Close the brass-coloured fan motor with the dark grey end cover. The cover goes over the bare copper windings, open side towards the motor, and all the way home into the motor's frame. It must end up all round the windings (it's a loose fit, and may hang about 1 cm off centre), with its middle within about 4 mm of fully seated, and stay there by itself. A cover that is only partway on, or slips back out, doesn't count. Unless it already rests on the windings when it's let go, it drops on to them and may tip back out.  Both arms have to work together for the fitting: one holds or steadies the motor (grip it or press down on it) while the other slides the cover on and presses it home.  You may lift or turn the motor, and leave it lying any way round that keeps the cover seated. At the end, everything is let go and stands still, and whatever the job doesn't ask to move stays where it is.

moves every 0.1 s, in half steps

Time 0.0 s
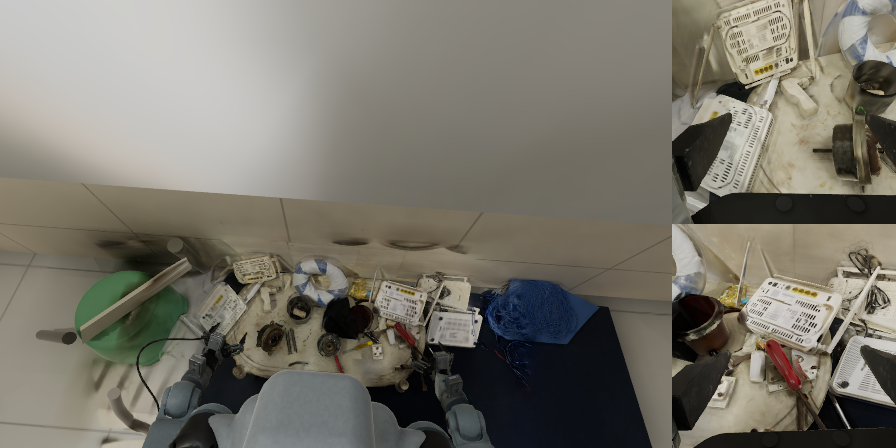C561 R586821308485557581598499519101e597732169 L419819321525555580595503468102e399739179

R486498501505492504500 L527512493498514501493
R473496500509482508500 L555524487498530504492
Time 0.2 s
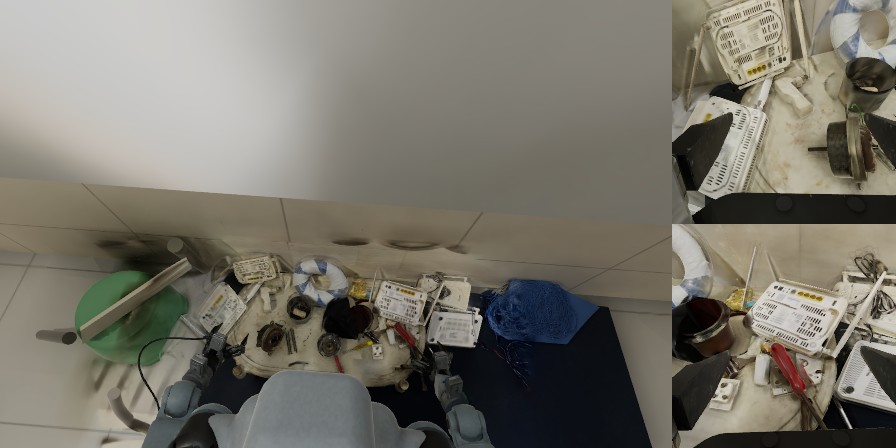C561 R584820308480555581597501523101e597732169 L423820320530556577592503462098e398739180

R480500497505486506500 L546522488497524502494
R483502498505488504500 L545522487497524502490
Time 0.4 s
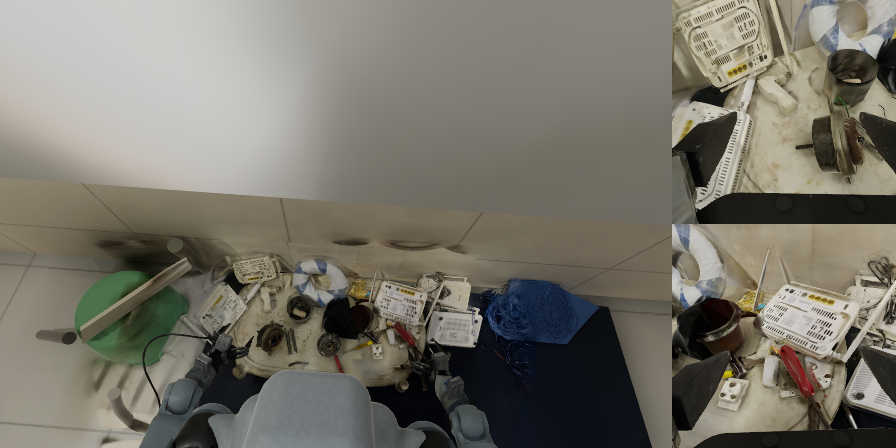C561 R582820308475553581596502528101e599732170 L428822319536557574588504453094e394739183

R472496499510482507500 L560526483495532504492
R480500497506486505500 L546522488497524502494
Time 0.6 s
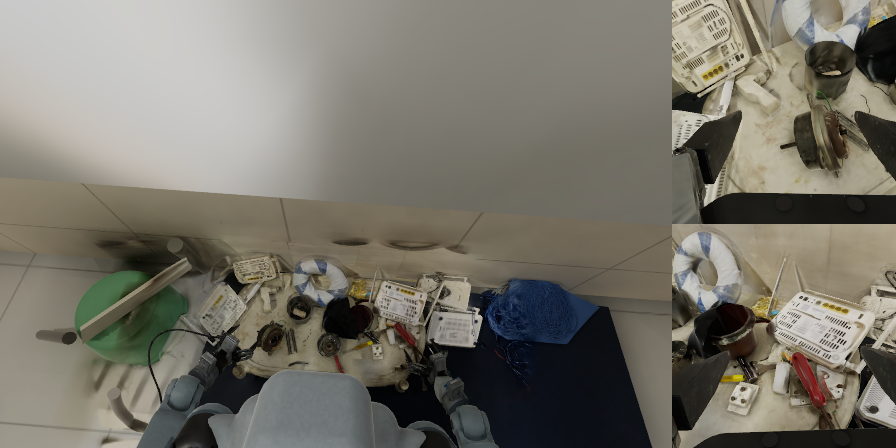C561 R579820308469549581594503534101e600732171 L434825317543558569583504444088e391739186

R483502498505486506500 L544522489498524504490
R472498499509482508500 L558528484496532505491
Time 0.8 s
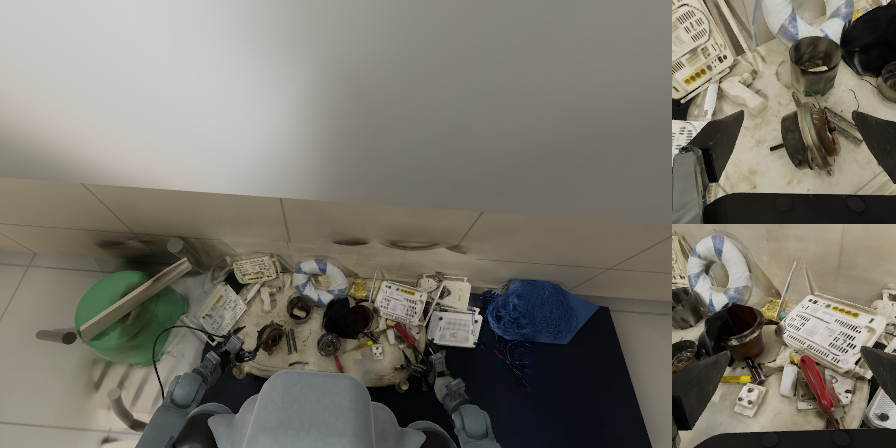C561 R576819308463546581592505540101e601733173 L439827316549560564577505437083e388739189

R483500500506488505500 L547520490497524502494
R482502499505488506500 L547520490497524502490
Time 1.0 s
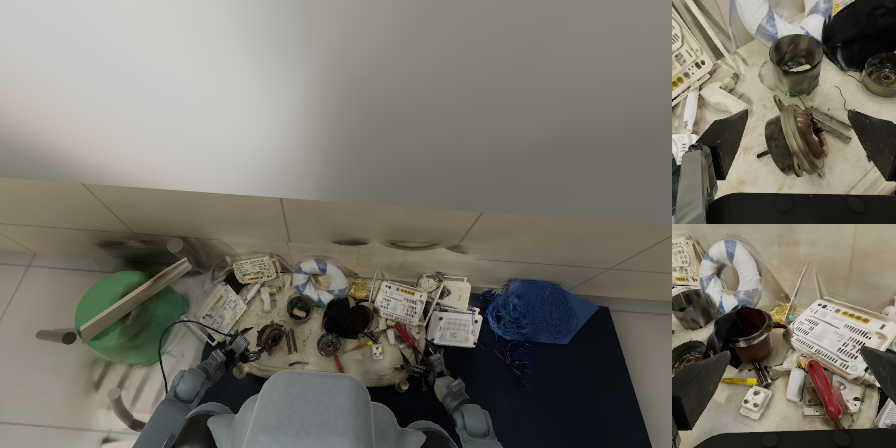C561 R574819308458543580590506544101e602734174 L443829315553561559571505430078e386740193

R472496499509482508500 L557526483495532504492
R482500499506486505500 L544518489497524502494
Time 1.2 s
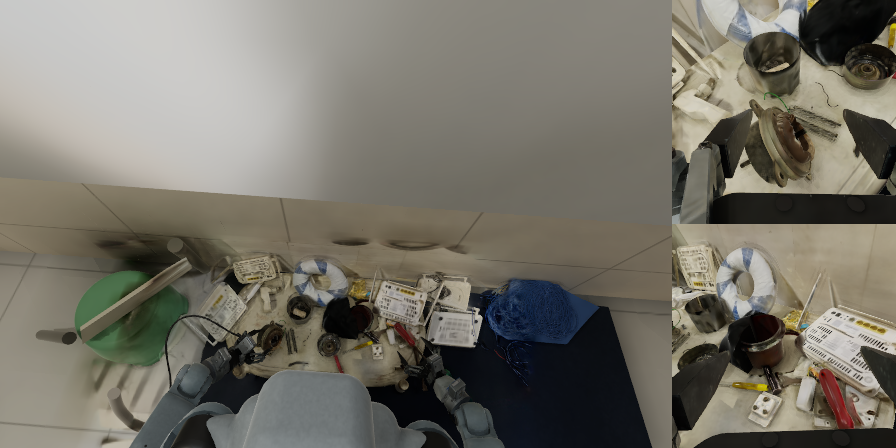C561 R571818307452540578586507550101e603735176 L449831313559562552563505423073e383741197

R483502498506486505500 L544520489500524503490
R474498499509482508500 L558528484498532504491
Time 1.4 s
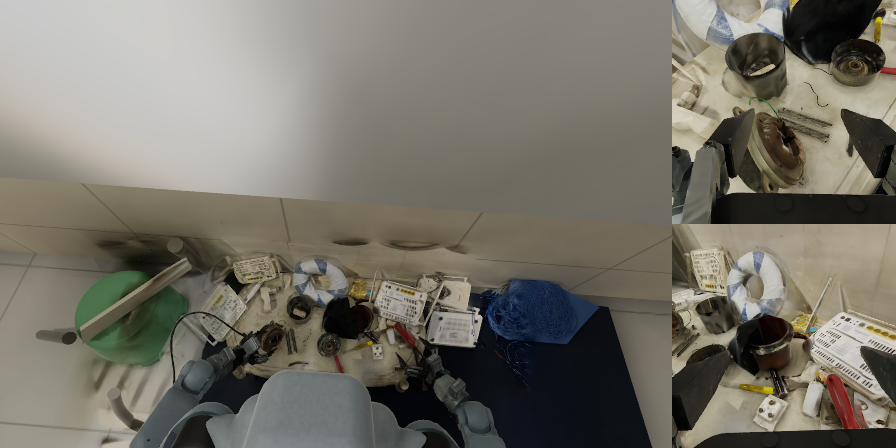C561 R568818307446536576583508555101e604736178 L454834311563563545555505417067e382743201

R483500500506488505500 L546520491497524502494
R483500500506486505500 L546520491497524502490
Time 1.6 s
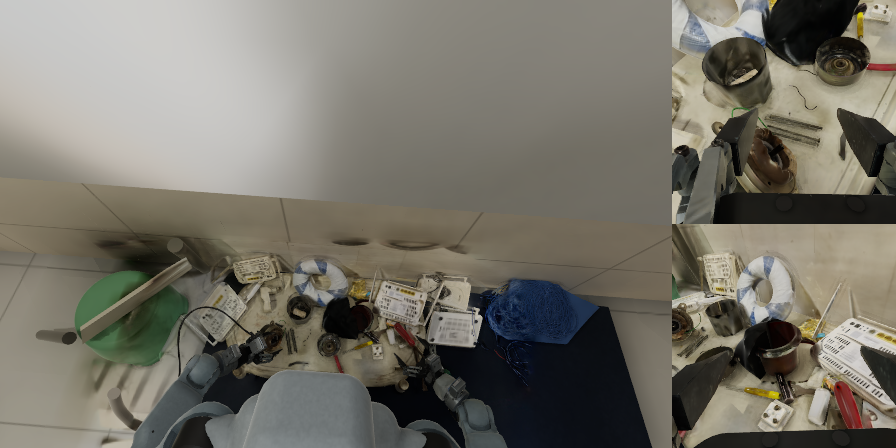C561 R566818307442533574580508559101e605738180 L459836311566564539548504412063e381745206

R472498499509482508500 L557528483496532505492
R481500501506486505500 L544520489498524504494
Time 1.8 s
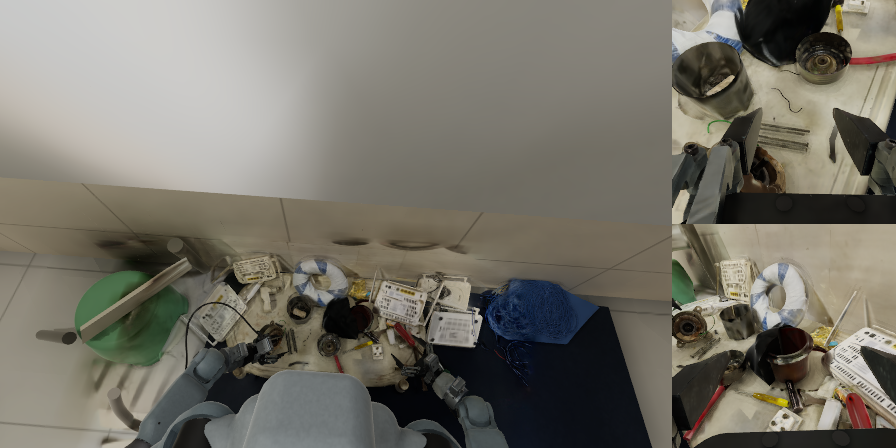C561 R563817307436529571576508564101e606739182 L464838309569566531538504408057e381748211

R480502500506486505500 L544518492497524502490
R474496499509482508500 L555528484495532504491
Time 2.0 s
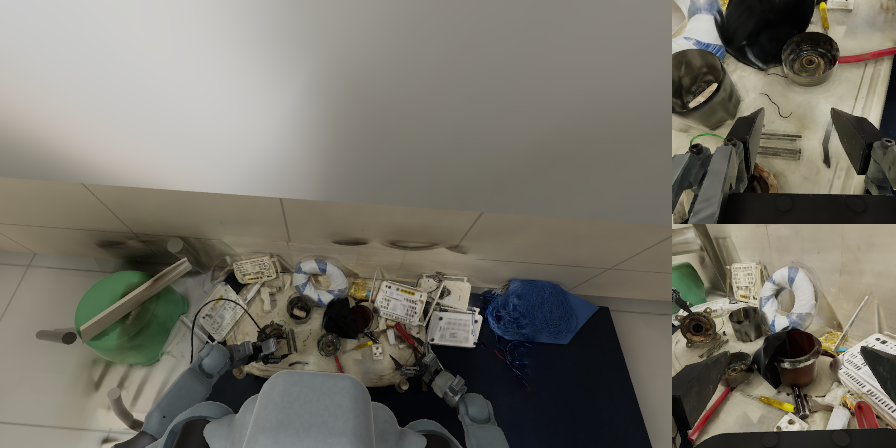C561 R561817307432526568572508569101e606741185 L469840307570567523529503404052e381750216

R482500499506488505500 L545520494500524503494
R483500500506488505500 L544518492498522501490
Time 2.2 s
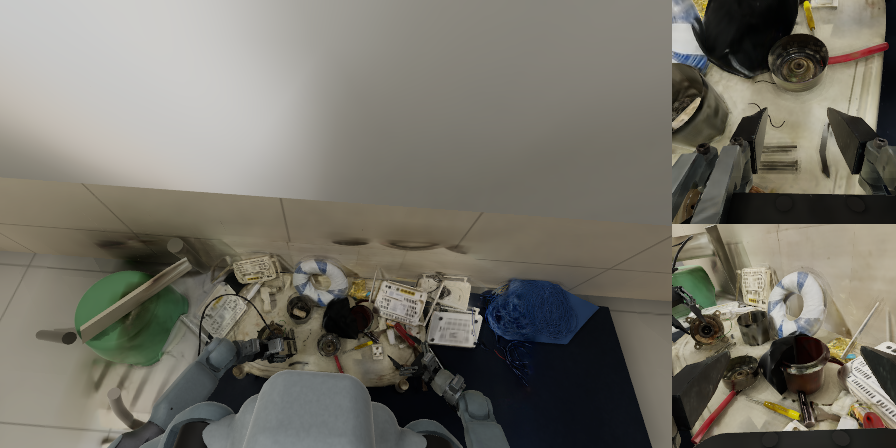C561 R559816307428522566568508573101e606743187 L474842306571568517520503402047e382753221

R477498499508484507500 L548522487497526502492
R481500501506486505500 L547520493497524502494
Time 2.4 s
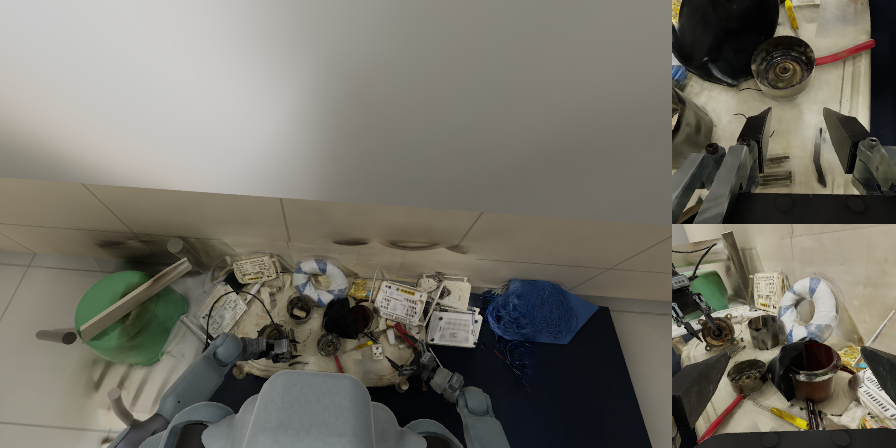C561 R556816307424519562564507577101e606745190 L478845305572569509511502401042e384756225

R491502502502494503500e483524508 L528510497498512501500
R491500502502496503500e480524503 L520510497500510503491
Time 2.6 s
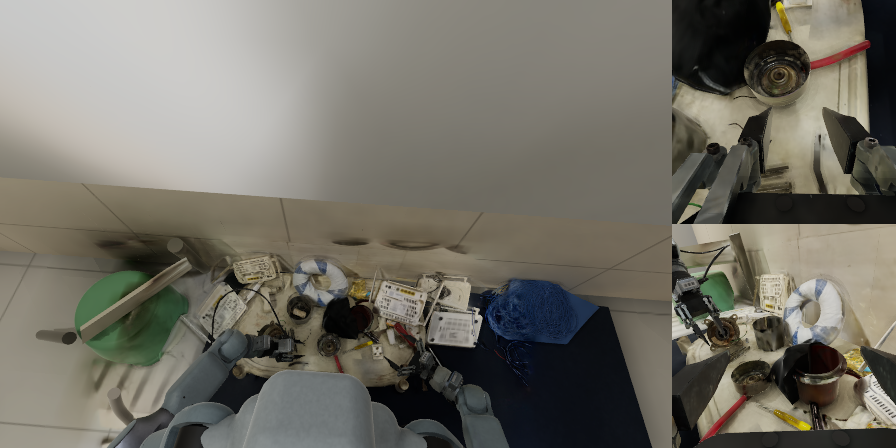C561 R555816307422518560562508578101e605747191 L481846304572569506507502400040e385758228

R491498502505494504500 L522512493500512503491
R492498503505494504500 L526508495498512501494
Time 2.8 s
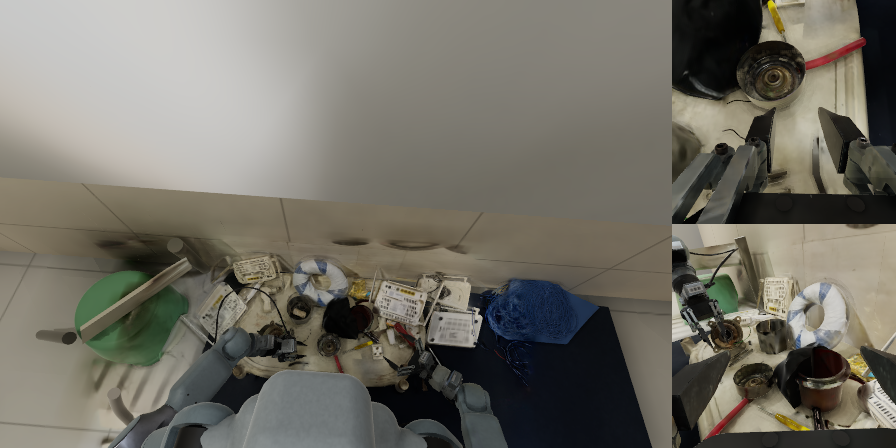C561 R554815307420516558560507580101e604749191 L483847304571570503502501400034e386760230

R493502500502496503500 L519508496498510501500
R492502499501496502500 L515508496498508501500
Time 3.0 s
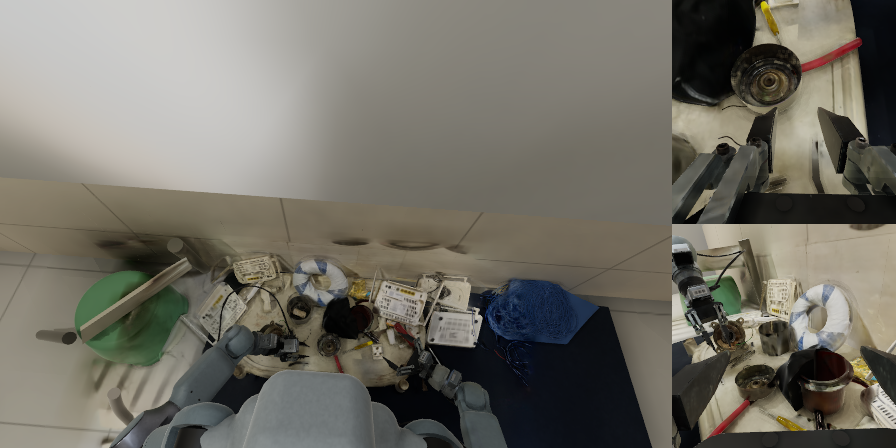C561 R553816307419515557558507581101e604750192 L485847303571570500499501400033e387761232

R493500500501496502500e481518501 L515508496498508501500
R493498500502496503500e478522501 L515506496500508500500
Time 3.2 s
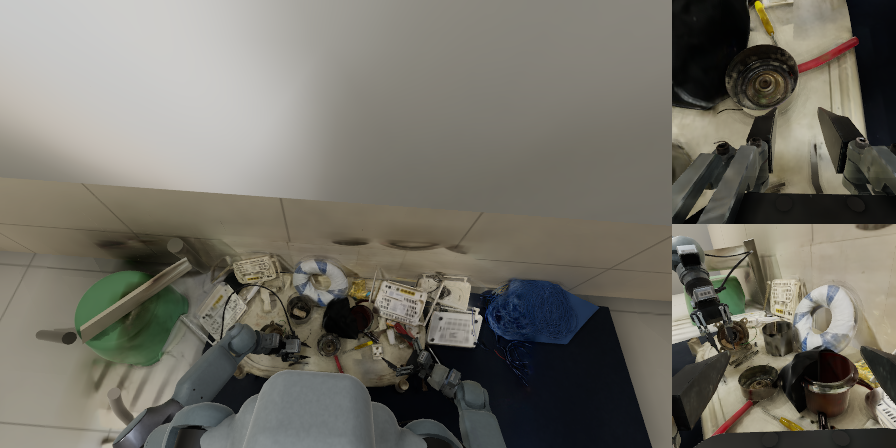C561 R552816306418514555557507582101e602752193 L486848303571571498496500400033e388762234

R498498504502498503500 L513504498500508500500
R500500503 L510506497
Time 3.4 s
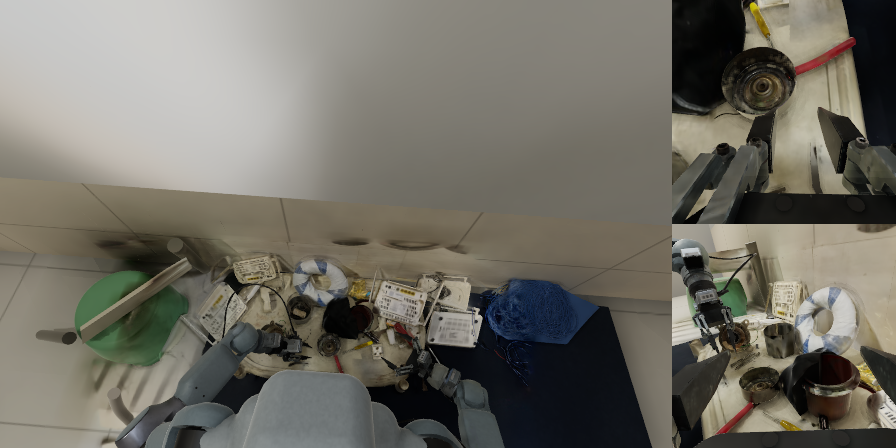C561 R552815307417513555556506583101e601753193 L487849302571571496494500400033e389762235

L507502500
L504502499
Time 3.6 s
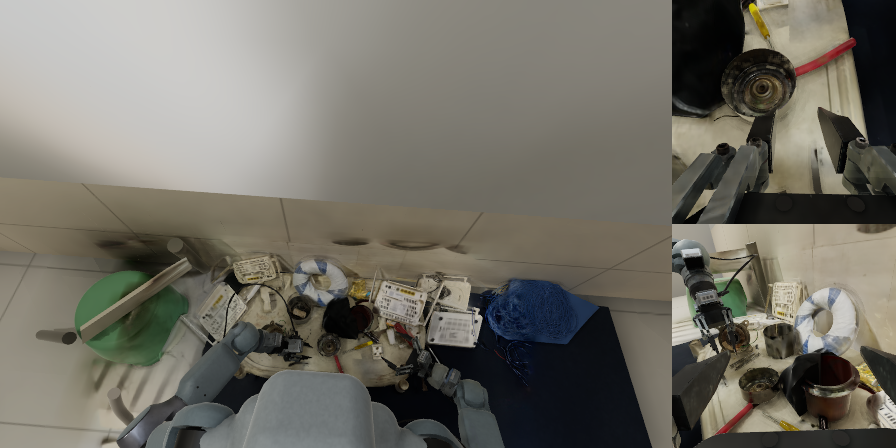C561 R552815307417512555556506583101e601753193 L488849302571571495493500400033e389763235

hold
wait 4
L523520498495500494500
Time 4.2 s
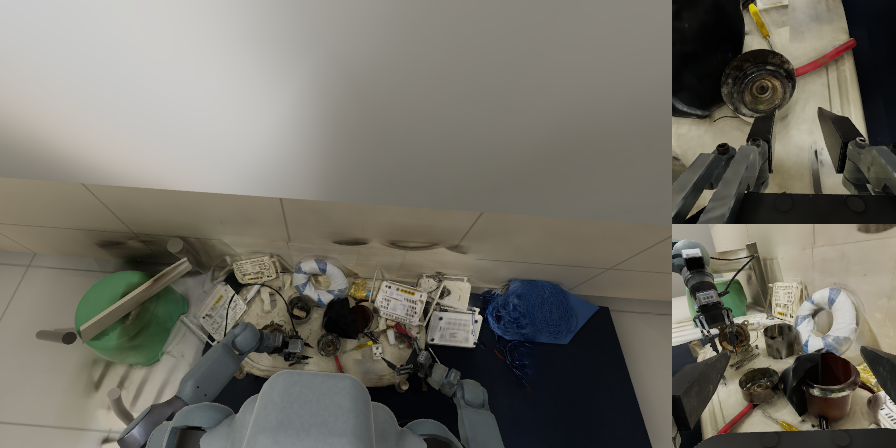C561 R552815307417512555556506583101e601753193 L489849303571570495493500400033e390764236

L545538494489500486500
L543540491489500486500
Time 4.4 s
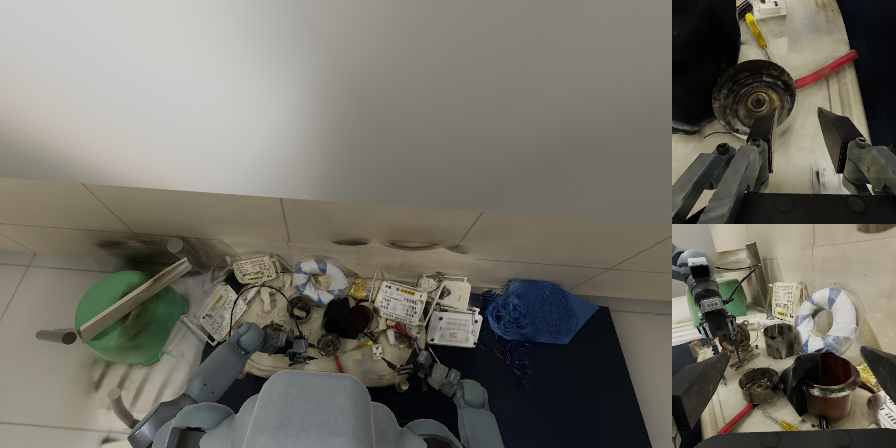C561 R552815307417512555556506583101e601753193 L494853302575565493493497400033e394767237

L532540496494500495500
L532536499
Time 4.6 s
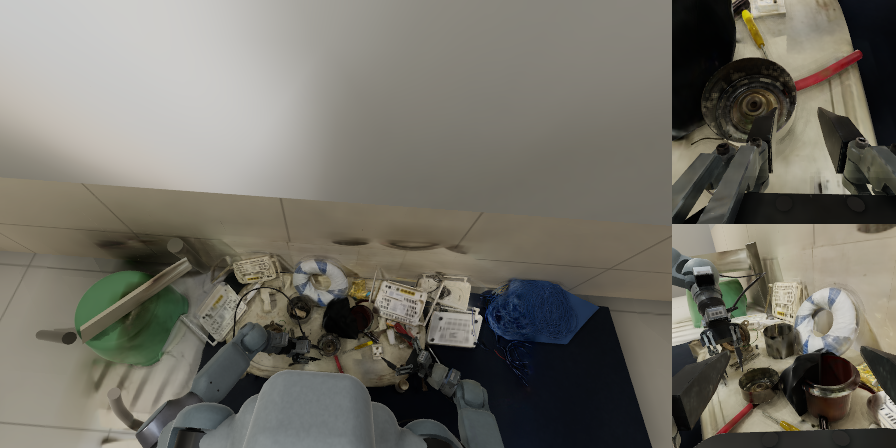C561 R552815307417512555556506583101e601753193 L497857301576564491493495400033e398769238

L533530498
L525526497
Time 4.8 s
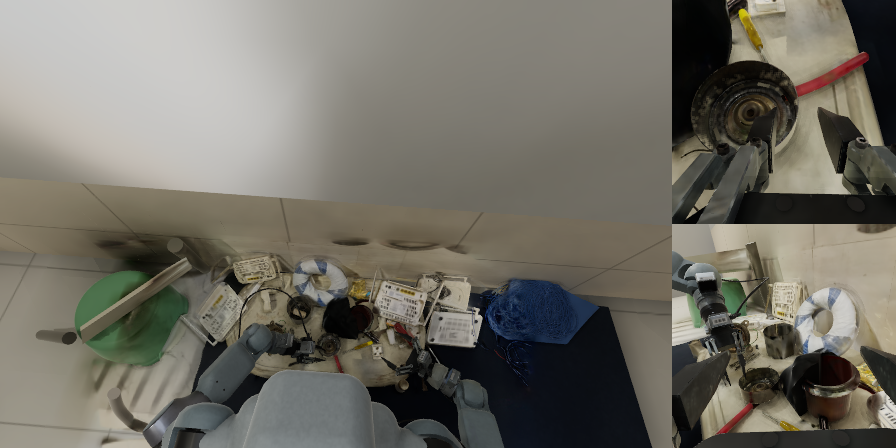C561 R552815307417512555556506583101e601753193 L501860301576564491493495400033e401771239

L516518498
L514512499
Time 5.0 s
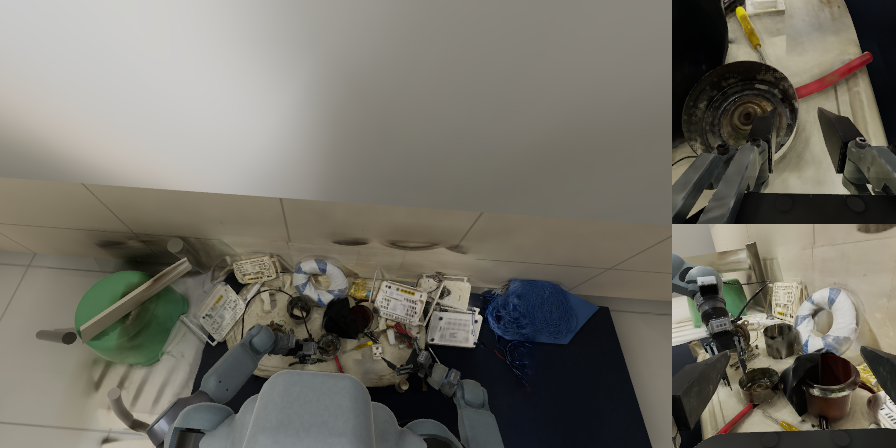C561 R552815307417512555556506583101e601753193 L502861301576564491493495400033e402772239

L511512502
L513510500
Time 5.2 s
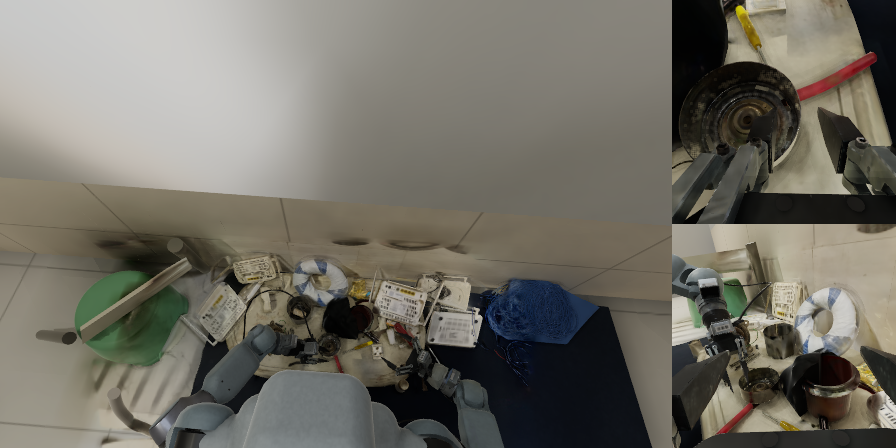C561 R552815307417512555556506583101e601753193 L504862301576564491493495400033e403772240

L512510499
L512510499
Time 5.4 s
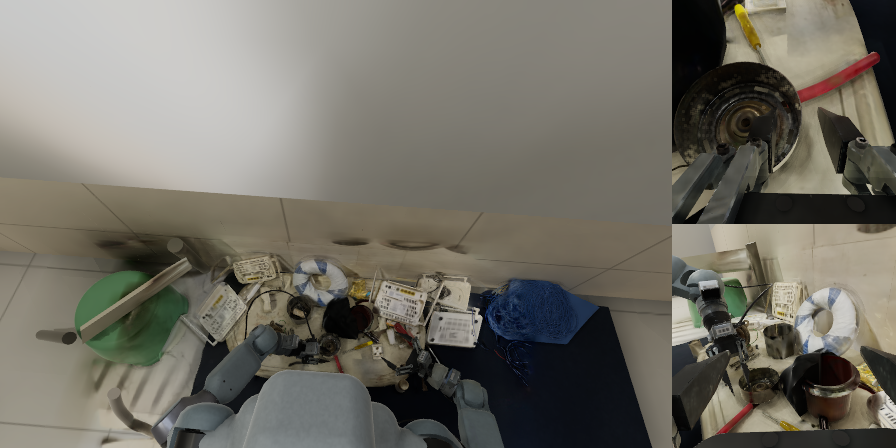C561 R552815307417512555556506583101e601753193 L505863301576564491493495400033e404773240

L507508500
L506506501
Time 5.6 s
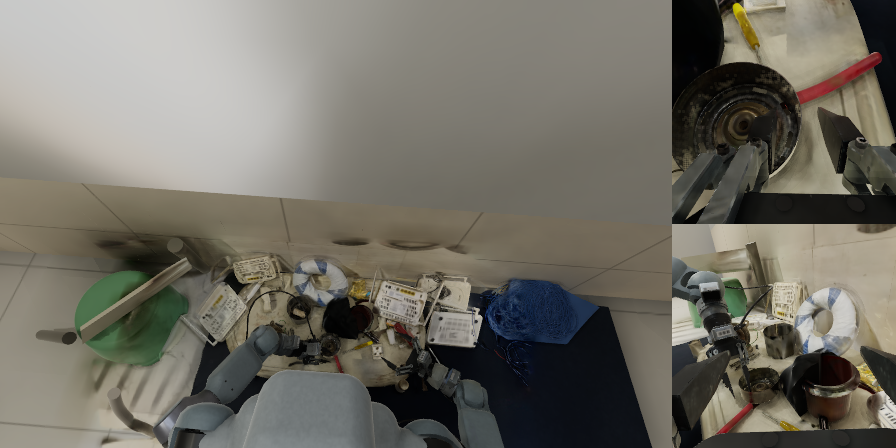C561 R552815307417512555556506583101e601753193 L505864301576564491493495400033e405773240

L506506501
L506504501502500499467
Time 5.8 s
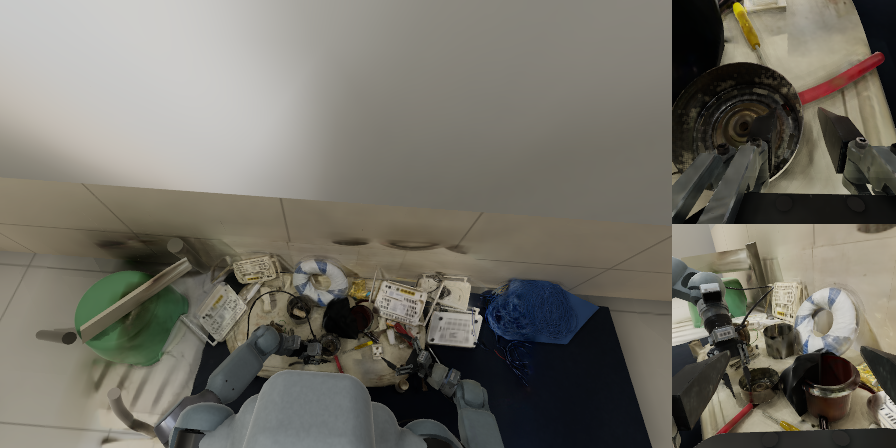C561 R552815307417512555556506583101e601753193 L506865301576564491493495400028e406773240

L503502500502500499467
L500500500500500500479
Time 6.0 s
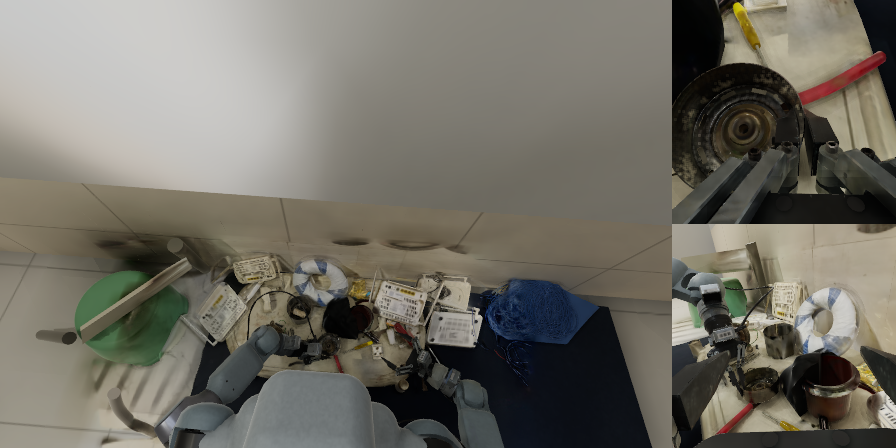C561 R552815307417512555556506583101e601753193 L506865301576564491493496400006e406773240

L500500500500500500495
L500500500500500500495
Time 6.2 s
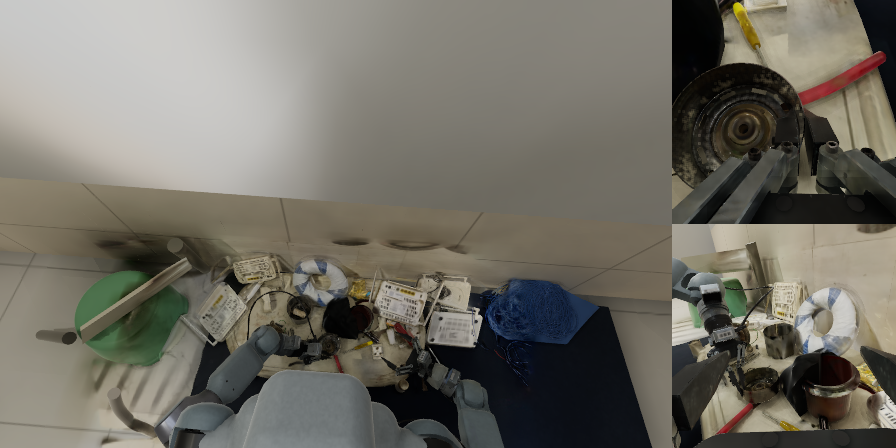C561 R552815307417512555556506583101e601753193 L506865301576564491493495400006e406773240

L500500500500500500495
R498500501503496500500 L498478497499498498495
R496500501504494502500 L494456495498498497495
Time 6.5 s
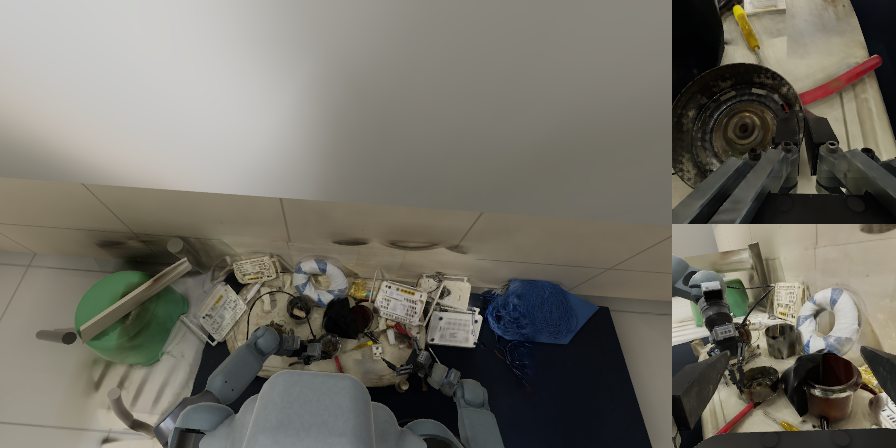C561 R551816307417512554555506584101e601754194 L506863300576564491493494400006e405773239

R497498502502494503500 L492444496489490488495
R496500501502492503500 L494442499481482481495
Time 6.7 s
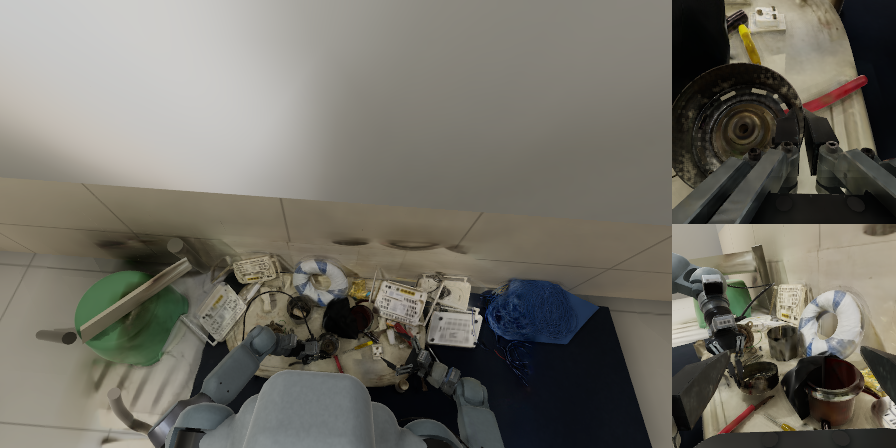C561 R551815307415510552553506585101e601755196 L506856300580559492497489401006e403772237

R496500501504492502500 L489450496477480479495
R497502502504494502500e493516518 L488450497477480479495
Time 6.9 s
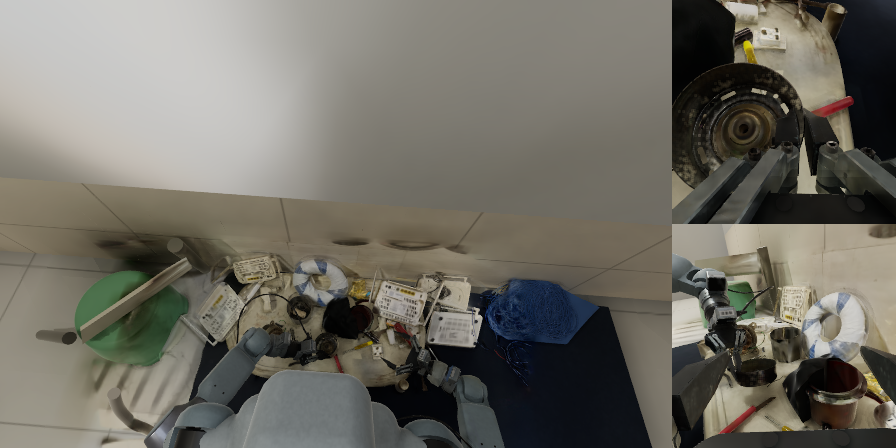C561 R550815307414509550551505586101e601756197 L505851299585552493503481402006e402771234

R493502500502494503500 L487450500477480479495
R490502503505494504500 L489450498479480478495
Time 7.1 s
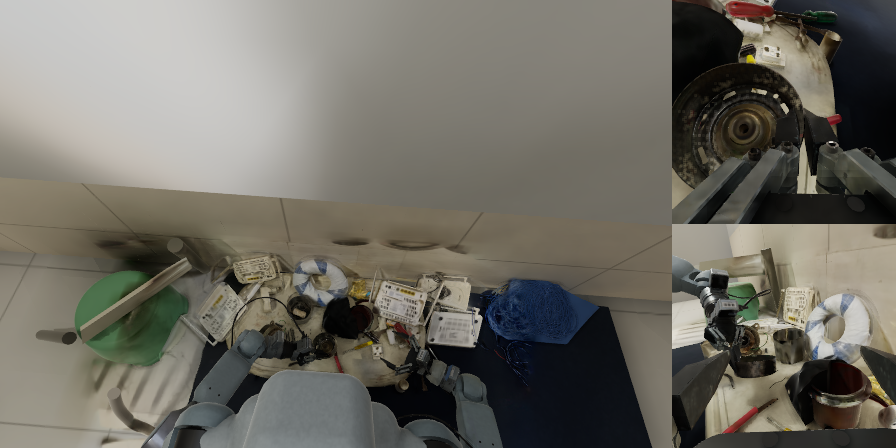C561 R549816307413507548549505587101e600757199 L504846299589545495509472404006e401771231

R481502504505492504500 L491450502479480478495
R475506503502492503500 L494452505477480479495
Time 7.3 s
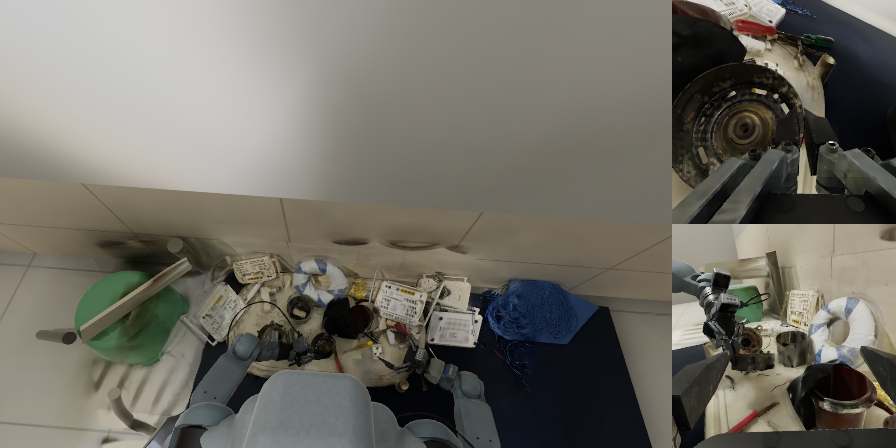C561 R547816307412506546546504588101e599759201 L503841299593537499513464408006e401770228

R468506504502492503500 L497452512477480479495
R464506505504494502500 L499452516479480478495
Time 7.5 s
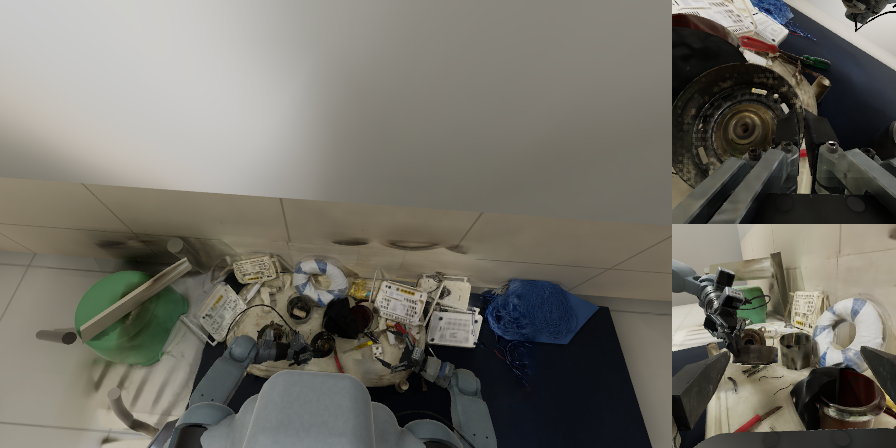C561 R544817308410504544544504590101e598761202 L503836301595530503517455412006e402770225

R456506505504494502500 L501452522479480478495
R456508505504492502500e495514524 L502454523476480478495
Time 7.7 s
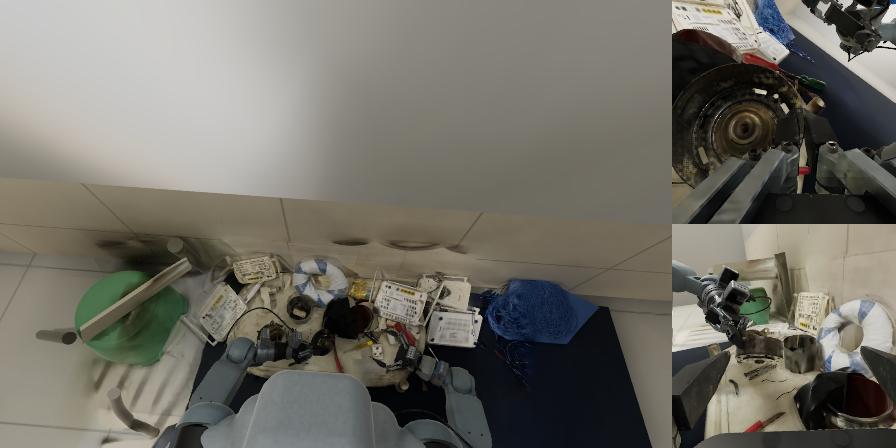C561 R539818308409503542542503590101e597762204 L503831303597523507519447418006e403770223

R456508508505492504500e496514528 L503454525476480478495
R458508507504492505500 L501456524477480479495
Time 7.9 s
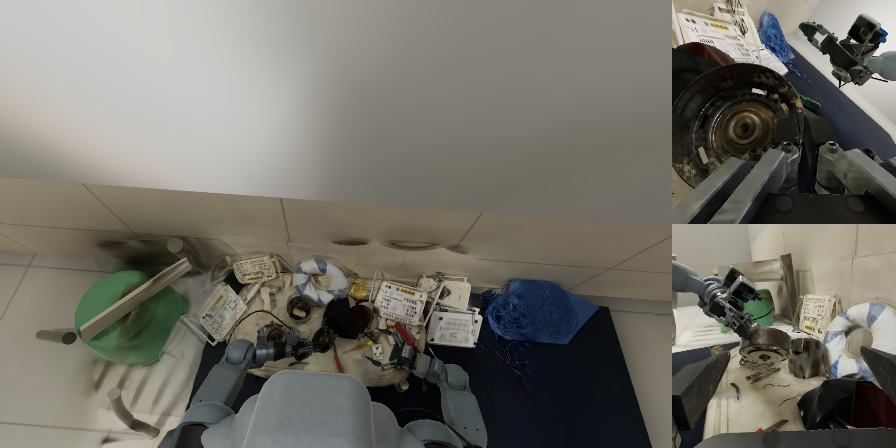C561 R535818309408501540540502592101e596764207 L504826306598516513520438424006e406771221

R458508507502494503500 L501454524479480478495
R456508505504492502500 L502452526479480478495
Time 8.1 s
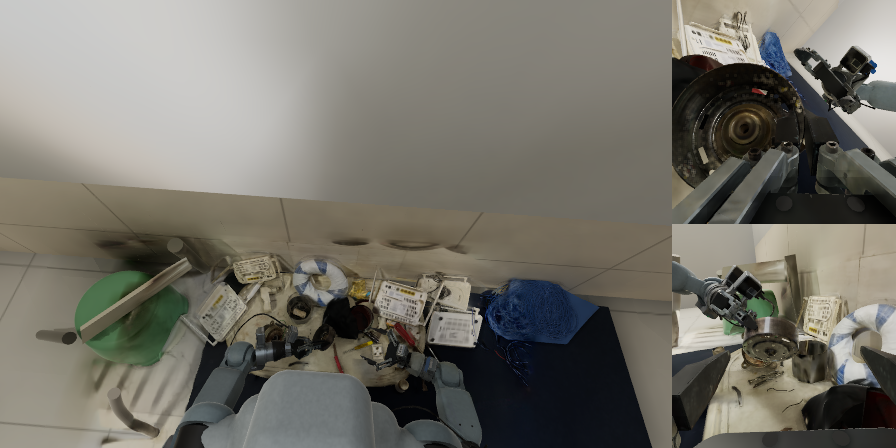C561 R531819309408500538538502592101e594765208 L504822308598510519520430431006e408771218

R459506505504494502500 L504458522480482480495
R465506506502494503500 L503464520482484483495
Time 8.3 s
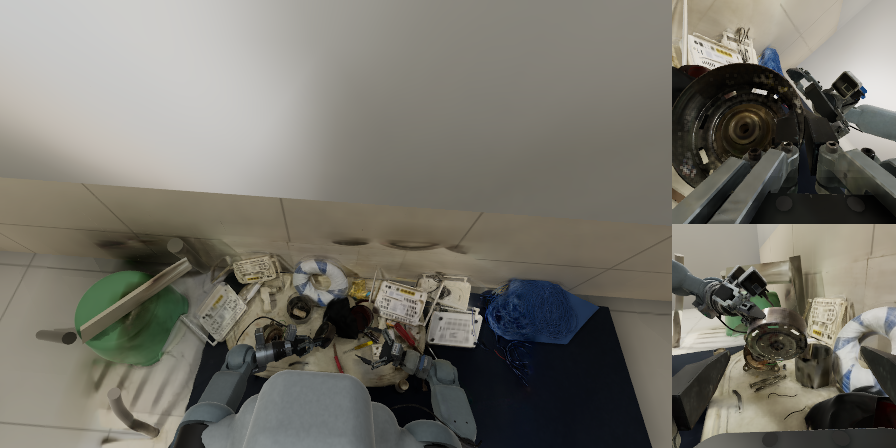C561 R527820310407499536536501593101e593767210 L504818310597504524519424438006e410772216

R472506503 L502470516488488487495
R487502502 L500480510494492492495
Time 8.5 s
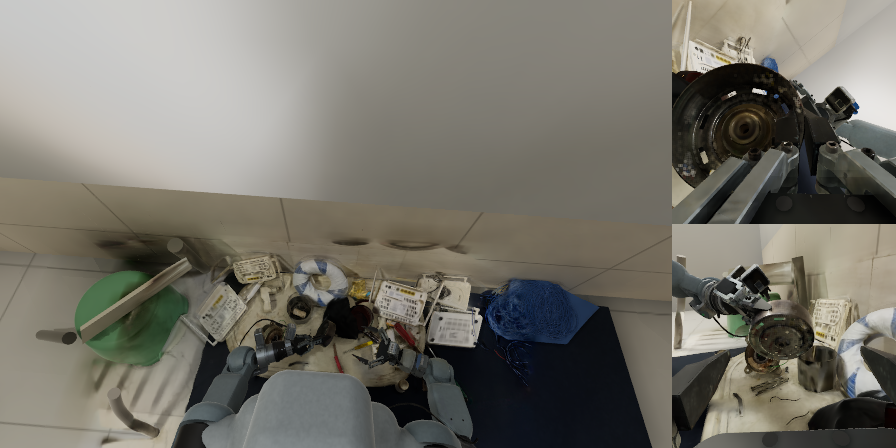C561 R524820310406498535535501594101e592768211 L505815312596502528518421441006e412772214

R488502501503498500500 L500484507495494494495
R487502502e505500514 L500484507492494493495
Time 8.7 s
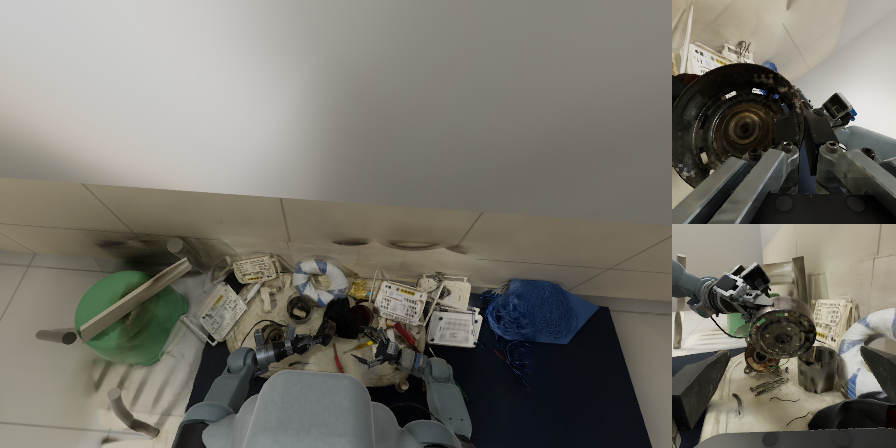C561 R523821311406498535535500594101e591768212 L505814312595500530518419444006e413772213

R484502502501496502500e505500514 L500482510492494493495
R489504498 L499482508494494492495
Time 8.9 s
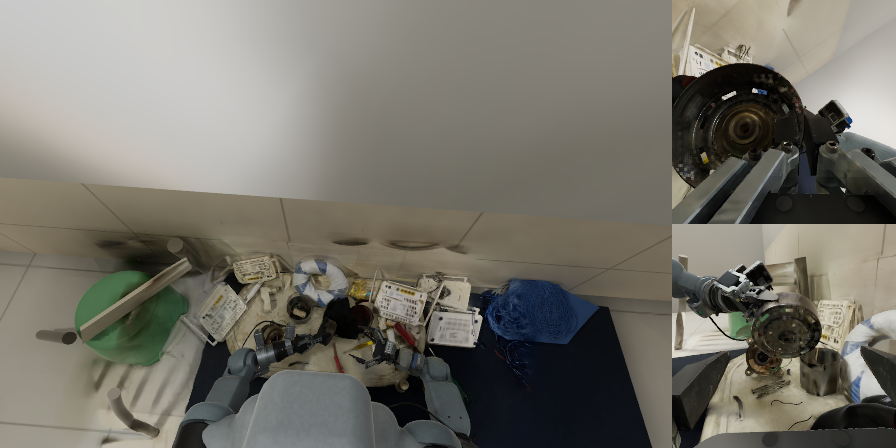C561 R522821311406497534534500594101e592769213 L505813313595499532517417446006e414772212

R490502503 L499482508494494492495
R486502501503496500500 L500484507494494495495
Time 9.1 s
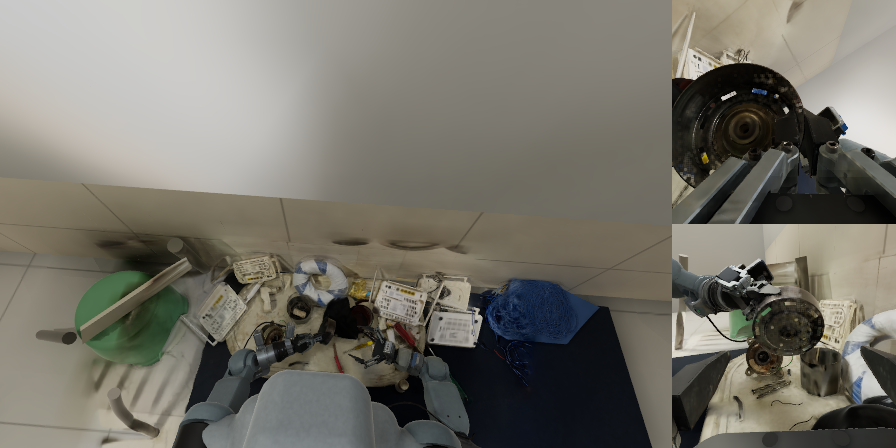C561 R520821311406497534534500594101e591769214 L505811314594497534516416449006e415772211

R488500501 L500486507496494495495e494494495
R496502501 L500490503e489496498
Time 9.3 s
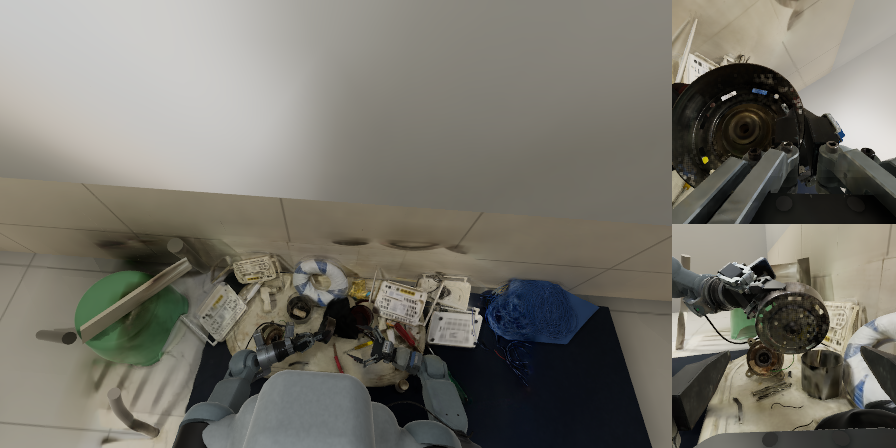C561 R520821311406497533533500594101e591769215 L505810315593496536516415450006e414772210

hold
hold
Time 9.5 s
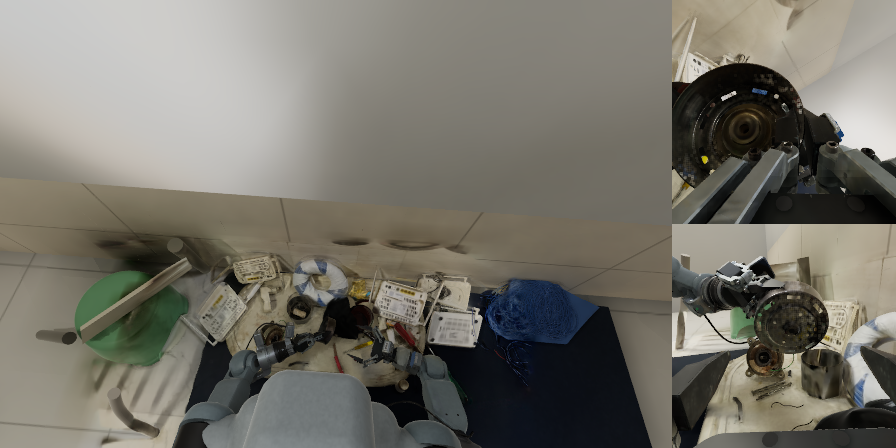C561 R520821311406497533533500594101e591769215 L505810314593496536516415450006e414772210

hold
hold
hold
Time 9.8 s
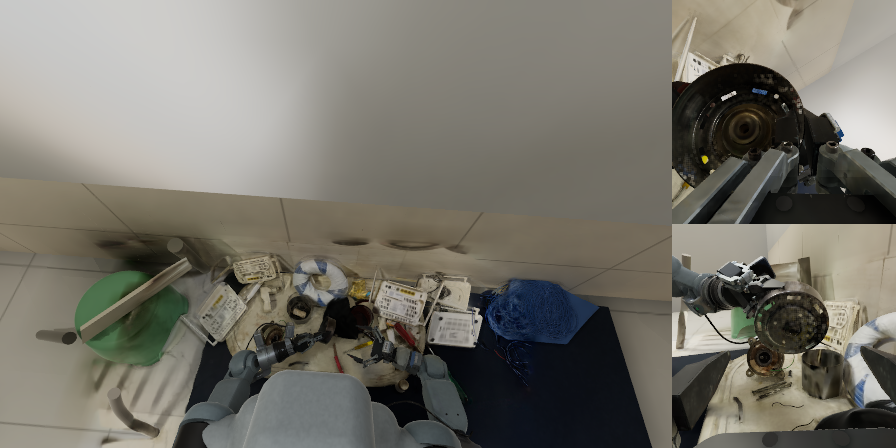C561 R519821311405497532532499595101e591770215 L505810314593496536516415450006e414772210

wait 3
R473498510492500503500
R443498520484500505500
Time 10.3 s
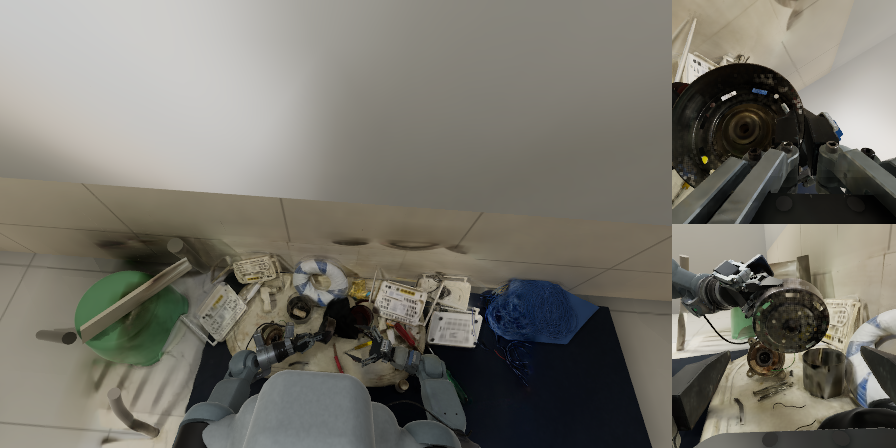C561 R516822312406497533533504594101e590770215 L505810315593496536516415450006e414771210

R446494518489498506500
R456492515
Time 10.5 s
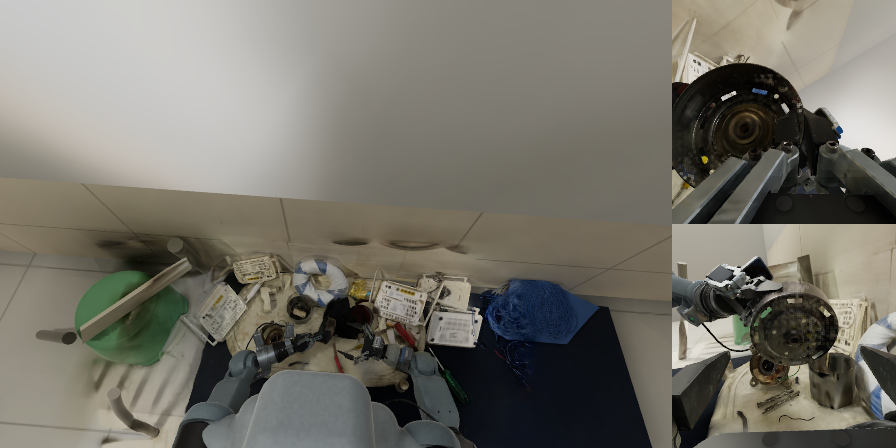C561 R511821314405496532532507595101e587772216 L505810315593496536516415450006e414771210

R460498517
R458496514
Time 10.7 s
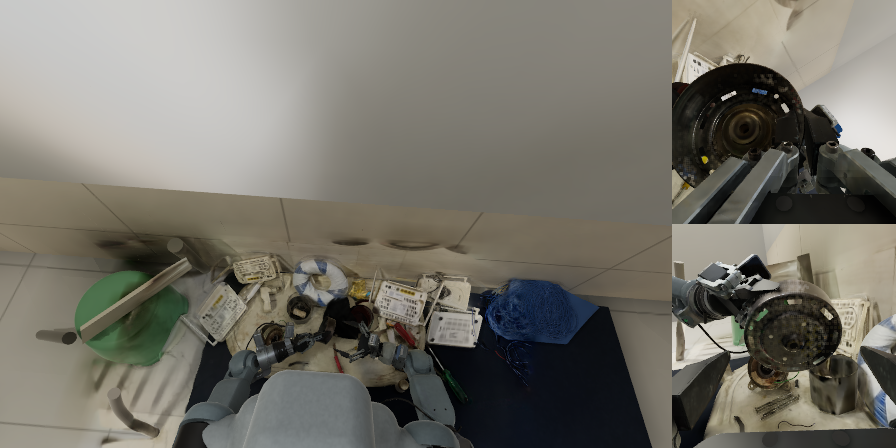C561 R507821315405496532532507595101e586773217 L505810315593496536516415450006e414771210

R465496513
R474496512
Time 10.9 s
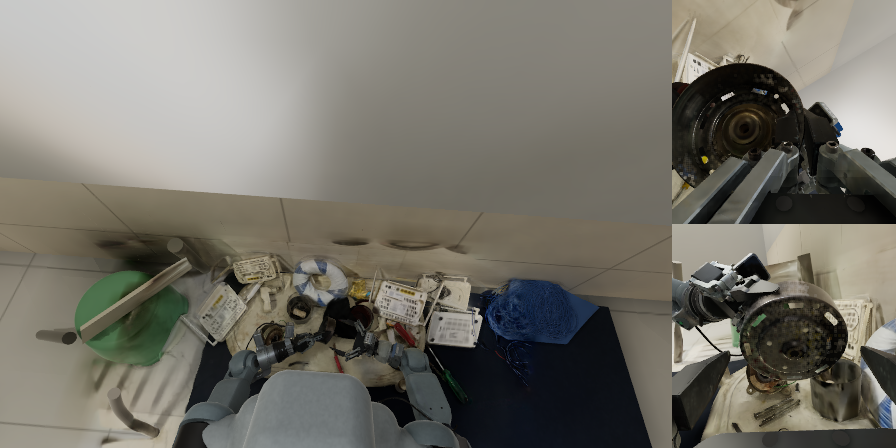C561 R503821317405496532532507595101e584773218 L505810315593496536516415450006e414771210

R479496508
R482498506
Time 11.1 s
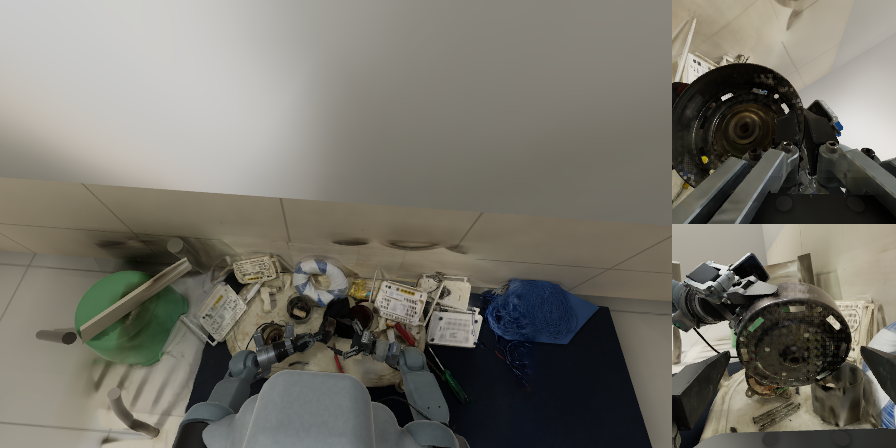C561 R501821317405496532532507595101e583774219 L505810315593496536516415450006e414771210

R485498506
R485498506
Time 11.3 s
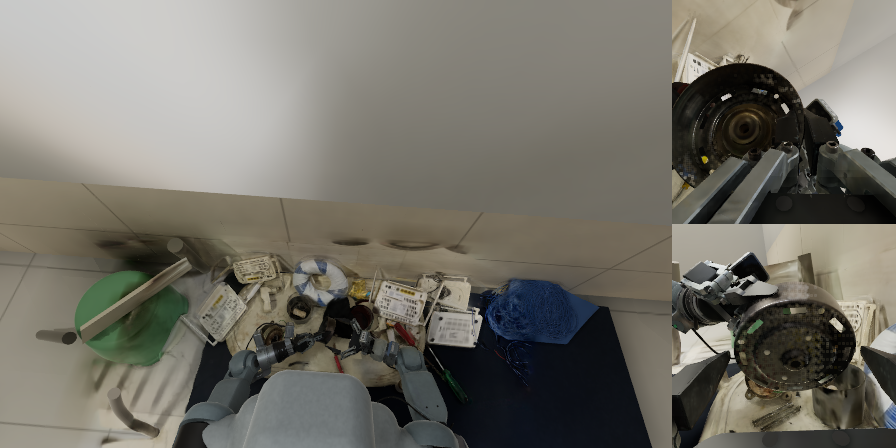C561 R500821318405496532532507595101e583774219 L505810314593496536516415450006e414771210

R491498504
R491498504
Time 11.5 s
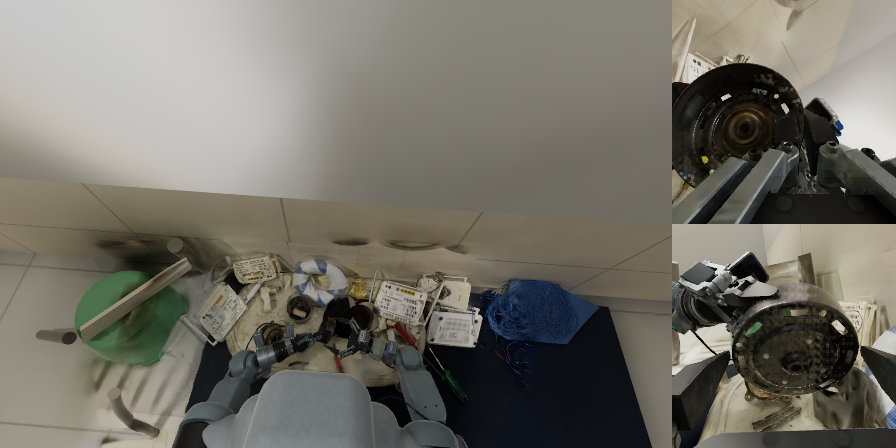C561 R499821318405496532532507595101e582774219 L505810314593496536516415450006e414771210

R489498506
R491498504500502500460e486504495
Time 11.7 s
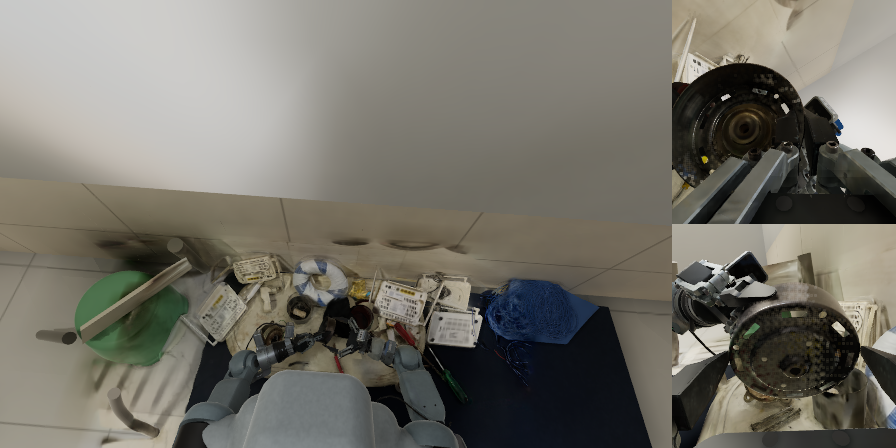C561 R498821318405496532532507595098e581775219 L505810315593496536516415450006e414771210

R497498502500500500460e488504494
R501498502500500500460
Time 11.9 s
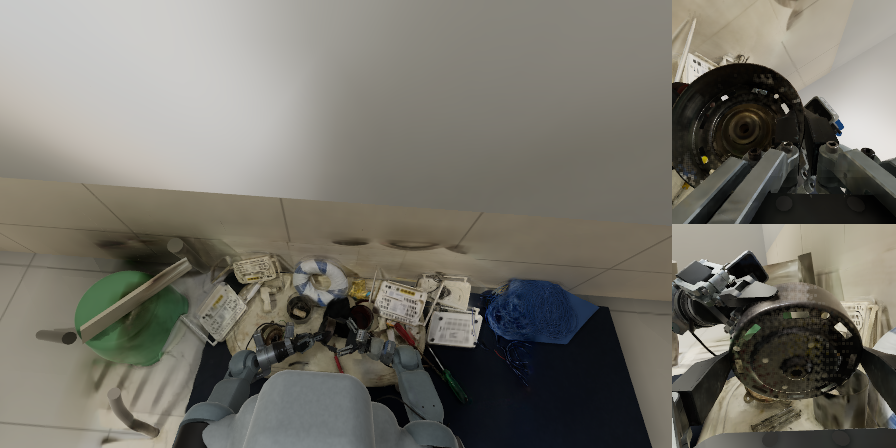C561 R497821318405496532532507595094e580775219 L505810315593496536516415450006e414771210

R501500502500500500460
R501500502499502498460
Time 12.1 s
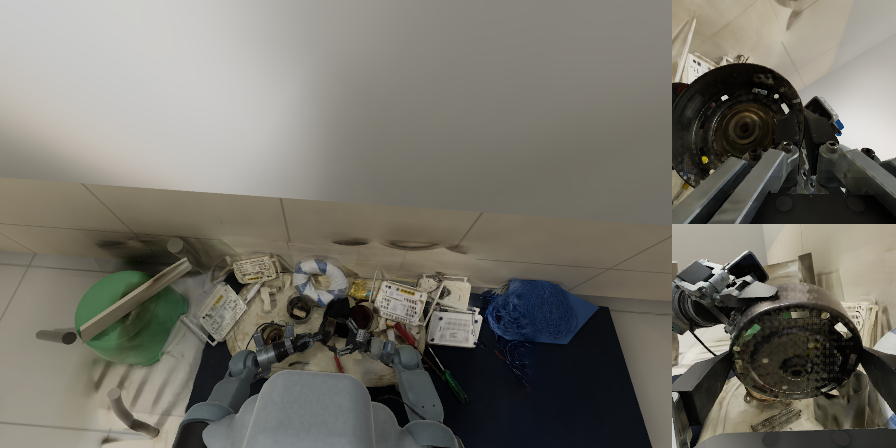C561 R497821318405497532532507595094e580775219 L505810315593496536516415450006e414771210

hold
hold
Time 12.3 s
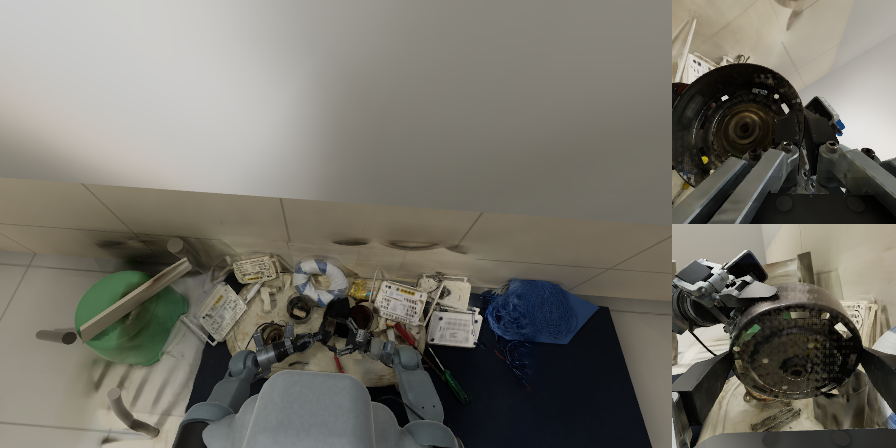C561 R497821318405497532532507594094e580775218 L505810315593496536516415450006e414771210

hold
hold
L503500500498500501527
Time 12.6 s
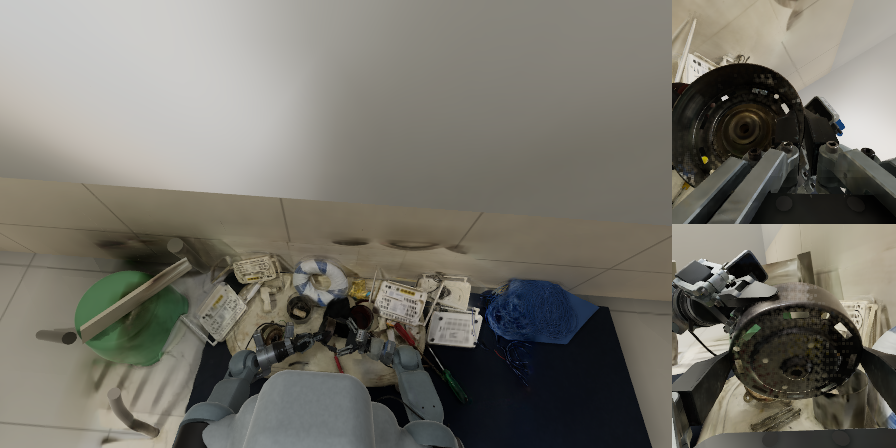C561 R498821318405497533532507594094e580775218 L505810315593496536516415450008e414771210

L503500500500500500527
L500500500500500500522
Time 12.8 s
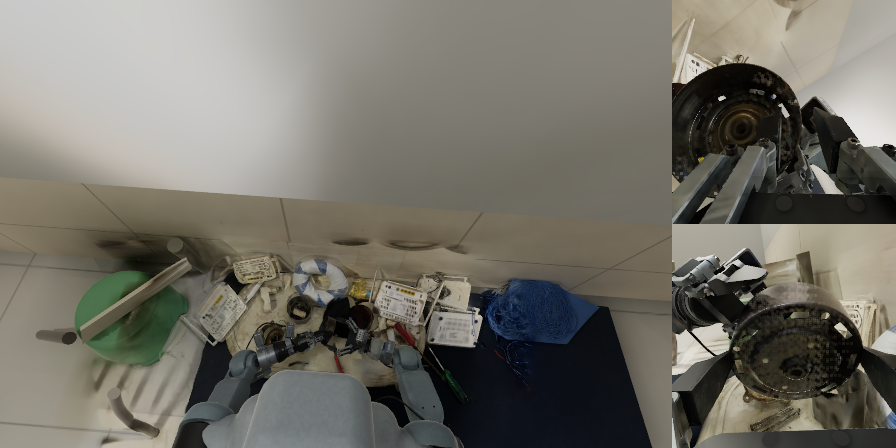C561 R498821319406497533532507594094e580775218 L505809314593496536515415450028e414771210

L497504500498500501507
hold
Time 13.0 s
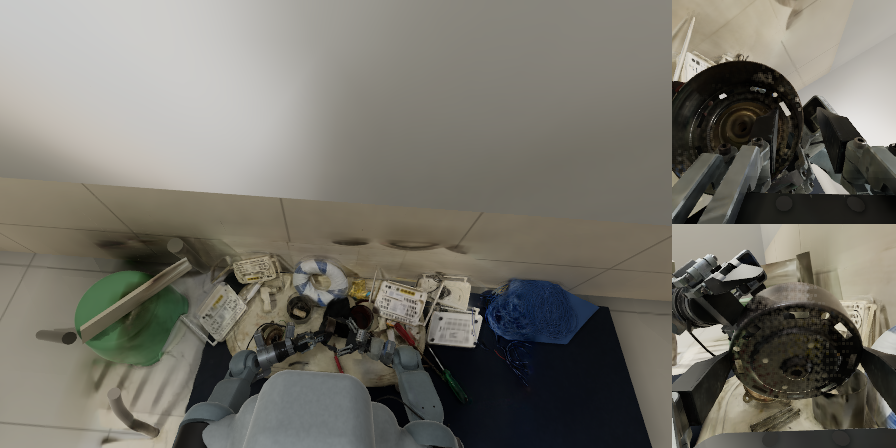C561 R498821319406497533532507594094e580775218 L505810314593496535515415450032e414771210

hold
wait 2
L474494502
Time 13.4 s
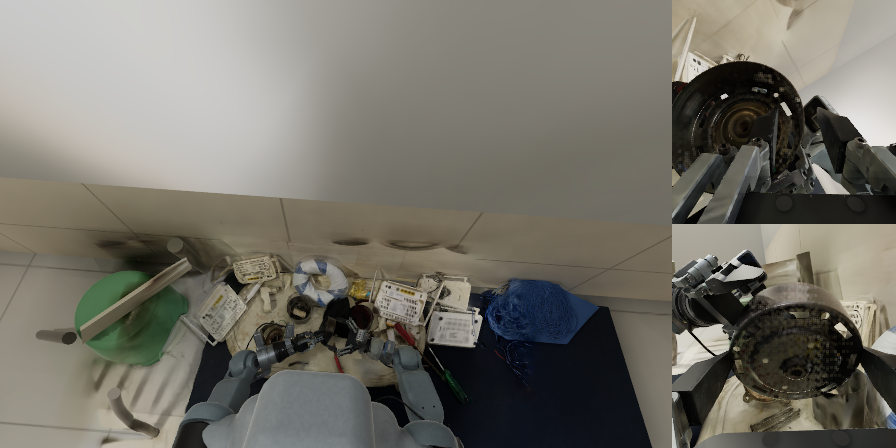C561 R498821319406497533532507594094e580775218 L504810314593496535516415450032e413771210

L447488502
L435486506508508507500
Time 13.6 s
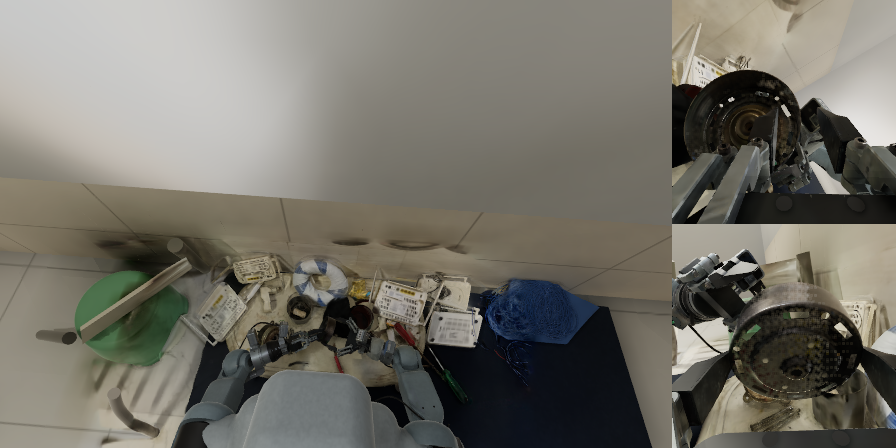C561 R498821319406497533532507594094e580775218 L498809314594497534516415450032e409770211

L441486504514514512500
R489508496496500495490 L444488512520520517500
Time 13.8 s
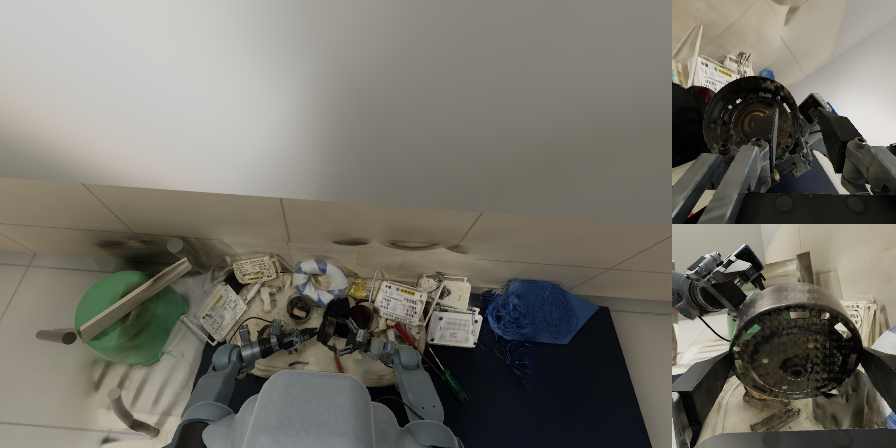C561 R497821319406498533533507594094e580775218 L492807315596500529517419444032e403768214

R478514494492502489490 L447492509523526518500
R470514490488502487490 L450502513524526519506
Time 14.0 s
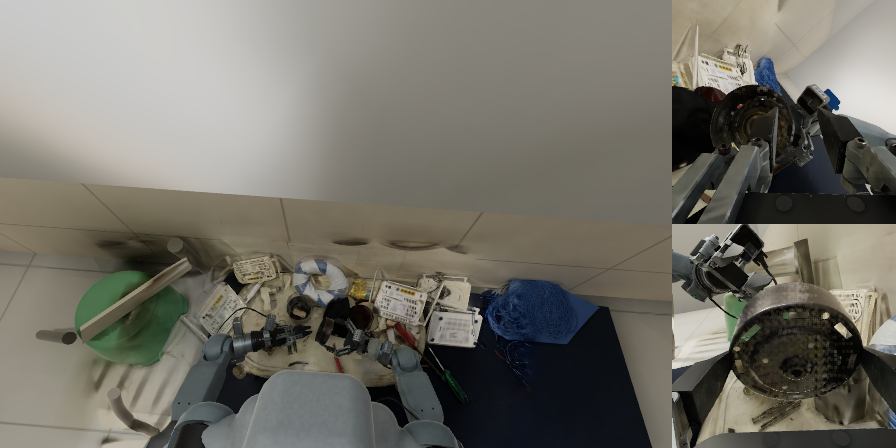C561 R495824318406504534534509594094e580775216 L487807316598505519516425436033e397766220

R469510488488502487490 L453514510523526521506
R469510488489502486490 L454524509523526521510e444472576
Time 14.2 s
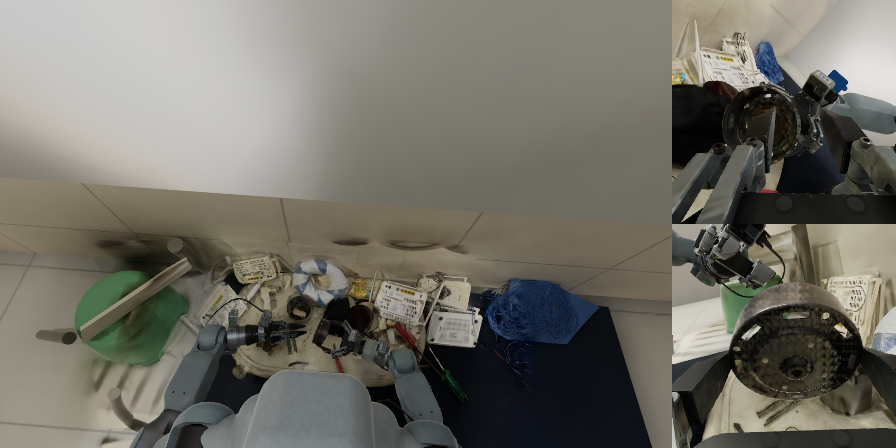C561 R493825317407511535536512593094e581774214 L482808316599511511515432428038e392764227

R469510488490502487490 L454530512523526521508e448470578
R469510488490502487490 L454536509523526521512
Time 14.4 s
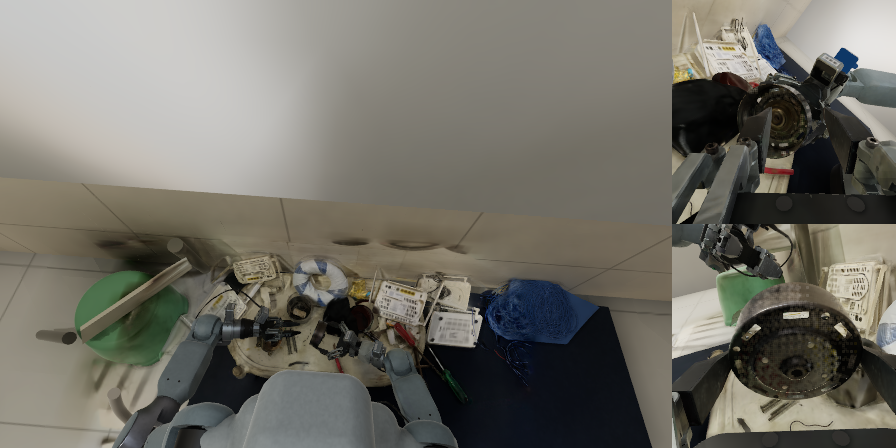C561 R490827316408518535538513592094e581774212 L477812317598518502513440421044e387761235

R469512488489502486490 L456536511523526521508
R466510488490502487490 L454534512523526521512
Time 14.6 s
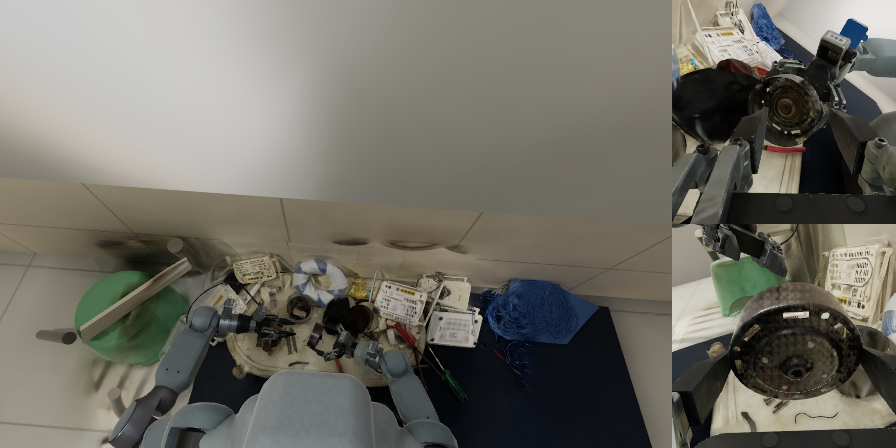C561 R488829315410524535539515591094e580773210 L473815318597525495509448415050e385759241

R464510489490502487490 L454532512523526521508e467464567
R464510489488502487490 L453532510523526521512e466460565
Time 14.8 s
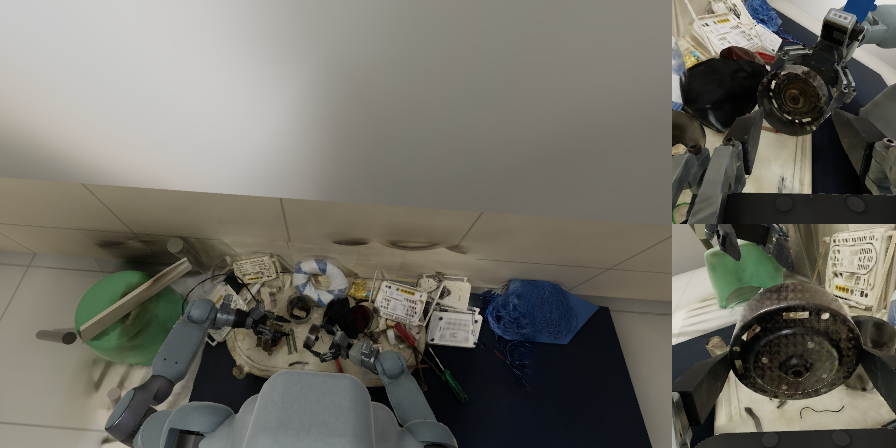C561 R485831314412531535541517590094e580773209 L468819319594533488504456410057e382756247

R466508491489502488490 L452536509523526521508
R466508491490502487490 L454534509523526521512
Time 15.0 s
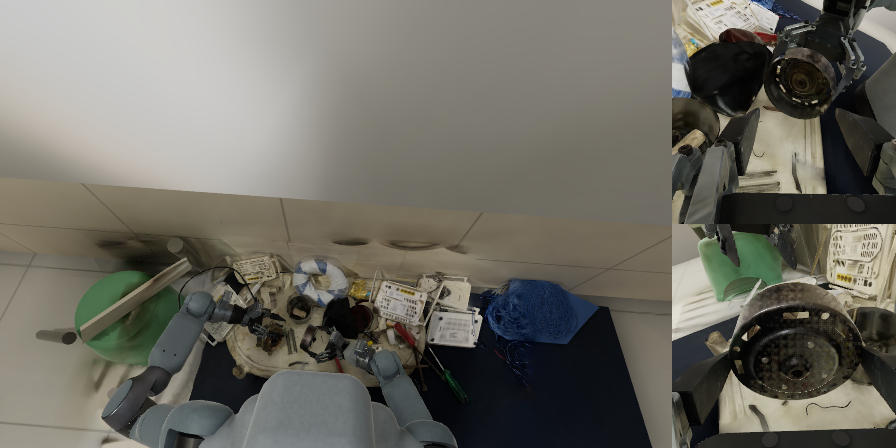C561 R482833313414537534543518588094e579773209 L463822319590541483499464407063e381753252

R466512488490502487490 L453534510523526521508e484468549
R464510489490502487490 L454530512523526521512e480462550
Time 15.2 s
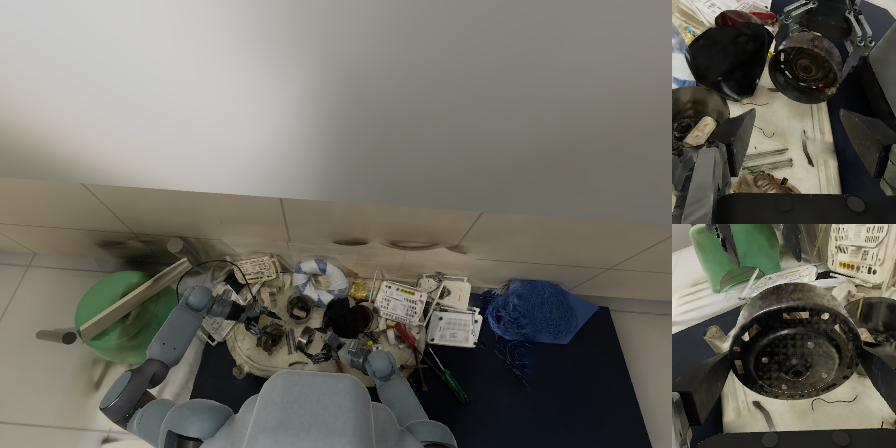C561 R480835312416543534545519587094e577774208 L458826320584549478492471405069e379751257

R466510491489502486490 L452534509521526522508
R466508491489502488490 L454534509523526521512
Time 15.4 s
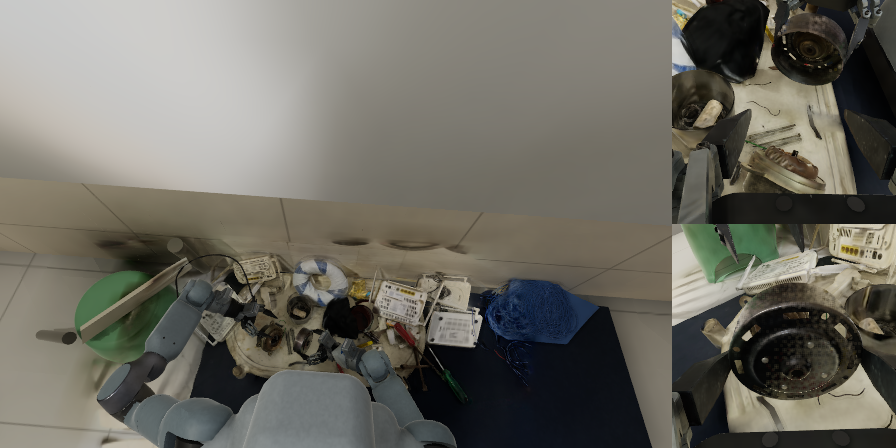C561 R477837311419549533547521586094e576774208 L453830321578557475485478404076e378748260

R466508491490502487490 L454532509523526521508
R466512491490502487490 L454530509523526521512e485466531
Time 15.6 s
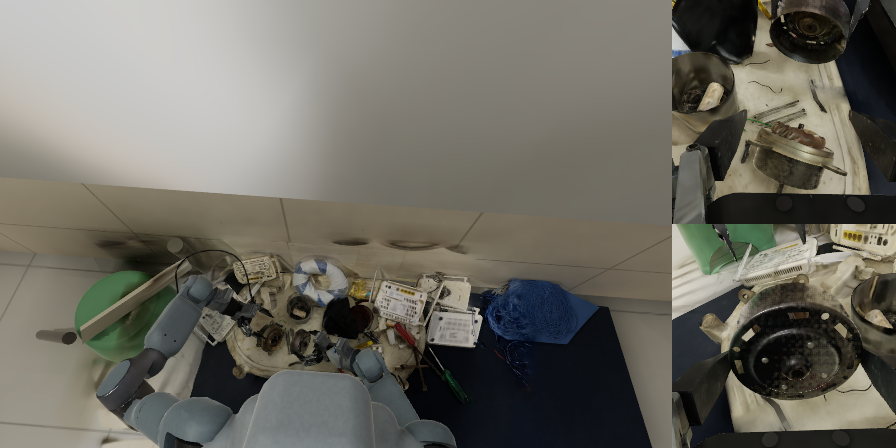C561 R474839310423555531549521584094e574775209 L448833322571565473477485404082e377746262

R464508492490502487490e491508519 L456530511521526519508e484462532
R476502495494502492490e504504519 L472518503511516512505
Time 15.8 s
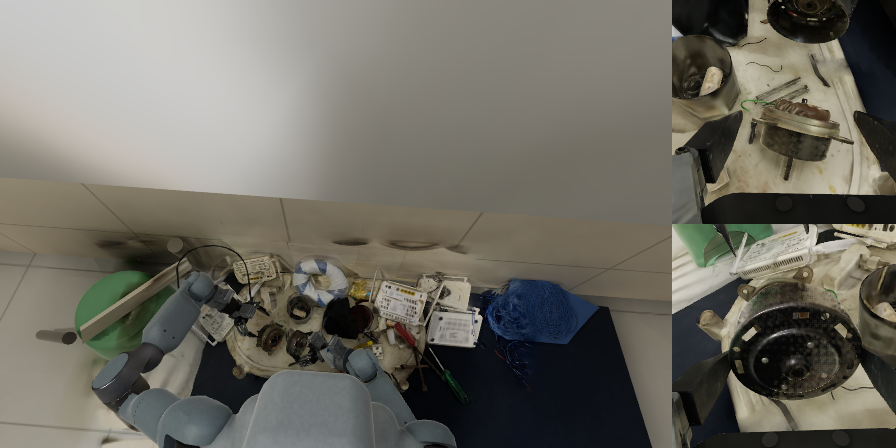C561 R471840309425559530551522583094e573776210 L444836323565571472471490405088e376743265

R479500495495500494490 L478516504512514509508
R482510493494500492490 L471522504515518514507
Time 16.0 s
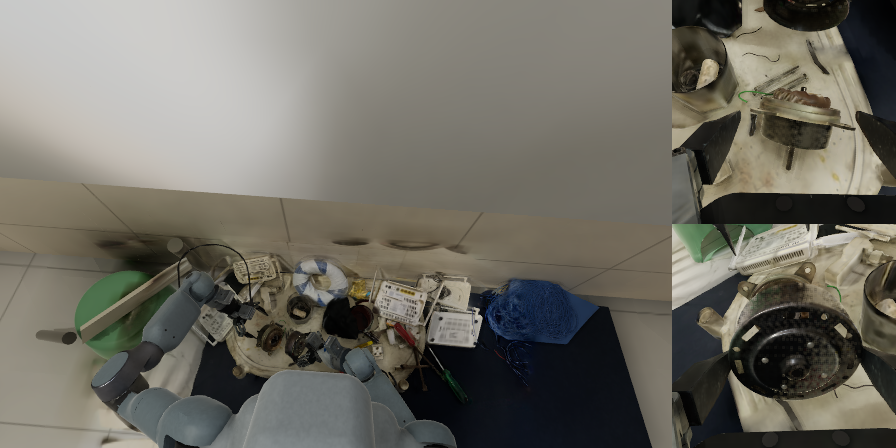C561 R470841309427562529552522582094e573776211 L441838323560575472466493406092e375742266

R476506495495500494490 L473518507514516512505e489476516
R483500498 L489506506509510506500e489476516
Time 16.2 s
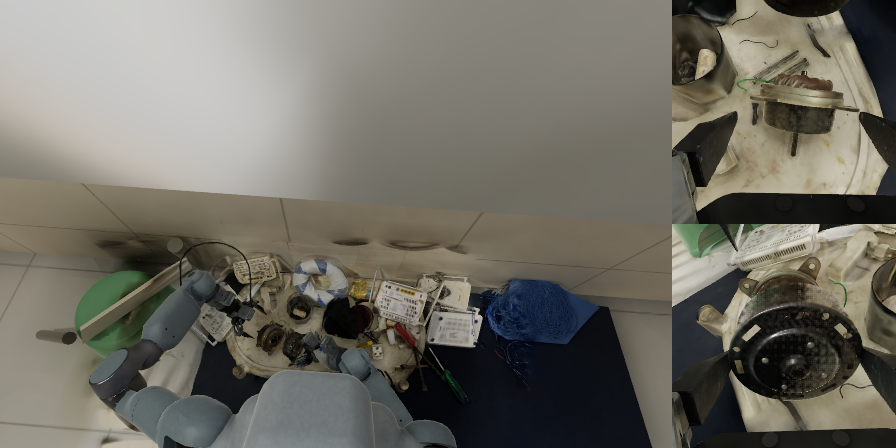C561 R469841308429564528553522582094e571777212 L439839324556578473462496408094e375740267

R486500498498500497490 L486508501506508505507
R489502498496502495490e504502519 L487510502508508507507
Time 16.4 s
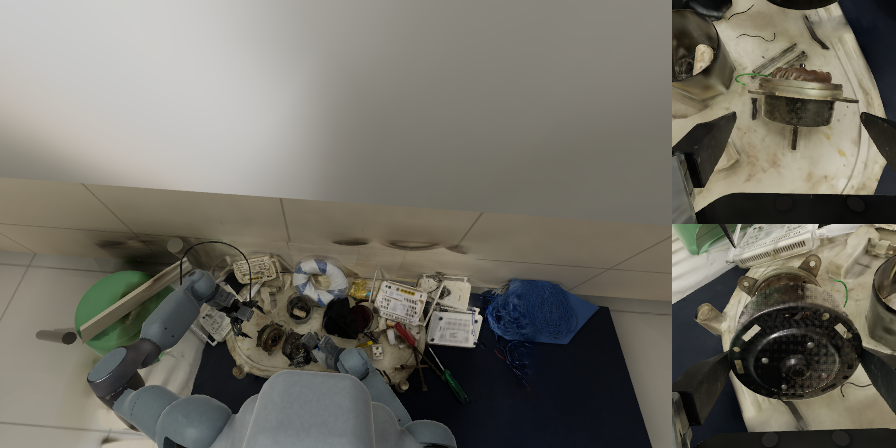C561 R468842308430566528554523581094e571777213 L438840324554580473459497409098e374739267

R483500498495500496490e507502520 L487510502508508507506
R488502497 L490506503506508505500
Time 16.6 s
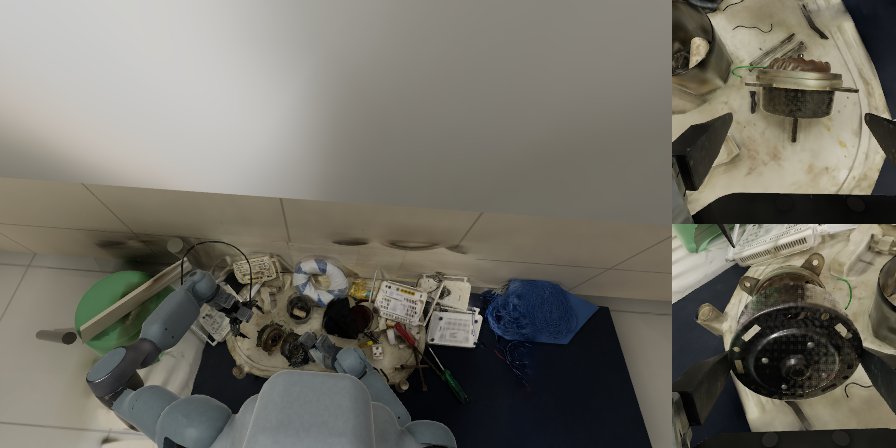C561 R467842308431567527554523581094e571777215 L436841324551582474457498410101e374738268

R489502498498500497490 L490506503505508504500e496484511
R489504496 L490508503506508505500e494482512
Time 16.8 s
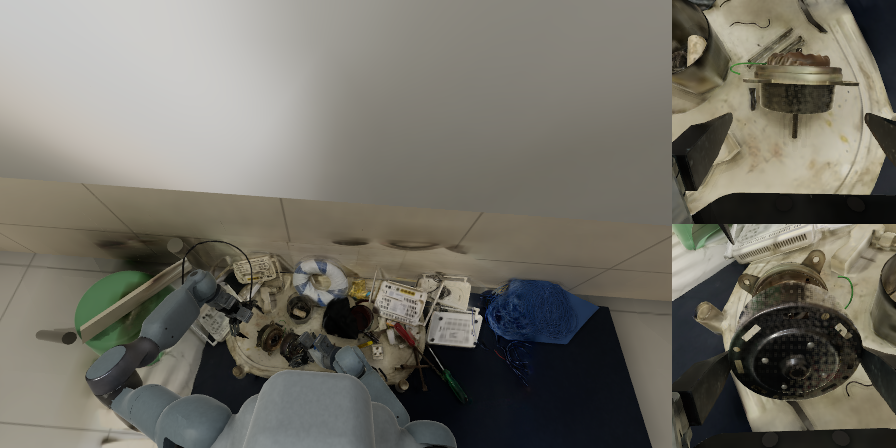C561 R466843308432568527555523580094e571778215 L435842324549583474455499411101e373737268

R488502497498500497490e504502515 L487508502505508506500
R492502499e506502515 L494504499502504503500
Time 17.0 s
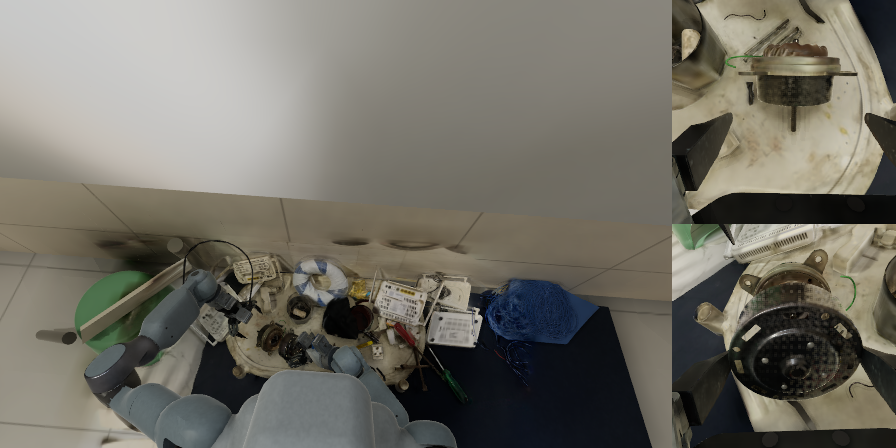C561 R466843307433569526555523580094e571778216 L434843324547584475453500412101e373736269

R494500499
hold
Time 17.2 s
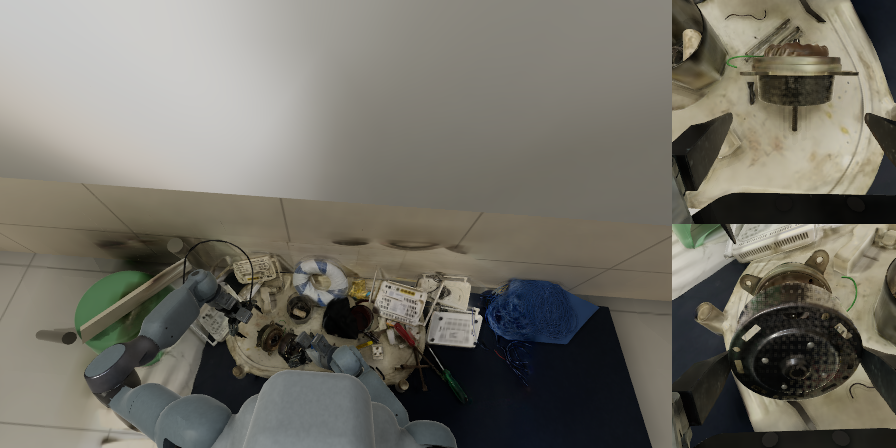C561 R465843307433569526555523580094e571778217 L434843325547585475452500412101e373736269

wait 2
R494508502 L514526492
R489514506 L528550484
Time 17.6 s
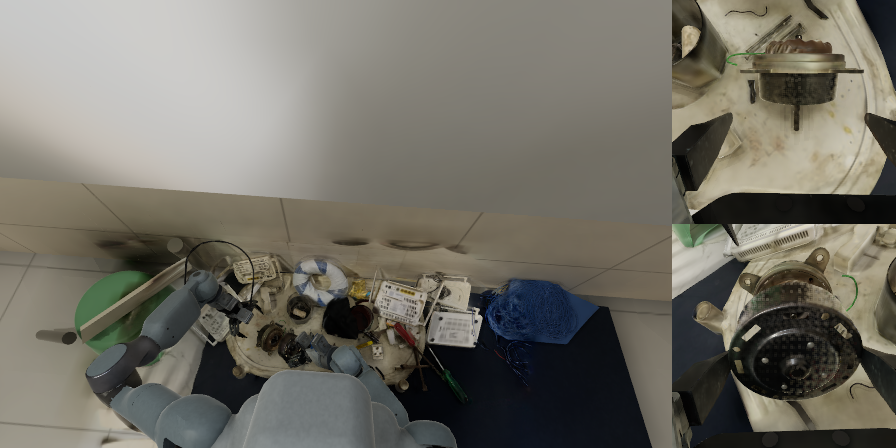C561 R465844308433570526555523580094e571778217 L436846324547585475453501412101e374737269

R488512504503502500490 L529546479
R488512504 L525546479
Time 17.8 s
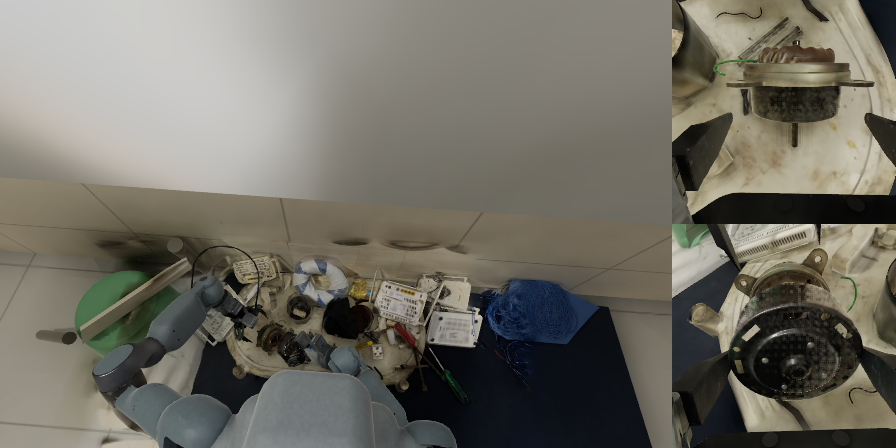C561 R464845308433569527556522580094e570778218 L438851322547585475452500412101e376740269

R488514501e508500517 L525548487
R490512503e512500523 L527548480
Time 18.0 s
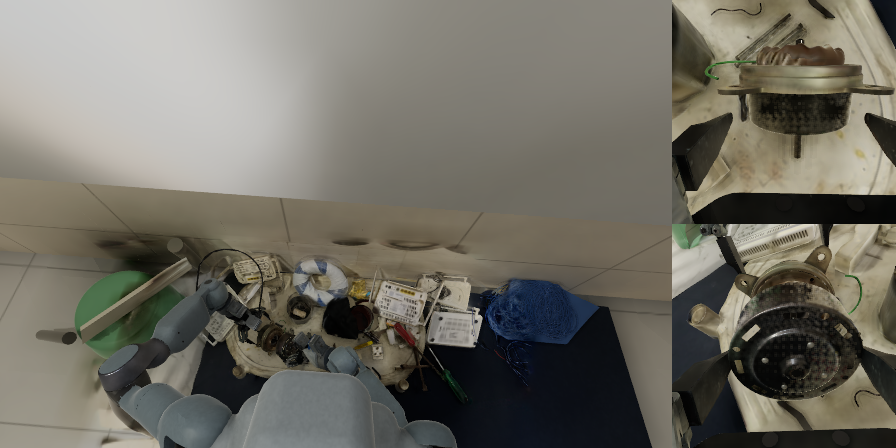C561 R463846309433569527556522580094e570778219 L441855321547585475452500412101e377742270

R492514506 L519538486
R488516504 L516530491
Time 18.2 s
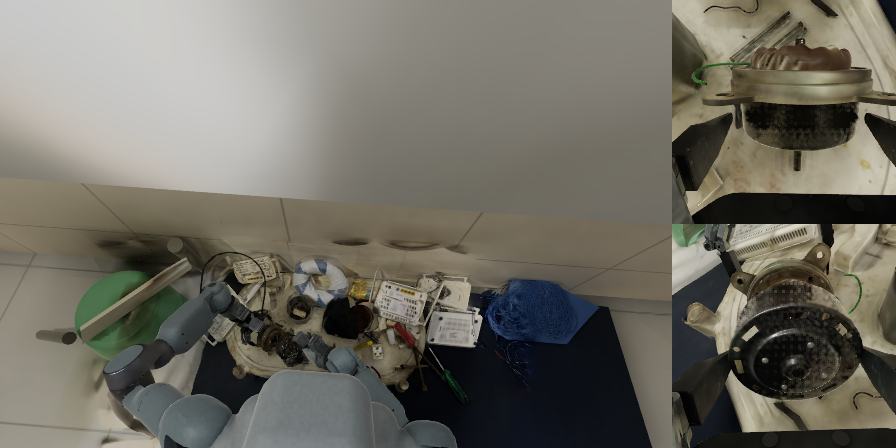C561 R462848309433569527556522580094e570779221 L443859320547585475452500412101e379744270

R488514504503500500490 L514524492
R488512504 L510516493
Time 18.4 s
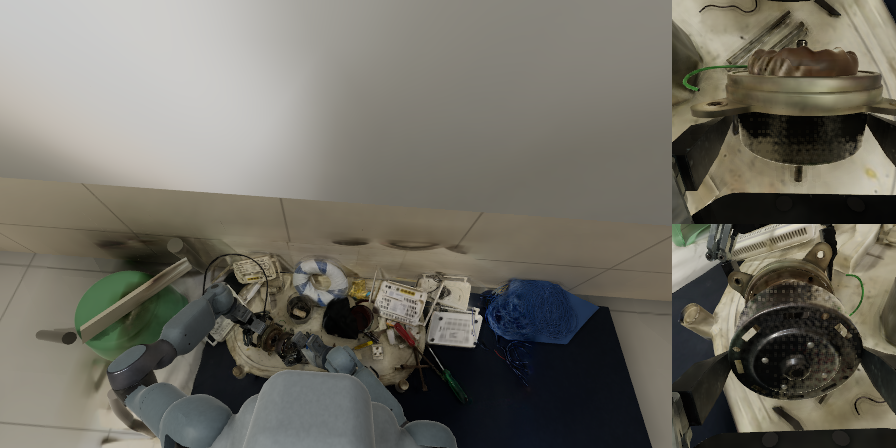C561 R461849310433569528556521580094e570779221 L444861319547585475452500412101e380745270

R490514503e507500520 L506512495
R488512504e511500524 L505510496
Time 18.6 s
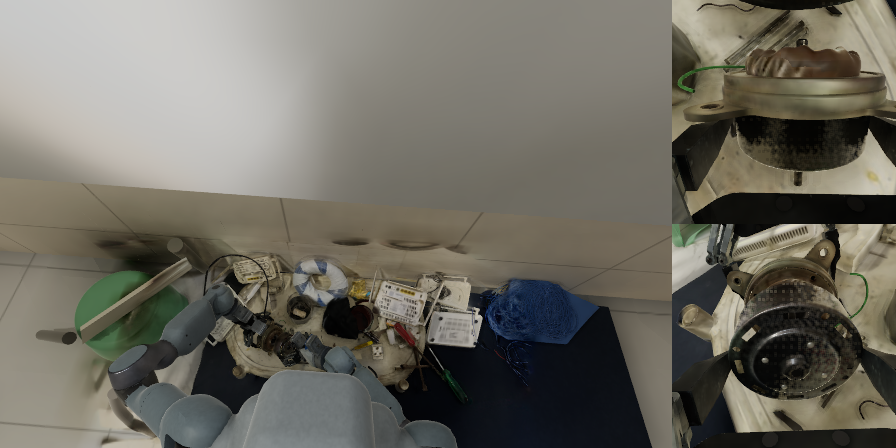C561 R460850310433569528556521580094e570779223 L445862319547585475452500412101e380746270

R492512506502500499490 L503506498500500500460
R492514503 L502502499500500500460
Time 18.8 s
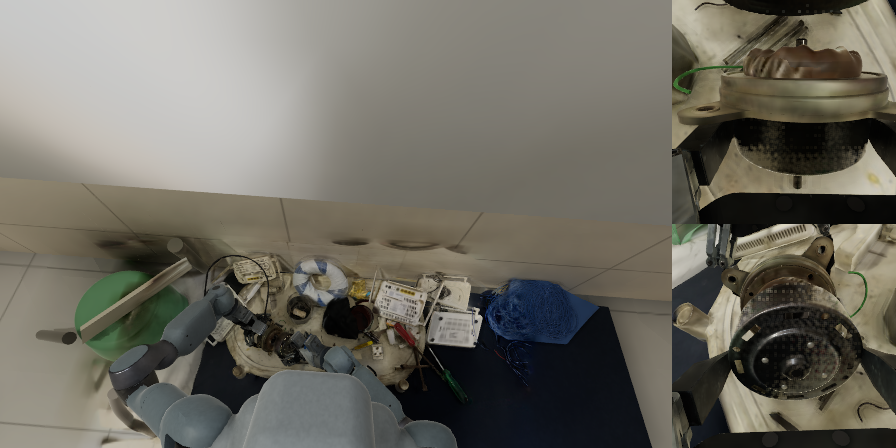C561 R460852310434569529556521580094e570779224 L445862318547585475452500412091e380746270

R490512503 L502500499500500500460
R491508504503500500490e508500517 L503500500500500500460
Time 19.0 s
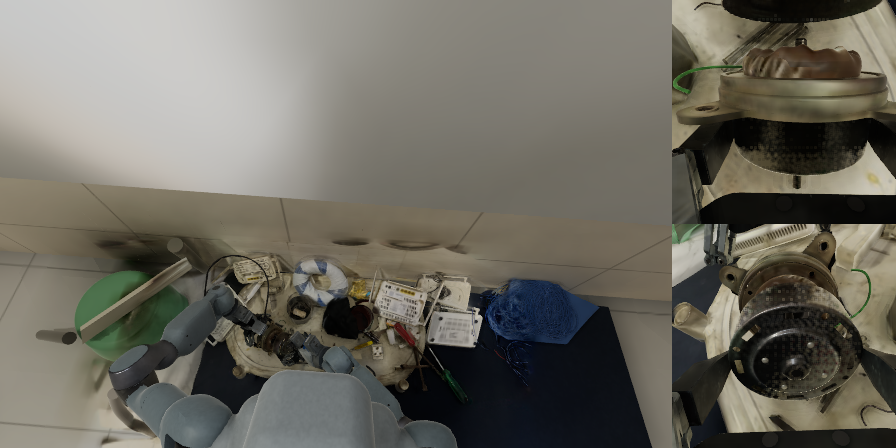C561 R459853311434569529556521580094e570779225 L445862318547585475452500412090e380746270

R494504502e511498514 L503500500500500500460
L503500500500500500460
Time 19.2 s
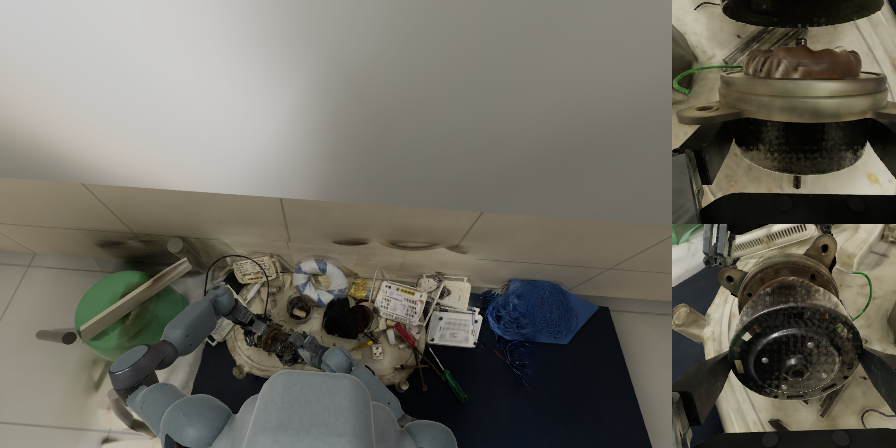C561 R458853311434569529556520580094e571779227 L445862318547585475452500412090e380746270

hold
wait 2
R486506508
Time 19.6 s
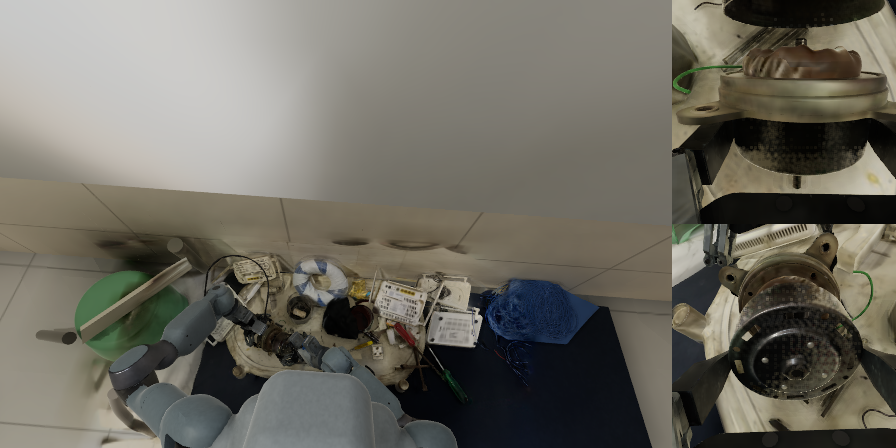C561 R458853311434569529556520580094e570779227 L445862318547585475452500412090e380746270

R474510512
R476508511
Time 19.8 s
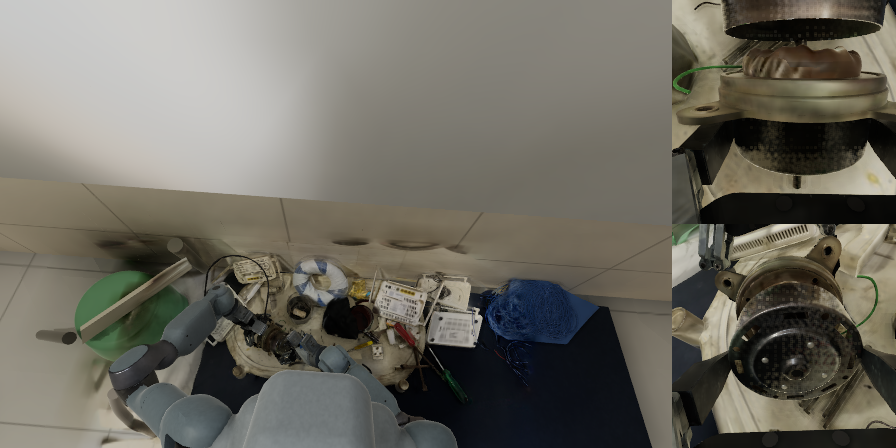C561 R455854312433569530556520580094e568780228 L445862318546585475452500412090e380746270

R482510509
R484512509e501500532
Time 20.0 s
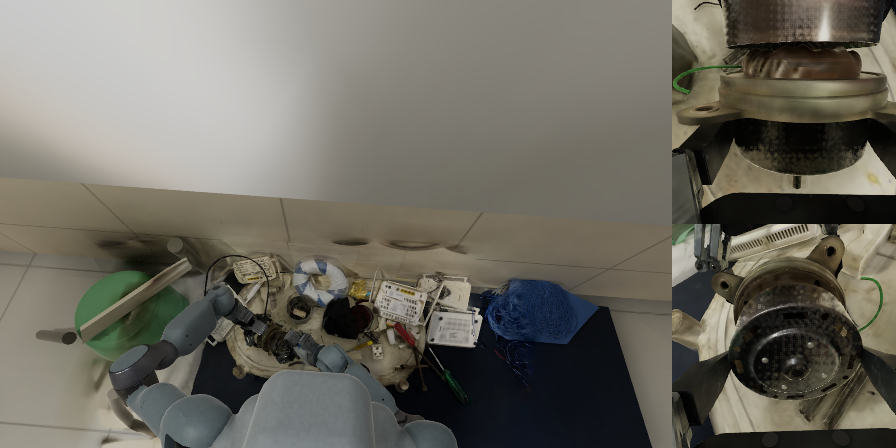C561 R454855313433569530556520580094e567780230 L445862318546585475452500412090e380746270

R485506506e507498532
R491508504
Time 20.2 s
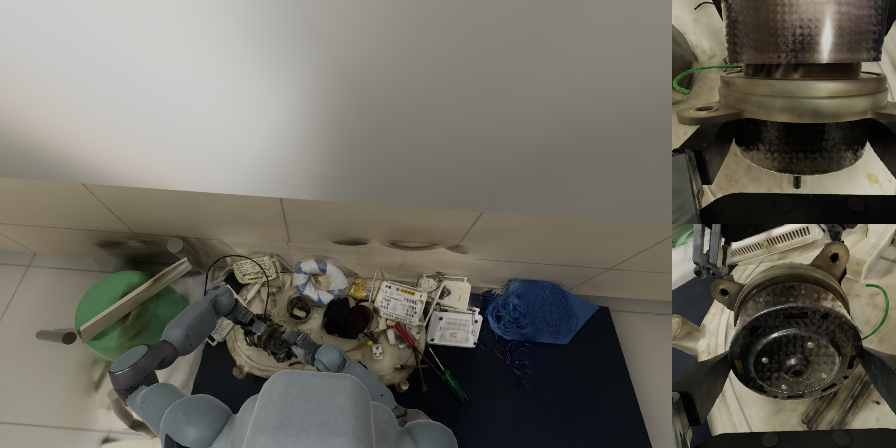C561 R452856314433568530556520580094e568780233 L445862318546585475452500412090e380746270

R491510504
R491506504
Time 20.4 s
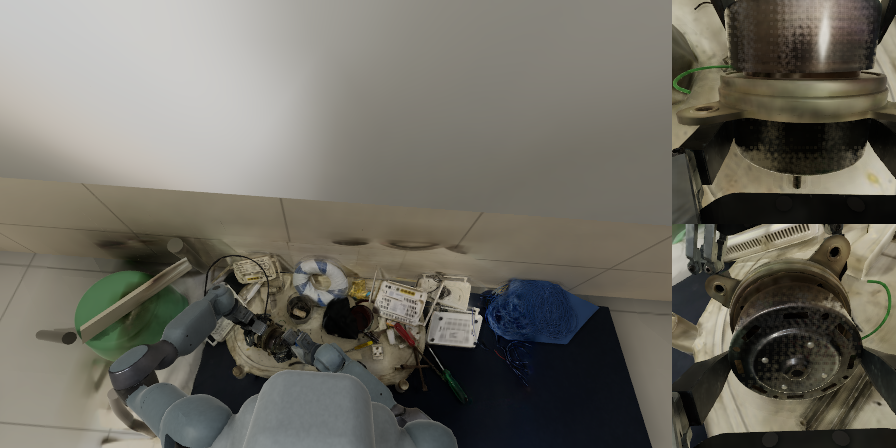C561 R452857314434569529556520580094e567780234 L445862318546585475452500412090e380746270

R489502506e505498524
R491504504e509496528
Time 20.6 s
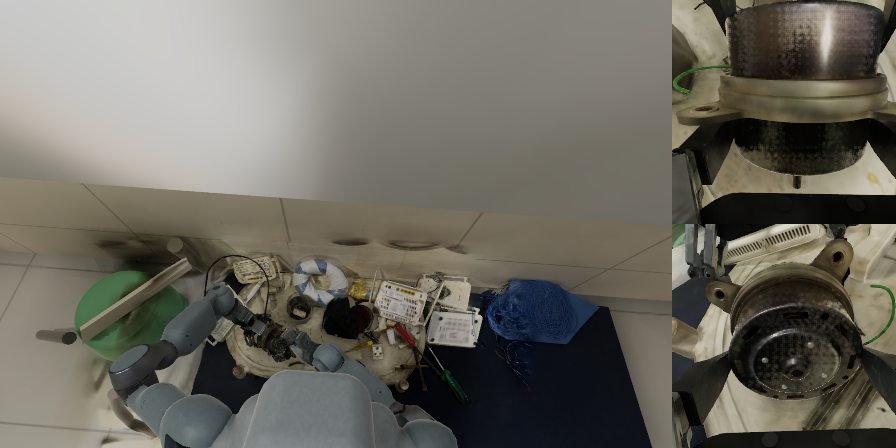C561 R451857315433568530556520580094e567780236 L445862318546585475452500412090e380746270

R494506502
R497508500
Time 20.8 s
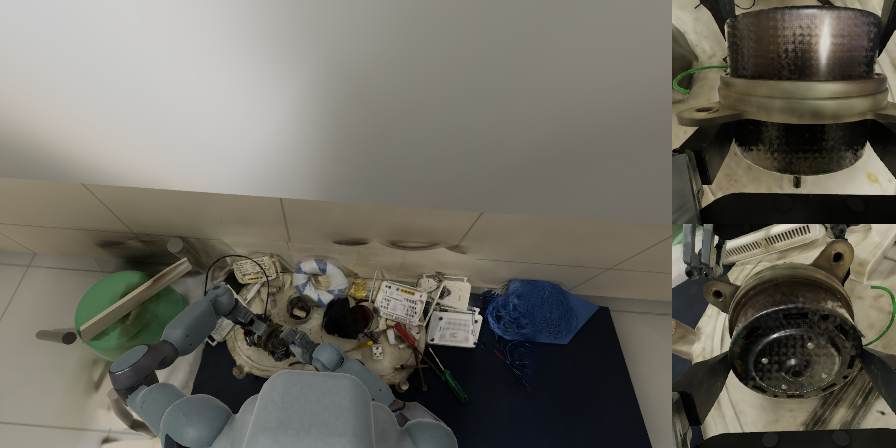C561 R451857315433569530556520580094e568780238 L445862318546585475453500412090e380746270

R497508500
R496506498e509496518
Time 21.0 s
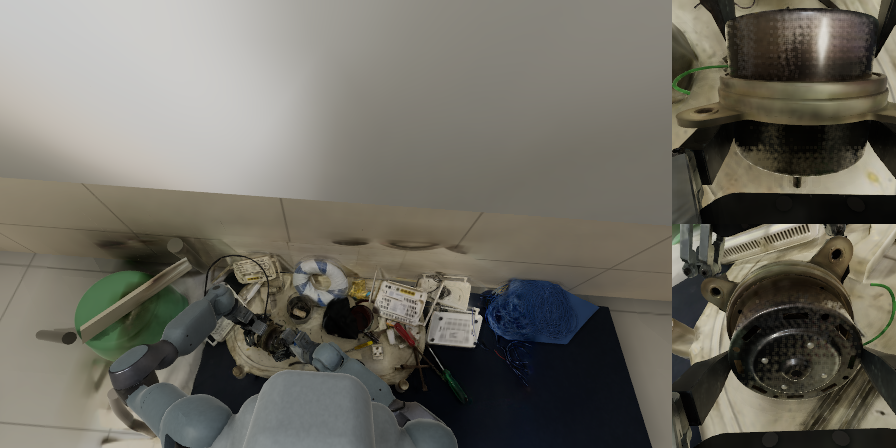C561 R451858315433568530556520580094e568780238 L444862318546585475453500412090e380746270

R496504498e509496518
R498504497 L503500498
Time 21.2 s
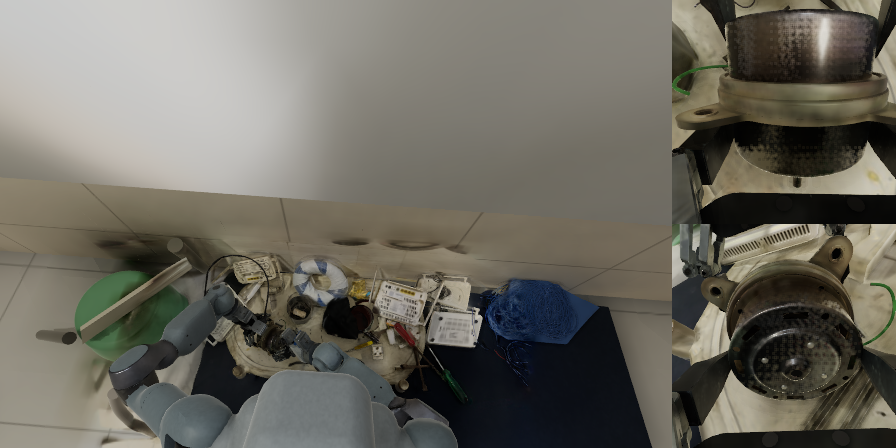C561 R450858315433568530556520580094e569779240 L444863319546585475453500412090e380746270

R498504497 L503500498
R498504497 L503500498
R498504497 L503500498
R498504497 L503500498
R498504497 L503500498
R498504497
R498504497
R498504497
R498504497
R498504497
R498504497
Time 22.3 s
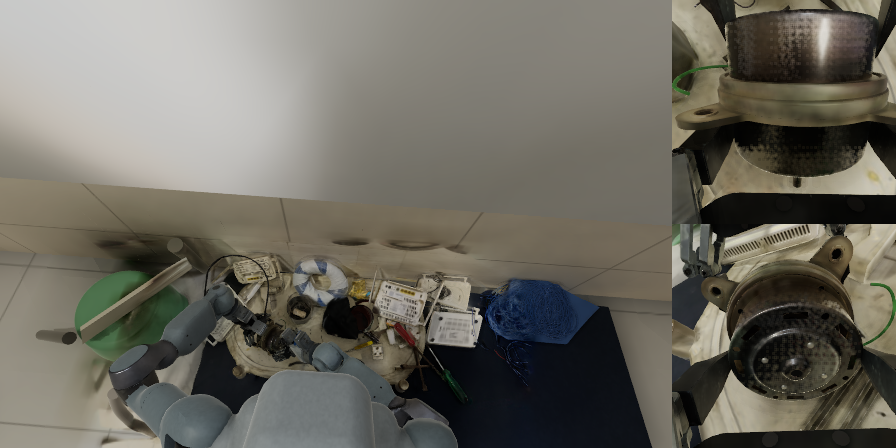C561 R450858315433568530556520580094e569779240 L444863319546585475453500412090e380746270

R500502497 L503500498499500498514
R502502499 L503500498499500498513
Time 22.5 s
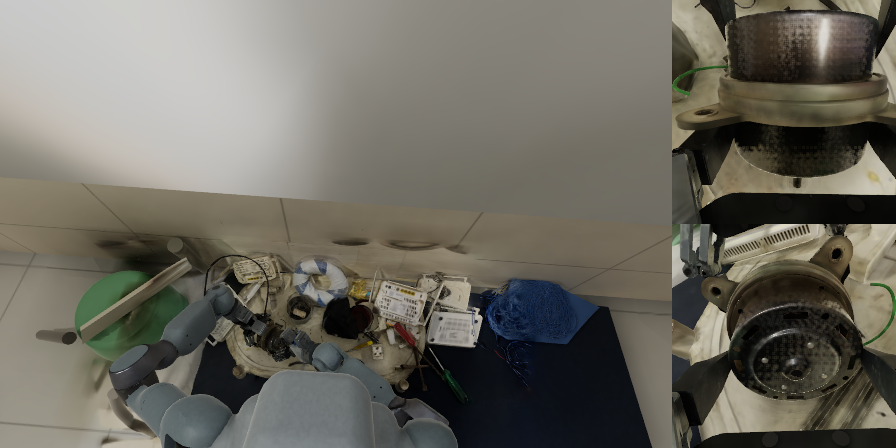C561 R450858315433568530556520580094e569779240 L445862318547585475452500412094e380746270

R502502499499500498514 L503500498500500500511
R500502497499500498508 L490500503
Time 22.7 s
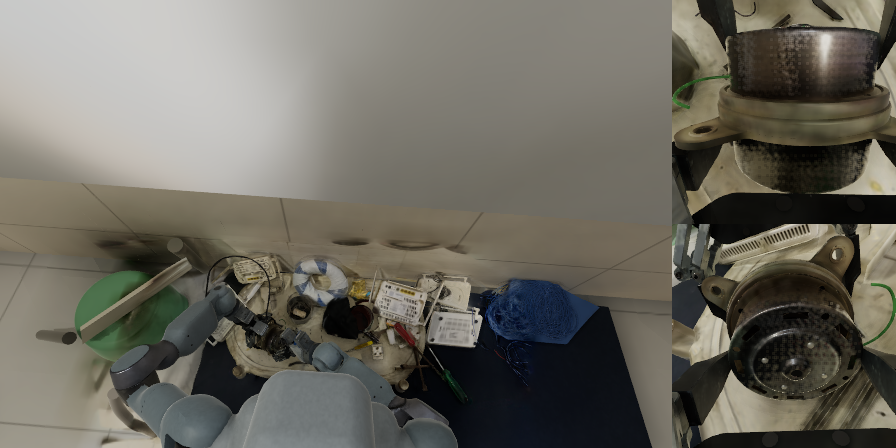C561 R451858315434569530556520580096e569779240 L446863318547584474452500412101e381746270

R500502497500500500507 L490500503
Re505498506 L492500503
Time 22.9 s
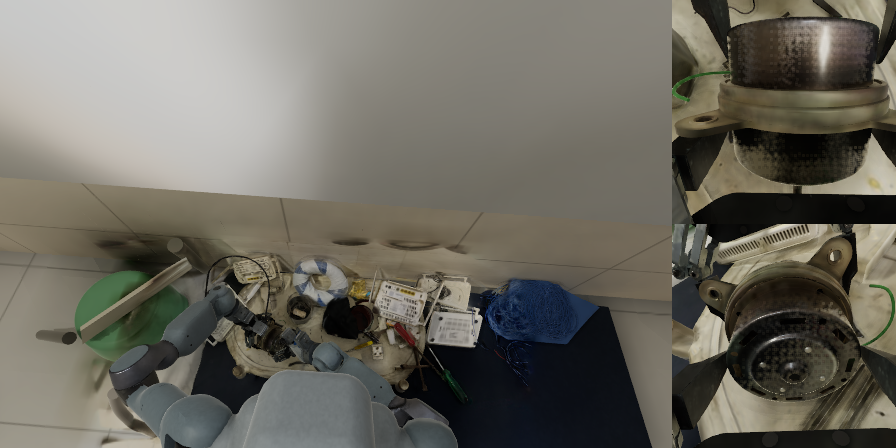C561 R450858315433568530556520580100e569779240 L446863318547585475452500412101e380746270

Re505498506 L495500504
L497500502
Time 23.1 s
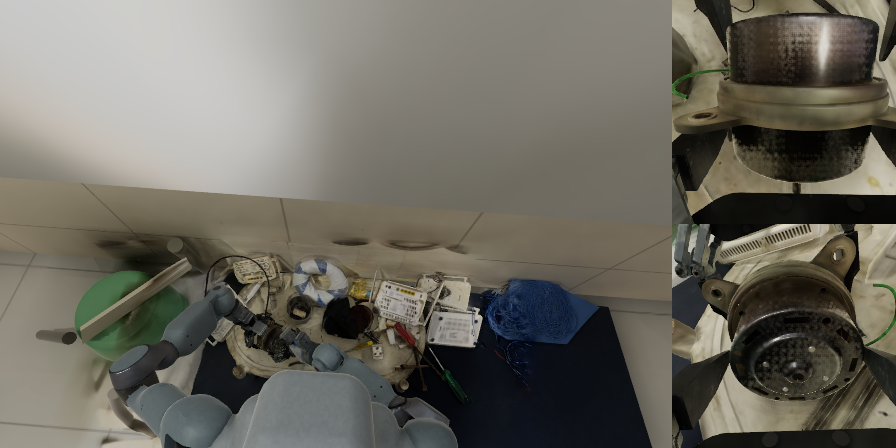C561 R450858315433568530556520580100e570779241 L445863318547585475452500412101e380746270

hold
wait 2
R506496498 L495490504
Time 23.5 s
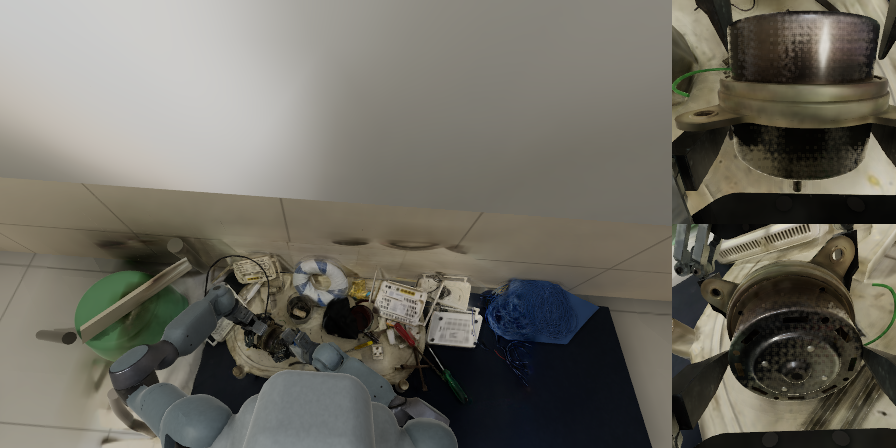C561 R451858315433568530556520580100e570779241 L445862318546585475452500412101e380746270

R509492496 L491482504
R517482492 L484468512
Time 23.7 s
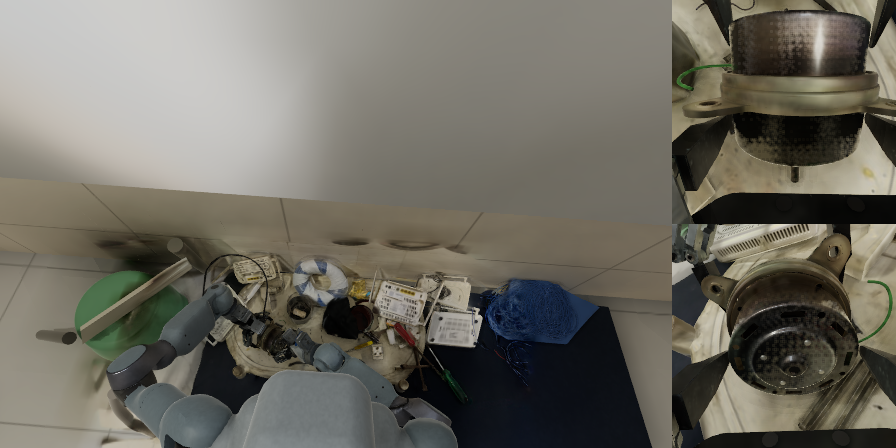C561 R452857314434569530556520580100e572778240 L443860319546585475453499412101e379745270

R520474490e537490503 L481458514
R532462486e550484500 L473444520
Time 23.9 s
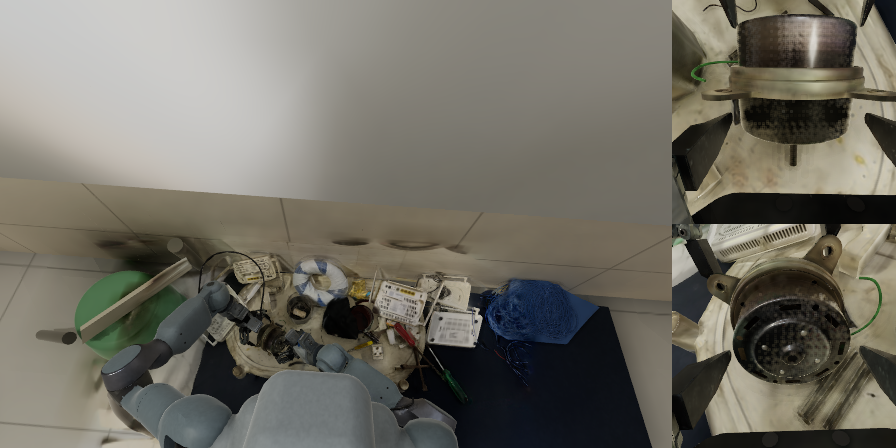C561 R455855313434569530557520580100e576777240 L441856320546585474453499412101e377742269

R537450480 L468434521
R545424477 L467432522
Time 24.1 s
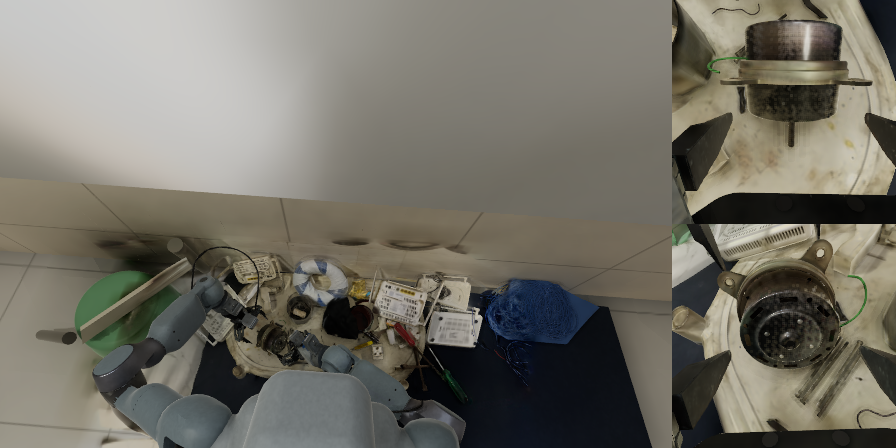C561 R460850311434569529557520580100e582775238 L437849322546585474453499412101e375739269

R548404474 L469434523
R524430489 L487462512
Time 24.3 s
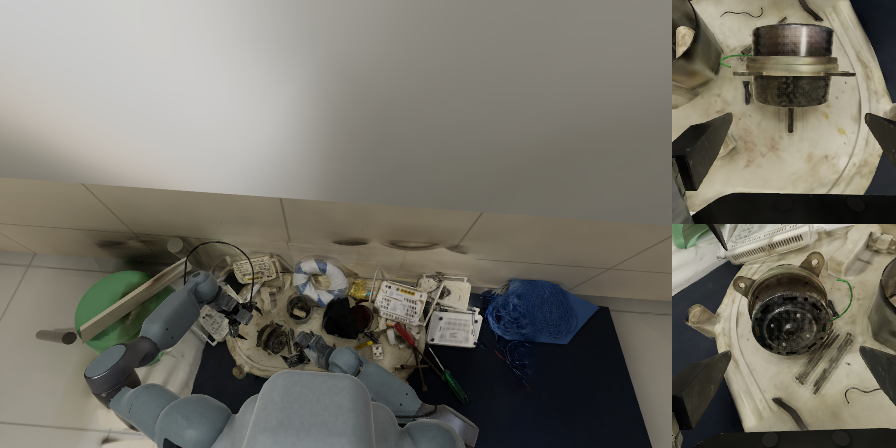C561 R465842309434569530557520580100e587773236 L434843324546585475453500412101e373736269

R500468497e515492504 L499488506
R496494498e504498509 L506500495
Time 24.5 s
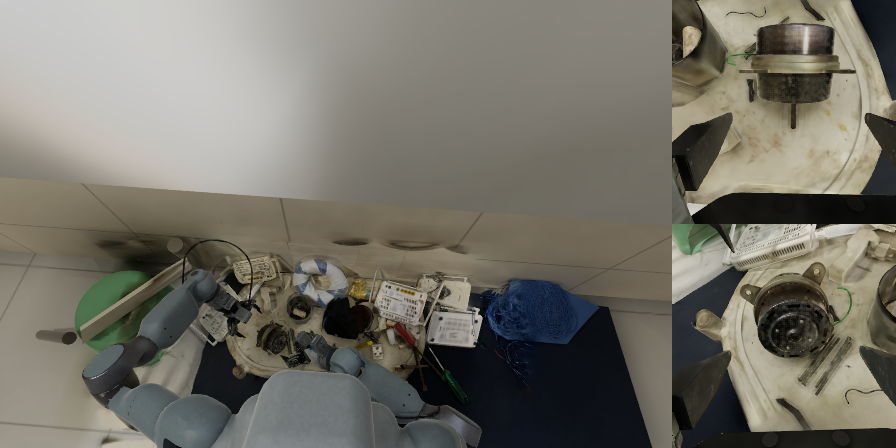C561 R465840309434569530557520580100e588772236 L433842325546585475453500412101e372735269

L505502496
R497498500 L505502496
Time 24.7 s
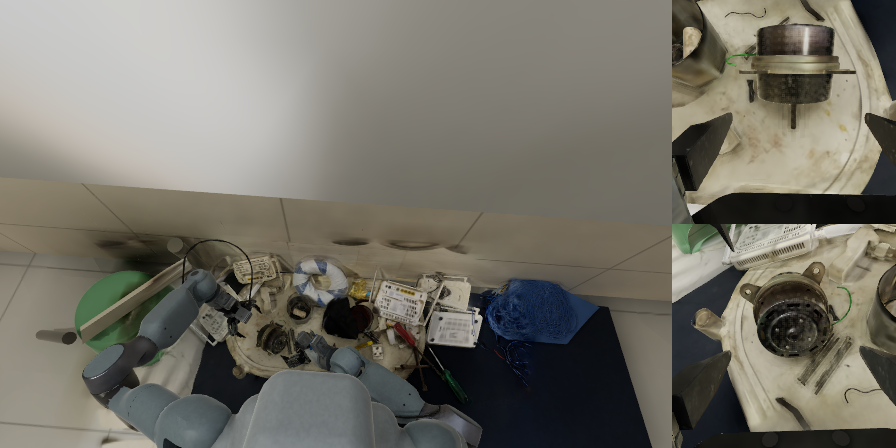C561 R465840309434569530556520580100e589772236 L434842325546585475453500412101e372735269

R497498500 L504502495
hold
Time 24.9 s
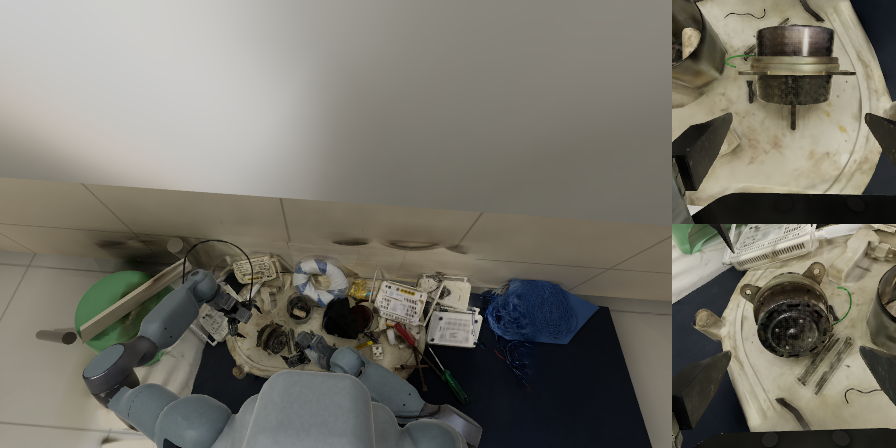C561 R465840309434569530556520580100e589772236 L434842324546585475453500412101e372735269

hold
hold
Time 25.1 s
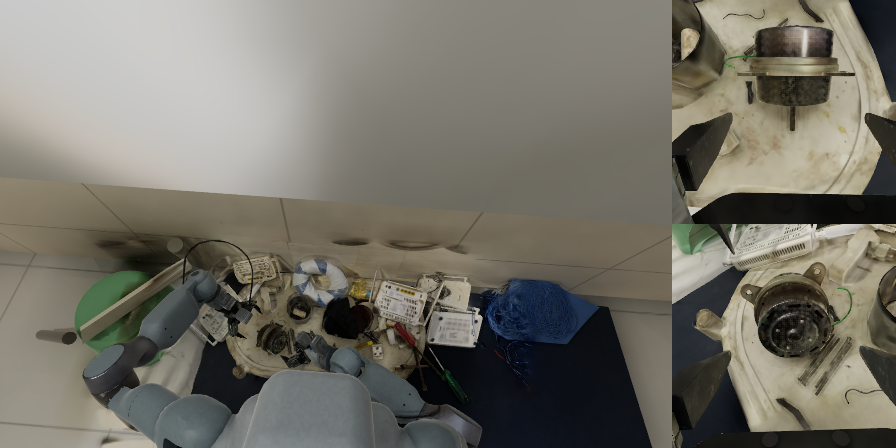C561 R465840309434569530556520580100e589772236 L434842324546585475453500412101e372735269

hold
hold
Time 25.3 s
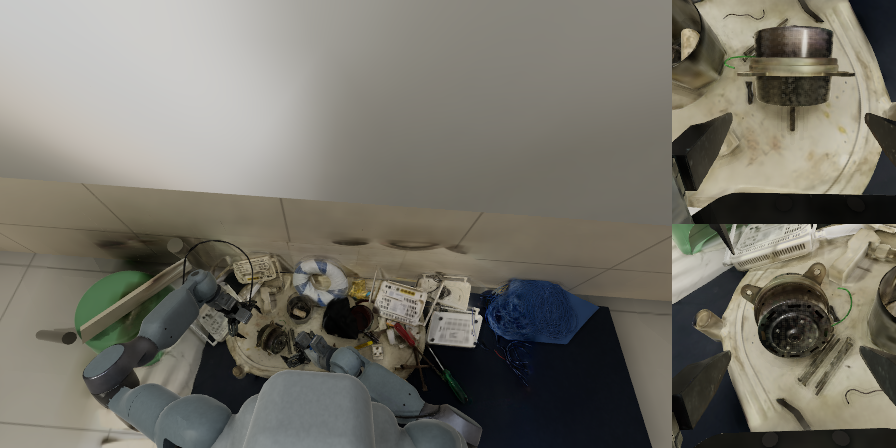C561 R465840309433569530556520580100e589772236 L434842324546585475453500412101e372735268

hold
hold
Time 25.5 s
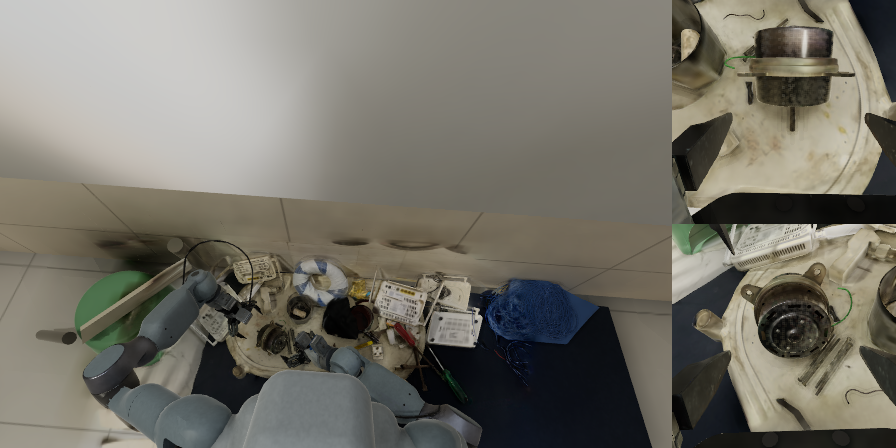C561 R465840309433569530556520580100e589772236 L434842324547585475453500412101e372735268

hold
hold
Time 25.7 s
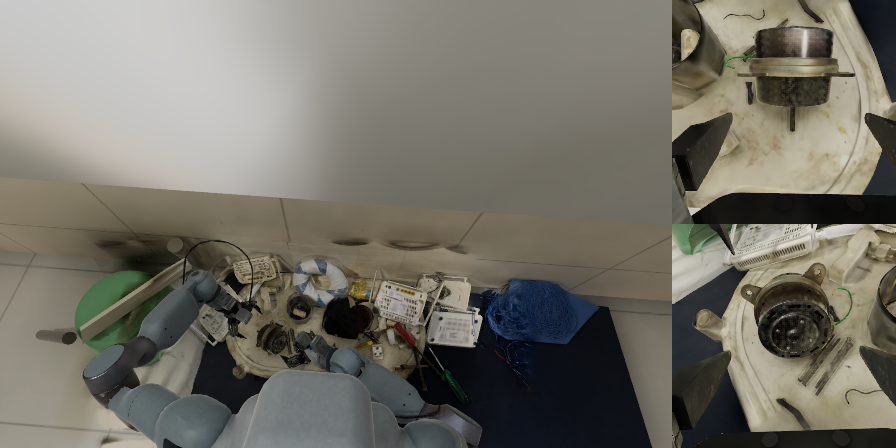C561 R465840309433569530556520580100e589772236 L434842324547585475453500412101e372735268

hold
hold
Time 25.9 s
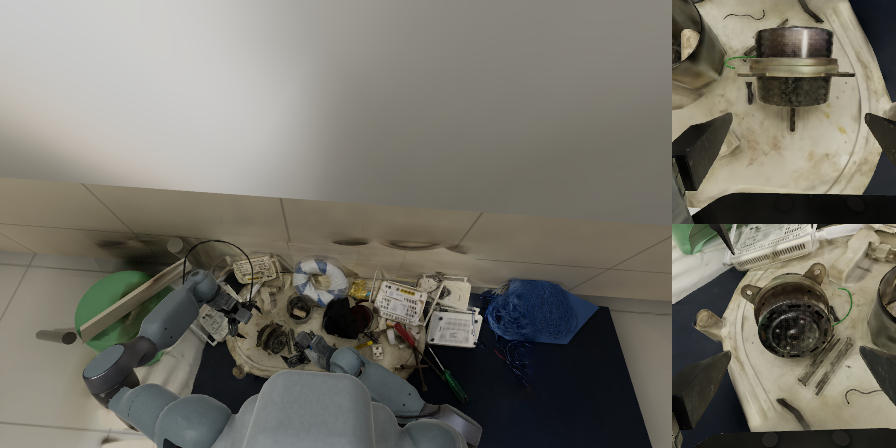C561 R465840309433569530556520580100e589772236 L434842324547585475453500412101e372735268

hold
hold
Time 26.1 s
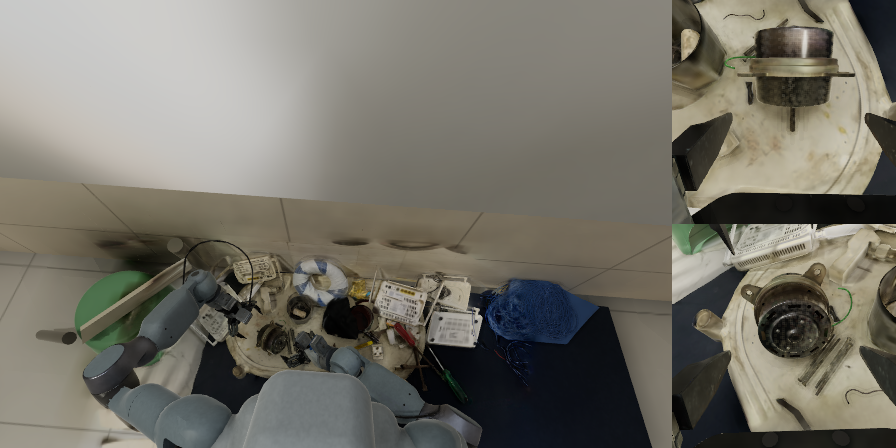C561 R465840309433569530556520580100e589772236 L434842324547585475453500412101e372735268

done
